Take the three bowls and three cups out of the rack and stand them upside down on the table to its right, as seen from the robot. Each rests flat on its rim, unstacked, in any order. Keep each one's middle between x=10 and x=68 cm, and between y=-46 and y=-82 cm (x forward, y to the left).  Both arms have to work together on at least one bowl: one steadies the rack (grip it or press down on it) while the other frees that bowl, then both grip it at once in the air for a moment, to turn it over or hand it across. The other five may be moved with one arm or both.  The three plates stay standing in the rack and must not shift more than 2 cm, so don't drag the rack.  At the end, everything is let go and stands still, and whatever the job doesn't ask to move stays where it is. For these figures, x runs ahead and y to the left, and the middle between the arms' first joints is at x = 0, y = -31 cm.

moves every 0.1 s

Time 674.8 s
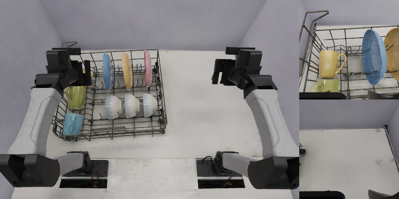C561 R579656366497564577600502502074 L425659364499568573600500502073

R487502492499499503466 L501487497
R474504484498498506466 L502475494
R466506477496498509479 L502466491499500499500
R461511471494499510500 L512484481492501497500
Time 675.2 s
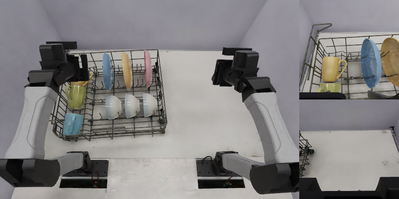C561 R571654363491562578600507506038 L425648365499563578600500502073

R463518468491500510505 L521510470483501495500
R464522467490501510500 L528532463477501494500
R466523467489501510500 L531541459474501493500
R467521467490502510500 L529539460475500493500
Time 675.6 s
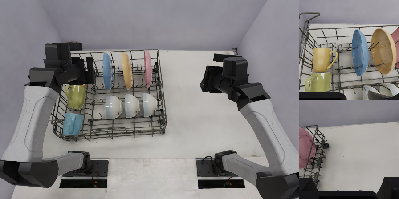C561 R558656355481563575598518510040 L434650357505572569600494499073

R467520468490502510500 L527539461476499493500
R467519468490502510500 L528541460476499493500
R468519469490502509500 L529543459475500493500
R468519470490502509500 L529541459475500494500
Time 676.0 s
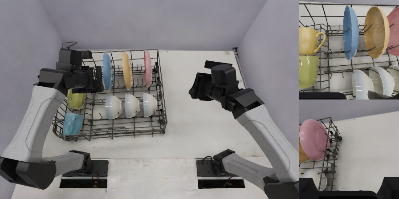C561 R545658347471564571595529512040 L443658348511582556599487499073

R469520470490503509500 L530539460476500493500
R469520471490503508500 L530538460476500493500
R472518473491503508500 L528536461477500493500
R481515481493504506500 L520529469481499495500
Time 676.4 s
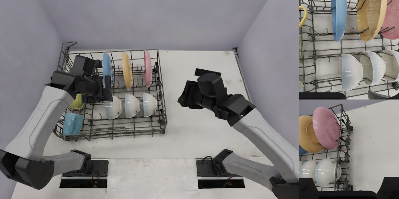C561 R534661338464566566592538512040 L452666340518589541598480500073

R486513485495504505500 L511520478486499497500
R487511488496504504500 L505514485490498499500
R486510488497503504500 L502512488492499500500
R488510490497503504500 L501512489492500501500
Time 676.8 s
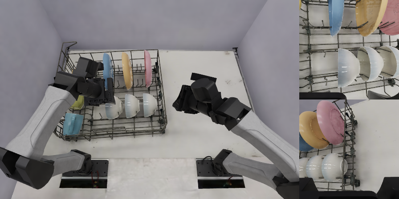C561 R528662334461566564590543511040 L453667338520590538597478502073

R491510493497503503500 L501512489492500501500
R493509494497503502500 L501512489492500501500
R493508494498502502500 L501511490494500501500
R493509494498502501500 L500507492496501501500
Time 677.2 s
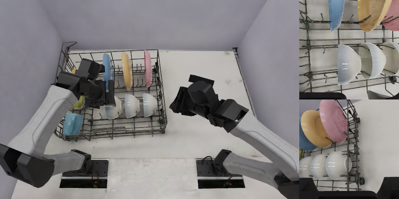C561 R525662332459566563588546510040 L454670335519593533598479504073

R494510494497502501500 L500503496
R495511495497502501500
R498511497
R499512498
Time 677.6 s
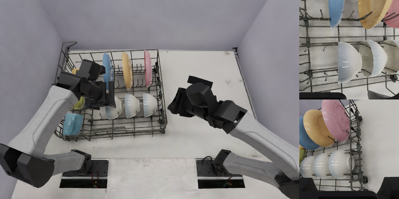C561 R524662331457565563587548509040 L454670335519593532598479504073

R501511498
R501511498
R501511498
R501511498
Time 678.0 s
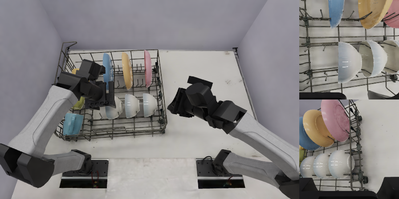C561 R523663331458565563587548508040 L454670335519593532598479504073

R501510498
R501506499
R501503500
hold
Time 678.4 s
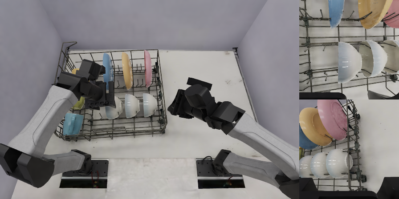C561 R524665331459566562588548507040 L454670335519593532598479504073

hold
R494510506 L504512505
R488518511 L507525508
R484522515500500500490 L509534512
R484519516501500500490 L509534515
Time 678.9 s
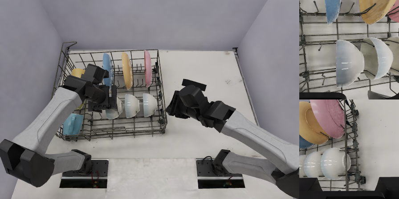C561 R521672333461569561589545506029 L455678334518594528598480502073

R488506512503500502500 L508521517503498499500
R490501512503500503500 L508516518504498498500
R492500511503500503500 L507514518505498498500
R493502510 L505513515504498499500
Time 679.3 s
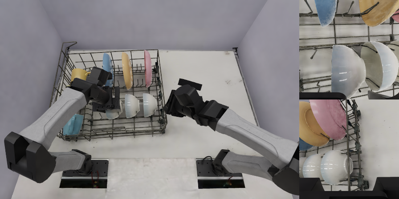C561 R518674336460568562588546507030 L457685337519593530598479502073

R495504508 L505514512
R496503507 L504512512
R496503506 L504512511
R496503506 L503511510
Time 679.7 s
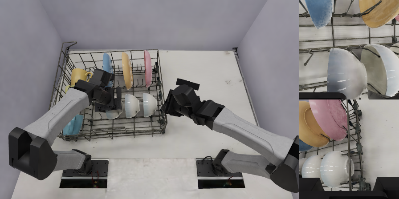C561 R517675337460567562588547507030 L458688339520593530598479501073

R498503506 L502509509
R499501505 L500504508501498506500
R500500503 L498501506501498513500
R500499502 L497499506501498512500
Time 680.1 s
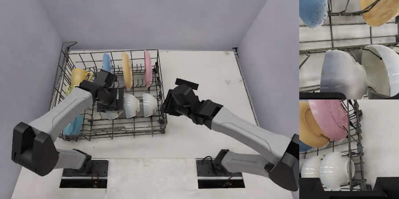C561 R516676338460567562588547507030 L459691340515594529599484500073

L496495506502497508500
R501500502500499500470 L495495507502496504491
R501500501500499500470 L497495506502496502491
R500500501500499500484 L498495505501497501500
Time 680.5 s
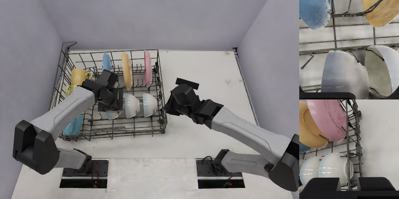C561 R517676339460567563588546507003 L458691340510595530599489501063

R498499500 L500495505
R498499500 L500495505
R498499500 L500495505
R499499500 L499494505502498503500
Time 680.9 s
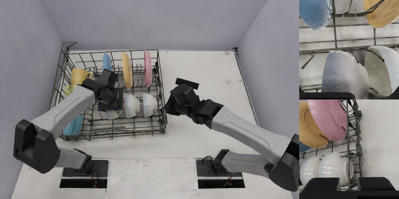C561 R517676339460567563589546507003 L458690340510595530599489502063

R499499500 L499494504502499506500
R499499500 L499497502501499506500
R499499500 L499500500500500504500
R499499500 L500500500500500502481
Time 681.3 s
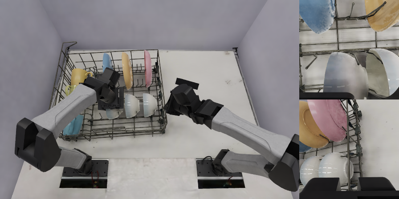C561 R517676339460567563589546507003 L457689341505595531600494503064

R499499500 L500500500501500501481
R499499500 L500500500500500501483
L500500500500500501484
L500500500501501501484
L500498499501498501490
L499497499501496501490
L499497499500496501490
L499497499500496500490
L499497499500496500490
L499497499501496500490
L499497499501496500490
L499497499501496500490
L499497499501497500490
L499497499501496500490
L499497499500497500490
L499497499500497500490
L499496499501497500490
L498495499501495497490
L498494499501494494490
L497493498501493491490
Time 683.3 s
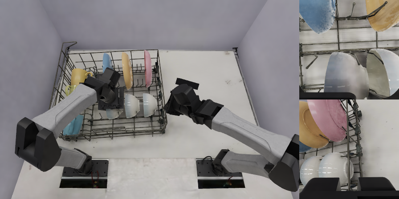C561 R517676339460567563588546507003 L457689341504595531600494504062

L497492498501493488490
L497491498501494486490
L497491498502494485490
L496491498503495485490
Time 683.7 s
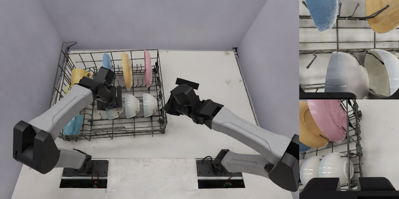C561 R517676339460567563588546507003 L457689341513594530598484507062

L496491498503496485490
L496491498503497485490
L495491497502498486490
L496492497503499487490
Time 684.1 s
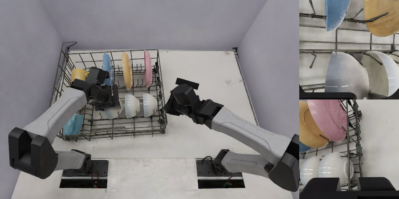C561 R517676339460567563588546507003 L457687342524592532595471511062

L496493496503500487490
L497494496503501487490
L497495495502502487490
L498496495502502487490
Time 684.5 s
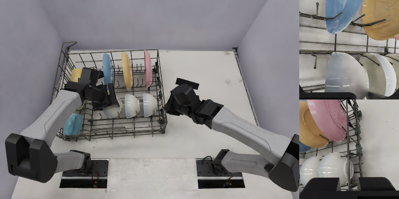C561 R517676339460567563588546507003 L456686342532588535591461513061

L499498494502503487490
L501498494502504487490
L502498493502506486490
L503499494503506486490
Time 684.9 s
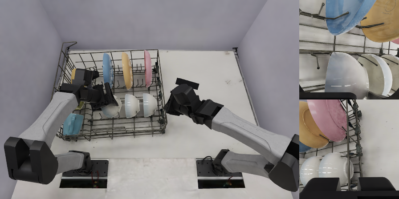C561 R517676339460567563588546507003 L455685343540584536586452515061

L504499493503507485490
L505499494503507488490
L505498494503507491490
L506498495504507493490
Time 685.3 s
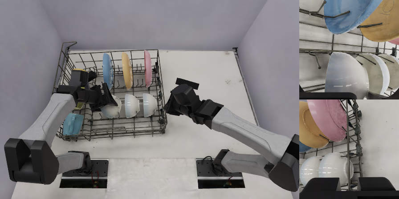C561 R517676339460567563588546507003 L455685342546581536583446515061

L505499495504506495490
L504500495504506495490
L503499496504506495490
L503498498504505496490
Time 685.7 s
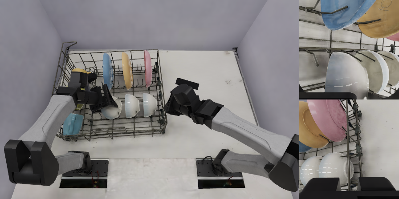C561 R517676339460567563588546507003 L456685341549580535582444512061

L503497501503503497490
L503498502503502498490
L502498502
hold
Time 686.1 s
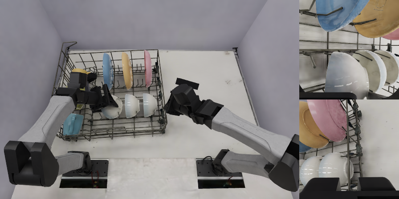C561 R517676339460567563588546507003 L456685341552578536581442509061

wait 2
L500497500
L500494500
L500493500
L500490500
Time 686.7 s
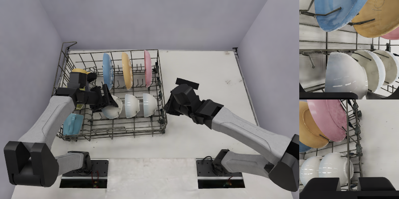C561 R517676339460567563588546507003 L457684341553577536580441507058

L499488500499500501486
L497488500499499502491
L496488500497497502500
L496486500497496502500
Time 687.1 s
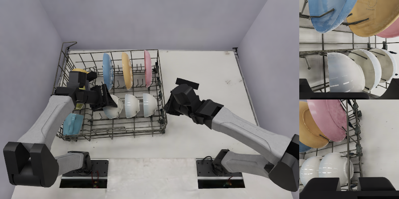C561 R517676339460567563588546507003 L457683341554576536581441503048

L497485500496495502500
L498485500497495501500
L499484499496496501500
L499485499497496500500
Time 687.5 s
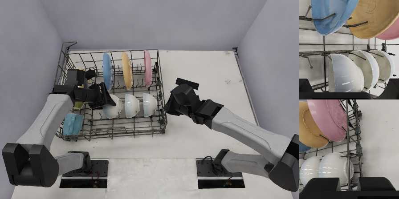C561 R517676339460567563588546507003 L456680342553577537581442505046

L499485498497497500500
L501484498497498500500
L502483498497498499500
L503482498498498499500
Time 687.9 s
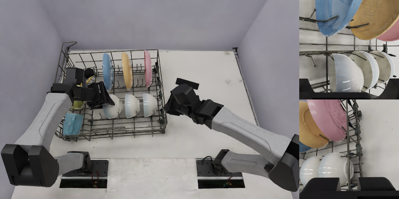C561 R517676339460567563588546507003 L455679342550578537582444507046

L504481498498499498500
L505481498498499498500
L506482498498499497500
L507484498498500496500
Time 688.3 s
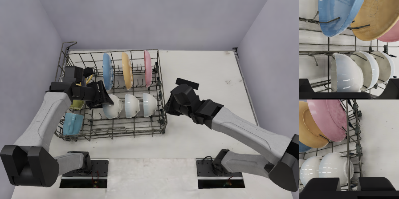C561 R517676339460567563588546507003 L454677342548579537583445508046

L508485498498500496500
L508485498498500496500
L508485498498500496500
L509487498498501495500
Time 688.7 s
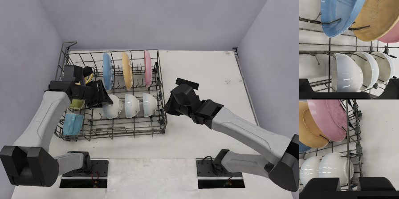C561 R517676339460567563588546507003 L453676342547580537584447510047

L500500500500500500500
L500500500
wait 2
L501502500500500500512
L501504500500500500512
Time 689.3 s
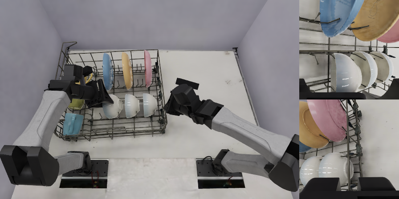C561 R517676339460567563588546507003 L454675342549579536583445509056

L500508500500500501523
L495514501500499504514
L491516502500498506509
L489518502499497507500
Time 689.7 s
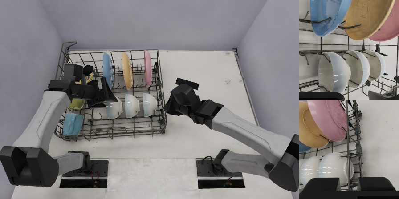C561 R517676339460567563588546507003 L457673342553576536580441507075

L488519501499497508500
L487520500498497508500
L483513496498497508500
L479506492498497509500
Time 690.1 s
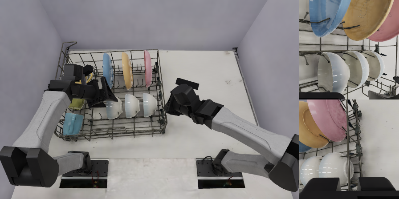C561 R517676339460567563588546507003 L457673342554576537580440507075

L481502488498499515500
L484499484497500521500
L488501486498501525500
L488506487497501526500
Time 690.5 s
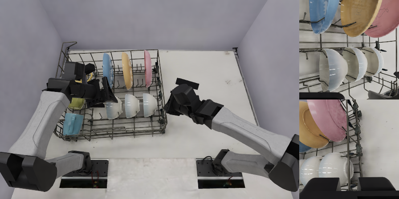C561 R517676339460567563588546507003 L458668338548580536585448502075

L484512489496499526500
L482514491495497525500
L483513493496496525500
L484513494496496525500
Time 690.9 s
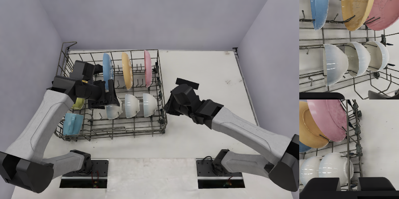C561 R517676339460567563588546507003 L459668335537587534592461499075

L483513496496496522500
L480513499497495518500
L479512501497495515500
L480512502498495513500
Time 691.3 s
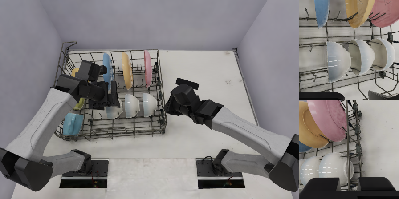C561 R517676339460567563588546507003 L459668334529590533595469500075

L482511502498496511500
L484510502498497510500
L484510502498497510500
L486509502499497509500
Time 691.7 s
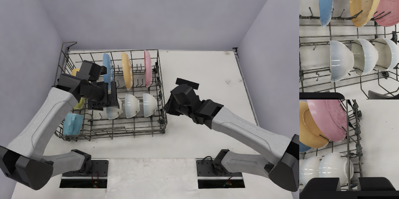C561 R517676339460567563588546507003 L457670334525591531596473502075

L488506503500498507500
L491504502501499505500
L495503501500499503500
L498502500
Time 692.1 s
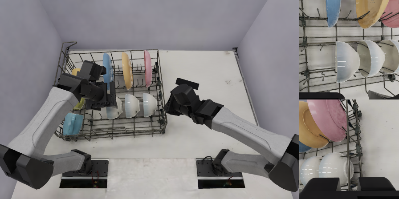C561 R517676339460567563588546507003 L455670334520592532597478503075

hold
hold
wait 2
L504514505
L506528510
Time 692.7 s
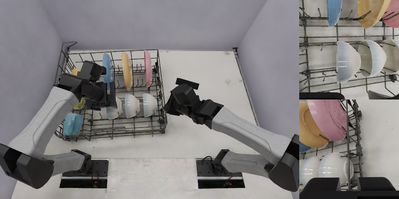C561 R517676339460567563588546507003 L455672334519593531598479504075

L506527510
L508529514
L510525519505499498500
L510519517505499498500
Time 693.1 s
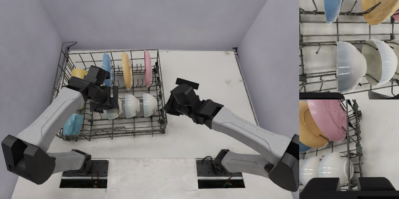C561 R517676339460567563588546507003 L455682336518594528598480504075

L510520516504499498500
L510518517505499498500
L509516515504499498500
L508515513503499499500
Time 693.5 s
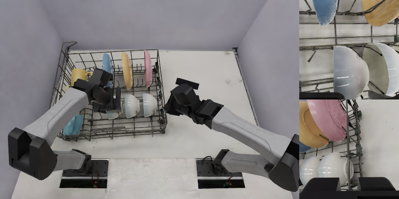C561 R517676339460567563588546507003 L457688338518594529598480503075

L508513513504498499500
L507512511504498500500
L506511509503498500500
L503505508502498507500
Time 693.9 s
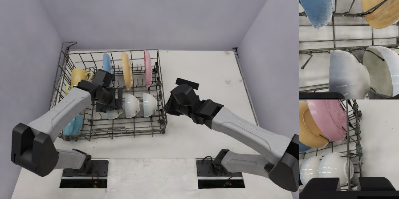C561 R517676339460567563588546507003 L458691340516594530598482503075

L500501507502498513500
L500498506502498512500
L500494506503498507500
L500494505503497502489
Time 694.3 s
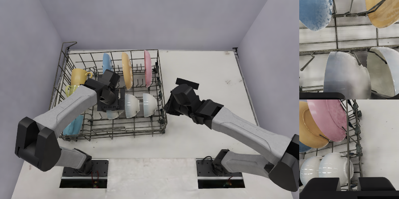C561 R517676339460567563588546507003 L458692341506595530600493502070

L502495504502497500489
L502495504502498500500
L500496504502498500500
L499496504
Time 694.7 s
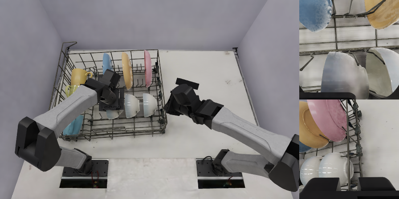C561 R517676339460567563588546507003 L458692341506595530600493502062

L499497503
L499496503501499504500
L499495502501499508500
L499496502501499507500
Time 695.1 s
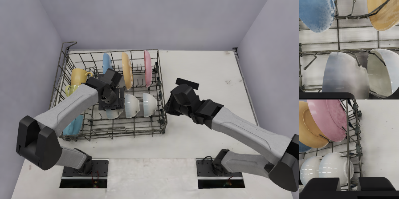C561 R517676339460567563588546507003 L457691341502595530600497504064

L500498502501500504500
L501498502502501502481
L501498502502501501481
L501498502502501501482
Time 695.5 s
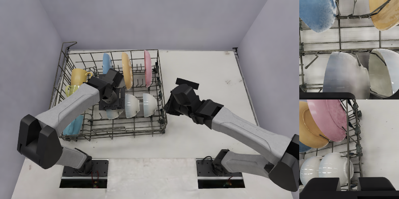C561 R517676339460567563588546507003 L457691341500595530600499505063

L501498502502501501483
L501498502502501501483
L500496502501499501490
L500495501501497500490
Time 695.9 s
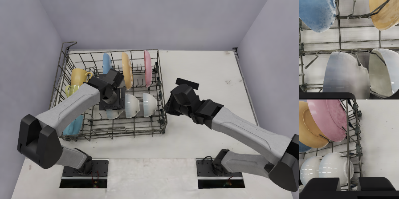C561 R517676339460567563588546507003 L457691341499595530600500505063

L500495501501497500490
L500495501501497500490
L499495501501497500490
L500494501501497500490
L499495501501497500490
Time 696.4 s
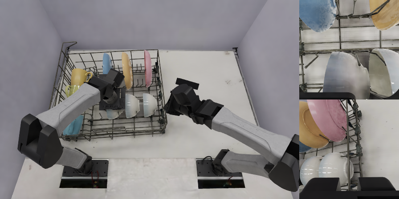C561 R517676339460567563588546507003 L457691341498595530600500505063

L499495501
L499495502
L499495502
L499495501502498496490
L498495501501499492490
L498495501501499488490
L498494500501499485490
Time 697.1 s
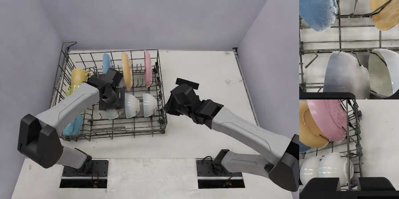C561 R517676339460567563588546507003 L457690341502596528600497506063

L498495500502499483490
L498496499503499483490
L498496499503499483490
L497498500502499483490
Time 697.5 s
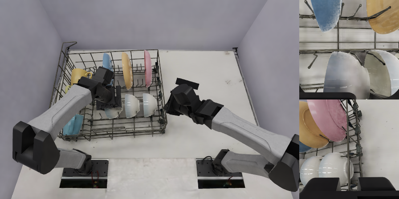C561 R517676339460567562588546507003 L457689341515594530598482508062

L498499498501500484490
L498500498502501484490
L498500497502502484490
L498501497502502484490
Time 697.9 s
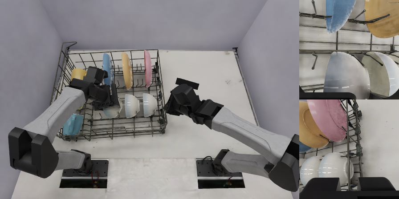C561 R517676339460567562588546507003 L456687342526591531594469512062

L499501496502502484490
L499502496502503484490
L499502495502504484490
L500502494502504484490
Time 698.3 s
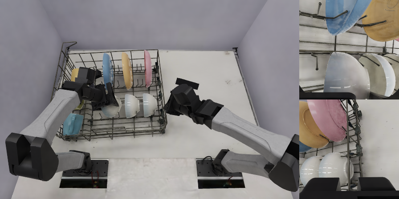C561 R517676339460567562588547507003 L455686343537587534589457514062

L500502494502504484490
L501502493502505483490
L501502492502505483490
L501503491502506483490
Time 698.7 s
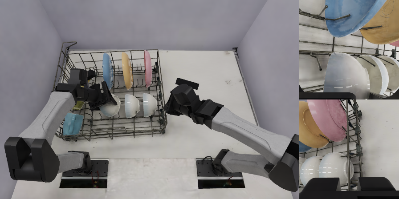C561 R517676339460567562588547507003 L454684343547581536582445516062

L502503491503507483490
L503504491503507483490
L505507491503508487490
L506507491503508490490
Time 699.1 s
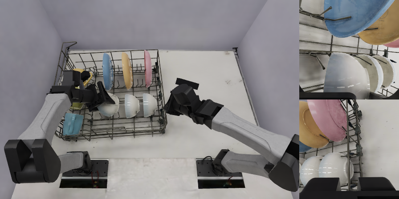C561 R517676339460567562588547507003 L453682343554576537576438516062

L507507492503508492490
L507507492502508493490
L507508492502507493490
L507508492502507493490
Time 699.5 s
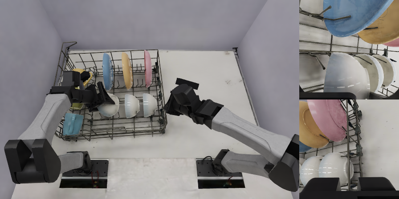C561 R517676339460567562588547507003 L453683343555575537576437515062

L507506493502507493490
L507502494501505494490
L506499497501504495490
L505498498501503496490
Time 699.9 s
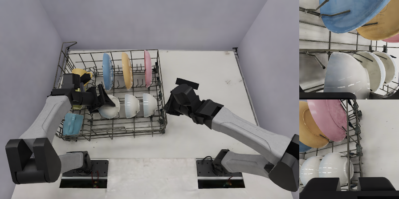C561 R517676339460567562588547507003 L453685341559573536575434511062

L505498498500502497490
L504498499
L503499499
hold
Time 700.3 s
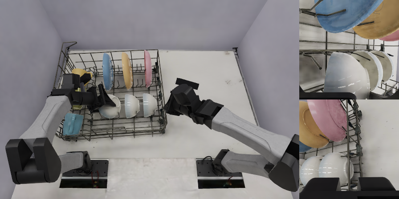C561 R517676339460567562588547507003 L454684341561571536573432509062

hold
hold
hold
L498498500
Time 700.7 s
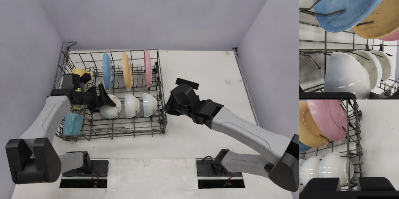C561 R517676339460567562588547507003 L455684341561570536573432509062

L498495499
L498494499
L498491499
L498489499
L498488499
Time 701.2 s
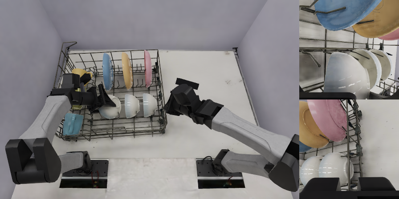C561 R517676339460567562588547507003 L455683340562571534573432510062

L498486501
L498484502
L498484503
L497484503
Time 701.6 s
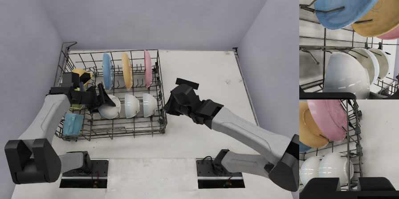C561 R517676339460567562588547507003 L455682340562571533573432511062

L497483503
L497484503503500501490
L498483503503500501490
L498482503503500501490
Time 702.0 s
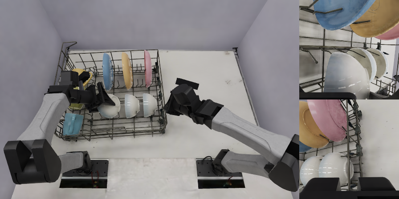C561 R517676339460567562588547507003 L454679340562572533573432512062

L498483502503500501490
L498482503504500501490
L498483502503500501490
L498484502503500501490
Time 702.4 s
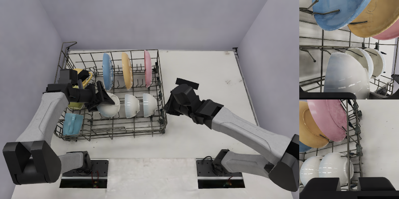C561 R517676339460567562588547507003 L454677340562572533573432512062

L498486502503500501490
L498488502503500501490
L498490502503500501490
L498490503504500501490
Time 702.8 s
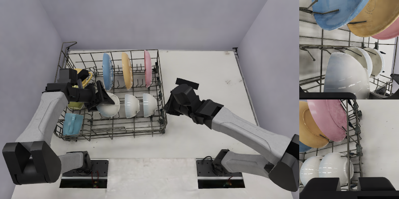C561 R517676339460567562588547507003 L454676340562572533573432512062

L498489504504500501490
L498489504504500501490
L498491503504500501490
L498495502
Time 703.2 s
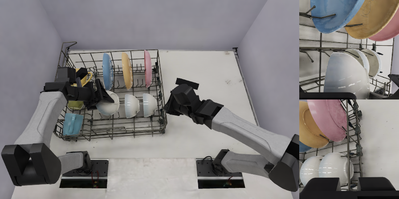C561 R517676339460567562588547507003 L454674341561571535573432510062

hold
hold
hold
hold
L498491501
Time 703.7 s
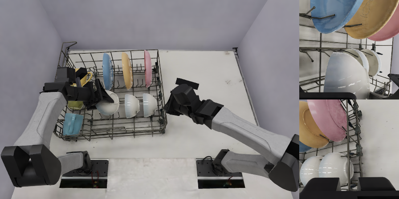C561 R517676339460567562588547507003 L454673340561571535573432510062

L496481501
L496468501
L498462500
L501474496496500499490
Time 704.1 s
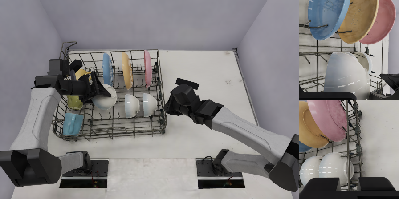C561 R517676339460567562588547507003 L453661343560569539573432507062

R500500500500500500533 L515484495493500499490
R500500500500500500533 L529492495491500498490
R500500500500499500528 L534494497490499498490
R510499488498499496506 L537492502492497498490
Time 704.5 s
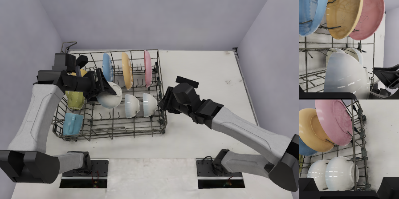C561 R514673341457562565586551509037 L461656340563570534572431506062

R518495478497499494500 L536492507493494499490
R522490473497499494500 L536493510494493500490
R524492475501498491538 L539493514495493500490
R525499480505498488538 L540492517496492499490
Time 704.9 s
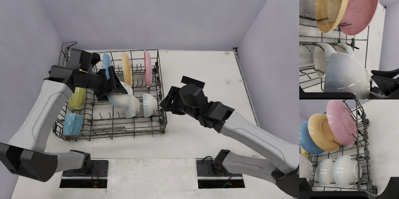C561 R517665336453558567584553512059 L473653340563572529572432511062

R527508485506498484526 L538492517497492499490
R527515490509498482500 L539491517498492499490
R528520494510498480500 L541490517498493499490
R526525496510498479500 L540490517499493499490
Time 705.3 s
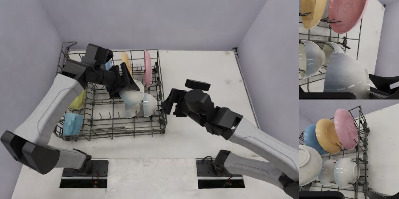C561 R521661334455552573586546521074 L486650341563573527572432515062

R524522499512498480500 L542490517498493498490
R522519501514497481500 L543490517498493498490
R521516502514498482500 L541491517498493498490
R521514503515498483500 L543492516498493498490
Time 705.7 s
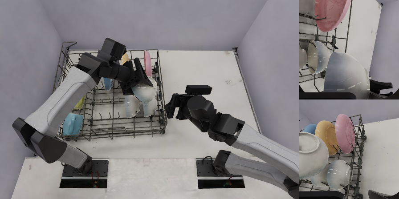C561 R524662334458545579590534529074 L498646343563573526571432518062

R520514503515498483500 L544493514498493498490
R520515503514498483500 L543494514498493499490
R519514503515497482500 L544498513498494499490
R519513503515497482500 L545502513497494499490
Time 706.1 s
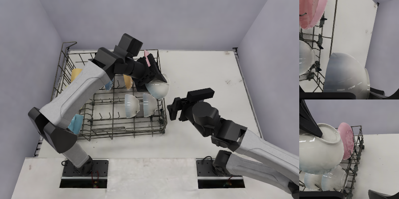C561 R527661335458534584591522536074 L512643346564572526569431520062

R518514503515497482500 L542506511496494499490
R518513503515498482500 L543511511496494499490
R517513503515498482500 L544514511496494499490
R516514503514498483500 L543513511497494499490
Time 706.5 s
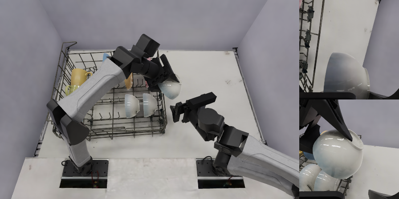C561 R531660335458523588591508541074 L524646347564574523569432525062

R517513503517497482500 L531509510499495499490
R518512504519497481500 L518504509501495499490
R519511504521497480500 L508500509502495498490
R518509505522497479500 L507497509503496498490
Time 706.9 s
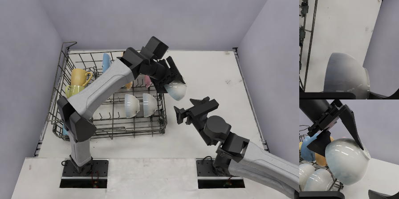C561 R535659336456509589589491544074 L529649347563575522570434527062

R517509505523496479500 L506498509503496498490
R516508505523496479500 L506497509503497498490
R516508505524495479500 L506498508502497498490
R513508504523495479500 L505498506502498498490
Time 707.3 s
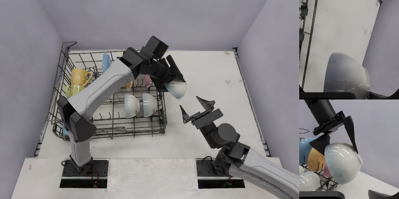C561 R541657337455490589587471541074 L530648349563574525568432528062

R511509503523494478500 L504500504
R508509502523493478500 L503501502
R506510502519492478500 L501502500
R503512501515492478500 L500504499
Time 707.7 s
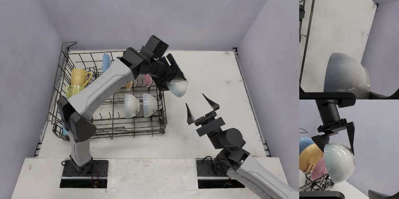C561 R546654338452476584581451533074 L530647350564572527567431528062

R499514499510492480500 L500504498
R497518499508491480500 L500504498
R497522500506492480500 L500504498
R499524501505492480500 L500504498
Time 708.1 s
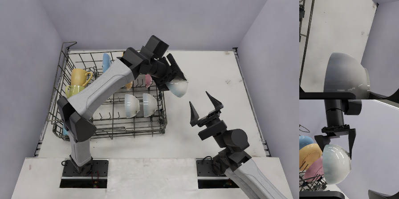C561 R549652339445471579573437527074 L530647350564572527567431528062

R495524500502493484500 L500504499
R493524499499494488500 L499504499
R491525499496495491500 L499503499
R494526501495497492500 L499503499
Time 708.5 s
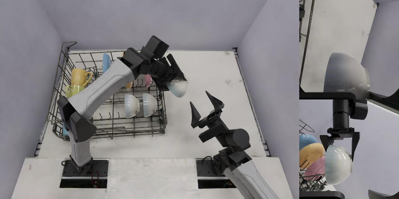C561 R548651338440471575567431527074 L531648350564572527567431528062

R496526502495499493500 L499502499
R497526502495499494500 L499502499
R498524503495500495500
R499517502495500496500
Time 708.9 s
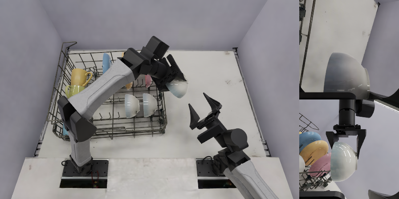C561 R548656338438475575564429529074 L530648350563573526567431528062

R500510502496500498500
R500506501
R500503501
hold
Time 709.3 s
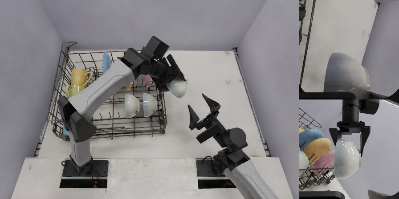C561 R547658338438478575563429531074 L530648349563573526567431528062

hold
hold
hold
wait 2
R491497507501501502500
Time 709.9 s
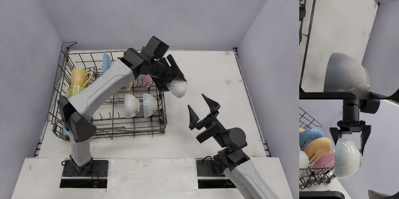C561 R547658339437479575562429532074 L530648349563573526567431528062

R482496513501502503500
R478491518504503506500
R484479519510507509500
R495460519518509514500
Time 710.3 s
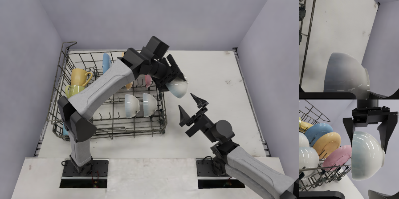C561 R538667345436488576560430540074 L530648349563573526567431528062

R500450517523509516500
R503445515523507516500
R502443512522505515500
R499442511520504513500
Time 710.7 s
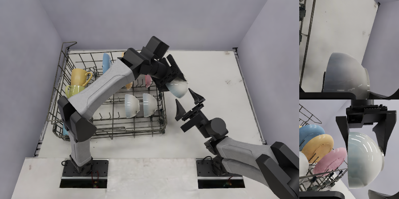C561 R536663350440477577566431531074 L530648349563573526567431528062

R496448511516502510500
R497460510512502507500
R497471508508501504500
R496479507505500502500
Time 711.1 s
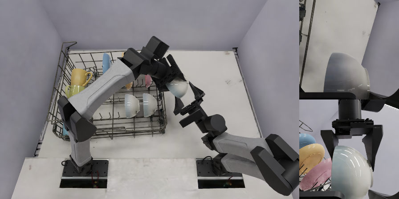C561 R534655353442468575570433525074 L530648350563573526567431528062

R495482507504500501500
R493483507503499500500
R491485507502497499500
R494490505501498498500
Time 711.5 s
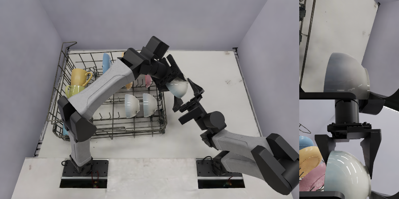C561 R532652355441467574569433525074 L530648350563573526567431528062

R496494503
R497495501500498498492
R497494500500496497492
R497492499501497498500 L500499500500500500486
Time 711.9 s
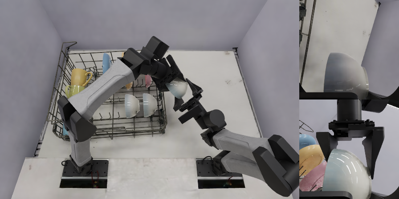C561 R532653356440471574567432528066 L530648349563573526567432528060

R496492499501497498500 L501499500500500500486
R496492500502498499478 L500499501500500500486
R496492500502498499478
R496492500502498500480
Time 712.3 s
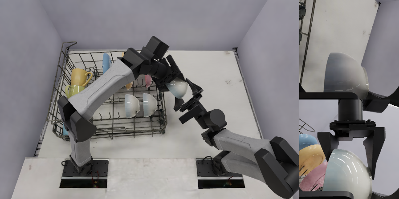C561 R532654356439471574567431529065 L530648349563573526567432529060

R496492500502498500481
R497492500502499500481
R497492499
R498493499
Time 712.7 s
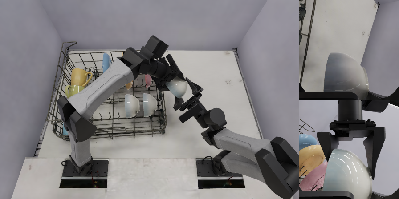C561 R532653356439472574566431529065 L530648350564573526567431529060

R499494499 L501501499
R499495499 L501502499
R498496498 L501503499
R499496499 L501503499
R500496499 L501503499
R500496499 L501503499
R500497499 L501503499
R500497499 L501503499
R500497499 L501503499
R500497499 L501503499
R500496499 L501503499
R500497499 L501503499
R500497499 L501503499
R500497499 L501503499
R500497499 L501503499
R500497499 L501503499
R500497499 L500503499
R500497499 L500503499
R499497499 L500503499
R499498499 L500503499
R499498499 L500503499
R499498499 L500503499500500501515
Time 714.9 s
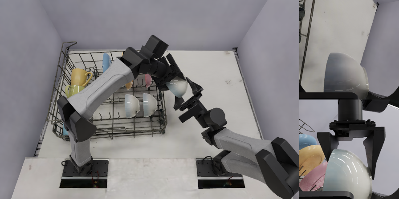C561 R532652356439471574566431528065 L530647350564572527566431528060

R499498499 L500503499500500501515
R499498499 L500503499500500501513
R502500501499501501483 L497500503
R504502503498502501483 L493494508500497499500
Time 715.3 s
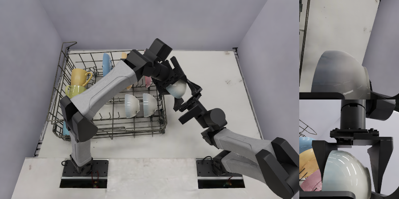C561 R530651355436470571564429528063 L532650347563574524569432526075

R505502504498503502483 L493493508500497499500
R505502504498503502490 L494493507500497499500
R505502504498503501490 L496493504
R504502503 L489483496
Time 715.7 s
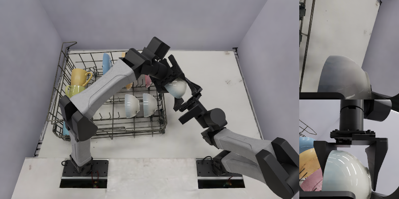C561 R531651355436470571565429528063 L531650349563574525568432528074

R503502503 L480472490
R502502502 L479469490
R501502502 L468470486503501501500
R501502501 L460474482504502503500
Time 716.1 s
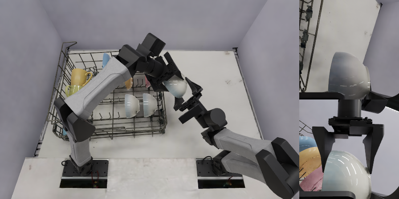C561 R531651356438470572566430528063 L525645348562574526569433529074

L464482483503503504500
R510506510497501496490 L464500485502503508500
R520510520495502492490 L466518488502504511500
R528514528493503489490 L464531488502504515500
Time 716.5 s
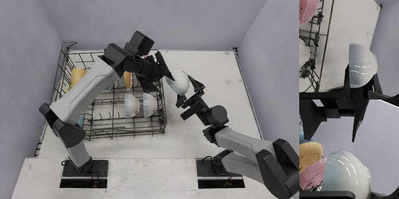C561 R537652360441473576565429526063 L515643345558577526573436525074

R518513519493500491490 L471524492502503512500
R513517517492497490490 L471518494504503511500
R514520518491497488490 L469515495506503511500
R520521524490498486490 L464519493507504513500
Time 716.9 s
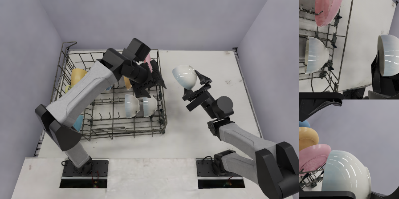C561 R545653368442482580561426528063 L507652343549583525581445523074

R516520519492499488490 L471514495506503510500
R514524519491498488490 L470516495506503511500
R515527520490497487490 L469518495506503511500
R521526526489498485490 L464522495506503513500
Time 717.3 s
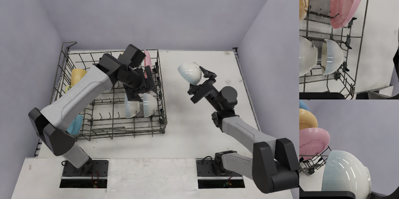C561 R552657376443494582554422532063 L499658340541588525587454519074

R518521520492499488490 L472515497506503510500
R517521518492499488490 L473514499507503510500
R517524519491498487490 L471517498507504510500
R523525525490499486490 L466521497507504512500
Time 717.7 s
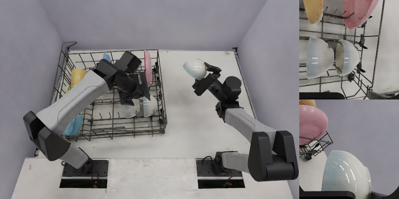C561 R560660384446505584548419535063 L490665338532591526592464515074

R520521519492499489490 L474515500507503509500
R520522518492499489490 L475514502508503509500
R519524518491498488490 L475515502508503509500
R524524525490499487490 L469520501508504511500
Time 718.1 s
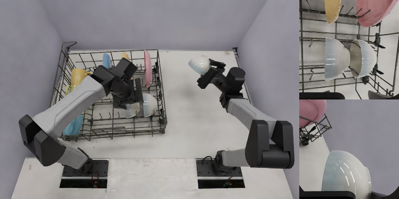C561 R568664392451516585541417539063 L482671336523593527596473512074

R520522518491499489490 L475514502507503509500
R520523517491499489490 L485506505507502505500
R520525518490499488490 L495499507507502502500
R526526524489500487490 L498496506506501500500
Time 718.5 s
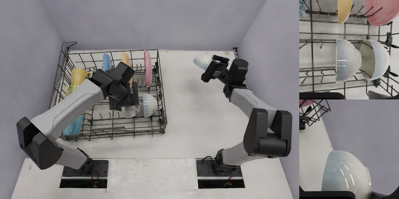C561 R576667400455527585533416544063 L477674336518594529597479509074

R521523517491500490490 L498497505505501500500
R523524516491501489490 L498497503504501500500
R525525518490501489490 L499497503504500500500
R530526525489502487490 L499498502
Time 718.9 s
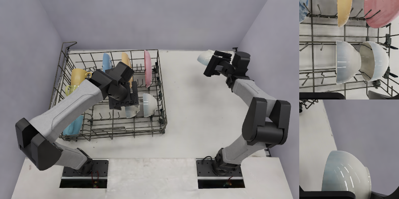C561 R583670408460536584526417548063 L477674337518593532597479508074

R525524517491502490490
R526525515490502489490
R526527516489502489490
R531527524488502487490
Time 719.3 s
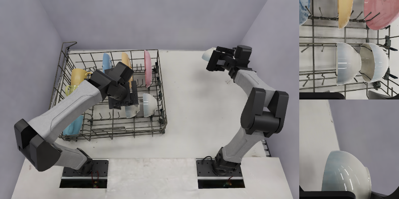C561 R592673416467545583520417553063 L477674337517593533597479508074

R526524516490502490490
R527527514489502489490
R528528515488502489490
R531529522488502488490
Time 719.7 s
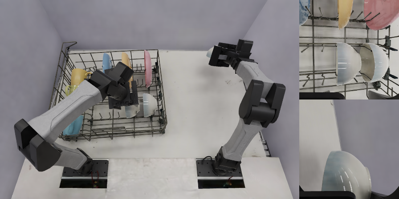C561 R600676424476553581513419557063 L477674337517593533597479508074

R525526515490502490490
R527528512489502490490
R528529514487502489490
R531528520488503488490
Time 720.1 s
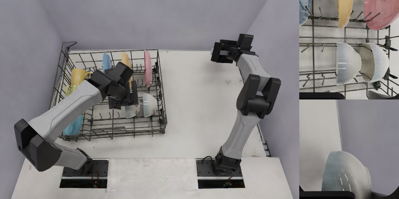C561 R608679432484560578507422562063 L477674337517593533597479508074

R526527513489502490490
R523529507488502492490
R520528504488501493490
R518525506490501494490
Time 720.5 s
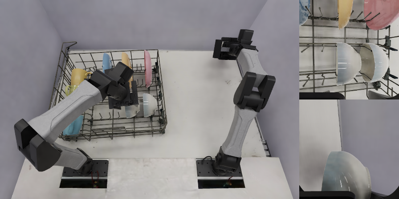C561 R615682438492565575503425566063 L477674337517593533597479508074

R516524504491501494490
R513524501491500495490
R511523500491500496490
R510522500492500497490
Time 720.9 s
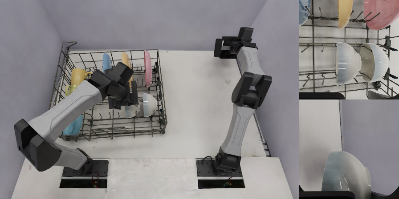C561 R619684441497568573501427568063 L477674337517593533597479508074

R510522500492500497490
R510522499493500497490
R510522499493500498490
R508522497493499498490
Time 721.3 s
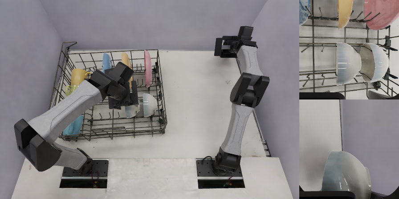C561 R621684443499569572500428569063 L477674337517593533597479508074

R505521497494499499490
R503520495494499499490
R502519495495499500490
R502518496495499500490
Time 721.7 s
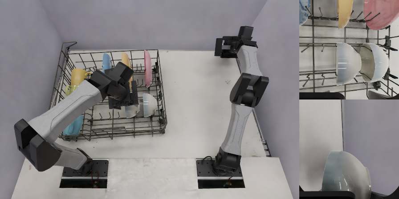C561 R621685443500570571499429570063 L477674337517593533597479508074

R502517497495498500490
R502517497496499500490
R502513497497499500490
R501506497
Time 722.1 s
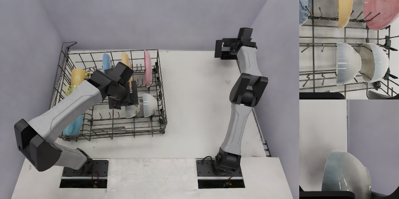C561 R622689442500573569498431572063 L477674337517593533597479508074

R499503498
R498503499
R498501499
R499497501
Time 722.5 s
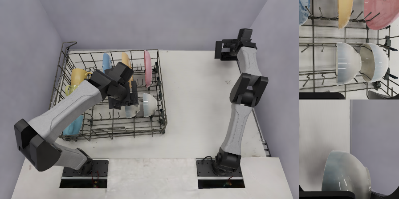C561 R622691441499574568498432574063 L477674337517593533597479508074

R499497501
R499495502
R499495502
R499495501
R499495501
R499495501
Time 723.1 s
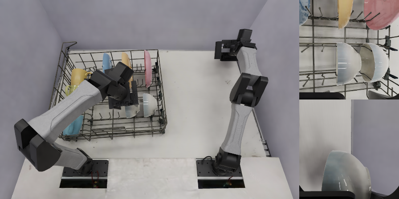C561 R622691441499574567498433574063 L477674337517593533597479508074

R499494502
R499493502
R499494502
R500494501
R500494501
R500495501
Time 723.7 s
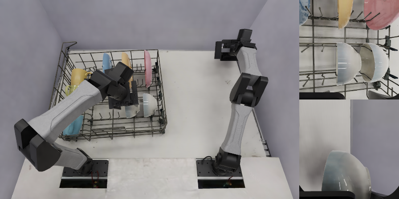C561 R622691442499574568498432573063 L477674337517593533597479508074

R500496500
R500496500
R500499500
R500502500
R500503500
R500505499
R499504500
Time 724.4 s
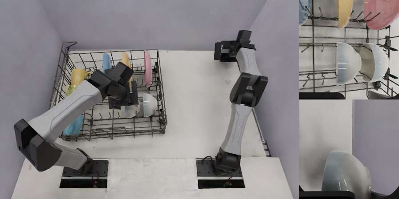C561 R622693441499574567498433574063 L477674337517593533597479508074

R500503500
R500502500
R500501500
R500501500
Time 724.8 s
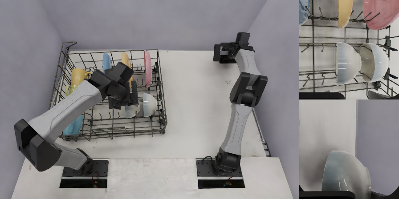C561 R622696441499574567498433574063 L477674337517593533597479508074

R500501501
R500500501
R501501501
R501502501
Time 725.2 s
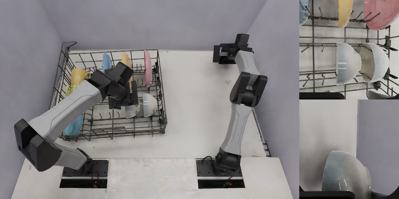C561 R622698442499573568498432573063 L477674337517593533597479508074

R500505500
R499507499
R499509498
R499512497
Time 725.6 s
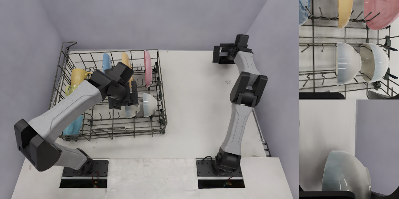C561 R623698442500572570498430572063 L477674337517593533597479508074

R499515496
R499517495497500501490
R499519494496500501490
R499519494496500501490
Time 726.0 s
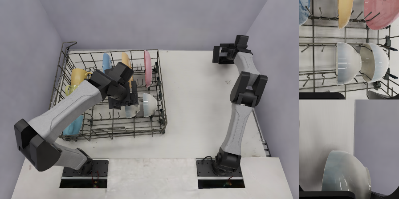C561 R623698443500570572497429570063 L476674337517593533597479508074

R498519493495500502490
R498519492495500502490
R498519492494500502490
R497519492494500502490
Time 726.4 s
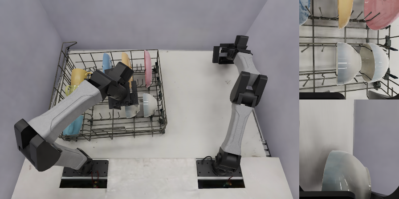C561 R623698444500569572497428569063 L476674337517593533597479508074

R497518492494500502490
R497518492494500502490
R498518492494500502490
R498518492494500502490
R498517492494500502490
R497517492494500502490
R497517492494500502490
R498517492495500502490
R500500500500500500490
R500500500
hold
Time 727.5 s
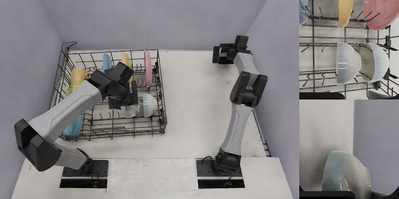C561 R623698444501569572497428569062 L476674337517593533597479508074

hold
R500500500500500500514 L503513505
R500499500500500500512 L506526509
R500499500500500500511 L508534514
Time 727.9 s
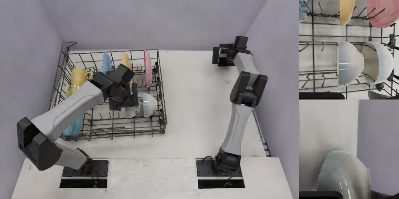C561 R622700442500572570498430572076 L476679337515594530598481509074

R501493505 L511534518
R502490507504500499500 L514526521504500496500
R502490507504500499500 L514521523506500495500
R502490501503500499500 L513517523506500497500
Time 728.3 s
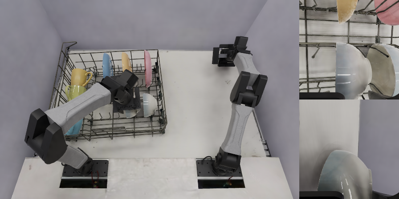C561 R622700442500572570498430572075 L478690339514595529598483510074

R502489496501500500500 L512516521506501499500
R501490491500500500500 L508507517505501506500
R501489486498500500500 L504499512504501512500
R502488482 L502493510504501511500
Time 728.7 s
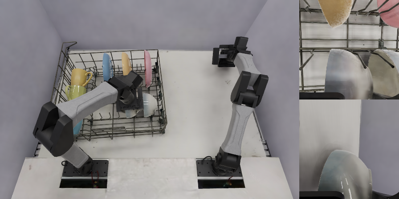C561 R622700440499572569498431572075 L479694342508596528599490509074

R503487481 L501490509504500506500
R504486481501501500500 L500491507504499502490
R504485482 L501492507504499501490
R505486484505501499500 L501491507503500504500
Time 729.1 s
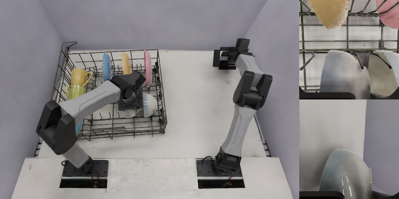C561 R621699434499574567499433574075 L479694343504596529599493508063

R505487486507500499500 L499491506503499508500
R506489487509500499500 L499491506503499507500
R506491488510501499500 L499492505503499505500
R506492488511501499500 L500493505503499502481
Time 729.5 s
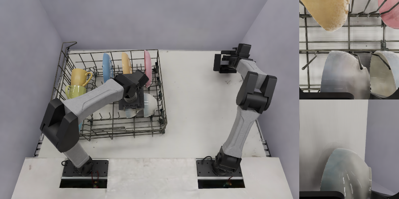C561 R621700429498570571499429570075 L479693343499596528600499508064

R506492487510501499500 L500493505503499501481
R506492487508501499500 L501493505504500501483
R506491486505501499500 L501493505504500501483
R506491487504501499500 L501493505503500501484
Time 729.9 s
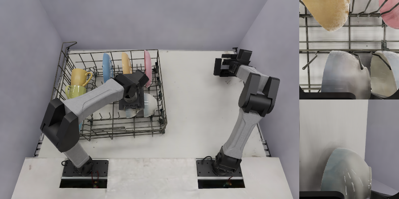C561 R621700424498566575499425566075 L479693343498596528600500508062

R505491490502501499500 L501493505503500501490
R505491491 L501493505503500500490
R505491491 L501493505504500500490
R505491489 L501493505504500500490
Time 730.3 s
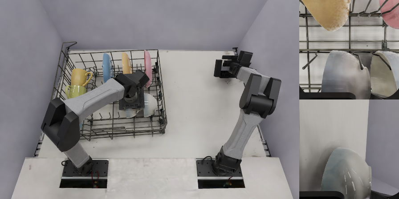C561 R621700422498566576499424566075 L479693343498596528600500509062

R505491488 L501493505504500500490
R506492489 L501494505504500500490
R506492492502501498500 L501494505503500500490
R505491495502501498500 L501494505503500500490
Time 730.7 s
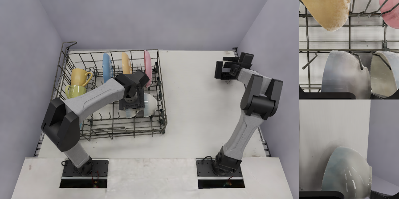C561 R622700420498566575500425566075 L479693343497596528600500509062

R504491497 L501494505503500500490
R504491498 L501494505503500500490
R504491498 L501494505503500500490
R503491498 L501494505503500500490
R503491498 L501494505503500500490
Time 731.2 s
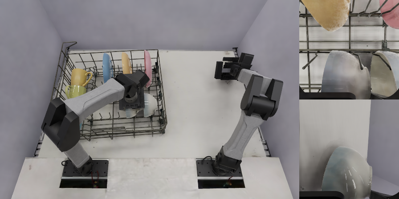C561 R622700419498566575499425566075 L479693343497596528600500509062

R504491499 L501494505503500500490
R504492501 L501494505503500500490
R504492502 L501494505503500500490
R503492502 L501494505503500499490
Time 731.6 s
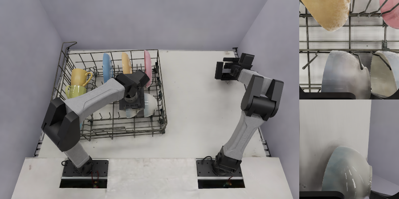C561 R622700418498566575499425566075 L479693343497596528600500509062

R502493502 L500494505503500499490
R501493503 L500494505503500499490
R501495503 L500494505503500500490
R500497503 L500494505503500500490
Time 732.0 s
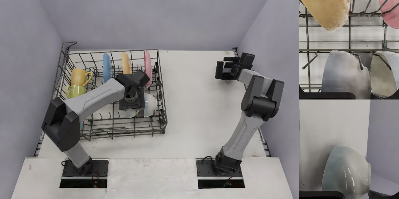C561 R623699418500565576499424565074 L479693343497596528600500509062

R500497503 L500495505503500499490
R500497503 L500495504503500500490
R500497503 L500495504503500500490
R500497502 L500495504
R500497503 L500495504
R500497503 L500495504
R500497502 L500495504
R500497502 L500495504
R500497502 L500495504
R500498502 L500495504
R500499501 L500496504
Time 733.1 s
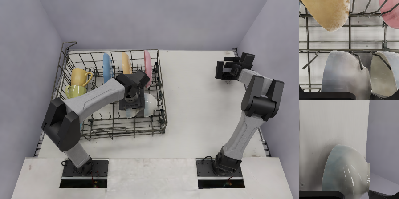C561 R623699419500565576499424565074 L479693343497596528600501509062

L500496504
L500495504
L500495504
L500496504
R500494500497500500500 L500496503502500498490
R500489500493500500500 L500497501501501496490
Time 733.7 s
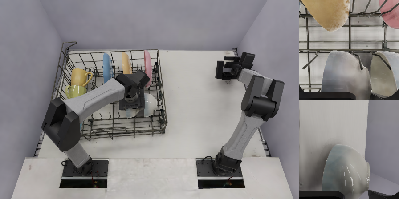C561 R623697419500565576499424565074 L479693343497596528600501509062

R500489495489500500500 L500497500501501494490
R498495488484500501500 L500498499500501493490
R496509476483500501500 L500498499500501491490
R495519470484500502500 L500497498501501490490
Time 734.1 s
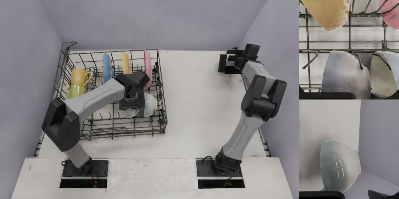C561 R624689421501568574497426568074 L479693343497596529600500508062

R495523466486500502500 L500497497501502488490
R494524466489500502500 L500497497500501487490
R496524467490500502500 L500497496499501487490
R498522470491500502500 L500497496498501487490
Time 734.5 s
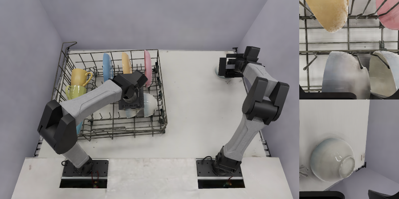C561 R623691414501571570497430571074 L479693343502595531600496507062

R499519474493500502500 L500498496498500488490
R499518479494500502500 L500498495498500489490
R497517481494500502500 L500499495498500490490
R497516483495500502500 L500499495498500490490
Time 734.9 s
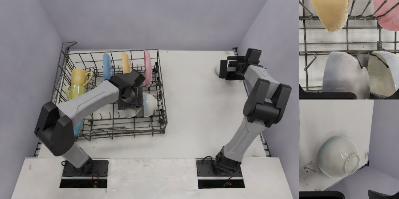C561 R624691410501573569497431573074 L479692343506595532599492507061

R497516482495500502500 L501500495497500492490
R497516481495500502500 L500501495497500494490
R498515483496500502500 L500501495497500494490
R498515486496500502500 L501502495497500495490
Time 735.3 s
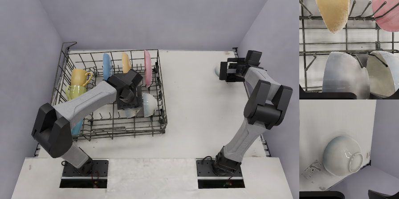C561 R624692407501573568497432573074 L479691343509594532599488507061

R498515489496500502500 L501503495497500497490
R497514491496499503500 L501503495497500498490
R497515491496499503500 L501503495497500498490
R497515491495499503500 L501503495497500499490
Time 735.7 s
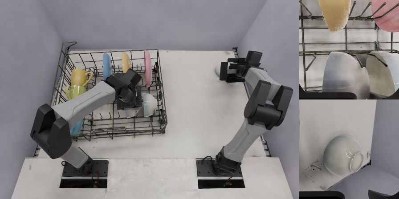C561 R624692407501573568498432573074 L479691343511594532599486507061

R497514491496499502500 L501504495
R497511494496499502500 L501504495
R497509495497500502500 L501504496
R498505497 L501504496
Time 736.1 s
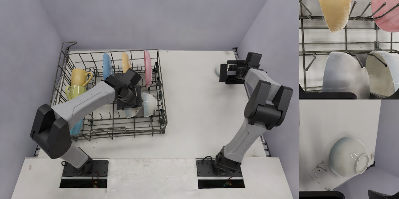C561 R623694405500575567498433575074 L479691343511594531599486507061

R499503498 L500504496
R499503498 L500504496
R499503499 L500504496
R500502499 L500504496
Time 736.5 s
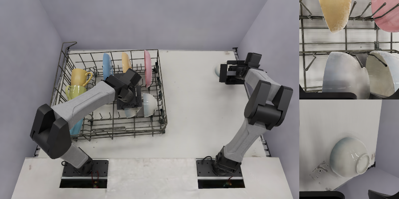C561 R623695405500575566498434575074 L479691343511594531599486507061

L500504496
L500504496
L500503496499501496490
L499503496499501493490
L498504496500501490490
L498505495500502489490
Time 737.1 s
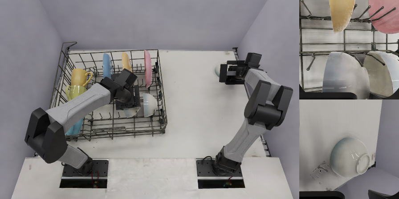C561 R623695405500575566498434575074 L479690343520592534597477507061

L498506495499502489490
L498507495498502490490
L497508495497502490490
L497509495496502490490
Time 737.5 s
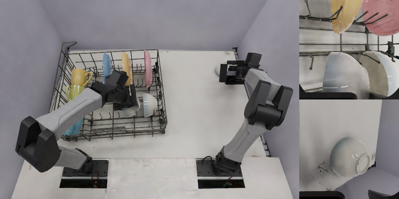C561 R623695405500575566499434575074 L478688343532587537593463506061

L497509495496502490490
L498509495496502490490
L498508495497502490490
L499507495497501489490
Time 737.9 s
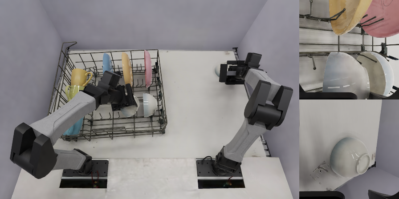C561 R623695405500575566499434575074 L477686343543582539587451506061

L499508495496502489490
L500514495495502489490
L501518496494503489490
L502518496495503489490
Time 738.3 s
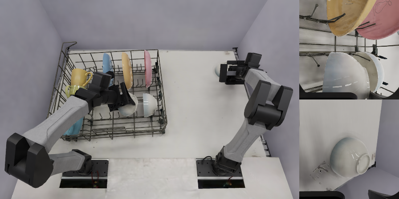C561 R623695405500575566499434575074 L476683343552575541580441506061

L502515496495503488490
L503514496495503488490
L504515496495503491490
L505516496495504495490
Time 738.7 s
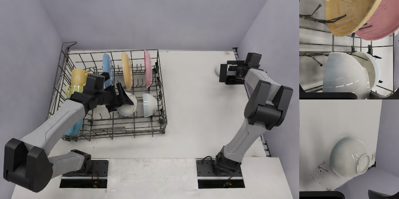C561 R623695405500575566499434575074 L475682343559569542574433506061

L506517497494504497490
L506517497494504498490
L506518497494504498490
L506518497494503498490
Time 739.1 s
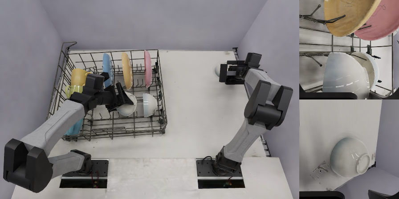C561 R623695405500575566499434575074 L475682343560568542573432505061

L506518497494503498490
L504516496494503499490
L503509496496502499490
L502503496
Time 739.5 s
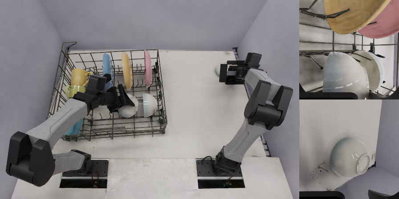C561 R623695405500575566499434575074 L476686343562569538573432507060

L501501497
L501501497
L501501497
L500501497
L500501497
L500501497
L500501497
L500501498
L500501498
L500501498
L499501498
L499501498
L500501498
L500501498
L500501498
L500498499
L500495500
L500494500
L500491500
L501488500
L501488500
L501485500
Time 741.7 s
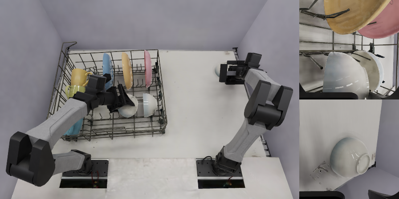C561 R623695405500575566499434575074 L476685343562569537573431507060

L501483500
L501483500
L501482500
L500483501
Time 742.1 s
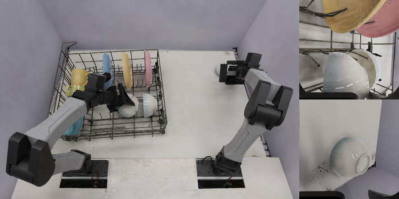C561 R623695405500575566499434575074 L477683342563569535572431508060

L499484502
L499483503
L498481503503499502490
L498482503503499502490
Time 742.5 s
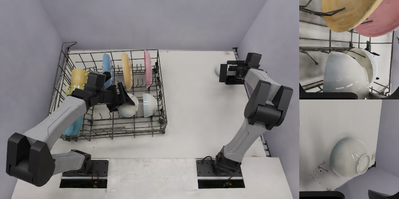C561 R623695405500575566499434575074 L477681342563570534572431509060

L498481503504499502490
L498481504504499502490
L498482505504499502490
L498482505504499502490
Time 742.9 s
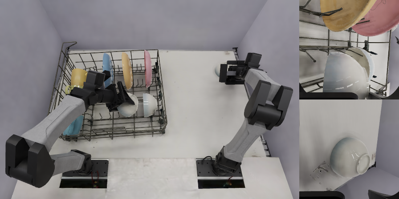C561 R623695405499575566499434575074 L477679341563570534572431509060

L498481505504499502490
L498481506505499502490
L498483506505499502490
L498486506505499502490
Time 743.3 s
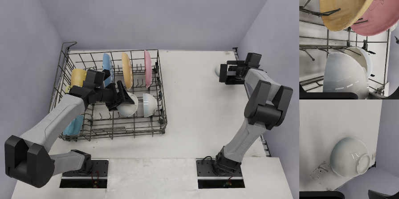C561 R623695405499575566499434575074 L477677341563570533572431510060

L498487507505499502490
L498487507505499502490
L498488507505499502490
L498490507505499501490
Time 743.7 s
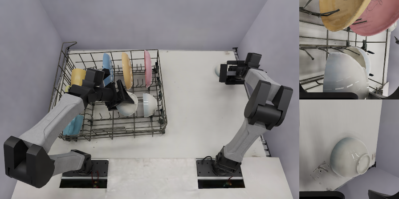C561 R623695405499575566499434575074 L476676341562571533572431510060

L499493507505499501490
L499495506505500501490
L500496506504500500490
L501497505503500500490
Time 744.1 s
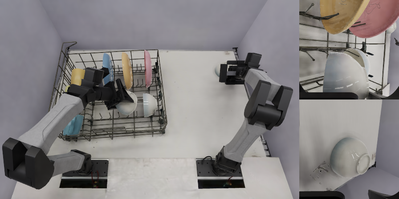C561 R623695405499575566499434575074 L476675342561571535573432510060

L501498503
L501498503
L502498503
L502498503
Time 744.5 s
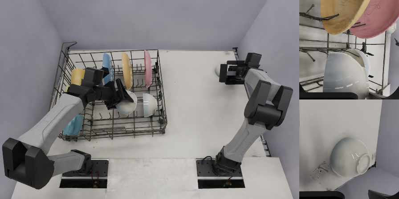C561 R623695405499575566499434575074 L476675342561571536573432509060

L502498502
L501498502
hold
hold
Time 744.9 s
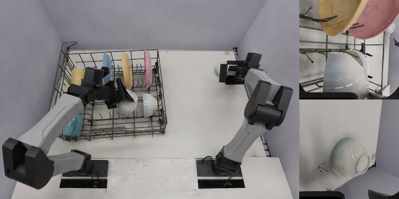C561 R623695405499575566499434575074 L476674342561570537573432508060

hold
hold
R500487495 L498491500
R500474491 L497481500
R492465482502499503500 L496467499
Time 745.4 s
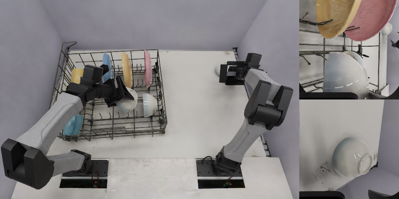C561 R623695403499577564500436577074 L477669344562568539572431506060

R484454477506497505500 L496461496
R473451474511496509500 L508468493493500500490
R464459473513494513500 L520479492490499500490
R465473477512494514500 L524494492486499501490
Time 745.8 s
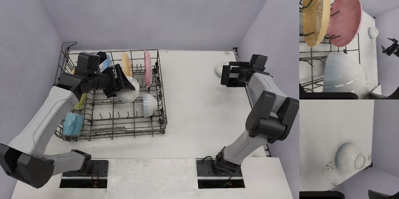C561 R617686394492572569502431573074 L481653345565564542570429500060

R464478480512494516500 L530504493483497502490
R464476482514494516500 L531505498483495503490
R466471484515494515500 L530503500485494502490
R465466484517494515500 L532499502487494501490
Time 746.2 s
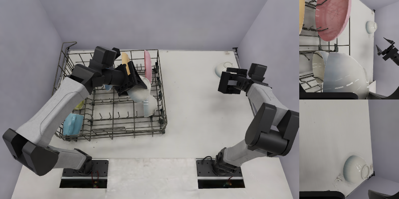C561 R607685385479566572510428569074 L493650345566567535570429505060

R465464485518494515500 L533498503487493501490
R466468485516494514500 L531499503488493502490
R465469483516494515500 L533499504487493502490
R463469482516493515500 L533501503487493503490
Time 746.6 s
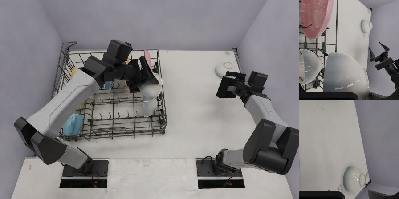C561 R598681378469554578519423560074 L505645346566567533568428509060

R464471482515493514500 L531502504487493503490
R462469482516493515500 L533506503487494503490
R462469482516493515500 L535510503486494503490
R463471482515493514500 L533513504487494503490
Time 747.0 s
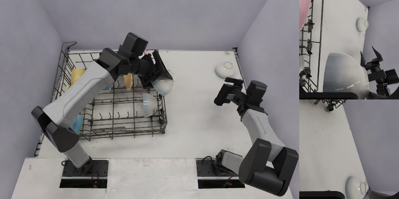C561 R589677370460540583528420553074 L518640348567567531567427515060

R461470481515492515500 L534521504487494503490
R460470480516492515500 L534527504487494504490
R462472480515492515500 L532529504488494504490
R461471478515492515500 L521525503490495504490
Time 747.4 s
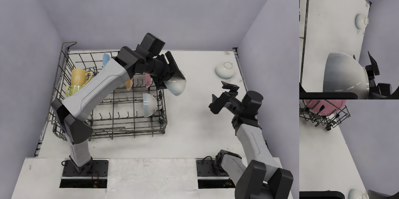C561 R579673363452524584537419545074 L530644349567569527566428521060

R461469477515492516500 L508520502492495504490
R463471478514492514500 L500514503494495503490
R463471477514492515500 L498510503495496503490
R463473476514493515500 L497511503496497503490
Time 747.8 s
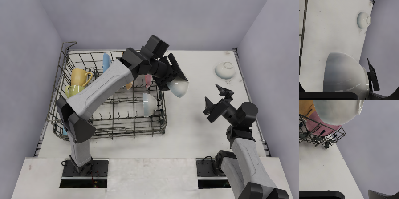C561 R568669356444508582546420539074 L531645348566570527566429524060

R468476477513494514500 L497511503496497503490
R469475476511496514500 L498512502496497503490
R473474478509498513500 L499512501496498503490
R474477478507498512500 L499511501497499503490
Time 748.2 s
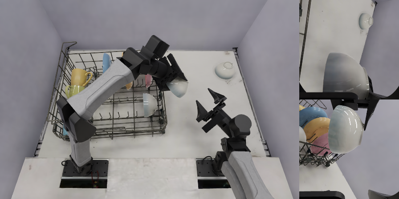C561 R556662347437491577552421533074 L531647349564572526567430527060

R487486486503500509500 L499508500
R492495490500502508500 L499503500
R492504492497502507500
R489502489498501506500 L500497500
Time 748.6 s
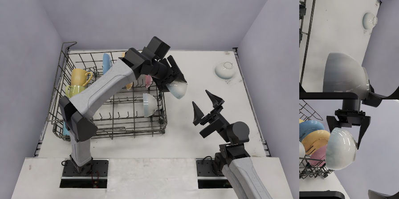C561 R551659343436483575557424531074 L531649349563574525568432528060

R491498491499501505500 L500497500
R496498494499502505500 L500497500
R497500495499502504500 L500497500
R497500494499501504500 L500497500
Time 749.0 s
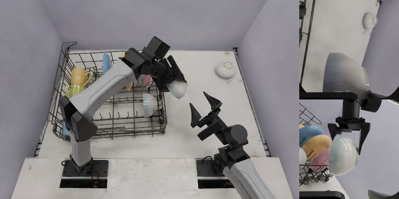C561 R549658341437480575560426531074 L531649349563574525568432528060

R495500493499500503500 L500497500
R495499493499500503500 L500497500
R496500495 L500497500
R499501497 L500498500
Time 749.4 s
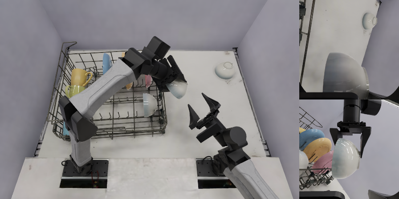C561 R547657339437479575561428531074 L531648349563574525568432528060

hold
hold
R499499498
R499499497
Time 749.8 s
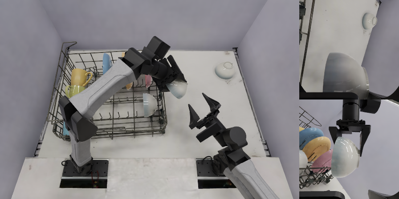C561 R547658339438479575562428531074 L531648349563573525568432528060

R498499498
R499500498
hold
hold
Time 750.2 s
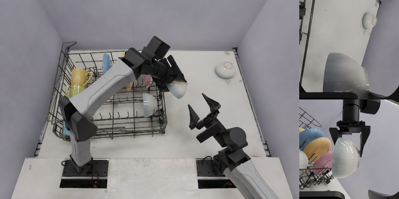C561 R547657339438479575562428531074 L531648349563573525568432528060

hold
hold
R489500506498501504500
R479500511496503508500
R475496517498505511500
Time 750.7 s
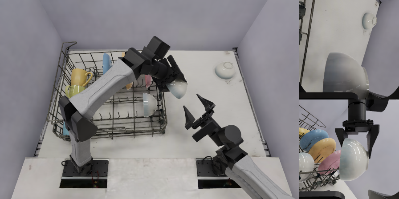C561 R540662340435485574561431539074 L531648349563573525568432528060

R484486520504510515500
R497467522513512518500
R503454520519511519500
R505447517522507519500
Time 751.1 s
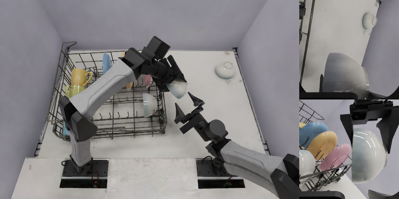C561 R535667347442485580567435536074 L531648349563573525568432528060

R504444515523504518500
R500447514519502515500
R497450513516501512500
R495453511513500510500
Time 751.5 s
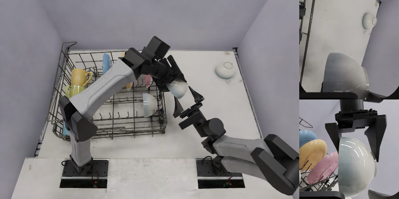C561 R534659351446471579573438527074 L531648349563573525568432528060

R494464510510499506500
R495476509506498503500
R493482509504497501500
R492484509503496500500
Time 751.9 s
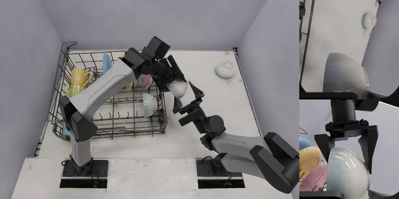C561 R533654353447466577575439525074 L531648349563573525568432528060

R490487509502496499500
R492491508501497499500
R494493506
R496494505
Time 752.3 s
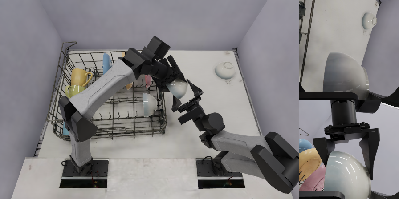C561 R532653354445467576574439527074 L531648349563573525568432528060

R496494504501497498492
R495494503500495497492
R494493503501495497500
R493494500501495498500
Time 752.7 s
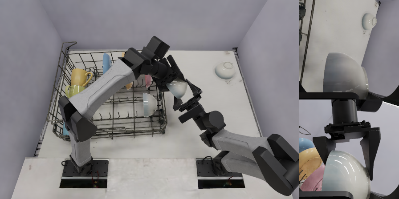C561 R532653355443468576573437529065 L531648349563573526568432528059

R495495500501497499480
R496495500501497499479
R496495500501498499482
R496495500501498499483
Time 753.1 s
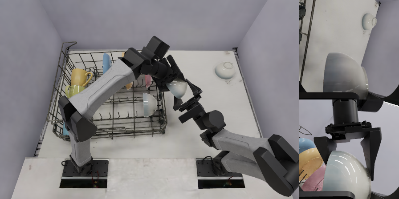C561 R531653355442469575572437530063 L531648349563573526567432529059

R497495500501498499483
R497496500
R498497500
R498498499 L500502499
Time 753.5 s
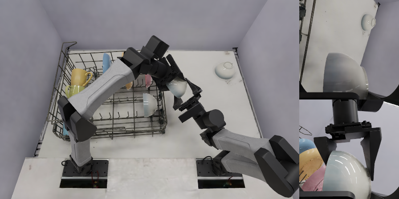C561 R531652356441469575572437530063 L530648350563573526567431529059

R498498499 L500502499
R498498499 L500502499
R498498499 L500502499
R498498499 L500502499
R498498499 L500502499
R498498499 L500502499
R499498499 L500502499
L500502499
L500502499
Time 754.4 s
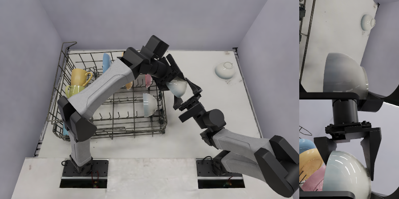C561 R531652356441469575571437530063 L530647350564572527567431529059

L500503499
L500503499
L500503499
L500504499
L500504499
L500504499
L500504499
L500504499
L500504499
L500504499
L500504499
L500504499
L500504499
L500504499
L500503499500500501516
L500503500500500501516
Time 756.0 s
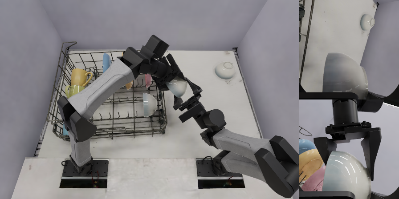C561 R531652355440469574571436531063 L531647349564572526567431527068

L500503500499500501514
R504497501501503502490 L499502504498497500500
R504496502502503503490 L500500507498496498500
R505496502502503503490 L500498506499496498500
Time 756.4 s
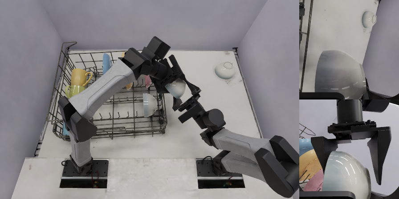C561 R530653355439471573569436532063 L531648348563574525569432525075

R505495502502503503490 L500498505499497498500
R505495501501502502490 L501498504499497498500
R504495500501502502490 L491488500
R504496500501502502490 L481477495
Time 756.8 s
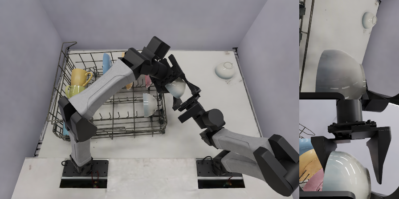C561 R530653356439470574570436532063 L530648348563574525568432528075

R503496500 L477473492
R502496499 L466477485502502504500
R501498499 L458481479505504509500
R509505511497502495490 L457496478507506514500
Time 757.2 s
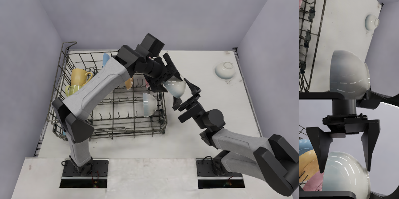C561 R530652355440469574571436531062 L524646347560576525570435528075

R519511523494504490490 L457514480507506518500
R520515528492504487490 L464524485506506518500
R517519532490502484490 L467533488505505520500
R512522532488500482490 L468533490507506520500
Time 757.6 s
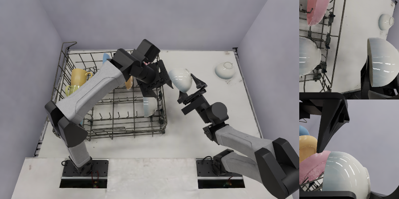C561 R539654364445478580568432527062 L514654344548584525581447523075

R510523529488499482490 L470526490508506518500
R512528531486499481490 L471522489509507518500
R513533531484499480490 L471520491510507517500
R512532529485500482490 L473518492509506516500
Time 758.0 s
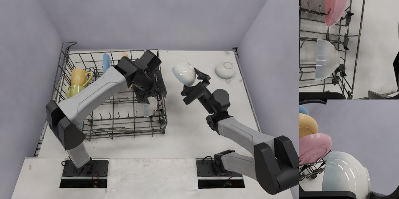C561 R545658374446493584558424531062 L507665341533591526591462517075

R514532530485500482490 L472521493509506517500
R516531530484500481490 L473522495510506517500
R516528528486500483490 L475519495510506515500
R519527529486501482490 L483507499509505509500
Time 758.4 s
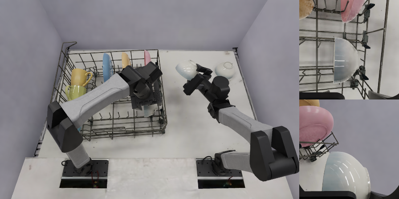C561 R551664384450511586547420537062 L499676337518595527597479512075

R519529529485501482490 L492494503508504503500
R518529527485501483490 L497487505508503500500
R521529527485501483490 L498486503506503499500
R523530527485502482490 L498487502505503499500
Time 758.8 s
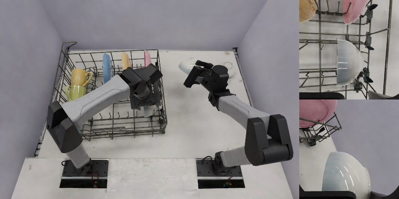C561 R557669393456527586535418544062 L498677338516594529598481510075

R522528526486502483490 L498487501505503499500
R524528527485503483490 L499488501504502499500
R526529527485504482490 L500491501503501499500
R525527525486504483490 L501496500
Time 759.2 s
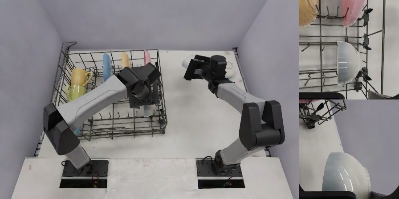C561 R563674404464541584524417551062 L498674338517593532598479508075

R528528525485504483490
R529530525484505482490
R528527523485504484490
R529529523485505483490
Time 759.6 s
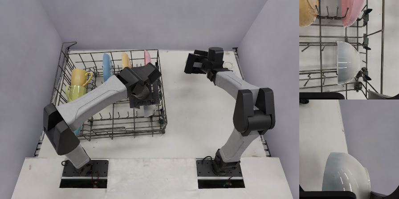C561 R569679414475553581514419558062 L498674338517593533598479508075

R529529520484505483490
R528528520485505484490
R522523510487503488490
R520521506488503489490
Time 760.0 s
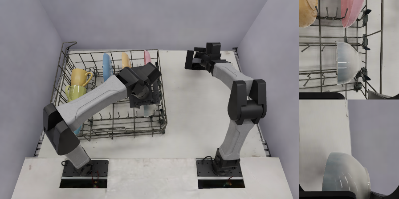C561 R575684421486562577506423564062 L498673338517593533597479508075

R518519505489502491490
R517518508490502491490
R516518506490502492490
R515518503490502493490
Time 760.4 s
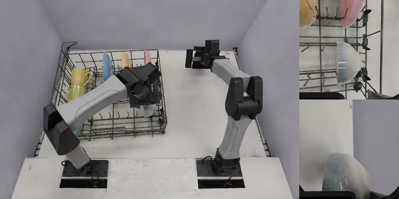C561 R578686425493566574501426567062 L498673338517593533597479508075

R513517502491502494490
R513516502492502495490
R513515502492502495490
R513515503492502495490
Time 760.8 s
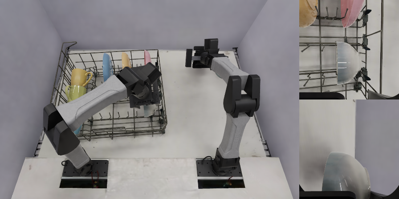C561 R580688427497569573499427569062 L498673338517593533597479508075

R512514501492502496490
R510513498493501497490
R508512496493501498490
R507511495494501499490
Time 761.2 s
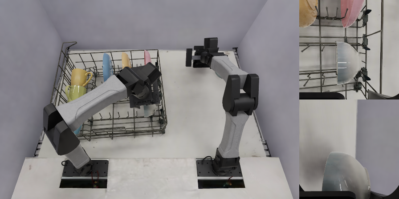C561 R581688428498570571498429570062 L498673338517593533597479507075

R506511496494501499490
R506511496495501499490
R506510497495500499490
R504508497496500500490
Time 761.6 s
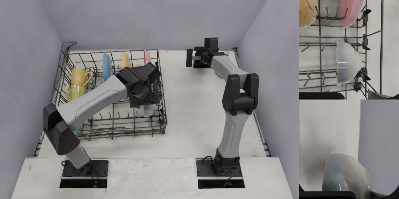C561 R582690427500572569498431572062 L498673338517593533597479507075

R502505498
hold
R497498501
R497497501
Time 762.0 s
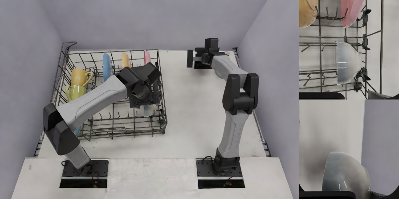C561 R583691427500574567498433574062 L498674338517593533598479507075

R497497502
R497498501
R498498501
R498498501
R498498501
R498498501
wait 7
R500502500
R500505500
R500506500501500500490
R500510499
R501514498501500500490
R501516496
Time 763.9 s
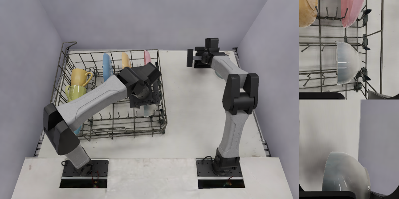C561 R583691428500572570498430572062 L498674338517593533598479508075

R500519495
R500518496
R500517497
R500520496
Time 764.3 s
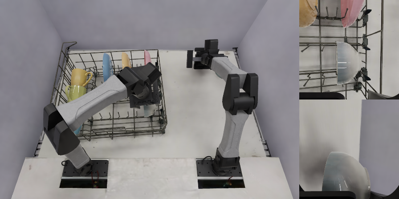C561 R583692428500571570498430571062 L498674338517593533598479508075

R500523495
R501525494
R501526494497500499490
R500527495497500500490
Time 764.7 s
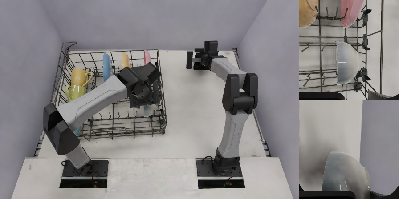C561 R583694428500570571498429570062 L498674338517593533598479508075

R500527495497500500490
R501527495497500500490
R500527494497500499490
R500527494497500499490
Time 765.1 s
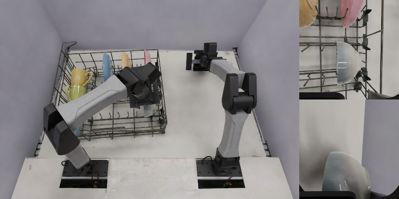C561 R583696428500570571498429570062 L498674338517593533598479508075

R501527494497500499490
R502527494497501500490
R501524494497500500490
R501523493496500500490
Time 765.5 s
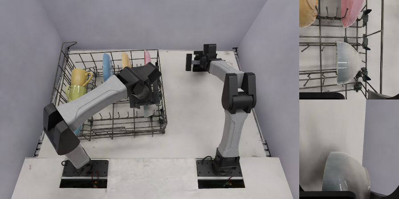C561 R583698429500570572498428570062 L498674338517593533598479508075

R501523492495500499490
R500523492495500499490
R500523492495500499490
R501523492495500499490
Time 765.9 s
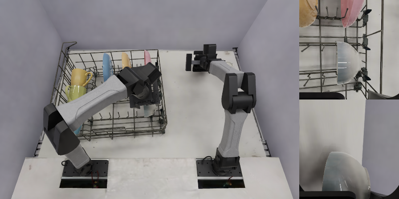C561 R583698429500569572498428569062 L498674338517593533598479508075

R502522491495501500490
R501522490494500500490
R501521490493500500490
R500500500500500500490
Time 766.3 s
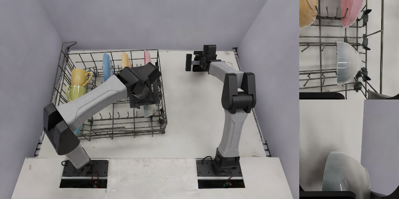C561 R583698430500567574498426567062 L498674338517593533598479508075

hold
hold
hold
R500500500500500500514 L503513506
R500499500500500500513 L506527511
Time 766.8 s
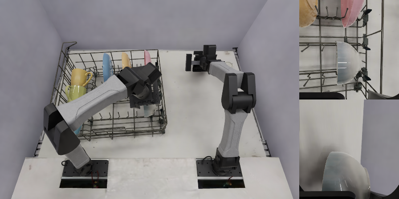C561 R583698430500567574498426567069 L498674339517593533598479508075

R500499500500500500512 L508536515
R501498500 L508541516
R500496500 L508536516
R500495500 L508530518503500498500
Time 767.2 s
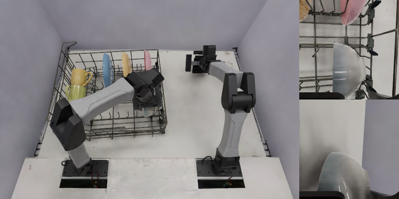C561 R583699430500568573498427568074 L500686341515594531598482509075

R500494495498500500500 L507525517503501499500
R500494489496500500500 L505523516503501501500
R500493484494500500500 L501515512502501509500
R500488482494500500500 L497507508501501515500
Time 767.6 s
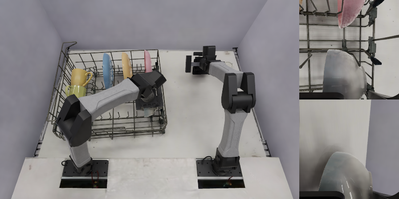C561 R583701428500571571498429571074 L502692344512595530599485508074

R500485479495501500500 L495500507502501513500
R501484477495501500500 L495499504502500509500
R501484476496501500500 L498501504503500503490
R501484478 L499502503502500502490
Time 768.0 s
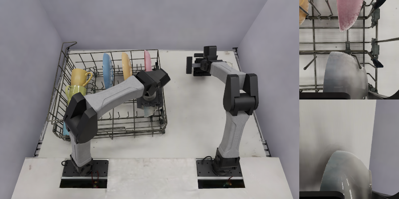C561 R584700422500574567498433574075 L501691345504595530600493507065

R500484478 L499501503502500505495
R500484478 L499500503502500509500
R500485479 L498500503501500509500
R499486480 L499499503502500505500
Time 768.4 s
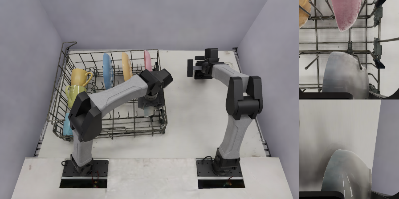C561 R584699416500576565498435576075 L500691345498596529600500507065

R499487482501501501500 L500498503503500502480
R499487482 L499499503503500502480
R498488481 L500499503503500502482
R498489479 L500499503503500502482
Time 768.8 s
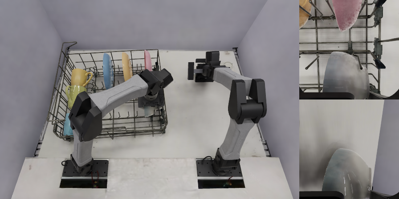C561 R584698410500576565497435576075 L500691345498596529600500507064

R498489478 L499499502503500498482
R498490478 L499499501503500494490
R497490484 L499499500503501491490
R497490491 L498499500503501488490
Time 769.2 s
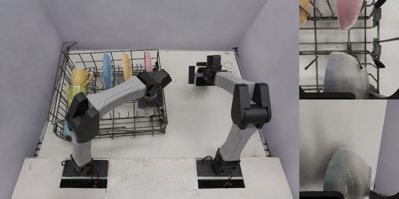C561 R584698405500576565497435576075 L501692345502595532600495507061

R497491496 L497498499502501487490
R497491497 L497496498501501486490
R497491497 L496494497500500486490
R497491497 L495493497499499486490
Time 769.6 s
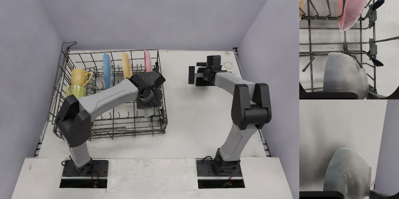C561 R584698404500576565497435576075 L501692345515593533598482506059

R498491498 L494492497499499485490
R499491499 L494491497500499485490
R500492501 L494491497500499486490
R501494502 L494491498501499486490
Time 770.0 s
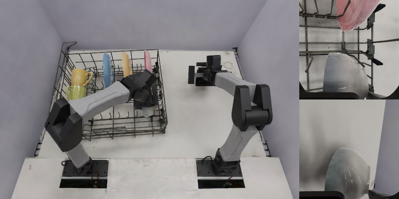C561 R584697403500576565498435576075 L501691345527590533595469507059

R501496502 L494490497501499486490
R501498502 L493490498501499486490
R501498502 L493489498501499486490
R501498502 L494489498501499485490
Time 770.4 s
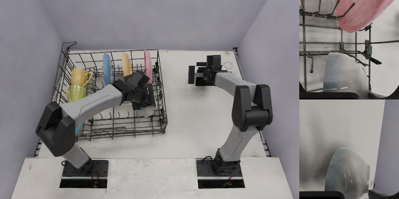C561 R584696403500576566499434576075 L500690345538586534590457508059

R501498502 L494489497501499485490
R501498502 L495488497501499485490
R501498502 L496487497501499485490
R501498502 L496486497501499485490
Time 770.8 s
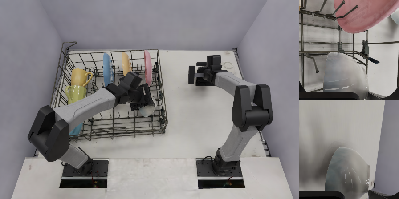C561 R584696403500576566499434576075 L499689345548580535584446508059

R500498502 L496484496501499484490
R500498502 L497483496501499483490
R500498502 L498485496501499487490
R500498502 L499486496501500491490
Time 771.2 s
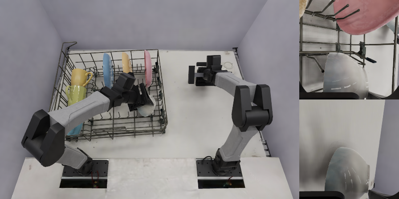C561 R584696403500576566499434575075 L498688345556575537578438509059

R500498502 L500488496500500493490
R500498502 L500488495501501494490
R500498502 L500488495501501494490
R500498502 L500488495501501495490
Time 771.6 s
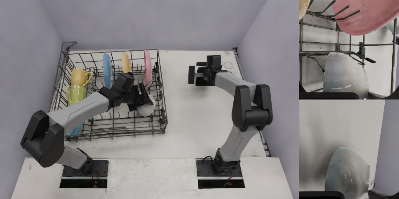C561 R584696403500576566499434575075 L498687345557573537577436509059

R500498502 L501489495500501495490
R500498502 L501492495500501497490
R500498502 L500493495
R500499502 L500494495
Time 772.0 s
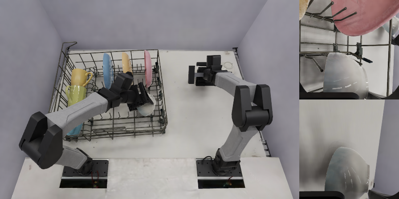C561 R584696403500575566499434575075 L498686346559572538575434508059

L500495495
L500497495
L499497495
L499498496
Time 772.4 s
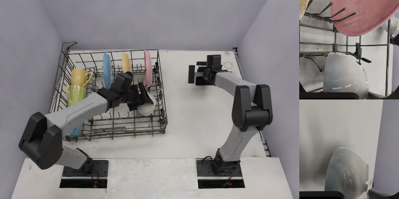C561 R584696404500575566499434575075 L498686346559571538575434508059

L499498496
L499498496
R500499494494499500500 L502497496500502497490
R500497488489499500500 L504497497501502494490
R500499479489499500500 L504497497500502495490
R499505471490499500500 L504497498500502496490
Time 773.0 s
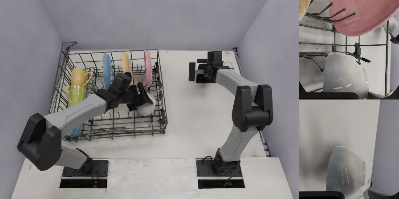C561 R584692404500576565499435576075 L498686345561569538573432507059

R499512465491499500500 L504498499
R499515469491499500500 L503498499
R500517472492500500500 L503498499
R499517475493500500500 L503498499
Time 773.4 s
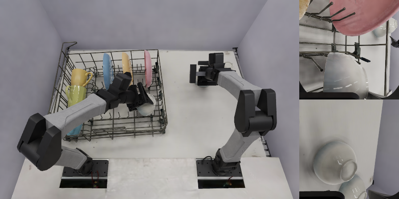C561 R584691399500577564498436577075 L498685345561569538572431507059

R499517474493499500500 L503498499
R499514476494499500500 L503498500
R499512479495499500500 L503498500
R498512479495500500500 L501500503
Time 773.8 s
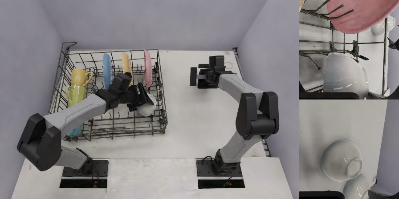C561 R584692395500578562498438578075 L499685344563568536571430507059

R498513480495500500500 L501500503
R498513483495499500500 L501500503
R498513486495499500500 L501500503
R498512488496500500500 L501500503
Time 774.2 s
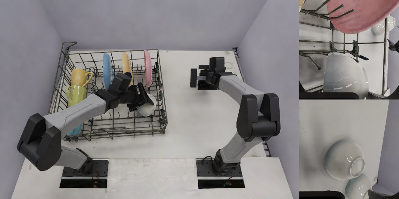C561 R584692394500578562498438578075 L499685344563568536571430507059

R498512488496500500500 L501500503
R498512488496499500500 L501500503
R498512488496499500500 L501500503
R498510490496500500500 L501500503
R498506494497500501500 L500500503
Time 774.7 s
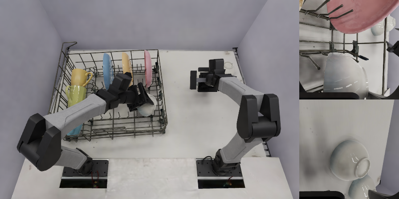C561 R584694391500580560498440580075 L499685344563568537571430507059

R499503496 L500500503
R500503496 L500500503
R500502497 L499501502
R500502497 L499501502
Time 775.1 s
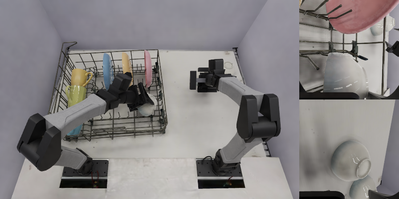C561 R584695391500580560498440580075 L499685344564568537571430506059

R500501498 L499501502
L499501502
L499501502
L499501502
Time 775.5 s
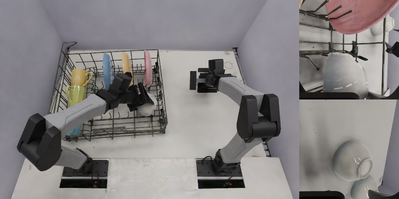C561 R584695390500581559499441581075 L499685345563568537571430506059

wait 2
L499498501
L499495500
L499493500
L499490500
L499487500
L499487499
L498487497
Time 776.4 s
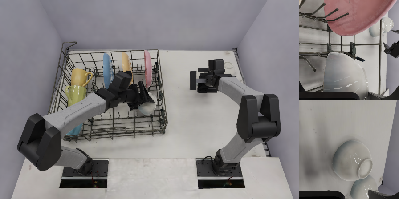C561 R584695390500581559499441581074 L499683345563568538571430506059

L498487496
L498486497
L497485497
L497484497
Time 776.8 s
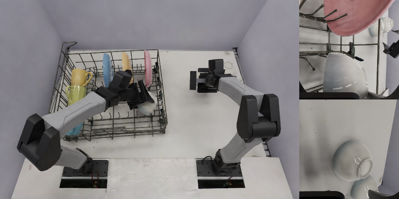C561 R584695390500581559499441581074 L499681345563568537571430507059

L498484496
L498482496
L497481496
L497481496
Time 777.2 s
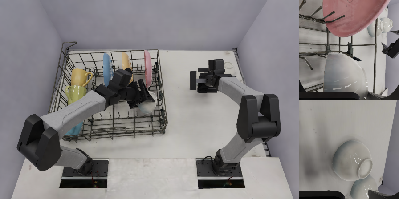C561 R584695390500581559499441581074 L499679346563568537572431507058

L497481496
L496481495
L493488492497499501500
L493490492497498502500
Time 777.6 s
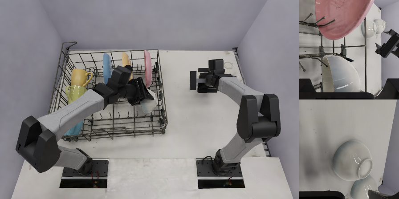C561 R584695390500581559499441581074 L500674346565565539570429503043

L493496492496498502500
L494499492496499502500
L494499492496499502500
L494499492496499502500
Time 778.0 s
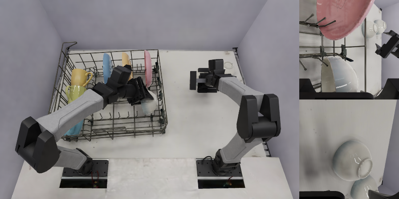C561 R584695390500581559499441581074 L500674346564566539571429505044

L495499492497500502500
L496499494
L498499496
L499500498
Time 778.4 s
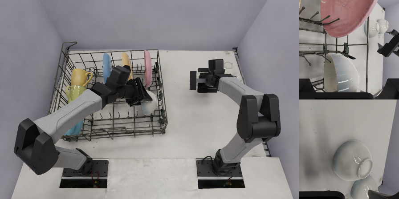C561 R584695390500581559499441581074 L498674345563568538572431507044

hold
hold
hold
L502502499500501499508
L504505500500501499508
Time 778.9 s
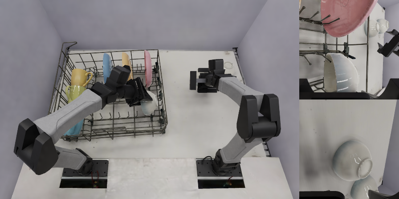C561 R584695390500581559499441581074 L498674345563568538572431507050

L505507501500500499515
L506510502500500500510
L507512502500500500506
L509514502
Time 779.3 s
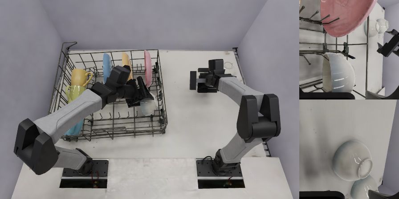C561 R584695390500581559499441581074 L499674345563568538572430507063

L511516503500500500511
L513518503500500500511
L513520503500500500507
L511521503
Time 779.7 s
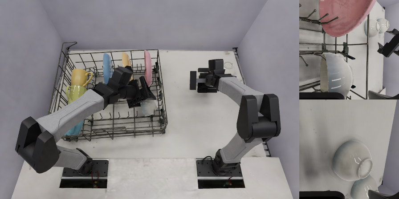C561 R584695390500581559499441581074 L500675345563568538572431506075

L510518502
L509515502
L507513502
L506513503
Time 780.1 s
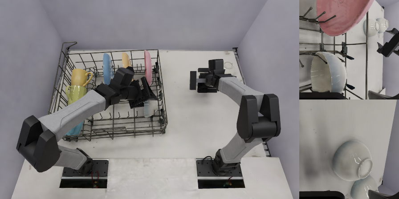C561 R584695390500581559499441581074 L502676345563567538571430506075

L504515502
L503515502
L503514501
L501511500
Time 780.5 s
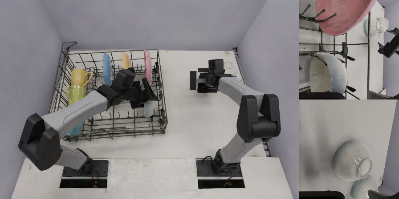C561 R584695390500581559499441581074 L503678345564567538571430506075

L499506501
L498503501
L498502501
L498501500
L498502500
L498501500
L498502500
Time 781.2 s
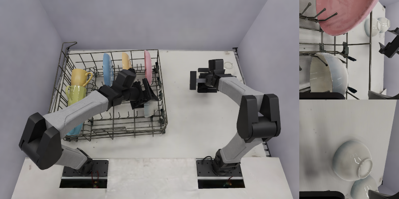C561 R584695390500581559499441581074 L503679345563567538571430506075

L498501500
L498501500
L498501499
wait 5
L493495495
L486489491
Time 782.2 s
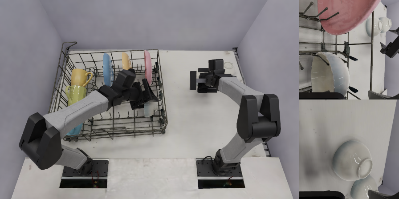C561 R584695390500581559499441581074 L502680345562569537572431507075

L485485487499501507500
L487482487500501514500
L493483490500501520500
L498486493500501524500
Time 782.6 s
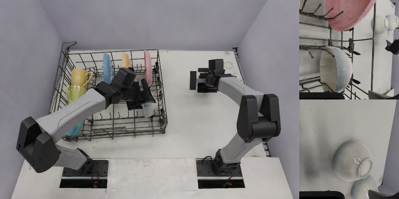C561 R584695390500581559499441581074 L500675342554576536580440508075

L498494493499500527500
L493503493497499530500
L490505491497499532500
L489502492497499531500
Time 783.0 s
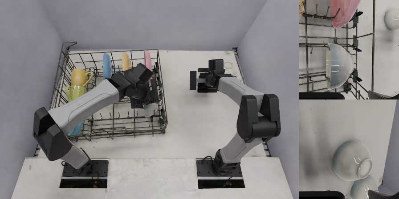C561 R584695390500581559499441581074 L502674340532589533593464507075

L489499495499499522500
L488499497500498514500
L488498498500498508500
L494496500501499503500
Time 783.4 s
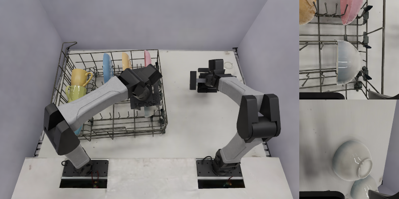C561 R584695390500581559499441581074 L498675337517593532598480508075

L500494503
L503493505
L504493504
L504494503
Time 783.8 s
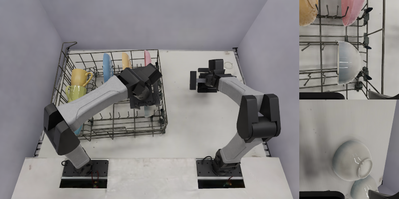C561 R584695390500581559499441581074 L498674338517593533598480508075

L503498502
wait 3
L504513505
L507527510500502500500
L509536513
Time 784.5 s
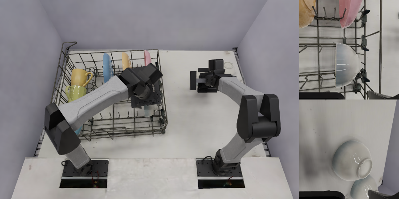C561 R584695390500581559499441581074 L500676339518592534597479507075

L508542513
L507538513
L508532513
L508527512501503499500
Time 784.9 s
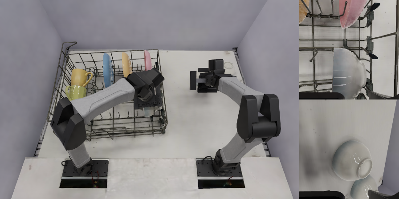C561 R584695390500581559499441581074 L501687343516593533598481508075

L508526510500503500500
L504518506499502508500
L499510502499502514500
L497503501500502513500
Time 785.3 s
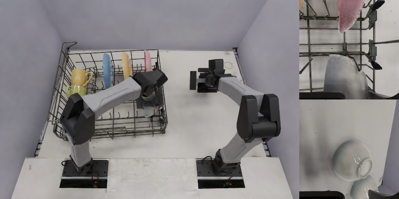C561 R584695390500581559499441581074 L502692346509594531599488507073

L496499498501502508500
L499502498500501504490
L500503497499501502490
L500503497499501502495
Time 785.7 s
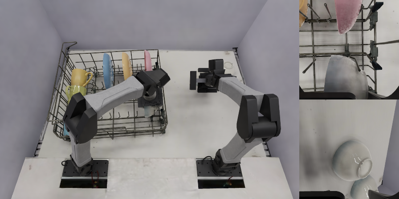C561 R584695390500581559499441581074 L501691346505594532599492506063

L500503497
L500503497
L500503497
L499501497499501504500
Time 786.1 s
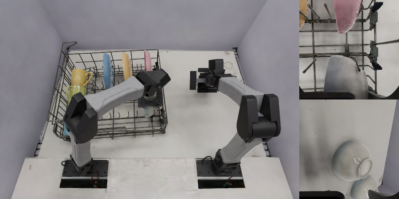C561 R584695390500581559499441581074 L501691346504594533600493506063

L499500497499501508500
L499500497499500507500
L500499498499500504500
L500498498500500501481
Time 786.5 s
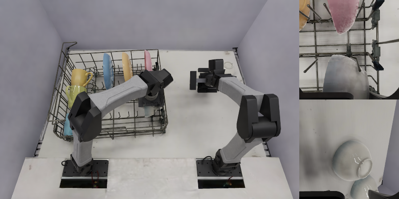C561 R584695390500581559499441581074 L501692346499595532600499506064

L500498498500500501481
L500498497500500501482
L500498497500500501483
L500498498500500501483
L500498498
L500498497
L499496497500500500490
L498494497500500499490
L497493497500500495490
L496492497500500492490
L496491497501500489490
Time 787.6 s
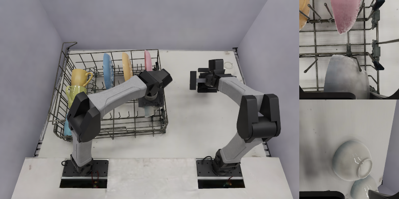C561 R584695390500581559499441581074 L501692346502595532600496506062

L496490497500500487490
L496489496500500486490
L496489497500500485490
L496488497500500485490
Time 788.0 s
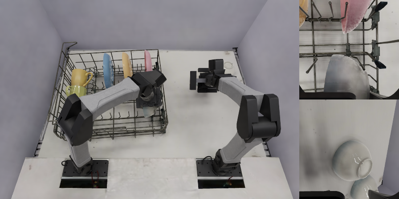C561 R584695390500581559499441581074 L500692346511594533599486506062

L497487497500500485490
L497487497500500485490
L497487497501500485490
L497486497501500485490
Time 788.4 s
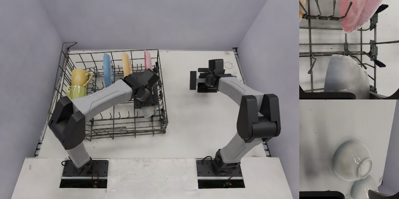C561 R584695390500581559499441581074 L500691346522592533596474507062

L496486497501500485490
L496486497501500485490
L497486497501500485490
L497486497501500485490
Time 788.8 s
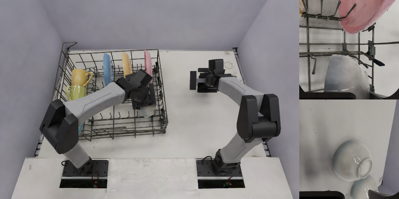C561 R584695390500581559499441581074 L499691346532589533593463508062

L497485497501500484490
L498485497502500484490
L498484497502500484490
L499484497502500484490
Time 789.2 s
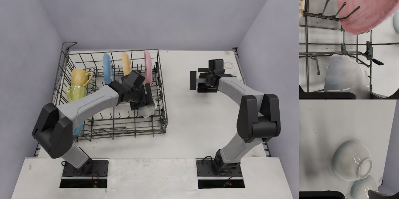C561 R584695390500581559499441581074 L498690346542584534588453508062

L500483497501500483490
L500482496501500483490
L500481496502499483490
L500480496502499483490
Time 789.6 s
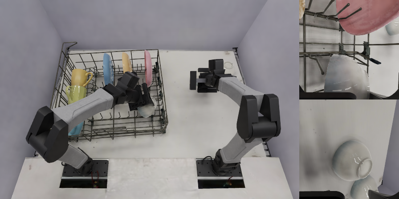C561 R584695390500581559499441581074 L498689346550579535582444508062

L500479496502499482490
L501480496501500486490
L502482496501501489490
L502484496501501492490
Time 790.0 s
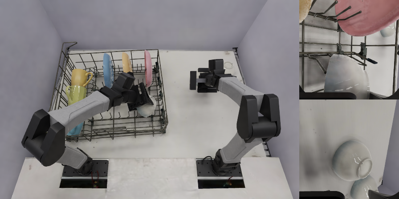C561 R584695390500581559499441581074 L497688346556575536578438509062

L502485496501501492490
L502485496501501493490
L502485496501501493490
L502486496501501494490
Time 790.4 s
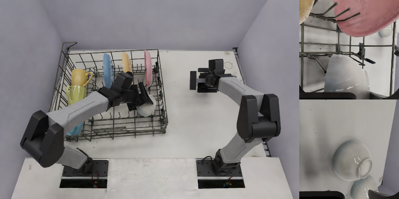C561 R584695390500581559499441581074 L497687346558573537576435509062

L502489496501501495490
L502495497
L500500501
L499503503
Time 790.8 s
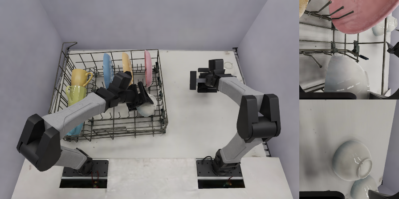C561 R584695390500581559499441581074 L498684344562570536573432508062

L499503503
L500503503
L500503503
L499503503
L499502503
L499502503
L499502503
L500502502
L500502502
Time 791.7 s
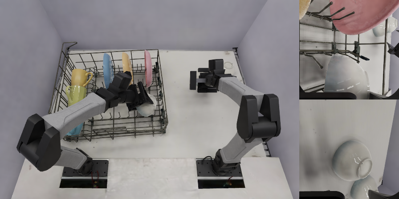C561 R584695390500581559499441581074 L498684345561570537573432508062

hold
hold
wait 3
L500496501500500497490
L499494503500499495490
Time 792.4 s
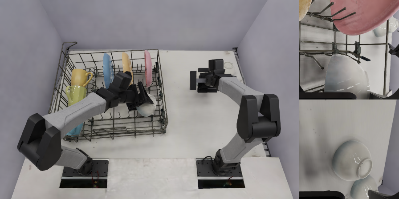C561 R584695390500581559499441581074 L498685345561570537573432509062

L500493502500499495490
L500490501501499493490
L501486499501500491490
L501485498501501491490
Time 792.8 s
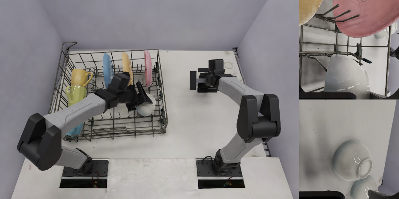C561 R584695390500581559499441581074 L497686346562569538571430510062

L500480497501501491490
L500477497502501491490
L501478496502501491490
L502478496502502492490
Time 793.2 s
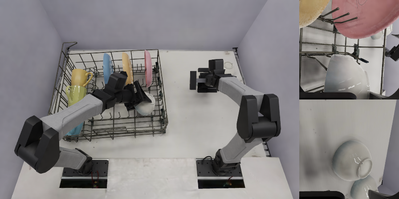C561 R584695390500581559499441581074 L496683346565566539568427511062

L502479496502502493490
L502480496501502494490
L502478497502501494490
L502477497502501495490
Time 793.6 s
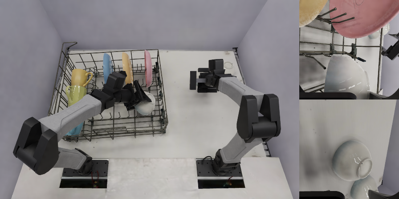C561 R584695390500581559499441581074 L496682346566564538566426510062

L502477497501501495490
L502476497501501496490
L502475496501501496490
L502474497501501496490
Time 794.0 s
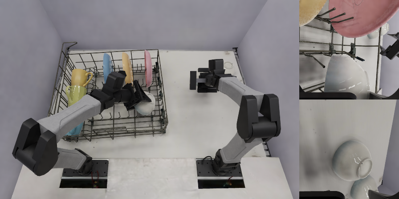C561 R584695390500581559499441581074 L496681345567564538566425511062

L503471497502501496490
L503470498502501496490
L503472497501501496490
L502475497501501496490
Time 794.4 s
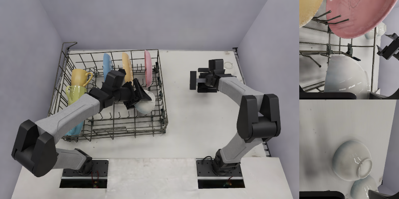C561 R584695390500581559499441581074 L496678346567563539565425510062

L502478496501501497490
L502480496501501497490
L502480497501501497490
L502479498502501496490
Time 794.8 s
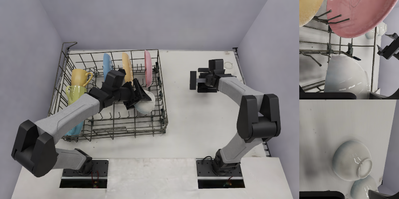C561 R584695390500581559499441581074 L496678345567564538565425511062

L502479498502501496490
L503481498502501496490
L503487498501501497490
L501496498
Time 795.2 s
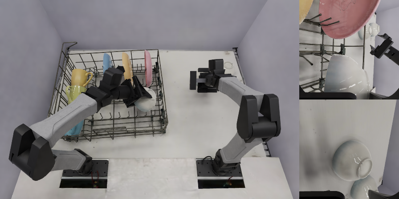C561 R584695390500581559499441581074 L497672345569560540562422508062

L500503498
L499505499
L499504499
L499504500
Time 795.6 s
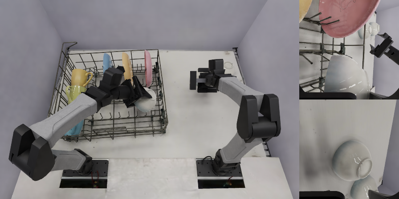C561 R584695390500581559499441581074 L497672345570560539562422509062

L500504500
L500503500
L500504500
L500503500
L500503500
L500503500
L499503500
L499503500
L500503500
L500503500
L500503500
L499503500
R500487495 L498493500
R500473490 L496483500
R496465483503499503500 L497468500
R492463477505498507500 L497452502
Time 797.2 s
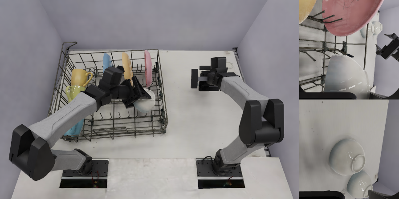C561 R584686389499578563499437578074 L496670344568563538564424511062

R487476472507496511500 L512448504500501500490
R482494467505495515500 L524455503497501500490
R483511471501495514500 L524473501495500502490
R481511476503495514500 L529487498491499504490
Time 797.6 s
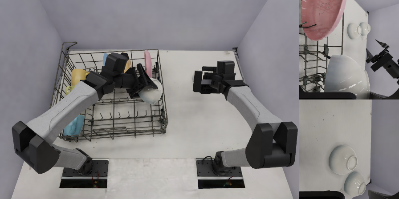C561 R579678381488571569503430572074 L504656347571561536562422509062

R481504480506495515500 L530492499489497505490
R483500481507495515500 L530489503491496505490
R483495482509495516500 L533484504493495503490
R482495482510495517500 L534482504493495503490
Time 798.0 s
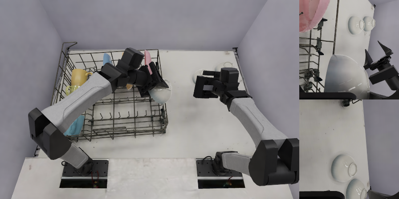C561 R574676375475562575510425565074 L515654347568567530565426517062

R483499482508496515500 L531483505493495503490
R482499481508495516500 L533484505493495503490
R482497481509495516500 L533485504492495504490
R483499482508495515500 L530487503492495504490
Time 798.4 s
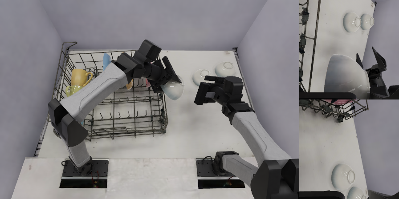C561 R570673368464549579518420557074 L528650349566570527566429523062

R481496479509495517500 L517491500494496503490
R479494478510494519500 L502496497496497503490
R477494473511494521500 L494498497498497503490
R475492472512493522500 L495495499500497502490
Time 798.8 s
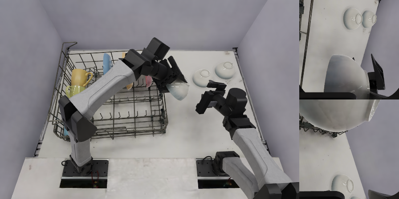C561 R565669361453530583530417547074 L531650348564573524567431527062

R474491473513492522500 L497493501
R473490473513492523500 L497492502
R473490473512491523500 L498492502
R474489472512491523500 L499492502
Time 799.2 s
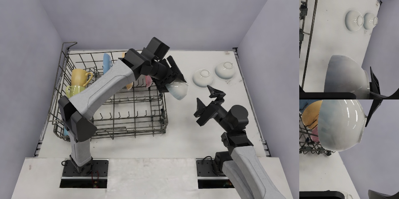C561 R558664351444506582544418536074 L531649349563573525568432528062

R477489474510493520500 L500494501
R479492477506494517500 L499496500
R485494483503496514500 L499497499
R494504492499500509500 L500498499
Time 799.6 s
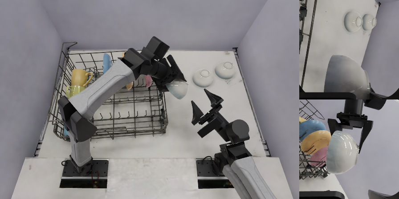C561 R550656343436485575554422530074 L531649349563573526567432528062

R498511495497501507500 L500497499
R498513495496501506500 L500497499
R497512495497501505500 L500497499
R496511495497501505500 L500498499
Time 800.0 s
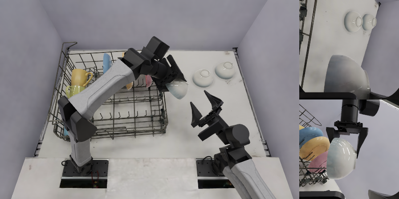C561 R549654340436479574559424529074 L530649349563573526567432528062

R497514497496501504500 L500498499
R498515497496502504500 L500498499
R498515498496502503500 L500498499
R499516499495501502500 L500498499
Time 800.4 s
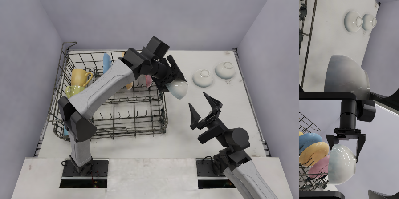C561 R547653337436474573562427528074 L530649349563573526567432528062

R501518503494502501500
R502520504494502500500
R501521505493502499500
R501521504494502499500
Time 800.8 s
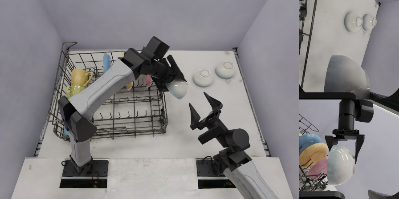C561 R547653337437473573563428528074 L530649349563573526567432528062

R500520504494502499500
R500518503494501499500
R499512502496500499500
R500507502
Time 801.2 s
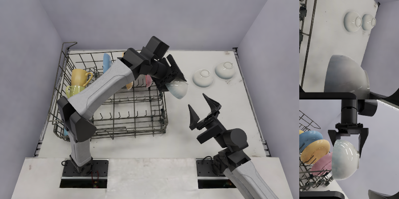C561 R547656338438476575563429530074 L530648349563573526567431528062

R500505501
R500503501
hold
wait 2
R490497505500501501500
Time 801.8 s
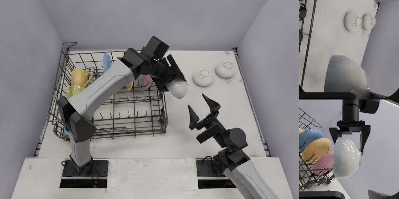C561 R547658339438478575563429531074 L530648349563573526567431528062

R480495511501503503500
R477491516503504506500
R485478518510508509500
R498460519518511513500
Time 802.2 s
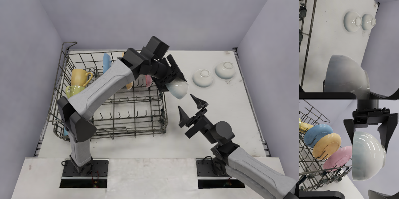C561 R538666344437488576561431539074 L530648349563573526567431528062

R502449517523509516500
R502445513523506516500
R502445511523504515500
R499446510520503512500
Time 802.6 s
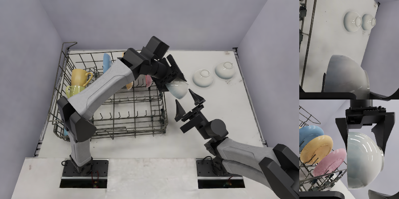C561 R536663349441477578567432530074 L530648349563573526567431528062

R497448511517502510500
R496453510514501507500
R496462508510500505500
R495473507507500502500
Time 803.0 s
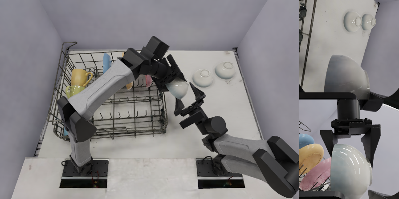C561 R535655352444467576571434524074 L530648349563573526567431528062

R493479507505499500500
R491483508503498499500
R491486508502497498500
R493489506502498498500
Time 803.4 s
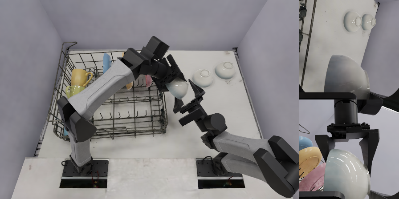C561 R533652354443467575571433524074 L530648349563573526567431528062

R494491504502498498500
R494493502501497497492
R494493502501496496492
R494491501501496497500
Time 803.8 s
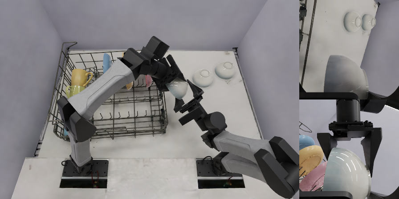C561 R533653354441469575569432526066 L530648349563573527567431528060

R493491500502497498500
R494490501502497499478
R494490501502498499478
R494490501502498499481
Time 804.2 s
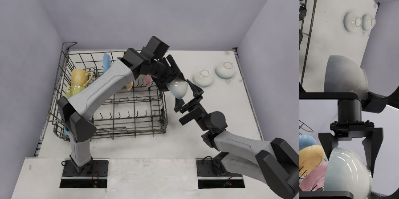C561 R533653354440470575568432527064 L530648349563573527567431529060

R495490501502498499481
R495490500502498499481
R496491499503498499490 L501502499
R496492498503498500490 L501503498
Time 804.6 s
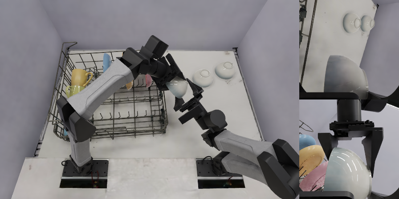C561 R532652355440471575568432527064 L530647350564572528566431529060

R497493498503498500490 L501504497
R497494498503498500490 L501504497
R497494499503498500490 L500504497
R497494498503499500490 L500504497
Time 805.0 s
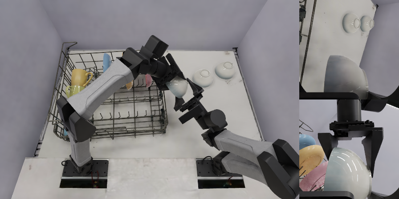C561 R533652355440471575567431527064 L530647350564572528566430529060

R497494498503499500490 L500504497
R497495498 L500504497
R498495498 L500504497
R498495498 L500504497
R498495498 L500504497
R498495498 L500504497
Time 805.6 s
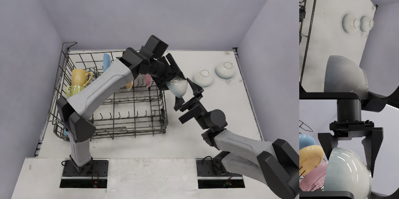C561 R533652355440470575567431527064 L530647350564572528566430528060

R498495498 L500504497498502502515
R498496498 L500505497498501502515
R498497498 L500506497498501502514
R505502502498502502483 L500505504
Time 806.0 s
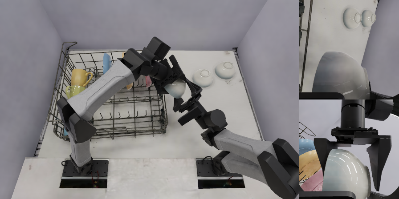C561 R530649354436468570565428526062 L531647346564573524569432525075

R508506504496503503483 L498502511499496499500
R508506504496504503483 L498502512500496499500
R508506504496504503490 L499500511500496499500
R508505504496504502490 L499500510500497499500
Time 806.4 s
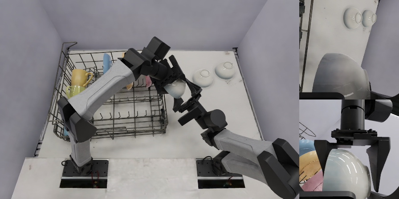C561 R530650354436468570565429527062 L531648347564573524568432526075

R507505503497503502490 L490489503
R505505502497502501490 L481477496
R504504501 L476469490
R504504501 L465470484501500503500
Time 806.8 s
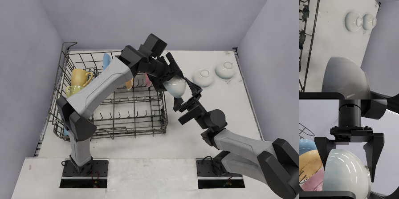C561 R530650354438469572567431528062 L528646349563574525568432529075

R503503500 L455473479501502506500
R502502500 L453478477501503508500
R514506505498502495490 L451488478501504511500
R526511511495503491490 L451498478500505514500
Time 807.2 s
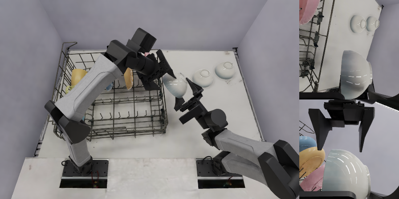C561 R534651356440471574566430526062 L517641347559577525572436528075

R533515514493504488490 L452505479500506516500
R530520514490502485490 L450507480500506517500
R524525514488499483490 L448507481501506517500
R522524514488497483490 L448505481502506517500
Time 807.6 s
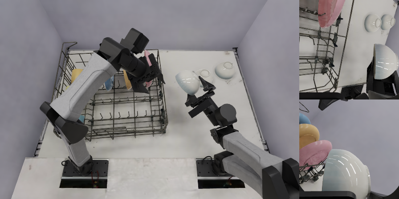C561 R549657361446485583561426527062 L505645344548585521581447526075

R523519515489497483490 L448505480502505516500
R523514515491497483490 L447509480502505517500
R522511514492497484490 L448511480501505517500
R523511515492497484490 L448512482502505517500
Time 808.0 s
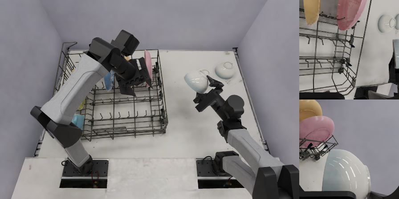C561 R561663366449502586552421533062 L493647341538590521588458523075

R525514516491497483490 L449511483503505516500
R526515516491497483490 L450510483504505515500
R527515516491497483490 L450509483505506515500
R527515517491497484490 L450509484505506515500
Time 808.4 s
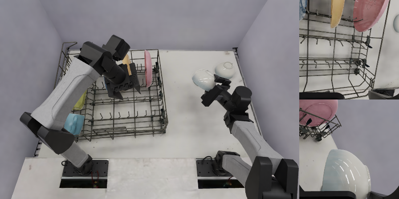C561 R572668371454519587542419540062 L480651338527594522593469519075

R527513517491497484490 L452509485505506515500
R528513517491498484490 L451510486505506516460
R530513517492498484490 L451510486505506517460
R530513517492498484490 L452510486504506517474
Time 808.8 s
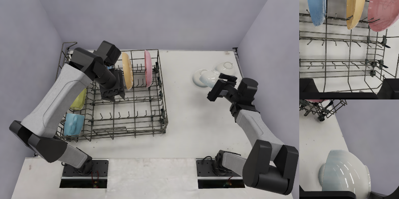C561 R584674377461535585532418548062 L468655336516596524597480514032

R531514518491498484490 L451509486504506517495
R532513518491499484490 L450509486503506518510
R533512519492500484490 L451509486503506518500
R536513518492501483490 L451509486502506519500
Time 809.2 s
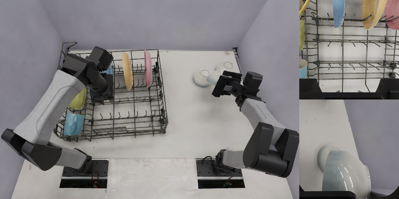C561 R595679382469548582522420555062 L456658333504596526599493510034

R538514519491501483490 L451510486500506520500
R538514519491501483490 L452510486500506520500
R539513519491501483490 L451510486498506521500
R539513519491502483490 L451509485497505521500
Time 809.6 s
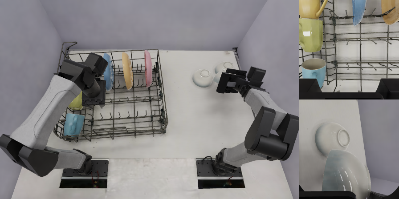C561 R607685387480560578513423563062 L443663331489596525599510507034

R538514518491502483490 L452507486497505521500
R537513518491502484490 L459505487497504518500
R534512516492501485490 L467503488497504515500
R530509514493501487490 L474500489497503512500
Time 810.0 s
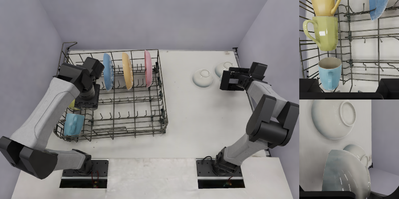C561 R618690392492569572505428569062 L434665330476594523597524505034

R525507512494500489490 L478500490497503510500
R520505511495500491490 L481499490497502509500
R514503510497499493490 L484499489497502507500
R508501507498499496490 L484500489497502507500
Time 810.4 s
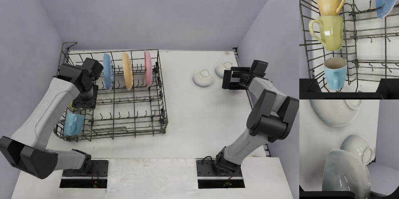C561 R624692393499572569501431572062 L431666329471593522596529504034

R504500506499498497490 L483501488497502508500
R502499506 L482501488497502508500
R502498507 L482500489497502508500
R502498507 L482499490497502508500
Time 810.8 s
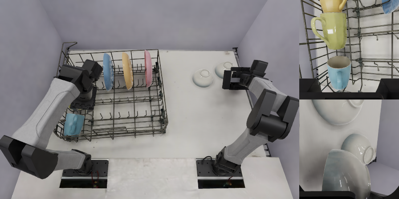C561 R624692394500573568500432573062 L428667328467593519594533502034

R501498506 L482499490497502508500
R500500503 L485498490498502507500
R499501501 L488498491498501505500
L491497491499502504500
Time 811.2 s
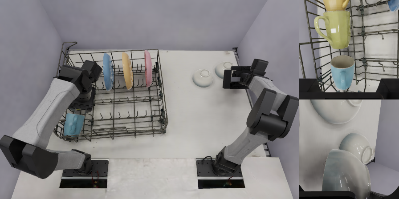C561 R625691395500573569498431573062 L426667328464592518593536502034

L492497491499501504500
L492497491499502504500
L493497491499502503500
L494497492499501503500
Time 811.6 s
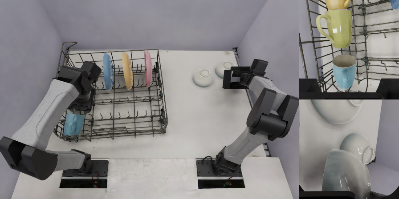C561 R625692395500573568498432573062 L425667327463591518593538501034

L496498494
L497499497
hold
hold
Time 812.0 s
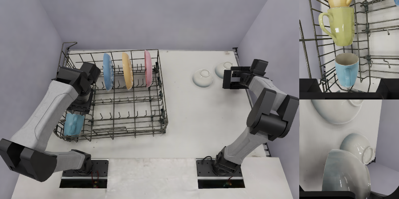C561 R625692395500573568498432573062 L423666326461590517592539501034

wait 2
R500502500
R500505500
R500507500
R500509500
R500511500
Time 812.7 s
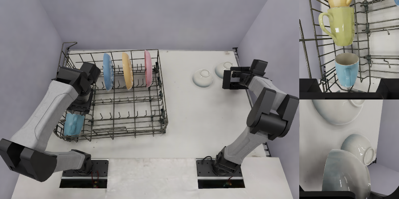C561 R624693395499573568498432573062 L423666326461590517592539501034

R500510500
R500512499
R499514498
R499516497
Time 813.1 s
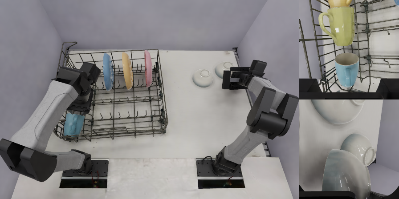C561 R625694396499573569498431573062 L423666326461590517592539501034

R499516497
R499515497
R499514497
R499514497
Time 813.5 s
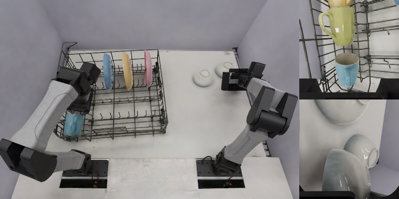C561 R625697395499573568498432573062 L423666326461590517592539501034

R499515497
R499515497
R499517497
R499519495
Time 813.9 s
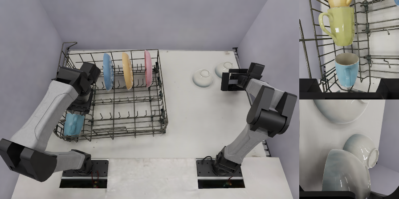C561 R625697397500571570497430571062 L423666326461590517592539501034

R500500500500500500490
R500500500500500500490
hold
hold
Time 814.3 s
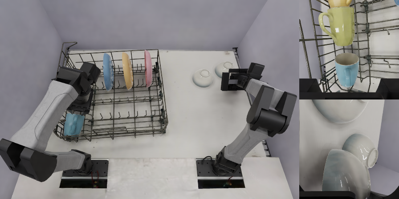C561 R625697397500571571497429571062 L423666326461590517592539501034

R500500499500500500514 L495512498496498502500
R500499499500500500513 L489524496492496504500
R500499499500500500512 L484532494490495505500
L483534495491495505500
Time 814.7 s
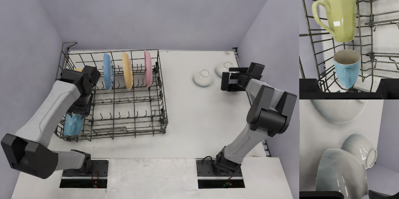C561 R625697397500570571497429570075 L420673323458590508591542501034

L486527498496497504500
L488522501
R500500491496501500500 L489519502
R500499483494501501500 L489519501
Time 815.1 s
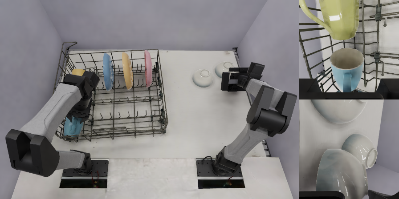C561 R625697397500571570497430571074 L417681322456590502590544501034

R500497476492501501500 L492512502503501501500
R501494471492501501500 L494505503503501501500
R500493468493501500500 L497500504504501501500
R498496465493500500500 L497499503503501501500
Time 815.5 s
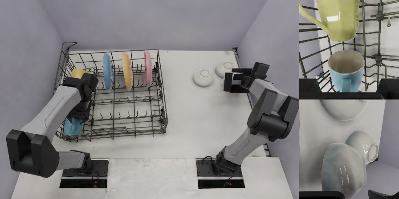C561 R627693391501573568498432573074 L416683322457590503590543501034

R495504462493500501500 L497499501502501501466
R494511459492499502500 L497499500502501501466
R493514469493499502500 L497500500501500501480
R493512472494499502500 L499500499500500501489
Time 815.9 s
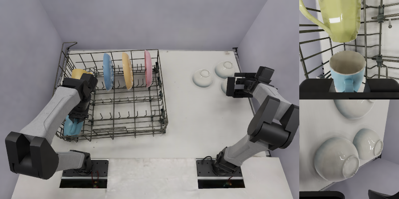C561 R627692383501575566498434575074 L416683322456590505590544502012

R493511474495499502500 L499500499500500501489
R493511473496499502500 L499500500500500501489
R494510477496499502500
R493510481496499502500
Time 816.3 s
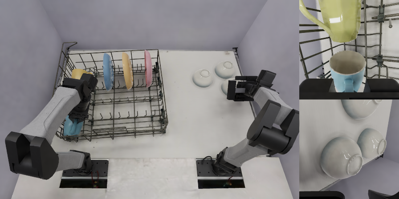C561 R627692378501575566498434575074 L416683322456590505590544502012

R493510483496499502500
R493511481496499502500
R494511479496499502500
R494510479496499502500
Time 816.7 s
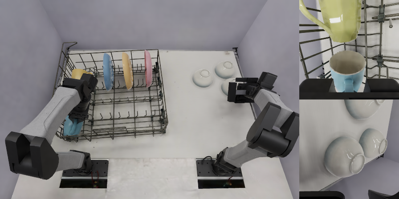C561 R627693375501575566498434575074 L415683322456589505590544502012

R493510480496499502500
R492510484496499502500
R492511487496499502500
R493512489496500502500
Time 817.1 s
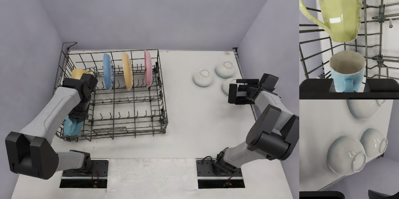C561 R627692374501575566497434575074 L415683322456589505590544502012

R493512489496500502500
R493511489496500502500
R493510490496500502500
R495508492496500502500
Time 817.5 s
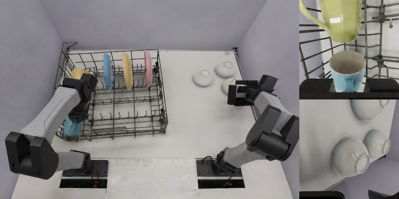C561 R626694372500576565498435576074 L415683322456589505590544502012

R496506495497500501500
R498504497
R498502498
hold
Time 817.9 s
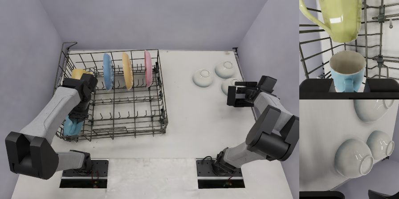C561 R626695371499578563499437578074 L415683322456589505590544502012

hold
hold
hold
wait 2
R501487495 L502491501502501499490
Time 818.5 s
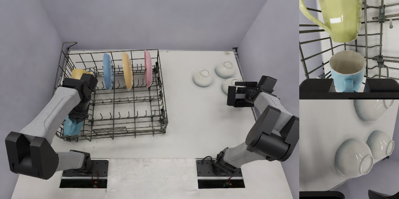C561 R626695370500578563499437578074 L415683322455589505590544502012

R501474491 L505481503505503498490
R491463487501499503500 L507473505507504497490
R483456487503498505500 L509465507510504496490
R472461488504497508500 L511464507509504496490
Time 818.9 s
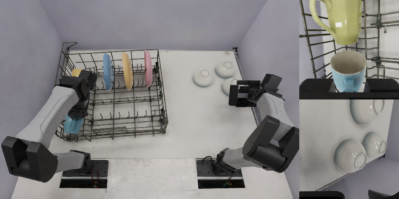C561 R623685366499577564499436577074 L417677325457589512590543503012

R462471488503496512500 L513466505507504496490
R457480488502496515500 L514468503505504496490
R453483489501496516500 L516468503506505496490
R452483489502496517500 L518467504507505495490
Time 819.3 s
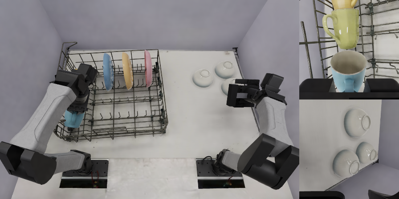C561 R612676362490574567502433574074 L420667327459589521591541501012

R452483489502496517500 L520467505508505495490
R453484488502496517500 L523468506509505492490
R452485487501496517500 L525471507510504489490
R453486487500496517500 L526473508511504487490
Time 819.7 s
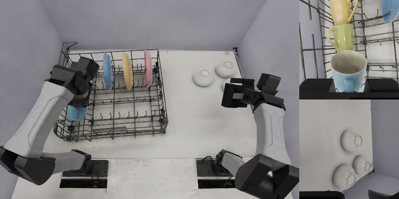C561 R599669358479569570507430571074 L426658331465588532593537500012

R452487486500497517500 L528480507508501484490
R453487486500497517500 L530485507505499482490
R454486486500497517500 L532489506503498480490
R455486486499497517500 L533492507501497479490
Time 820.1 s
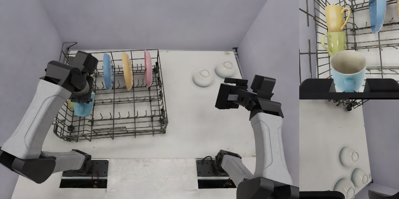C561 R585663354468563571512428569074 L433654333476590537597525503012

R455487486499497517500 L534493507500496478490
R455486486499497517500 L534492507500495477490
R456484487499498517500 L534492507499495477490
R457484487499498516500 L533492507499494477490
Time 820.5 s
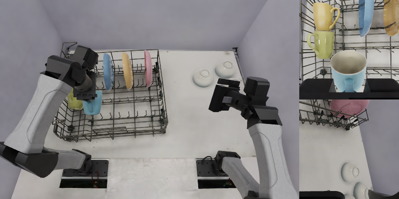C561 R571657349456556570518429568074 L440654335489593535599509508012

R459484489499499515500 L534491507499494477490
R462481490500500515500 L534490507498494476490
R463478493502501515500 L535489507497494476490
R464476494503502514500 L535488508497494476490
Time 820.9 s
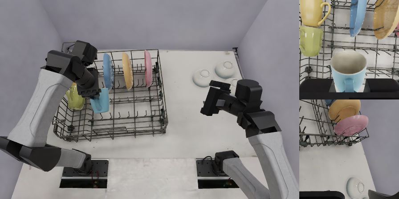C561 R557653344445550567523432570074 L446653337501595531598493516012

R463475495503502514500 L536489507496494476490
R464474496503503514500 L537488506495494476490
R465473497503503515500 L537487507495494476490
R464471497504503515500 L537486507495495476490
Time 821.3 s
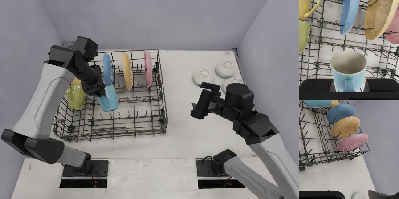C561 R544648339437543565527434570074 L453653340513596526595480524012

R464468497504503516500 L537485507494495476490
R464467497505503516500 L537484507494495476490
R477472502504505513500 L541483508492494474490
R488476506504506510500 L545482508490494473490
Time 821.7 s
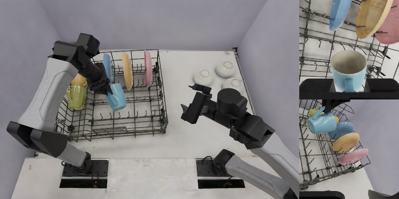C561 R534643335432535564532435569074 L461653342526595520589469532012

R497480509503506507500 L548480509490495472490
R498483508502504506500 L550479509490496472490
R497484506502502505500 L550478508490497472490
R496484505502501505500 L551476510490497472490
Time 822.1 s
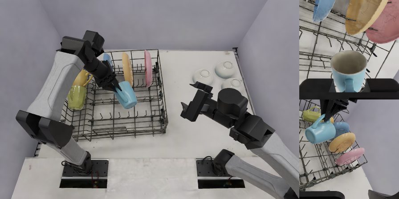C561 R534641336433532567536436567074 L470652345540591511581460543012

R496486504502500504500 L552474510491498472490
R497492502 L553473510491498472490
R499498501 L553472510491497472490
L552471510491497471490
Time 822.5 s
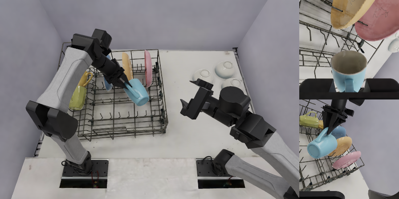C561 R533638337432529568539436566074 L481651349553585504572453551012

R500502500 L552470510491496471490
L551469510490496471490
L541470507493498476490
L538471506493498477490
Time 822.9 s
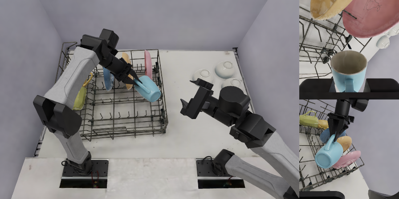C561 R533638337433529568539436566074 L491650352564577501562448560012

L535471505493498478490
L535470505494498477490
L529473502495500480490
L527476501496501480490
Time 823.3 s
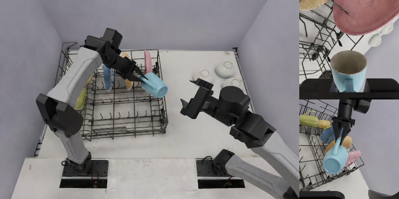C561 R533638337433529568539436566074 L497648355570571502554445564012

L524478500496501481490
L523479499497501482490
L523476498498501482490
L522472498499501481490
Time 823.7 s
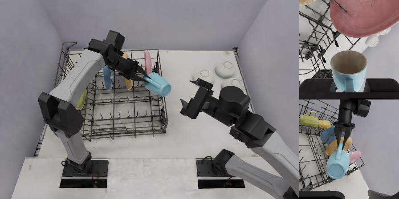C561 R533638337432529568539436566074 L501650356573568502548446569012

L521470497500502481490
L519467496501502481490
L516466494502503483490
L513465492502504484490
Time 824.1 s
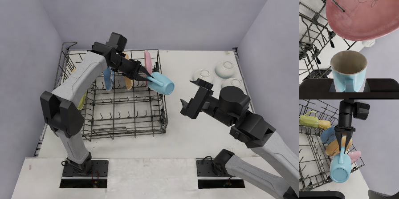C561 R533638337432529568539436566074 L503651358576565504544445571012

L511464490503505485490
L510465489503506486490
L509466488503506486490
L509466488503506486490
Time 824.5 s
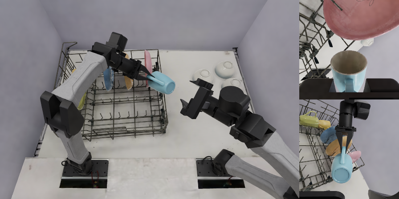C561 R533638337433529568539436566074 L504650359577563504542444571012

L508467488503506487490
L506473489502505489490
L504481491500504492490
L503490495499503495490
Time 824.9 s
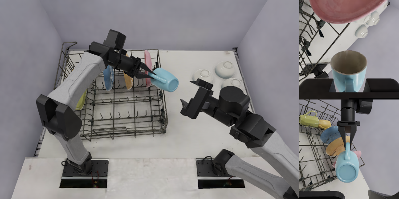C561 R533638337433529568539436566074 L506642356583556503539438568012

L502498498498502498490
hold
L501502501
L500503502
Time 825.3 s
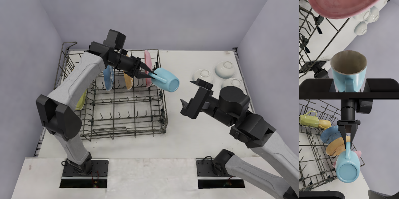C561 R533638337433529568539436566074 L506641355584554502539437568012

L500503502
L500503502
L500504501
L500506501
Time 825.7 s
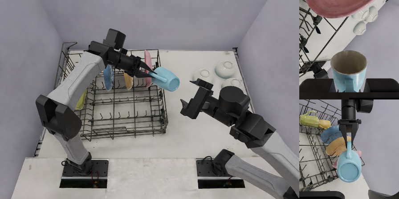C561 R533638337433529568539436566074 L506640356584554502539437567012

L500507501
L500506501
L499504500
hold
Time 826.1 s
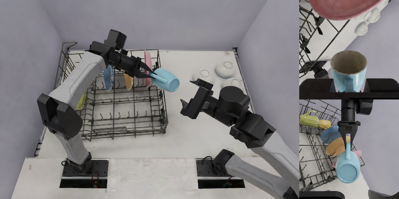C561 R533638337433529568539436566074 L506642356584555501539439568012

hold
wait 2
R490505509500501501500
R481509516
R480509517
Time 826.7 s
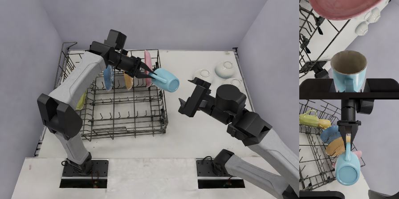C561 R531640340433531567538436567074 L506642356584555501539438568012

R480509518500502502500
R482507516501502503500
R484502514502502504500
R485501513502502504500
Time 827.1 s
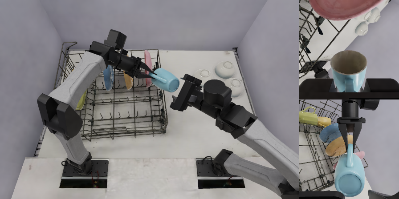C561 R526643345434533567538437568074 L506642356584555501540438568012

R487503511501501503500
R489503510501501503500
R491502508501501503500
R491501507501501503500
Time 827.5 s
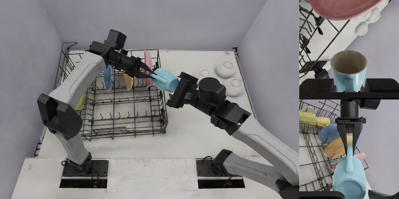C561 R523644348434532568538437568074 L506642356584555501540438568012

R491502507501501503500
R491502507
R492502506
R494501504
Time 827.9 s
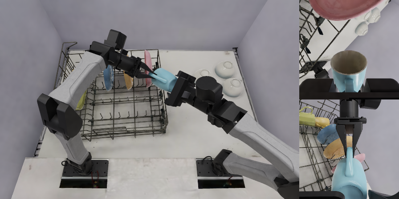C561 R522645349434532568539437568074 L506642356584555501540438568012

R496500502
R497500501
R497500501
R497501501
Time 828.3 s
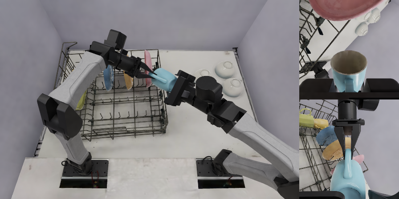C561 R521644350433530568540437567074 L506642356584555501540438568012

R498503500
R499503500500500500471
R500503500500500499471
R501501501500500499479
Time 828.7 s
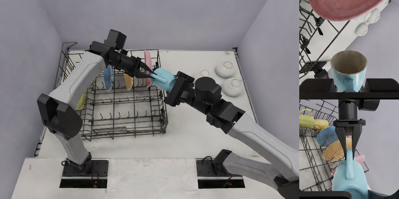C561 R520645350433530568541438567066 L506642356583555501539439568012

R501500501500500499479
R501500501500500499479
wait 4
L501499499500500499527
L501499499500500499527
L501499499500500499525
R500491500503500502490 L501503502
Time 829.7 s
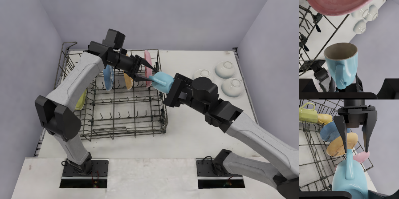C561 R521649349435536566538439570066 L506639355585553502538436567039

R499484501505500504490 L501508504
R498483502506500505490 L501511505498499503500
R499483502506500505490 L501511504498499503500
R499484502505500505490 L501510504498499502500
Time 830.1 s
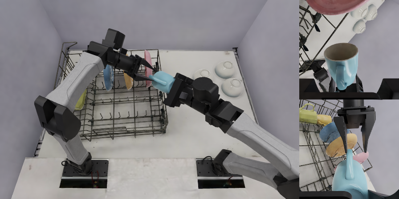C561 R521648349434534567538438569066 L506639355585553502538436566037

R499487502504500504490 L501510504498499502500
R498494501 L501509504498499502500
L501507504
L488495502
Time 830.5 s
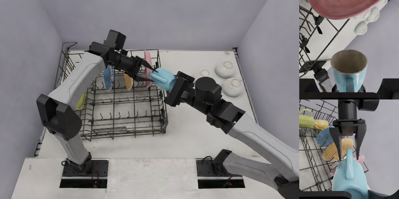C561 R520645350433529568540437567066 L506642356584554501539438568037

R500503500 L475484500
R500503500 L469478498
R500503500 L461477498503502505500
R500503500 L457481493504505510500
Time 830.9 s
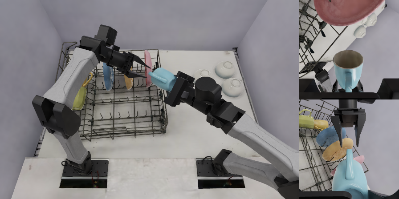C561 R520645350433529568540437567066 L498637358582557504539438568037

R512509499494506501490 L461491489506505514500
R525514498490513502490 L463503487507504517500
R536520497485519504490 L466512486507503519500
R545524496482522504490 L467511489510502519500
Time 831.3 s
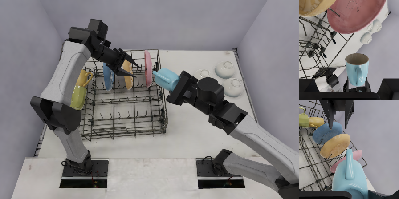C561 R526646350439531573549443566066 L488638357573568506550440563037

R547527496480523504490 L467508492512501519500
R547531494479524504490 L466504494514499519500
R546533492478523504490 L465500493517500519500
R545532491478523505490 L465497492518500520500
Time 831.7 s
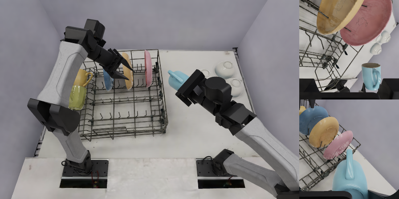C561 R539651351454540579566456561066 L480642357560579514561444557037

R545532490478523505490 L465499492517502521500
R545530489478523505490 L464502494516502522500
R543529488478523505490 L465506494514503523493
R543527487479522506490 L465506494513504524493
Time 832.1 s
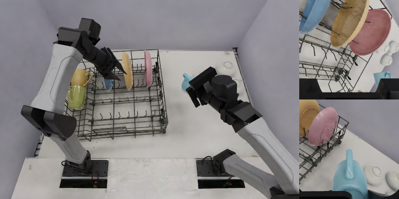C561 R553658350471552580581469549066 L471645358543587525572451549030

R541524487480522507490 L464504494513504525500
R539522488480521507490 L465503493513505526500
R536521488479520508490 L465503491511506527500
R534520488479520508490 L465502492511506527500
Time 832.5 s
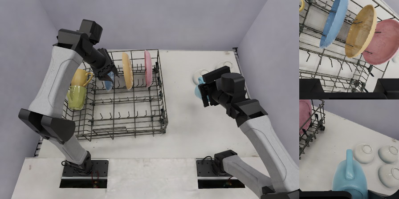C561 R568665350488563576593480532066 L463648358522592533584465541030

R533520487480520509490 L464501493509506527500
R532520485480520509490 L464502493508506528500
R532520485480519509490 L463501494507506528500
R532519485480519509490 L463501493506506529500
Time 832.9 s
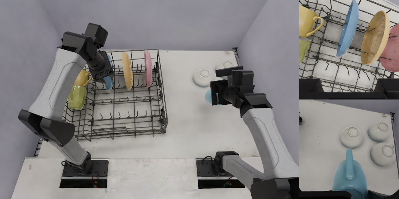C561 R581671349500574567599489512066 L455652357499593537593487535030

R531519486480519509490 L463499494505505528500
R530518485480520510490 L463498495504505528500
R529518485480520510490 L463497496503504528500
R529518484480520510490 L463497495502503528500
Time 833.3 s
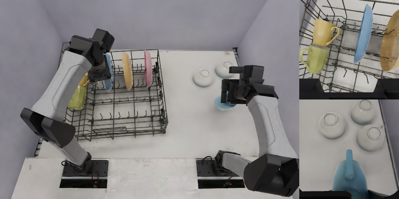C561 R593676348508584554600495492066 L446655357476589538594512531030

R529518484480520510490 L464498495501502528500
R528518484480521511490 L464499495500501527500
R528518483480521511490 L464500496499500527500
R527517482480522511490 L464501497498500527500
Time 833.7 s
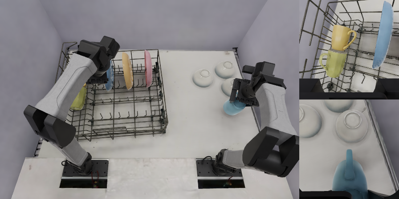C561 R606682347513592538596499471066 L437657356454581537588537530030

R527517482480522511490 L465503498498501527500
R526516481479522511490 L467505499497502527500
R514511482483516509490 L469507501498504526500
R502505482487510507490 L470506503501505525500
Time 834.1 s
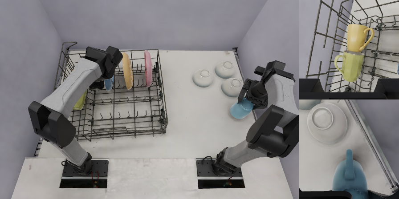C561 R617687347512596525589500454066 L427662354434568533575561525030

R492500481491505505490 L471507504502507524500
R489498482492503505490 L471504505504507523500
R490498484493503505490 L473499507506507521500
R490498484493503505490 L477496508507506518500
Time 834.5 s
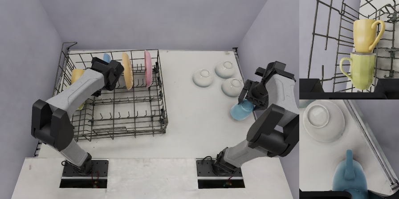C561 R617688346512597522588501452066 L420669354423552536560578517030

R491498485493502504490 L481495508506505515500
R493498488494501503490 L487492508506504510500
R495499491495501503490 L488491507505503508500
R497501493497501502490 L488491505505502507500
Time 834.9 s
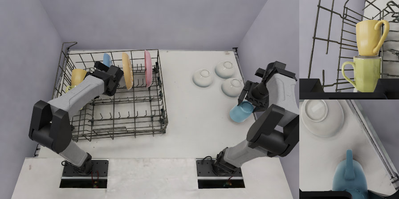C561 R615687343509598518587501450066 L416671355419542541552584515030

R498502496 L488492503504502507500
R499502498 L488494502503501507500
R499502500 L490494502503501506500
R500502500 L490494502503501506500
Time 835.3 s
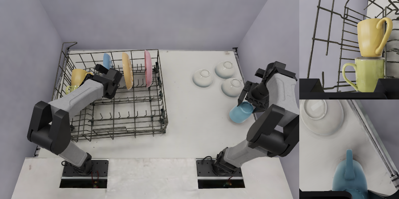C561 R615687343509598517587501450066 L414673355417537542546588514030

R500502500 L490493501503501506500
R500502500 L492491501503501504500
R500502500 L494488502503500502500
R500502500 L496487502503500500500
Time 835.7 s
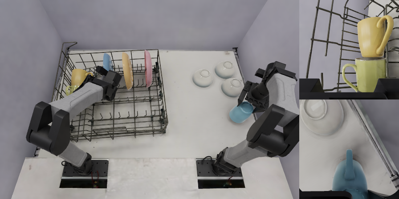C561 R615687343509598517587501450066 L412674356416533543543589513030

R500502500 L496488500
R500502500 L496488500
R500502500 L496489500
R500502500 L497490500
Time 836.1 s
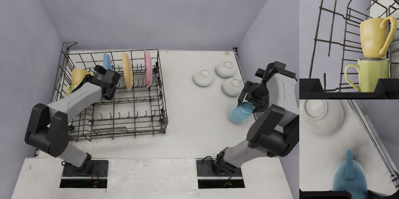C561 R615687343509598517587501450066 L412672356416533544543589515030

R500502500 L499494500
L500497501
hold
hold
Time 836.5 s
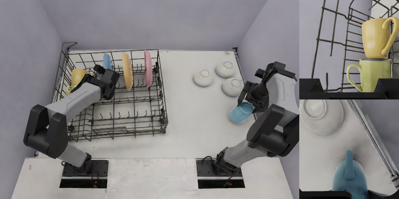C561 R615687343509598517587501450066 L411671355416533544543589515030

hold
hold
hold
hold
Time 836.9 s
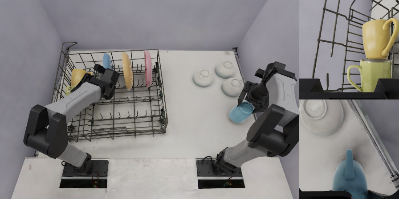C561 R615687343509598517587501450066 L411671356416533544543589516030

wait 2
R499510500498500501490 L487505506501500500500
R499521500496500502490 L474509512503500500500
R499520500496500502490 L475510511
R500517501497500501490 L481511513
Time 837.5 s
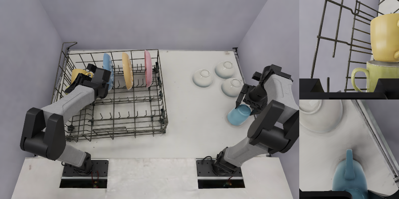C561 R614693342506599513587501450066 L403672357414530541540589519030

R501510502 L489510517501505499500
R501504503 L488512518501505498500
R501502502 L484514516499504498500
R501502502501500499514 L489513512499504498500
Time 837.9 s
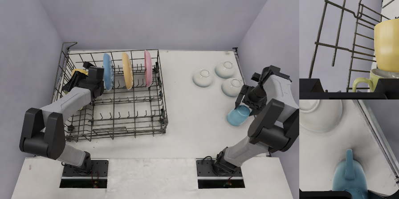C561 R614694342506599512587501450066 L398673361414530542541589521030

R501502502501500499509 L497512509498505499500
R501502502501500499508 L502512506498504499500
R500501502 L503511504498504499500
L502512502497503499500
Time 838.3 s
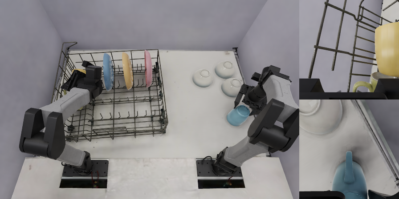C561 R615694343507599514587501450074 L397673362415529544542588521030

L502512501497503499500
R499500498 L502512500497502499500
R499501498 L502510500497502499500
R499500498 L501506500
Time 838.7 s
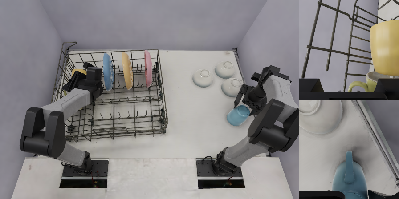C561 R615695343507599514587501450074 L398675363416531545543589518030

L500503500
R500489499 L500500500500500500470
R500481499 L500500500500500500470
R500475500 L500500499500499500483
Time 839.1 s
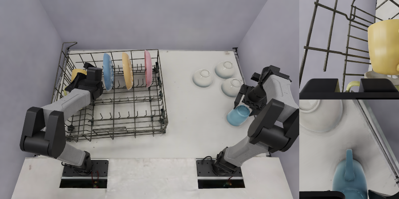C561 R614693342506599512587501450074 L398676363417532546543589517005

R501478502 L500499499500499500495
R501479501 L500499499501499500495
R500481499 L500499499500499500495
R500480499
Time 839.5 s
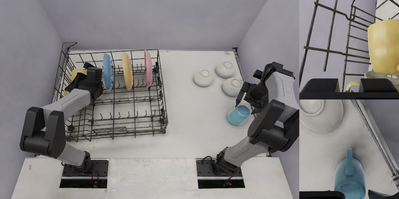C561 R614689343506599512587501450074 L398676363417532546543589517005

R501480501
R501482500
R501482500
R501482500
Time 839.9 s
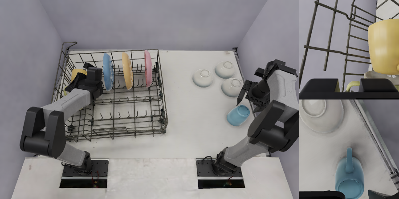C561 R614686343506599512587501450074 L398676363417532545543588518005

R501484500
R501487501
R501489501
R501490501
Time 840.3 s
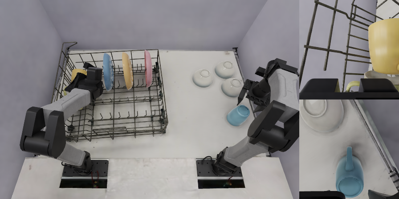C561 R614684342506599511587501450074 L398676362417532545543588517005

R501490502
R502491502
R502492502
R501495501
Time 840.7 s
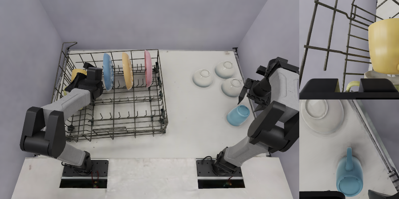C561 R615683343507599513587501450074 L398676362416532545543588517005

R500496500
R500498500
hold
hold
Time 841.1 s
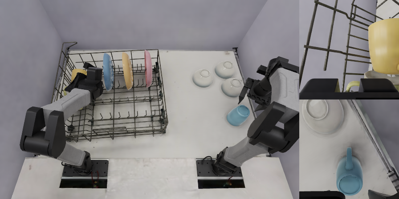C561 R615682343507599513587501450074 L398676362416532545543589517005

hold
L502499500
L504498500
L506497500
L507496499
L507496500
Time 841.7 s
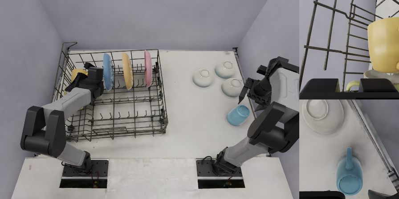C561 R615682343507599513587501450074 L399675362416532544542589516005

L505497500
L504497501
L503498501503500500496
L503498501503500500514
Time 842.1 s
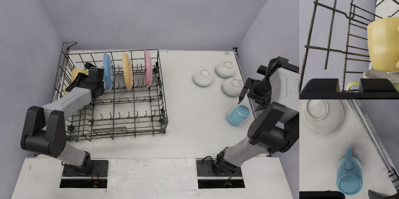C561 R615682343507599513587501450074 L399675362416532544542589516005

L503498501503500500511
L503498501503500500510
L501498501
L499498501
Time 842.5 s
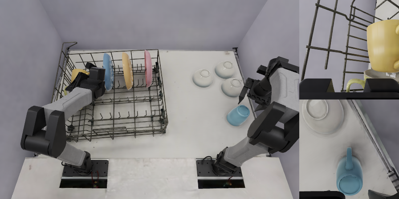C561 R615682343507599513587501450074 L400675362416531545542589517014

hold
hold
hold
hold
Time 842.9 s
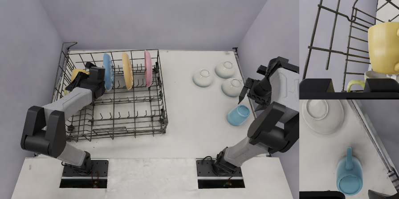C561 R615682343507599513587501450074 L400675363416531545543589519014

L496501499
L494503498
L492504498
L490506497
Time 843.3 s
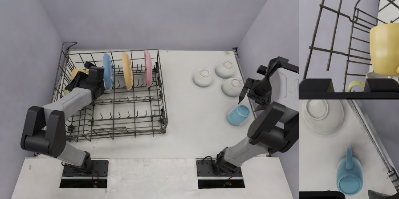C561 R615682343507599513587501450074 L399675363416530545542588520014

L493506497
L497504498498502499500
L499503499498502499500
L499503499498502499500
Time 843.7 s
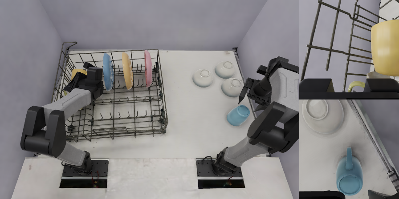C561 R615682343507599513587501450074 L398675362415530544541589520014

L499503499498502499486
L499503499498502499486
L499501498499501499495
L499501499500501499495
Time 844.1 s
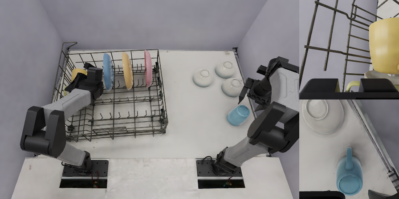C561 R615682343507599513587501450074 L398676362416531545542589518005

L499501499500500499495
hold
hold
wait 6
L500501500500500500514
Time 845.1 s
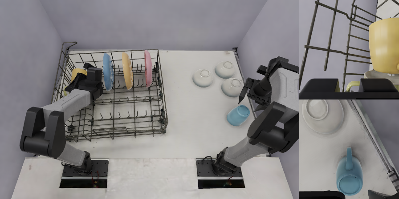C561 R615682343507599513587501450074 L398676362416531545543589518005

L501501501500500500505
L501501501500500500505
L503500501499501500494
L503499501
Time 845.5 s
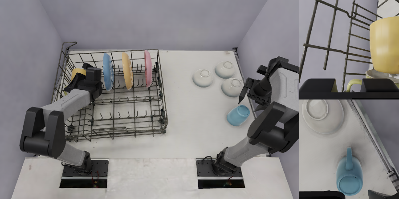C561 R615682343507599513587501450074 L397676362416532545543588519009

L504499501
L503499502
L502500502
L501500502
L499501502
L498501502
L497502502
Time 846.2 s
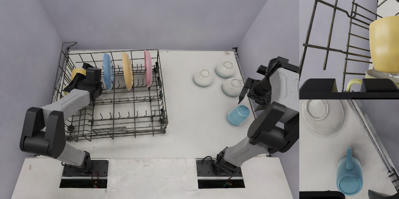C561 R615682343507599513587501450074 L397676362416532545543588518009

L498502502
L498502502
L500500500500500500500
hold
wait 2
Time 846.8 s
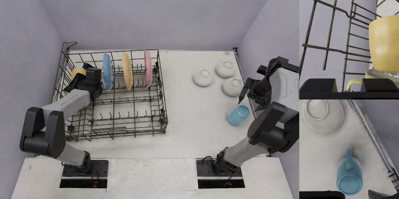C561 R615682343507599513587501450074 L397676362416532545543589517009

L500500500500500500491
L500500500500500500491
L500500500500500500495
L500500500500500500495
L500500500500500500495
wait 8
R487495500503494495500 L503495498
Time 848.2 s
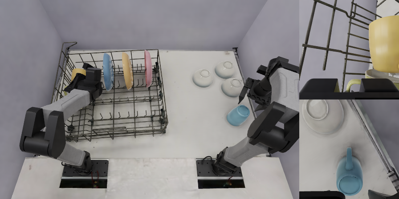C561 R614682343507599513587500450074 L397676362417532545543588517006

R474490500506489490500 L506491495
R463485500508484485500 L510485493500501500495
R462481501510483483500 L513480492500502501495
R467483502511485482500 L517473494501504501495
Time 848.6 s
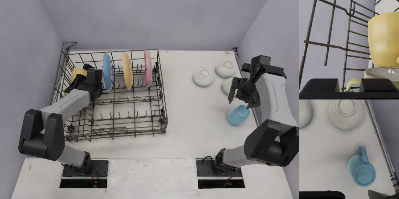C561 R601677343517596524594492468074 L399675360417534545544588515005

R470486501510487482500 L519469494502506501495
R471487501509487482500 L520462493503508501496
R471486502509487482500 L523455494504511501496
R472486502510488482500 L526449494505515501496
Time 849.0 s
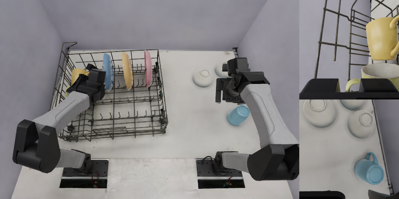C561 R588672343526589539597478487074 L405668357422535552546588510005

R474486502510489483500 L527447495504517501496
R484490501507494486500 L520457496503514502496
R485490501507494486500 L520457497501514502496
R482489501508493485500 L522457497500515503496
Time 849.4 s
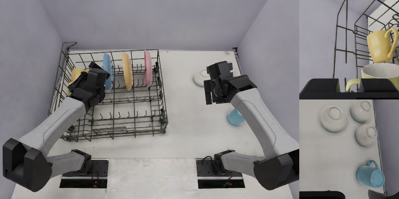C561 R578669344531581550594465497074 L411658355431534564548588504005

R485491500507494488500 L520461498501513502496
R483490500507493488500 L523458502503512502496
R485489500507494488500 L524457507502510503496
R484489500507493487500 L526459509502510504496
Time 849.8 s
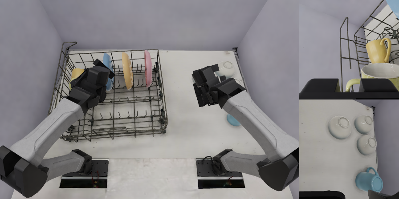C561 R570665344533573559589455506074 L419648356440534572547588498005

R481489500507492487500 L530460514502509504496
R482489501507492486500 L532464516501508505496
R482489502506493486500 L531466517500507505496
R481488503507492486500 L533468517501507506496
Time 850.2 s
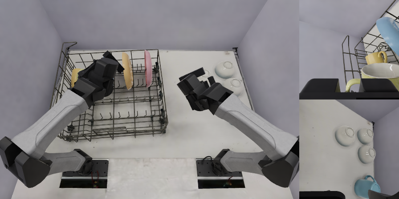C561 R562663343533565568582445513074 L429640361447533578545589493005

R480485503508492486500 L534469517502508506496
R480484503508492487500 L533472516503507506496
R478483504508491487500 L535474518503507506496
R478483504508491486500 L536474519503507506496
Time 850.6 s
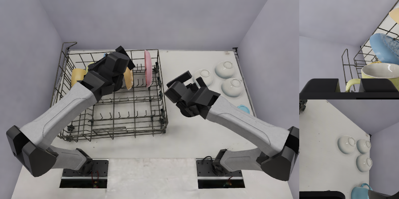C561 R553660343531556576574435518074 L440636367453533582541590487005

R478483504508491487500 L536473519504507505496
R477483504508490486500 L537473519504508505496
R476482505508490486500 L539472520505508504496
R475482505508490487500 L538473520505508504496
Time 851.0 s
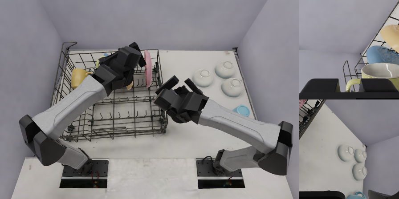C561 R545657343528548583563425521074 L451633373459532585534592482005

R473482506508489487500 L541473521506509503496
R472482506509488486500 L543473521506510503496
R472482505509489487500 L542473521506510502496
R471482505509489486500 L544472522506510501496
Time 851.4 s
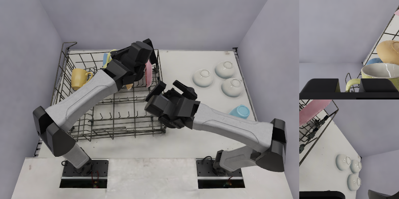C561 R537653343522538590551417523074 L462630379466531589529593479005

R470483505508489486500 L544472522505510501496
R471484505508489486500 L543472521505510501496
R470484505508488486500 L544474520505510502496
R469484504509488485500 L544475519504511503496
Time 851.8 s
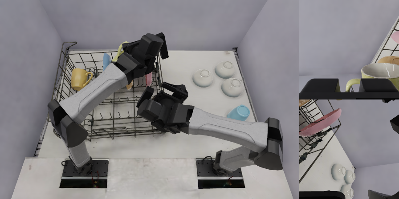C561 R528649344514530595539411522074 L475625387474529592525594477005

R471488504508489485500 L542476518504510503496
R466486503509487483500 L530480512503508503496
R461485503509485482500 L517484504503505502496
R456483503510483480500 L507487499502502502496
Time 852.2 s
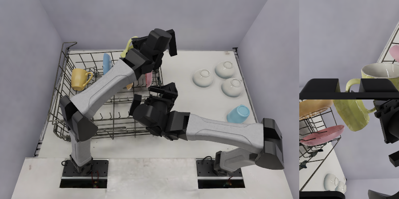C561 R518646344503521598523405520074 L483624391480529594522594476005

R454482503511483480500 L504486498503501501496
R452481504511482480500 L505486498504501501496
R449481505511481480500 L505486499504501500496
R461486505508485485500 L505487499504501499496
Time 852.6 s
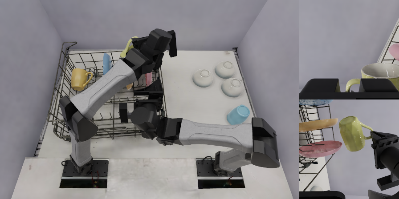C561 R505641344490512599504401512074 L483623391480529594520595475005

R461488509507487487500 L504488500504500498496
R459490513506489488500 L502492500503499498496
R454492516506489488500 L500496501
R462491513505490491500
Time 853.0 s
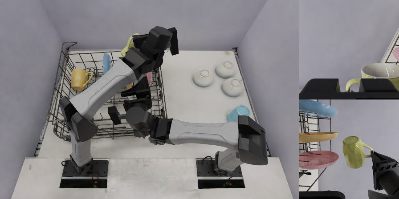C561 R494639346481508598491401507074 L484620390481526595521595478005

R470490515504493495500 L499502501
R476489517503496497500 L499502500
R476491519502498499500
R479496517
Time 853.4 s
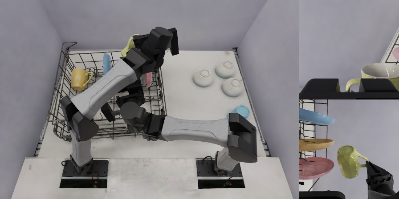C561 R487637350478506597490401504074 L484620391480526594521595478005

R482499514500498497500
R485500513500498497500
R487500512500498497500
R488501512500499497500
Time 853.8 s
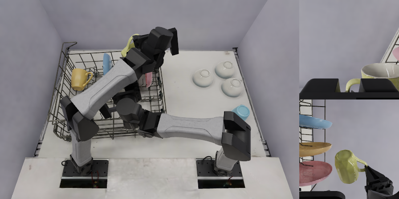C561 R484635352477505597491400503074 L484620391480526594521595478005

R487503511500499496500
R489504509500499496500
R492504508500499495500
R494503507500499496500
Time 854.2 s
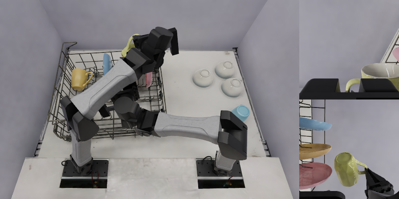C561 R482636354477505597490401503074 L484620391480526594521595478005

R495503506500499496500
R495503506500499497500
R495503506500499497500
R496503505500499497500
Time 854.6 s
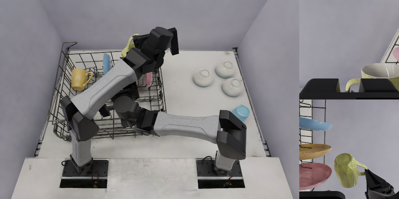C561 R482636355477506597489401503074 L484620391480526594521595478005

R497502503
R498501501
hold
hold
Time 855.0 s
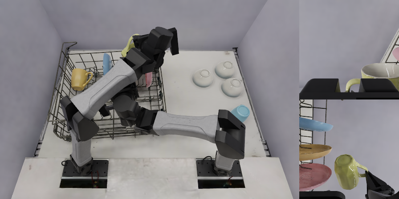C561 R481636355476506597488401503074 L484620391480526594521595478005

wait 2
R497505513504501499500
R493509525508502499500
R489513536512502499500
R488512540514502500500
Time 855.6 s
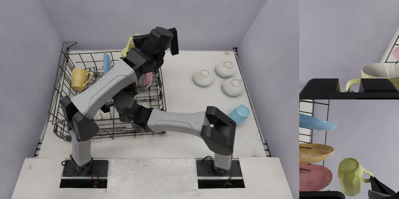C561 R479643364479502598482402498074 L484620391480526594521595478005

R489501535514501502500
R490489529514499505500
R494480517511498507500
R496477513509498508500
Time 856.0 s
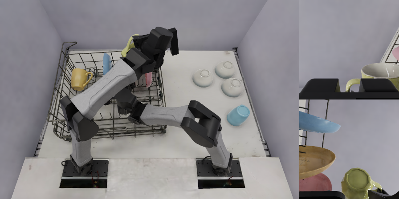C561 R476646374480494598480403490074 L484620391480526594521595478005

R497481512506499506500
R496487511504499505500
R497494512502499503500
R498498510
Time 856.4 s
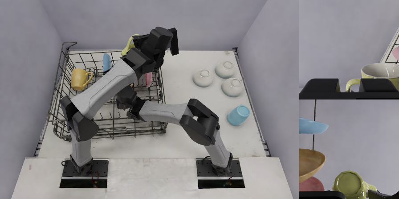C561 R475641377479489597484402486074 L484620391480526594521595478005

R497499510
R497500508
R497500508
R497502508
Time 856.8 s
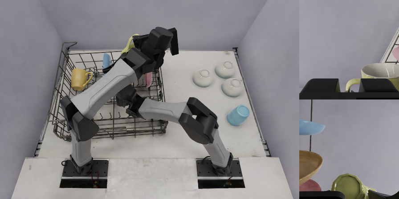C561 R474640380479488597485402485074 L484620391480526594521595478005

R497502509
R498502507
R499502504
R499503502
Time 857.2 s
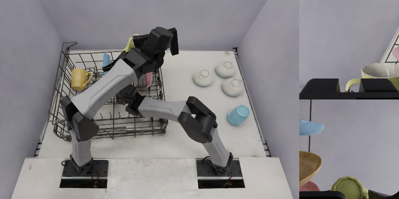C561 R474640382479489597484402485074 L484620391480526594521595478005

R498503501
R499503501
R499503500
R499502500
R500502500500500501471
R500502500500500501471
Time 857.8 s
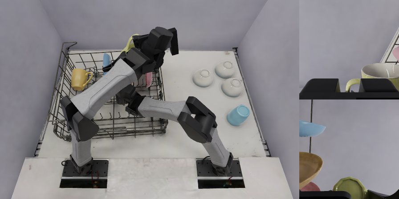C561 R474641382479489597484402485067 L484620391480526594521595478005

R500500500500500500478
R501500500500500501479
R501500500500500501479
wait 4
L500500500501500500534
L501500500501500500534
R501500500500501500481 L500500500500500500529
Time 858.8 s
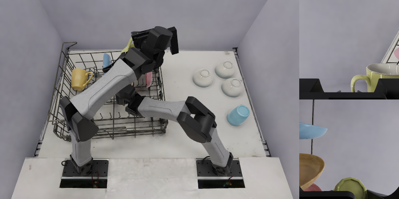C561 R473643382478490597485402486063 L483619390480525595522595480036

R502496499501501499482 L501504501499500501507
R503492499502501500482 L503509503498501502500
R503490498502501500482 L504511503498501502500
R503490498 L504511503498501502500
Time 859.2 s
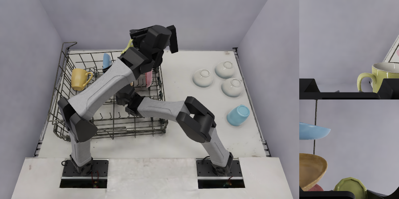C561 R473644383478491597485402487063 L483617390480524595523595481037

R503490498 L504511503497501502500
R503491498 L504510503497501502500
R502491499 L504509503498501502500
R502492499 L504509503498501502500
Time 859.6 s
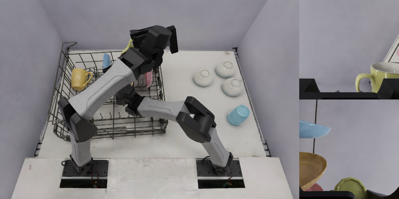C561 R473643383479490597483402487063 L483618390480524595523595480037

R502492499 L505505490498501502500
R502493499 L507500476
R502494499 L496488476
R501494499 L480473479
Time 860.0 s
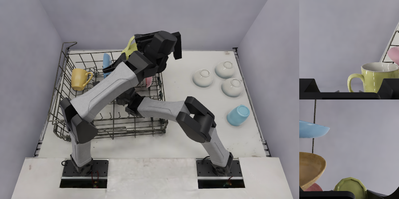C561 R473643382479490597483402486063 L487620386483527595518595476037

R501495499 L463460485501497498500
R501495499 L448457492501493492500
R501495499 L443460497500491486500
R501496499 L449471497499491486500
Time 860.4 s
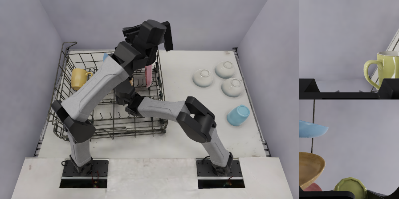C561 R473642382479489597484402486063 L475610386478528593525594478037

R515498496499500504490 L457486498497492486500
R529501494497501507490 L466502500494493487500
R541502492496502510490 L471511504492493487500
R533499496497502511490 L481513504493495490500
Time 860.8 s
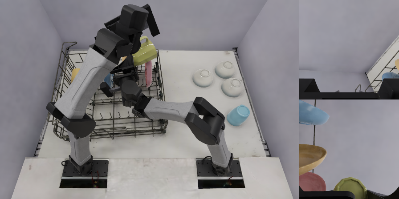C561 R482642380480491598487402489063 L463607388474533591540589480037

R534500496497502514490 L479516504493494490500
R534506495496501514490 L477516502493494490500
R539513493494501514490 L474513503494493487500
R529512496495501511490 L478509501496494489500
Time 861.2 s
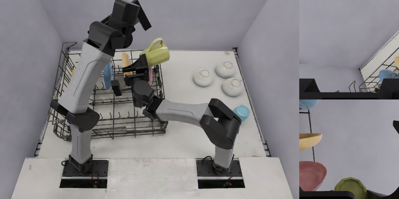C561 R495640378484492598499400492063 L456610390471540587550584478037

R529513498495501514490 L477514500495493488500
R531517498493501516490 L477521499493492487500
R531522497492501516490 L478521501494492486500
R531524499491501517490 L476529500493491485500
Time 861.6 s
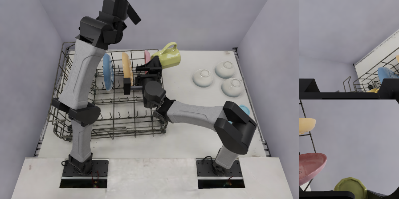C561 R507641376488493599515401495063 L448615392469547583561577479037

R528527500491501518490 L475536497493490484500
R522530500490501515490 L480533495495492484500
R518532501490500514490 L485524494501491482495
R515533501490500514490 L489515495507491480495
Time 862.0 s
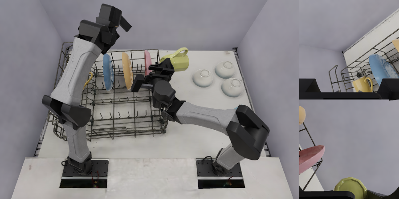C561 R517644375492496600533405499063 L440633390466562571569568474032

R517534501489500515490 L489517494507490480500
R518534501489500515490 L488521496506490480500
R518534501489500515490 L488524499506489480500
R517534501489500516490 L489528499505489481500
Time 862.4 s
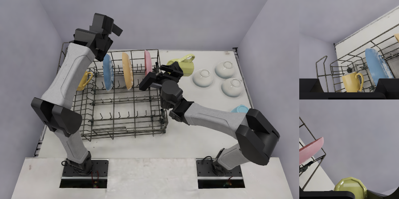C561 R525649375494501600548412504063 L435645387467569565580557481031

R509530501491499511490 L495514501506493485500
R509530501491499511490 L495512501507493485500
R510532500490499512490 L494513501507492484500
R515533500489500514490 L490521498505490483500
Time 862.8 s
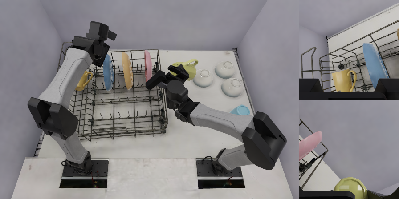C561 R530653375495506600560420508063 L432656386470573561587547486031

R511528501491500510490 L492512499505492487500
R511528500491500511490 L493515500505492487500
R512531500490500512490 L494517501505492486500
R516534499489500514490 L491524499504491484500
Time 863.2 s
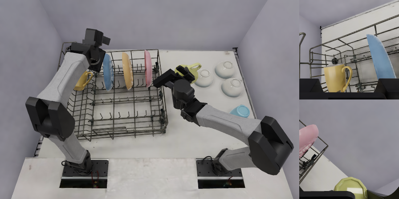C561 R536657375494510599569429511063 L428666384473578556592537492031

R512529500491500510490 L492514501505492488500
R511529499491500511490 L492514501505492488500
R511530499490500513490 L493515503506492487500
R515532499489500515490 L492523502504491485500
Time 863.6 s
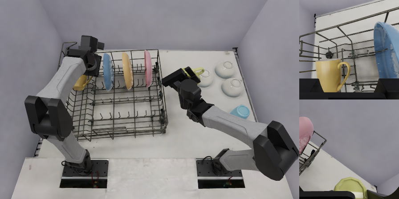C561 R542661375494514599578439513063 L424677383477582552596528499031

R511527499491501511490 L493515502504492488500
R514531499489501515490 L497501504506495492500
R518535498488500519490 L503492507507498495500
R526540498486501523490 L505490507506499496500
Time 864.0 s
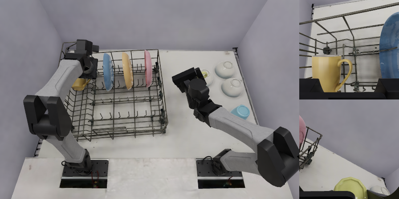C561 R550666375494519598587452514063 L422681382480584550598521504031

R531542497485502525490 L503490505506499497500
R514534497488500519490 L503490504505499498500
R507532497489498519490 L502490503505499499500
R504529497489497519490 L501492501503499499500
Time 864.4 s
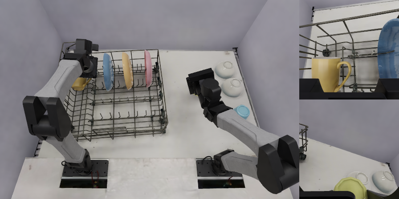C561 R560673375494527596594470514063 L423679383481583553598519505031

R506528498490498519490 L500495500
R507524498491500514490
R503522498492499513490
R500521497492498512490
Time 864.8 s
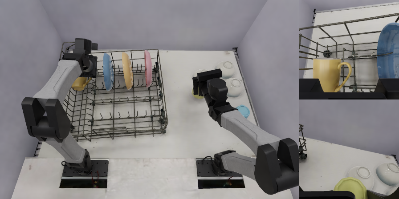C561 R564677375492530595597482514063 L423678383481582554598519506031

R501520498493498512490
R503519498493500510490
R502519498493500510490
R500518498493499510490
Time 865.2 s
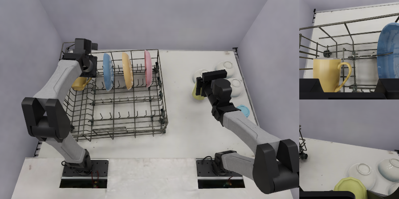C561 R567678375490532594598489514063 L423678383481582554598519506031

R501518498493499510490
R501518498493500509490
R498518498494500507490
R496517498494499506490
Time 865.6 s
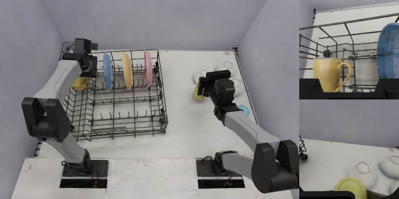C561 R569679375489533594599494514063 L423678383481582554598519506031

R495516498494499505490
R496514499495500504490
R497514499495500504490
R497514499495500504490
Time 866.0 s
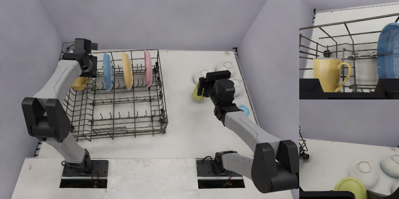C561 R568680374487533593599496515063 L423678383481582554598519506031

R497514499495500503490
R498512499496501502490
R499508499497501501490
R500504499
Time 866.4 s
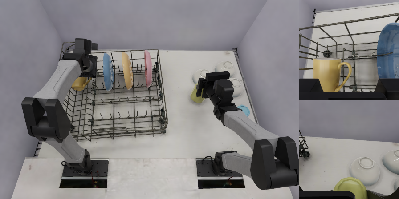C561 R568683374487536592599499514063 L423678383481582554598519506031

hold
hold
hold
R500511501 L498513508498500500500
R500522501 L495525516496500500500
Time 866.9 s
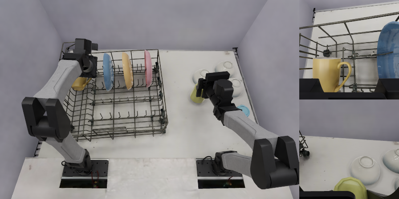C561 R568685374487538592599499514063 L423680383481583553598519506031

R500524500 L494534523495499500500
R500516501 L492535528497500500500
R501509501 L492524528
R501509499 L493513528505501500500
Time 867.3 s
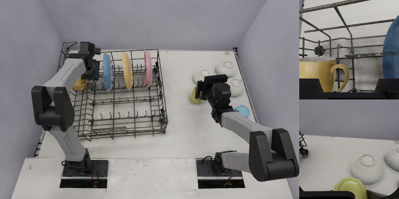C561 R567688375487535593599499515063 L422691386481588544598519504031

R500500500500500500490 L500500500500500500500
R500500500 L500500500
L499501498
L498501498
R500503500 L498498501501500500500
R500505499 L498495505504501501500
R500507499 L497492508506502501500
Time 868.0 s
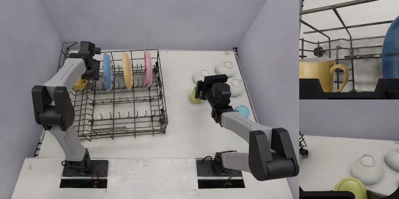C561 R567688375487534593599499515063 L422691386482587545598519504031

R499510499498500500490 L496490512508502501500
R500509498 L497490511508502501500
R500509498 L497490511507501500500
R500509497497500500514 L497490511507501500500
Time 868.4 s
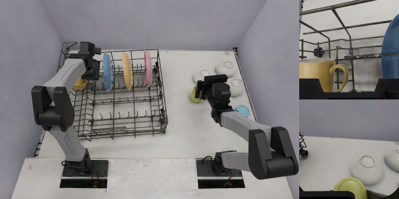C561 R567688376487534593599499514063 L422691386482587546598519503031

R500509497497500500512 L497490511507501500500
R500509497497500500511 L497490511507501500500
R501510496496500499500 L497490511507501501500
R501511496496500499500 L497491510506500501500
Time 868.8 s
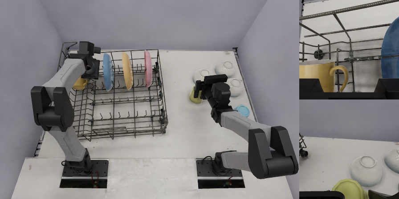C561 R567688376487533593599499514074 L421690388483586549598518503031

R501510496497500499500 L497493507504500501500
R501509496497500499500 L498496501
R500507496 L499501500
R500504497 L499506502
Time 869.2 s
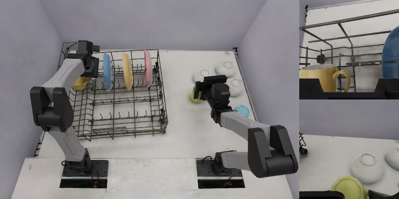C561 R567690375487535593599499514074 L421689390483584552598518503031

R502495485 L498510504
R503488475 L497513504
R504484473 L497515503
R503481476 L498518502497500500500
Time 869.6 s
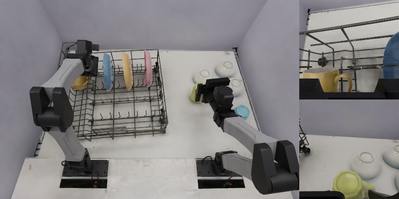C561 R568686370487534593599499514074 L420688392482582554598519504031

R503488479 L499520502496500500500
R503496478496500500500 L500522501495500500500
R503499481496500500500 L500522500494500500500
R502500484496500500500 L500522499494500500500
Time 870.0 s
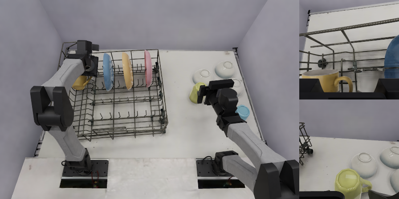C561 R569682364487534593599499514074 L420689393482582555598519504031

R501500486497499499500 L500521499495500500500
R501500488 L500519499495500500500
R501500492 L500521500495500500500
R501501495 L499524501494499500500
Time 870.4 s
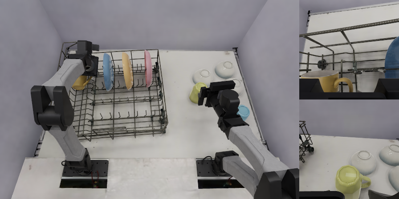C561 R569681362487535593599499514074 L420690394482581555598519504031

R500501497 L499526502494499500500
R500500497 L499524500494499500500
R500499498 L499519500495500500500
R500499498 L500515499496500500500
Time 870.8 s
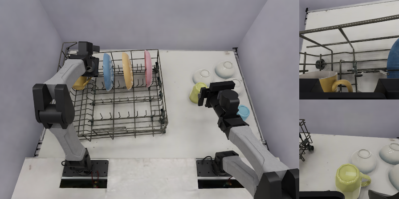C561 R569682361487536592599499514074 L419692394482582554598519504031

R500498499 L500515499496500499500
L500515498496500499469
L501515498495500499469
L502515498495500499482
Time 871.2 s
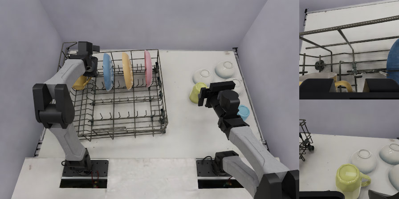C561 R569682361487536592599499515074 L419693395483582554598519503011

L500514497496499500490
L500513496496499500490
L500513496496498500490
L499513496496498500490
L499513496496498500490
L500513496496499500490
L500513496496499500490
L500513496496498500490
L500513496496498500490
L500513496496499500490
L499513496496498500490
L500513496496498500490
L500513496496498500490
L500513496496499500490
L499513496496498500490
L498507496496498500504
L497502495496498500500
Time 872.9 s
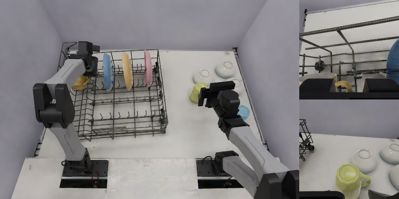C561 R569682361486536592599499515074 L419693395483582554598519502011

L496496495496498500500
L494491494496499500500
L493485494497499500500
L492480493
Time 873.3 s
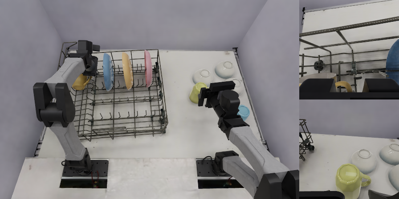C561 R569682361486536592599499515074 L419692395484584552598517502010

L490475493
L488472494
L484470494500497502500
L482467497502498503500
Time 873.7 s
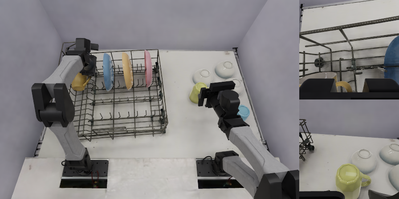C561 R569682361486536592599499515074 L419690393487586549599515501010

L479465498503498504500
L476464498503497505500
L472462498504497506500
L468462498504497507500
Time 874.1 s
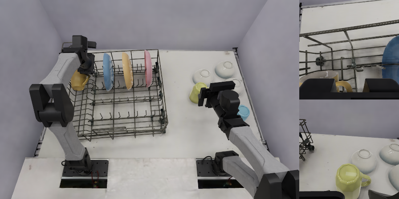C561 R569682361486536592599499515074 L419687392490587548599511500010

L464463498505497508500
L461462498505497509500
L462464499505496510500
L462466500505496512500
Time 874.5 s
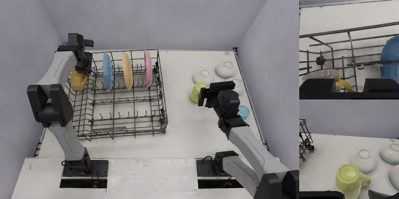C561 R569682361486536592599499515074 L418684392494588547600507499010

L464469500506495512500
L467472500505495513500
L468472500505495513522
L468472500506495512522
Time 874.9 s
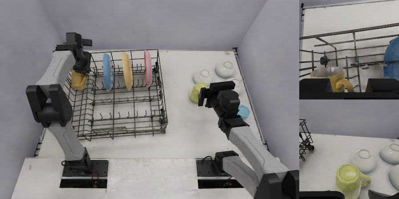C561 R569682361486536592599499515074 L414683392491588547599510500026

L472473501506495511515
L483477500505497507500
L491484500503498505500
L499491500
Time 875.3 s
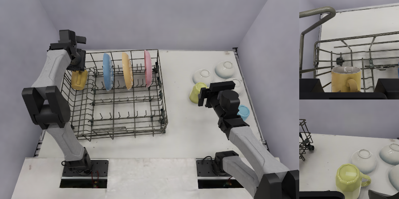C561 R569682361486536592599499515074 L407678392481585550598519504030

L505494500
L508496500
L508497500501502498500
L507498500501501497500
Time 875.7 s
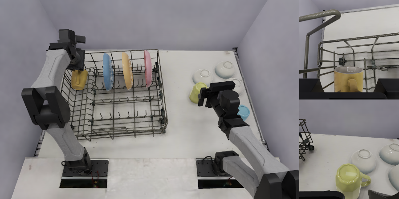C561 R569682361486536592599499515074 L406677392480584550598521505030

L509490494
L511483488
L510485489
L508491492
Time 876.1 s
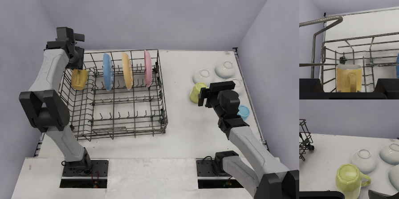C561 R569682361486536592599499515074 L407671390480583552598521505030

L506500496
L505508497497501498500
L505510497497501498500
L505509498497500498500
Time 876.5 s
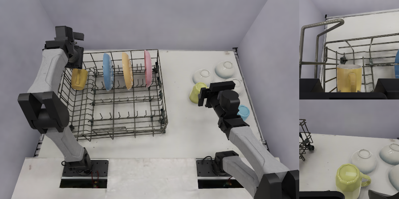C561 R569682361486536592599499515074 L408670390480583553598521505030

L505509498497500498500
L504509498497500498500
L502508499
L500507500
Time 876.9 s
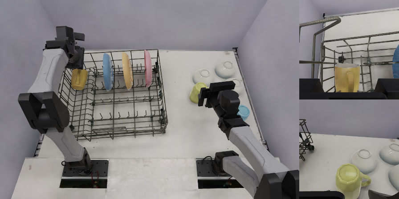C561 R569682361486536592599499515074 L409671389482583552598519504030

L500507500
L499506500
L499506500
L499504500
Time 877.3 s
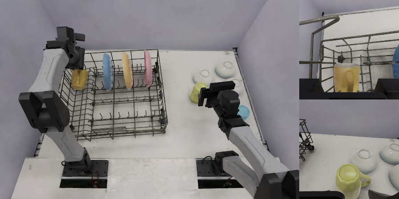C561 R569682361486536592599499515074 L409672389482584551598519504030

L499502500
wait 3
L498504501500500502500
L498508502500499504500
L497512502499499505500
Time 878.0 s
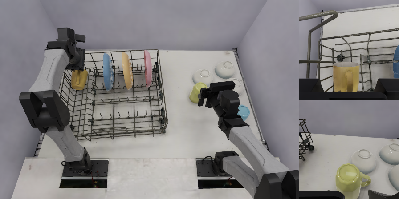C561 R569682361486536592599499515074 L409674388481585549598519504030

L496512505500498507500
L496510508501498508500
L495509510502498509500
L494507510503498508500
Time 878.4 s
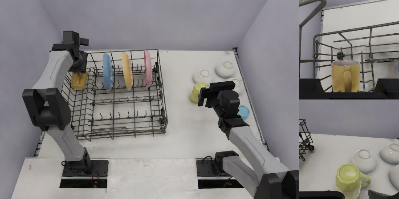C561 R569682361486536592599499515074 L409678388477585546597524504030

L494506509503498508500
L494504509503498507500
L494504509503498507500
L495505509503498507500
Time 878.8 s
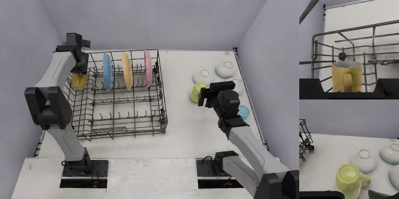C561 R569682361486536592599499515074 L408681389472584546596529505030

L495505508503498507500
L496503507503499505500
L497500507503499504500
L497497507503500503500
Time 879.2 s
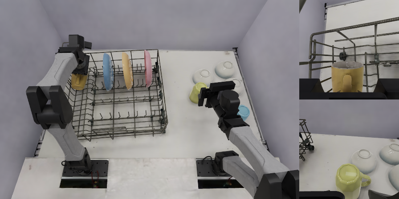C561 R569682361486536592599499515074 L407683389469584545595532506030

L498497507503500503500
L498497507503500503500
L498497507503500503500
L499497506503500502470
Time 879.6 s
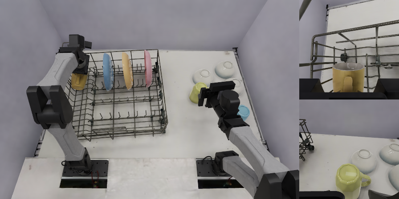C561 R569682361486536592599499515074 L407682390468583546594533507024

L499498504502500501470
L499499502501500501482
L500499501501500500490
L500499501501500500490
L500500501500500500490
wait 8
R491490494503494496500 L502492499
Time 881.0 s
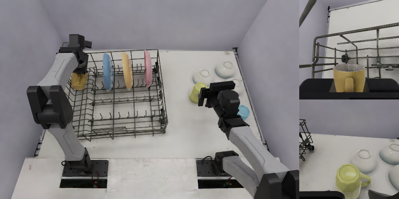C561 R569681361486536592599499515074 L406682391467582547594534507011

R482479489505488492500 L504484496
R475470484507483488500 L506477493
R470469481507480485500 L508470489
R470476479505479483500 L510461481
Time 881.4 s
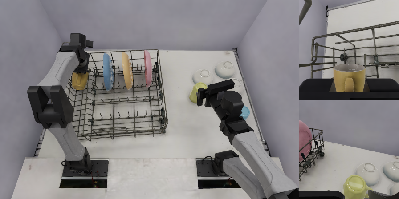C561 R562668358476525594595487528074 L408681390467583545594534505011

R471483477503479481500 L510454472
R472486477502480481500 L511449462503499500490
R472485477502480480500 L513443455504499500490
R473483478503480480500 L511442451505499500490
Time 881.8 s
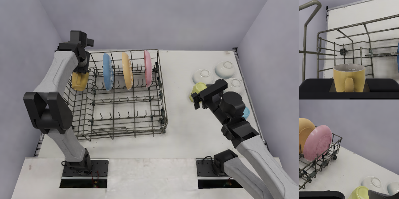C561 R552658352461523589584470545074 L413671383468583546594533504011

R474483478504480480500 L509449448503498501490
R476483479505480480500 L507456447502497500490
R475484478505480480500 L508460448501497500490
R474483478505480480500 L515454456505495495490
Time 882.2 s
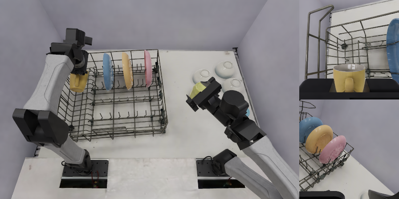C561 R544647345447522582568453556074 L418659372470582549595532505011

R473483478505479480500 L521445464509494491490
R474484479505480479500 L526436474515492486490
R474485480505480479500 L530430481519491482490
R482499486502486482500 L532437481517491480490
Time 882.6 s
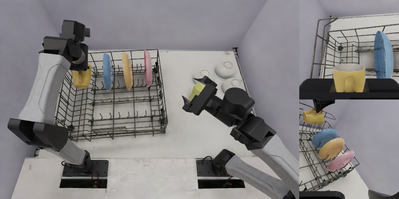C561 R535635339434522572549439562074 L426644369476579557597520513011

R492510493499492487500 L534447479513491479490
R499518496497497490500 L528463479509492482490
R500517497497498493500 L532475480504492481490
R499514498497498495500 L536483482500491479490
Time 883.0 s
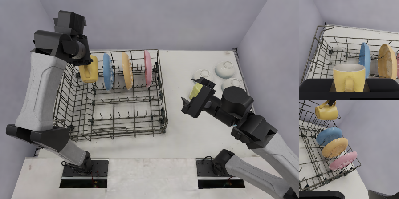C561 R534636338434525570543436564074 L437634366485576564598502520011

R498512498498498496500 L530486485499492482490
R498511498498498496500 L534491485498492480490
R498509499498498497500 L536496483496491478490
R498508499 L529495484496492482490
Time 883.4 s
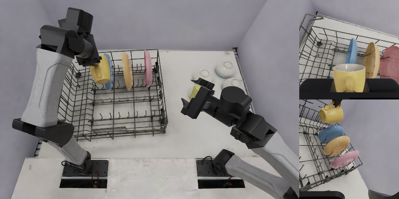C561 R534637338434528569540435565074 L448634365494580560595487527011

R498505499 L534496485496492480490
R499503499 L537497486496491478490
R500503500 L529496486497493481490
R500503500 L534497486495493480490
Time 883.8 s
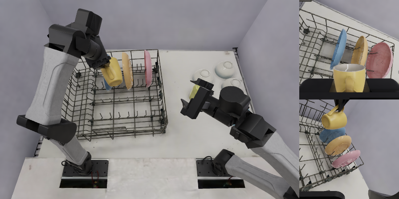C561 R534638337433529568539435566074 L458635363503582557591474533011

L538501487492492478490
L531500489493493482490
L536501488492493480490
L539501487491492478490
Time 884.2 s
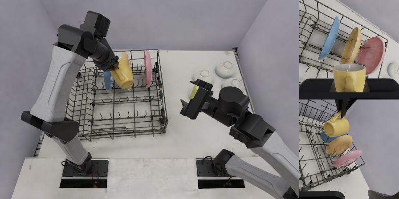C561 R534639337433530568538435566074 L467638362511585551584464541011

L531498488493493481490
L537497489494493479490
L542496492494492476490
L536493494496493479490
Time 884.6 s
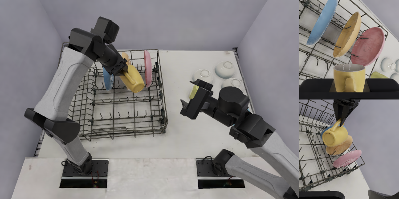C561 R534639337433530568538435566074 L477643360520588543576458551011

L540489493497493477490
L543486494497491474490
L536486494498493477490
L536482492498493476490
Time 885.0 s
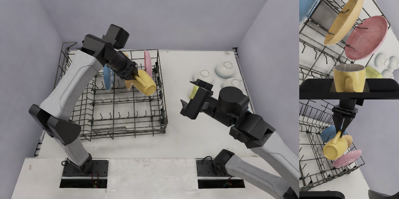C561 R534639337433530568538435566074 L488648359528588537566454559011

L535475493500493476490
L535474493500493476490
L527472492501495479490
L523471492502496480490
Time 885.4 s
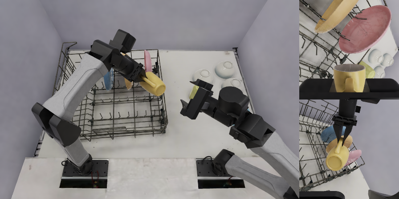C561 R534639337433530568538435566074 L496651358536586536557449565011

L519469493502496481490
L519469492502496482490
L519469492503497483490
L517470491503498484490
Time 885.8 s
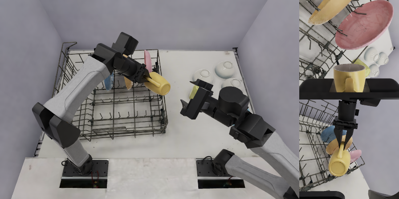C561 R534639337433530568538435566074 L501651358541584536550447568011

L515470492502498485490
L513469492502498485490
L513469492503498485490
L511470492503499486490
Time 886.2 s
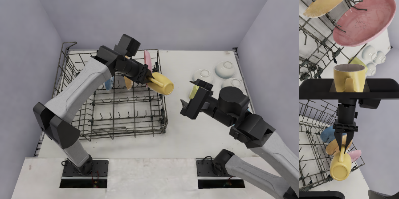C561 R534639337433530568538435566074 L503652358544583536546445570011

L508470491503500487490
L506467492504500488490
L505467493504500489490
L504467492504500489490
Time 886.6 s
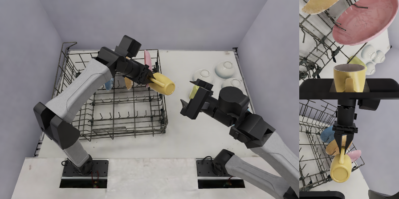C561 R534639337433530568538435566074 L505652358545582535544445571011

L504467492504501490490
L503470493504501491490
L502478495503501493490
L502488498502500496490
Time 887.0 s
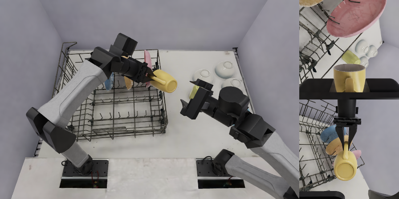C561 R534639337433530568538435566074 L505644356552576538540439568011

L501497501
L500503502
L500504502
L500504502
L500504502
L500504501
L500504501
L500504501
L500504502
L500503501
L500503501
L500503501
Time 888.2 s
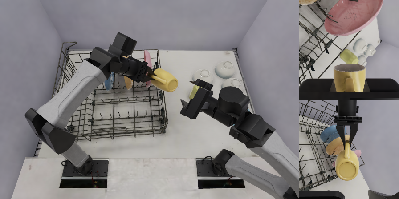C561 R534639337433530568538435566074 L506643356553576538539438568011

L500503501
L499503501
L500503501
L500503501
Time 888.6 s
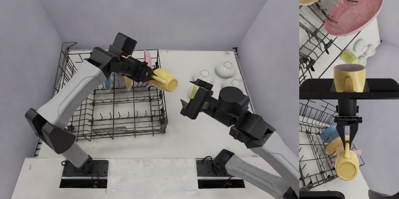C561 R534639337433530568538435566074 L506643356553576539539438568011

L500502501
hold
hold
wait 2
R491504507
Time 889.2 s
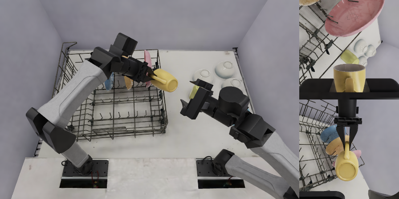C561 R533639337433529568538435566074 L506644356552576538539439568011

R482508514499500501500
R477512519
R476512519499500502500
R482506514
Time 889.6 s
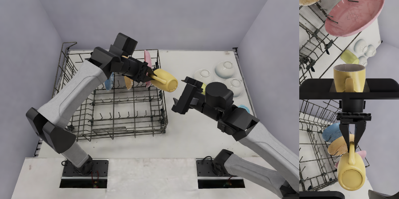C561 R527645343433534566536437569074 L506644356552576538539439568011

R486499512501501504500
R488493511502501505500
R489494510502501504500
R491496508
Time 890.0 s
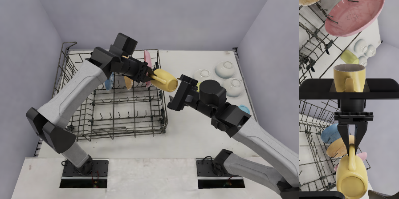C561 R523646346432532566537437569074 L506644356552576538539439568011

R492496507
R492496507
R492498507
R492498507
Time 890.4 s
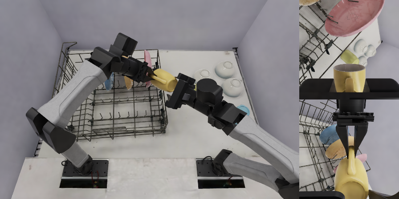C561 R521647348432532566537437568074 L506644356552576538539439568011

R493497506
R495496504
R497495502
R498494501
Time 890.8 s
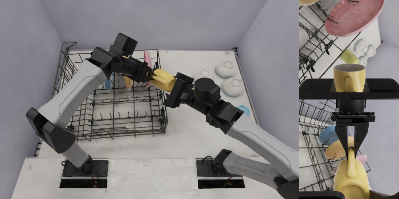C561 R520647349432531566538437568074 L506644356552576538539439568011

R498495501
R498495501
R499495501
R499495501500500501471
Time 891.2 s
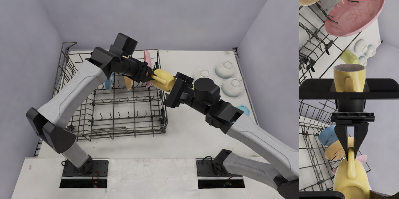C561 R520647350432531567539437568070 L506644356552576538539439568011

R499495500500500500471
R499497500500500500481
R500496499500500500481
R499496499500499501481
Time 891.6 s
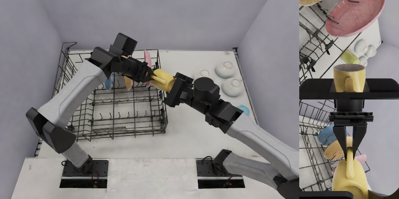C561 R520647350433531567539437568064 L505644356552576538539439569011

R499496499
R499497499
R500497500
R500497500
R500497500
R500497500
R499497500
R499497500
R499497499
R499497499
R498498499
R499498499
R499498499
R499498499
R499498499
R499498499
R499498499
R499498500
R499498500
R499498500
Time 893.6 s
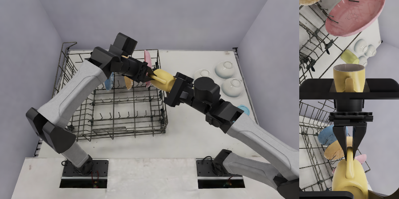C561 R520647350433531567539438568064 L506644356552576538539439569011

R499498500
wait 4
L500500500500500500528
L500500500500500500528
L500501500500500500525
R503498503502503499490 L497505497
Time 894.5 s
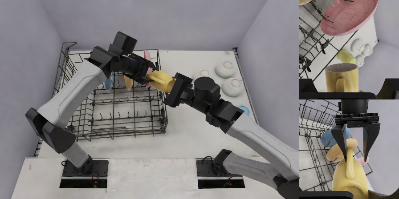C561 R519647349430531565538439570064 L506642357554574540538436567040

R504498504502503499490 L497508496497500503500
R504499503502503499490 L497508496497500502500
R503499503502503499490 L497508496497500502500
R503499502 L497508496497500502500
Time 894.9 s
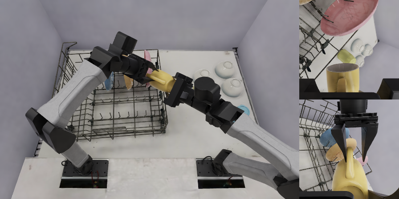C561 R519646349431531566538439569064 L506642357554574540538436567037

R502499502 L497507496497500502500
R502499502 L497507496497500502500
L497507496497500502500
L489495491
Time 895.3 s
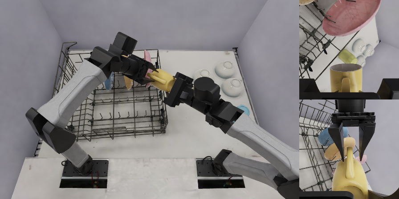C561 R520646350432531567539438568064 L506643357553575539539438568037

L482482486
L481475486
L475465486502501499537
L470461487502501498537
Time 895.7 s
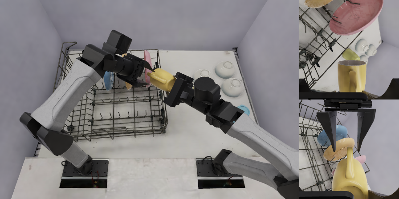C561 R520646350432530567539437567064 L500638352552577538539440569061

R500502499 L469467487501501499524
R505503498495503499490 L466473488
R511504497491506499490 L463478488
R516505496488509499490 L460481490
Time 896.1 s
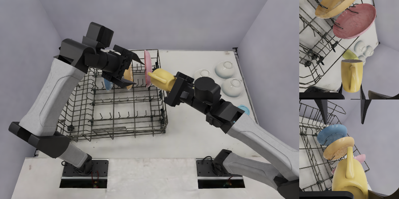C561 R521646350434532568540439568064 L489630351551577539538439570075

R522506494483513499490 L473485492
R526508493480516499490 L488489491501504498500
R530515491477518499490 L500492492501504498500
R533523491475520498490 L503494495501504498500
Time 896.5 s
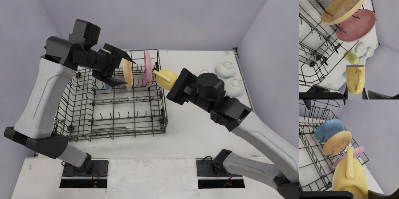C561 R526644348441539571550448570064 L483628349551577539538439570075

R535533491473521496490 L502495497501503498500
R535539490472521496490 L502495498
R534542490472520496490 L502496499
R534542488473520496490 L501496500
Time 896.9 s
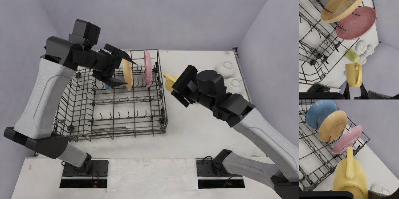C561 R535651347455554571562462569064 L483628348553576537539439569075

R534540487473520497490 L500497501
R533538487474520497490 L500497502
R533536486474520498490 L500497502
R531536485474520498490 L500497502
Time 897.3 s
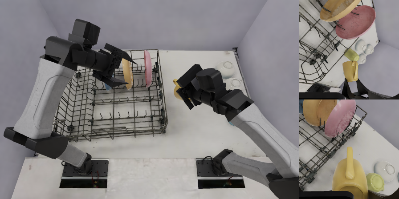C561 R544660346468568566573474563064 L484627348553576537539439568075

R530536483473520498490 L500499502
R529535482473519499490
R529535481473519499490
R529534479473519500490
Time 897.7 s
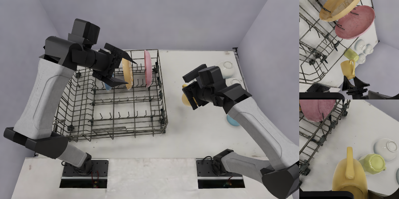C561 R553669345481580557584484551064 L484627348554576538539438568075

R527534478472518500490
R527534477472518500490
R524533476473517500490
R521528476475515500490
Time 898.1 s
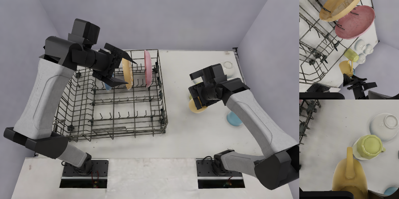C561 R561677344490589544592491538064 L484627348554576538539438568075

R518524476477513501490
R512519477481510501490
R510516477482509501490
R508515477483508501490
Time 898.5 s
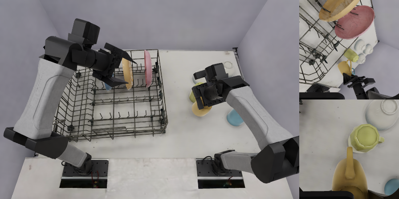C561 R565681344493593537595495531064 L484626348554575538539438568075

R509516477482508501490
R510516477482508500490
R509515477483507500490
R508515477483507500490
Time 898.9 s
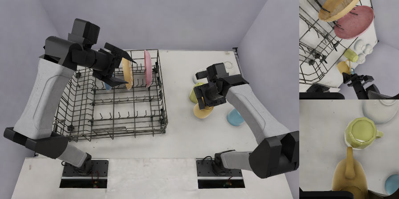C561 R567683343494594532596496527064 L484626349554575538539438568075

R508514477483507501490
R506513477484506501490
R504510477485505501490
R502508477486504501490
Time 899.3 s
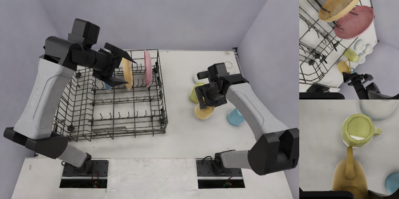C561 R568685343495595530597497524064 L484626349554575538539438568075

R502508477487504501490
R502508477487504500490
R502508478487504500490
R502507479488503500490
R502505482490502500490
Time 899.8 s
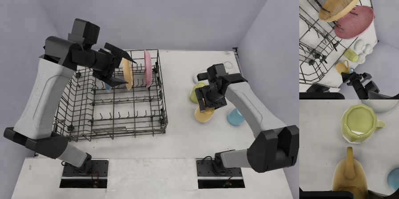C561 R569687340495597523598499522064 L484626349554575538539438568075

R502501486493501500490
R501500491496501500490
R501500496
hold
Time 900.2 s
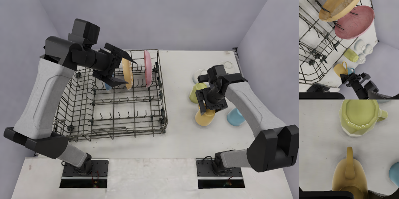C561 R569687337496598518598501521064 L484627349554575538539438568075

hold
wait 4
R499511500497499498490
R499521500492499496490
R499524500493499497490
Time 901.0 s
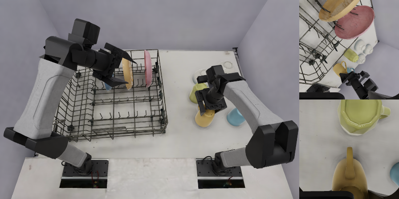C561 R569690337497599513598501520064 L484627349554575538539438568075

R500522499496500498490
R499512499
R500507498
R500504498501500499514
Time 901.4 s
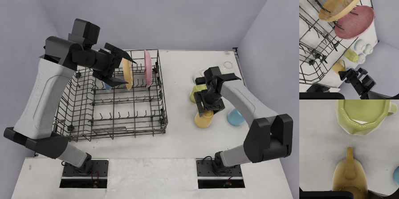C561 R569693338497599511598501520064 L484627349554575538539438568075

R500504497500500499510
R500504496500499498510
R500504496
R500504496
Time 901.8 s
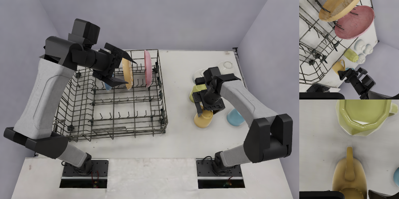C561 R569694338497599512598501521074 L484627349554575538539438568075

R501502496
R501500498
hold
hold
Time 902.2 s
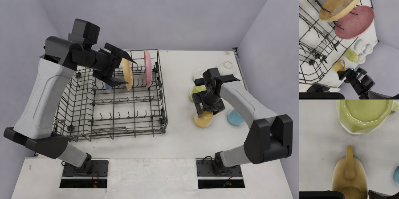C561 R569694337498599512598499521074 L484627349554575538539438568075

R500487500
R500473500
R500460499
R500451499
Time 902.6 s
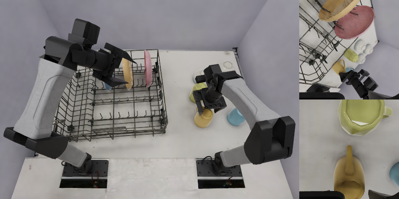C561 R569687338498599513598499521074 L484627349554575538539438568075

R501450491
R501451483496500500500
R502467482495500500500
R502481485495500500500
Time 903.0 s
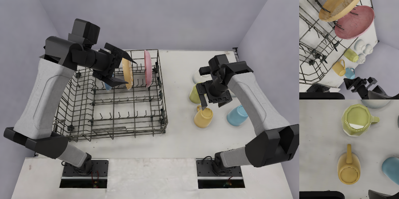C561 R569674337498599516598499521074 L484627349554575538539438568075

R501494487495500500500
R500497492496500500500
R500497496
R499497497
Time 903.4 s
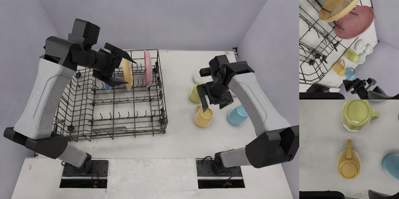C561 R569674335498599512598499521074 L484627349554575538539438568075

R499497498
R499497500
R499498501
R499499502
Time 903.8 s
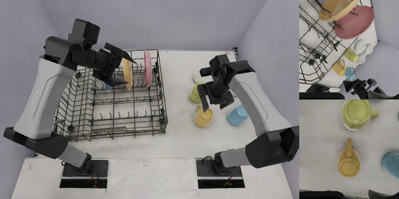C561 R569673334498599512598499521074 L484627349554575538539438568075

hold
hold
hold
hold
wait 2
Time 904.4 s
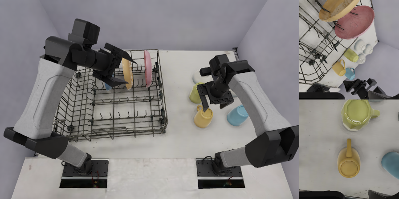C561 R569673335498599512598499521074 L484627349554575538539438568075

hold
hold
hold
hold
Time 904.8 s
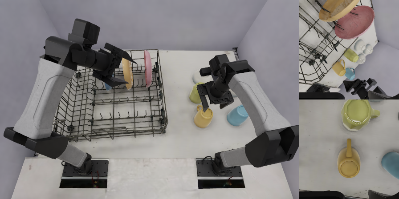C561 R569673335498599512598499521074 L484627349554575538539438568075

hold
hold
hold
hold
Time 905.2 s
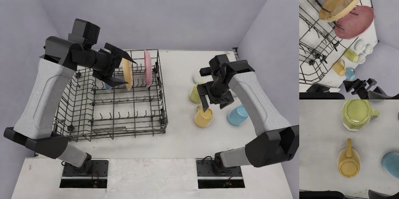C561 R569673335498599512598499521074 L484627349554575538539438568075

done
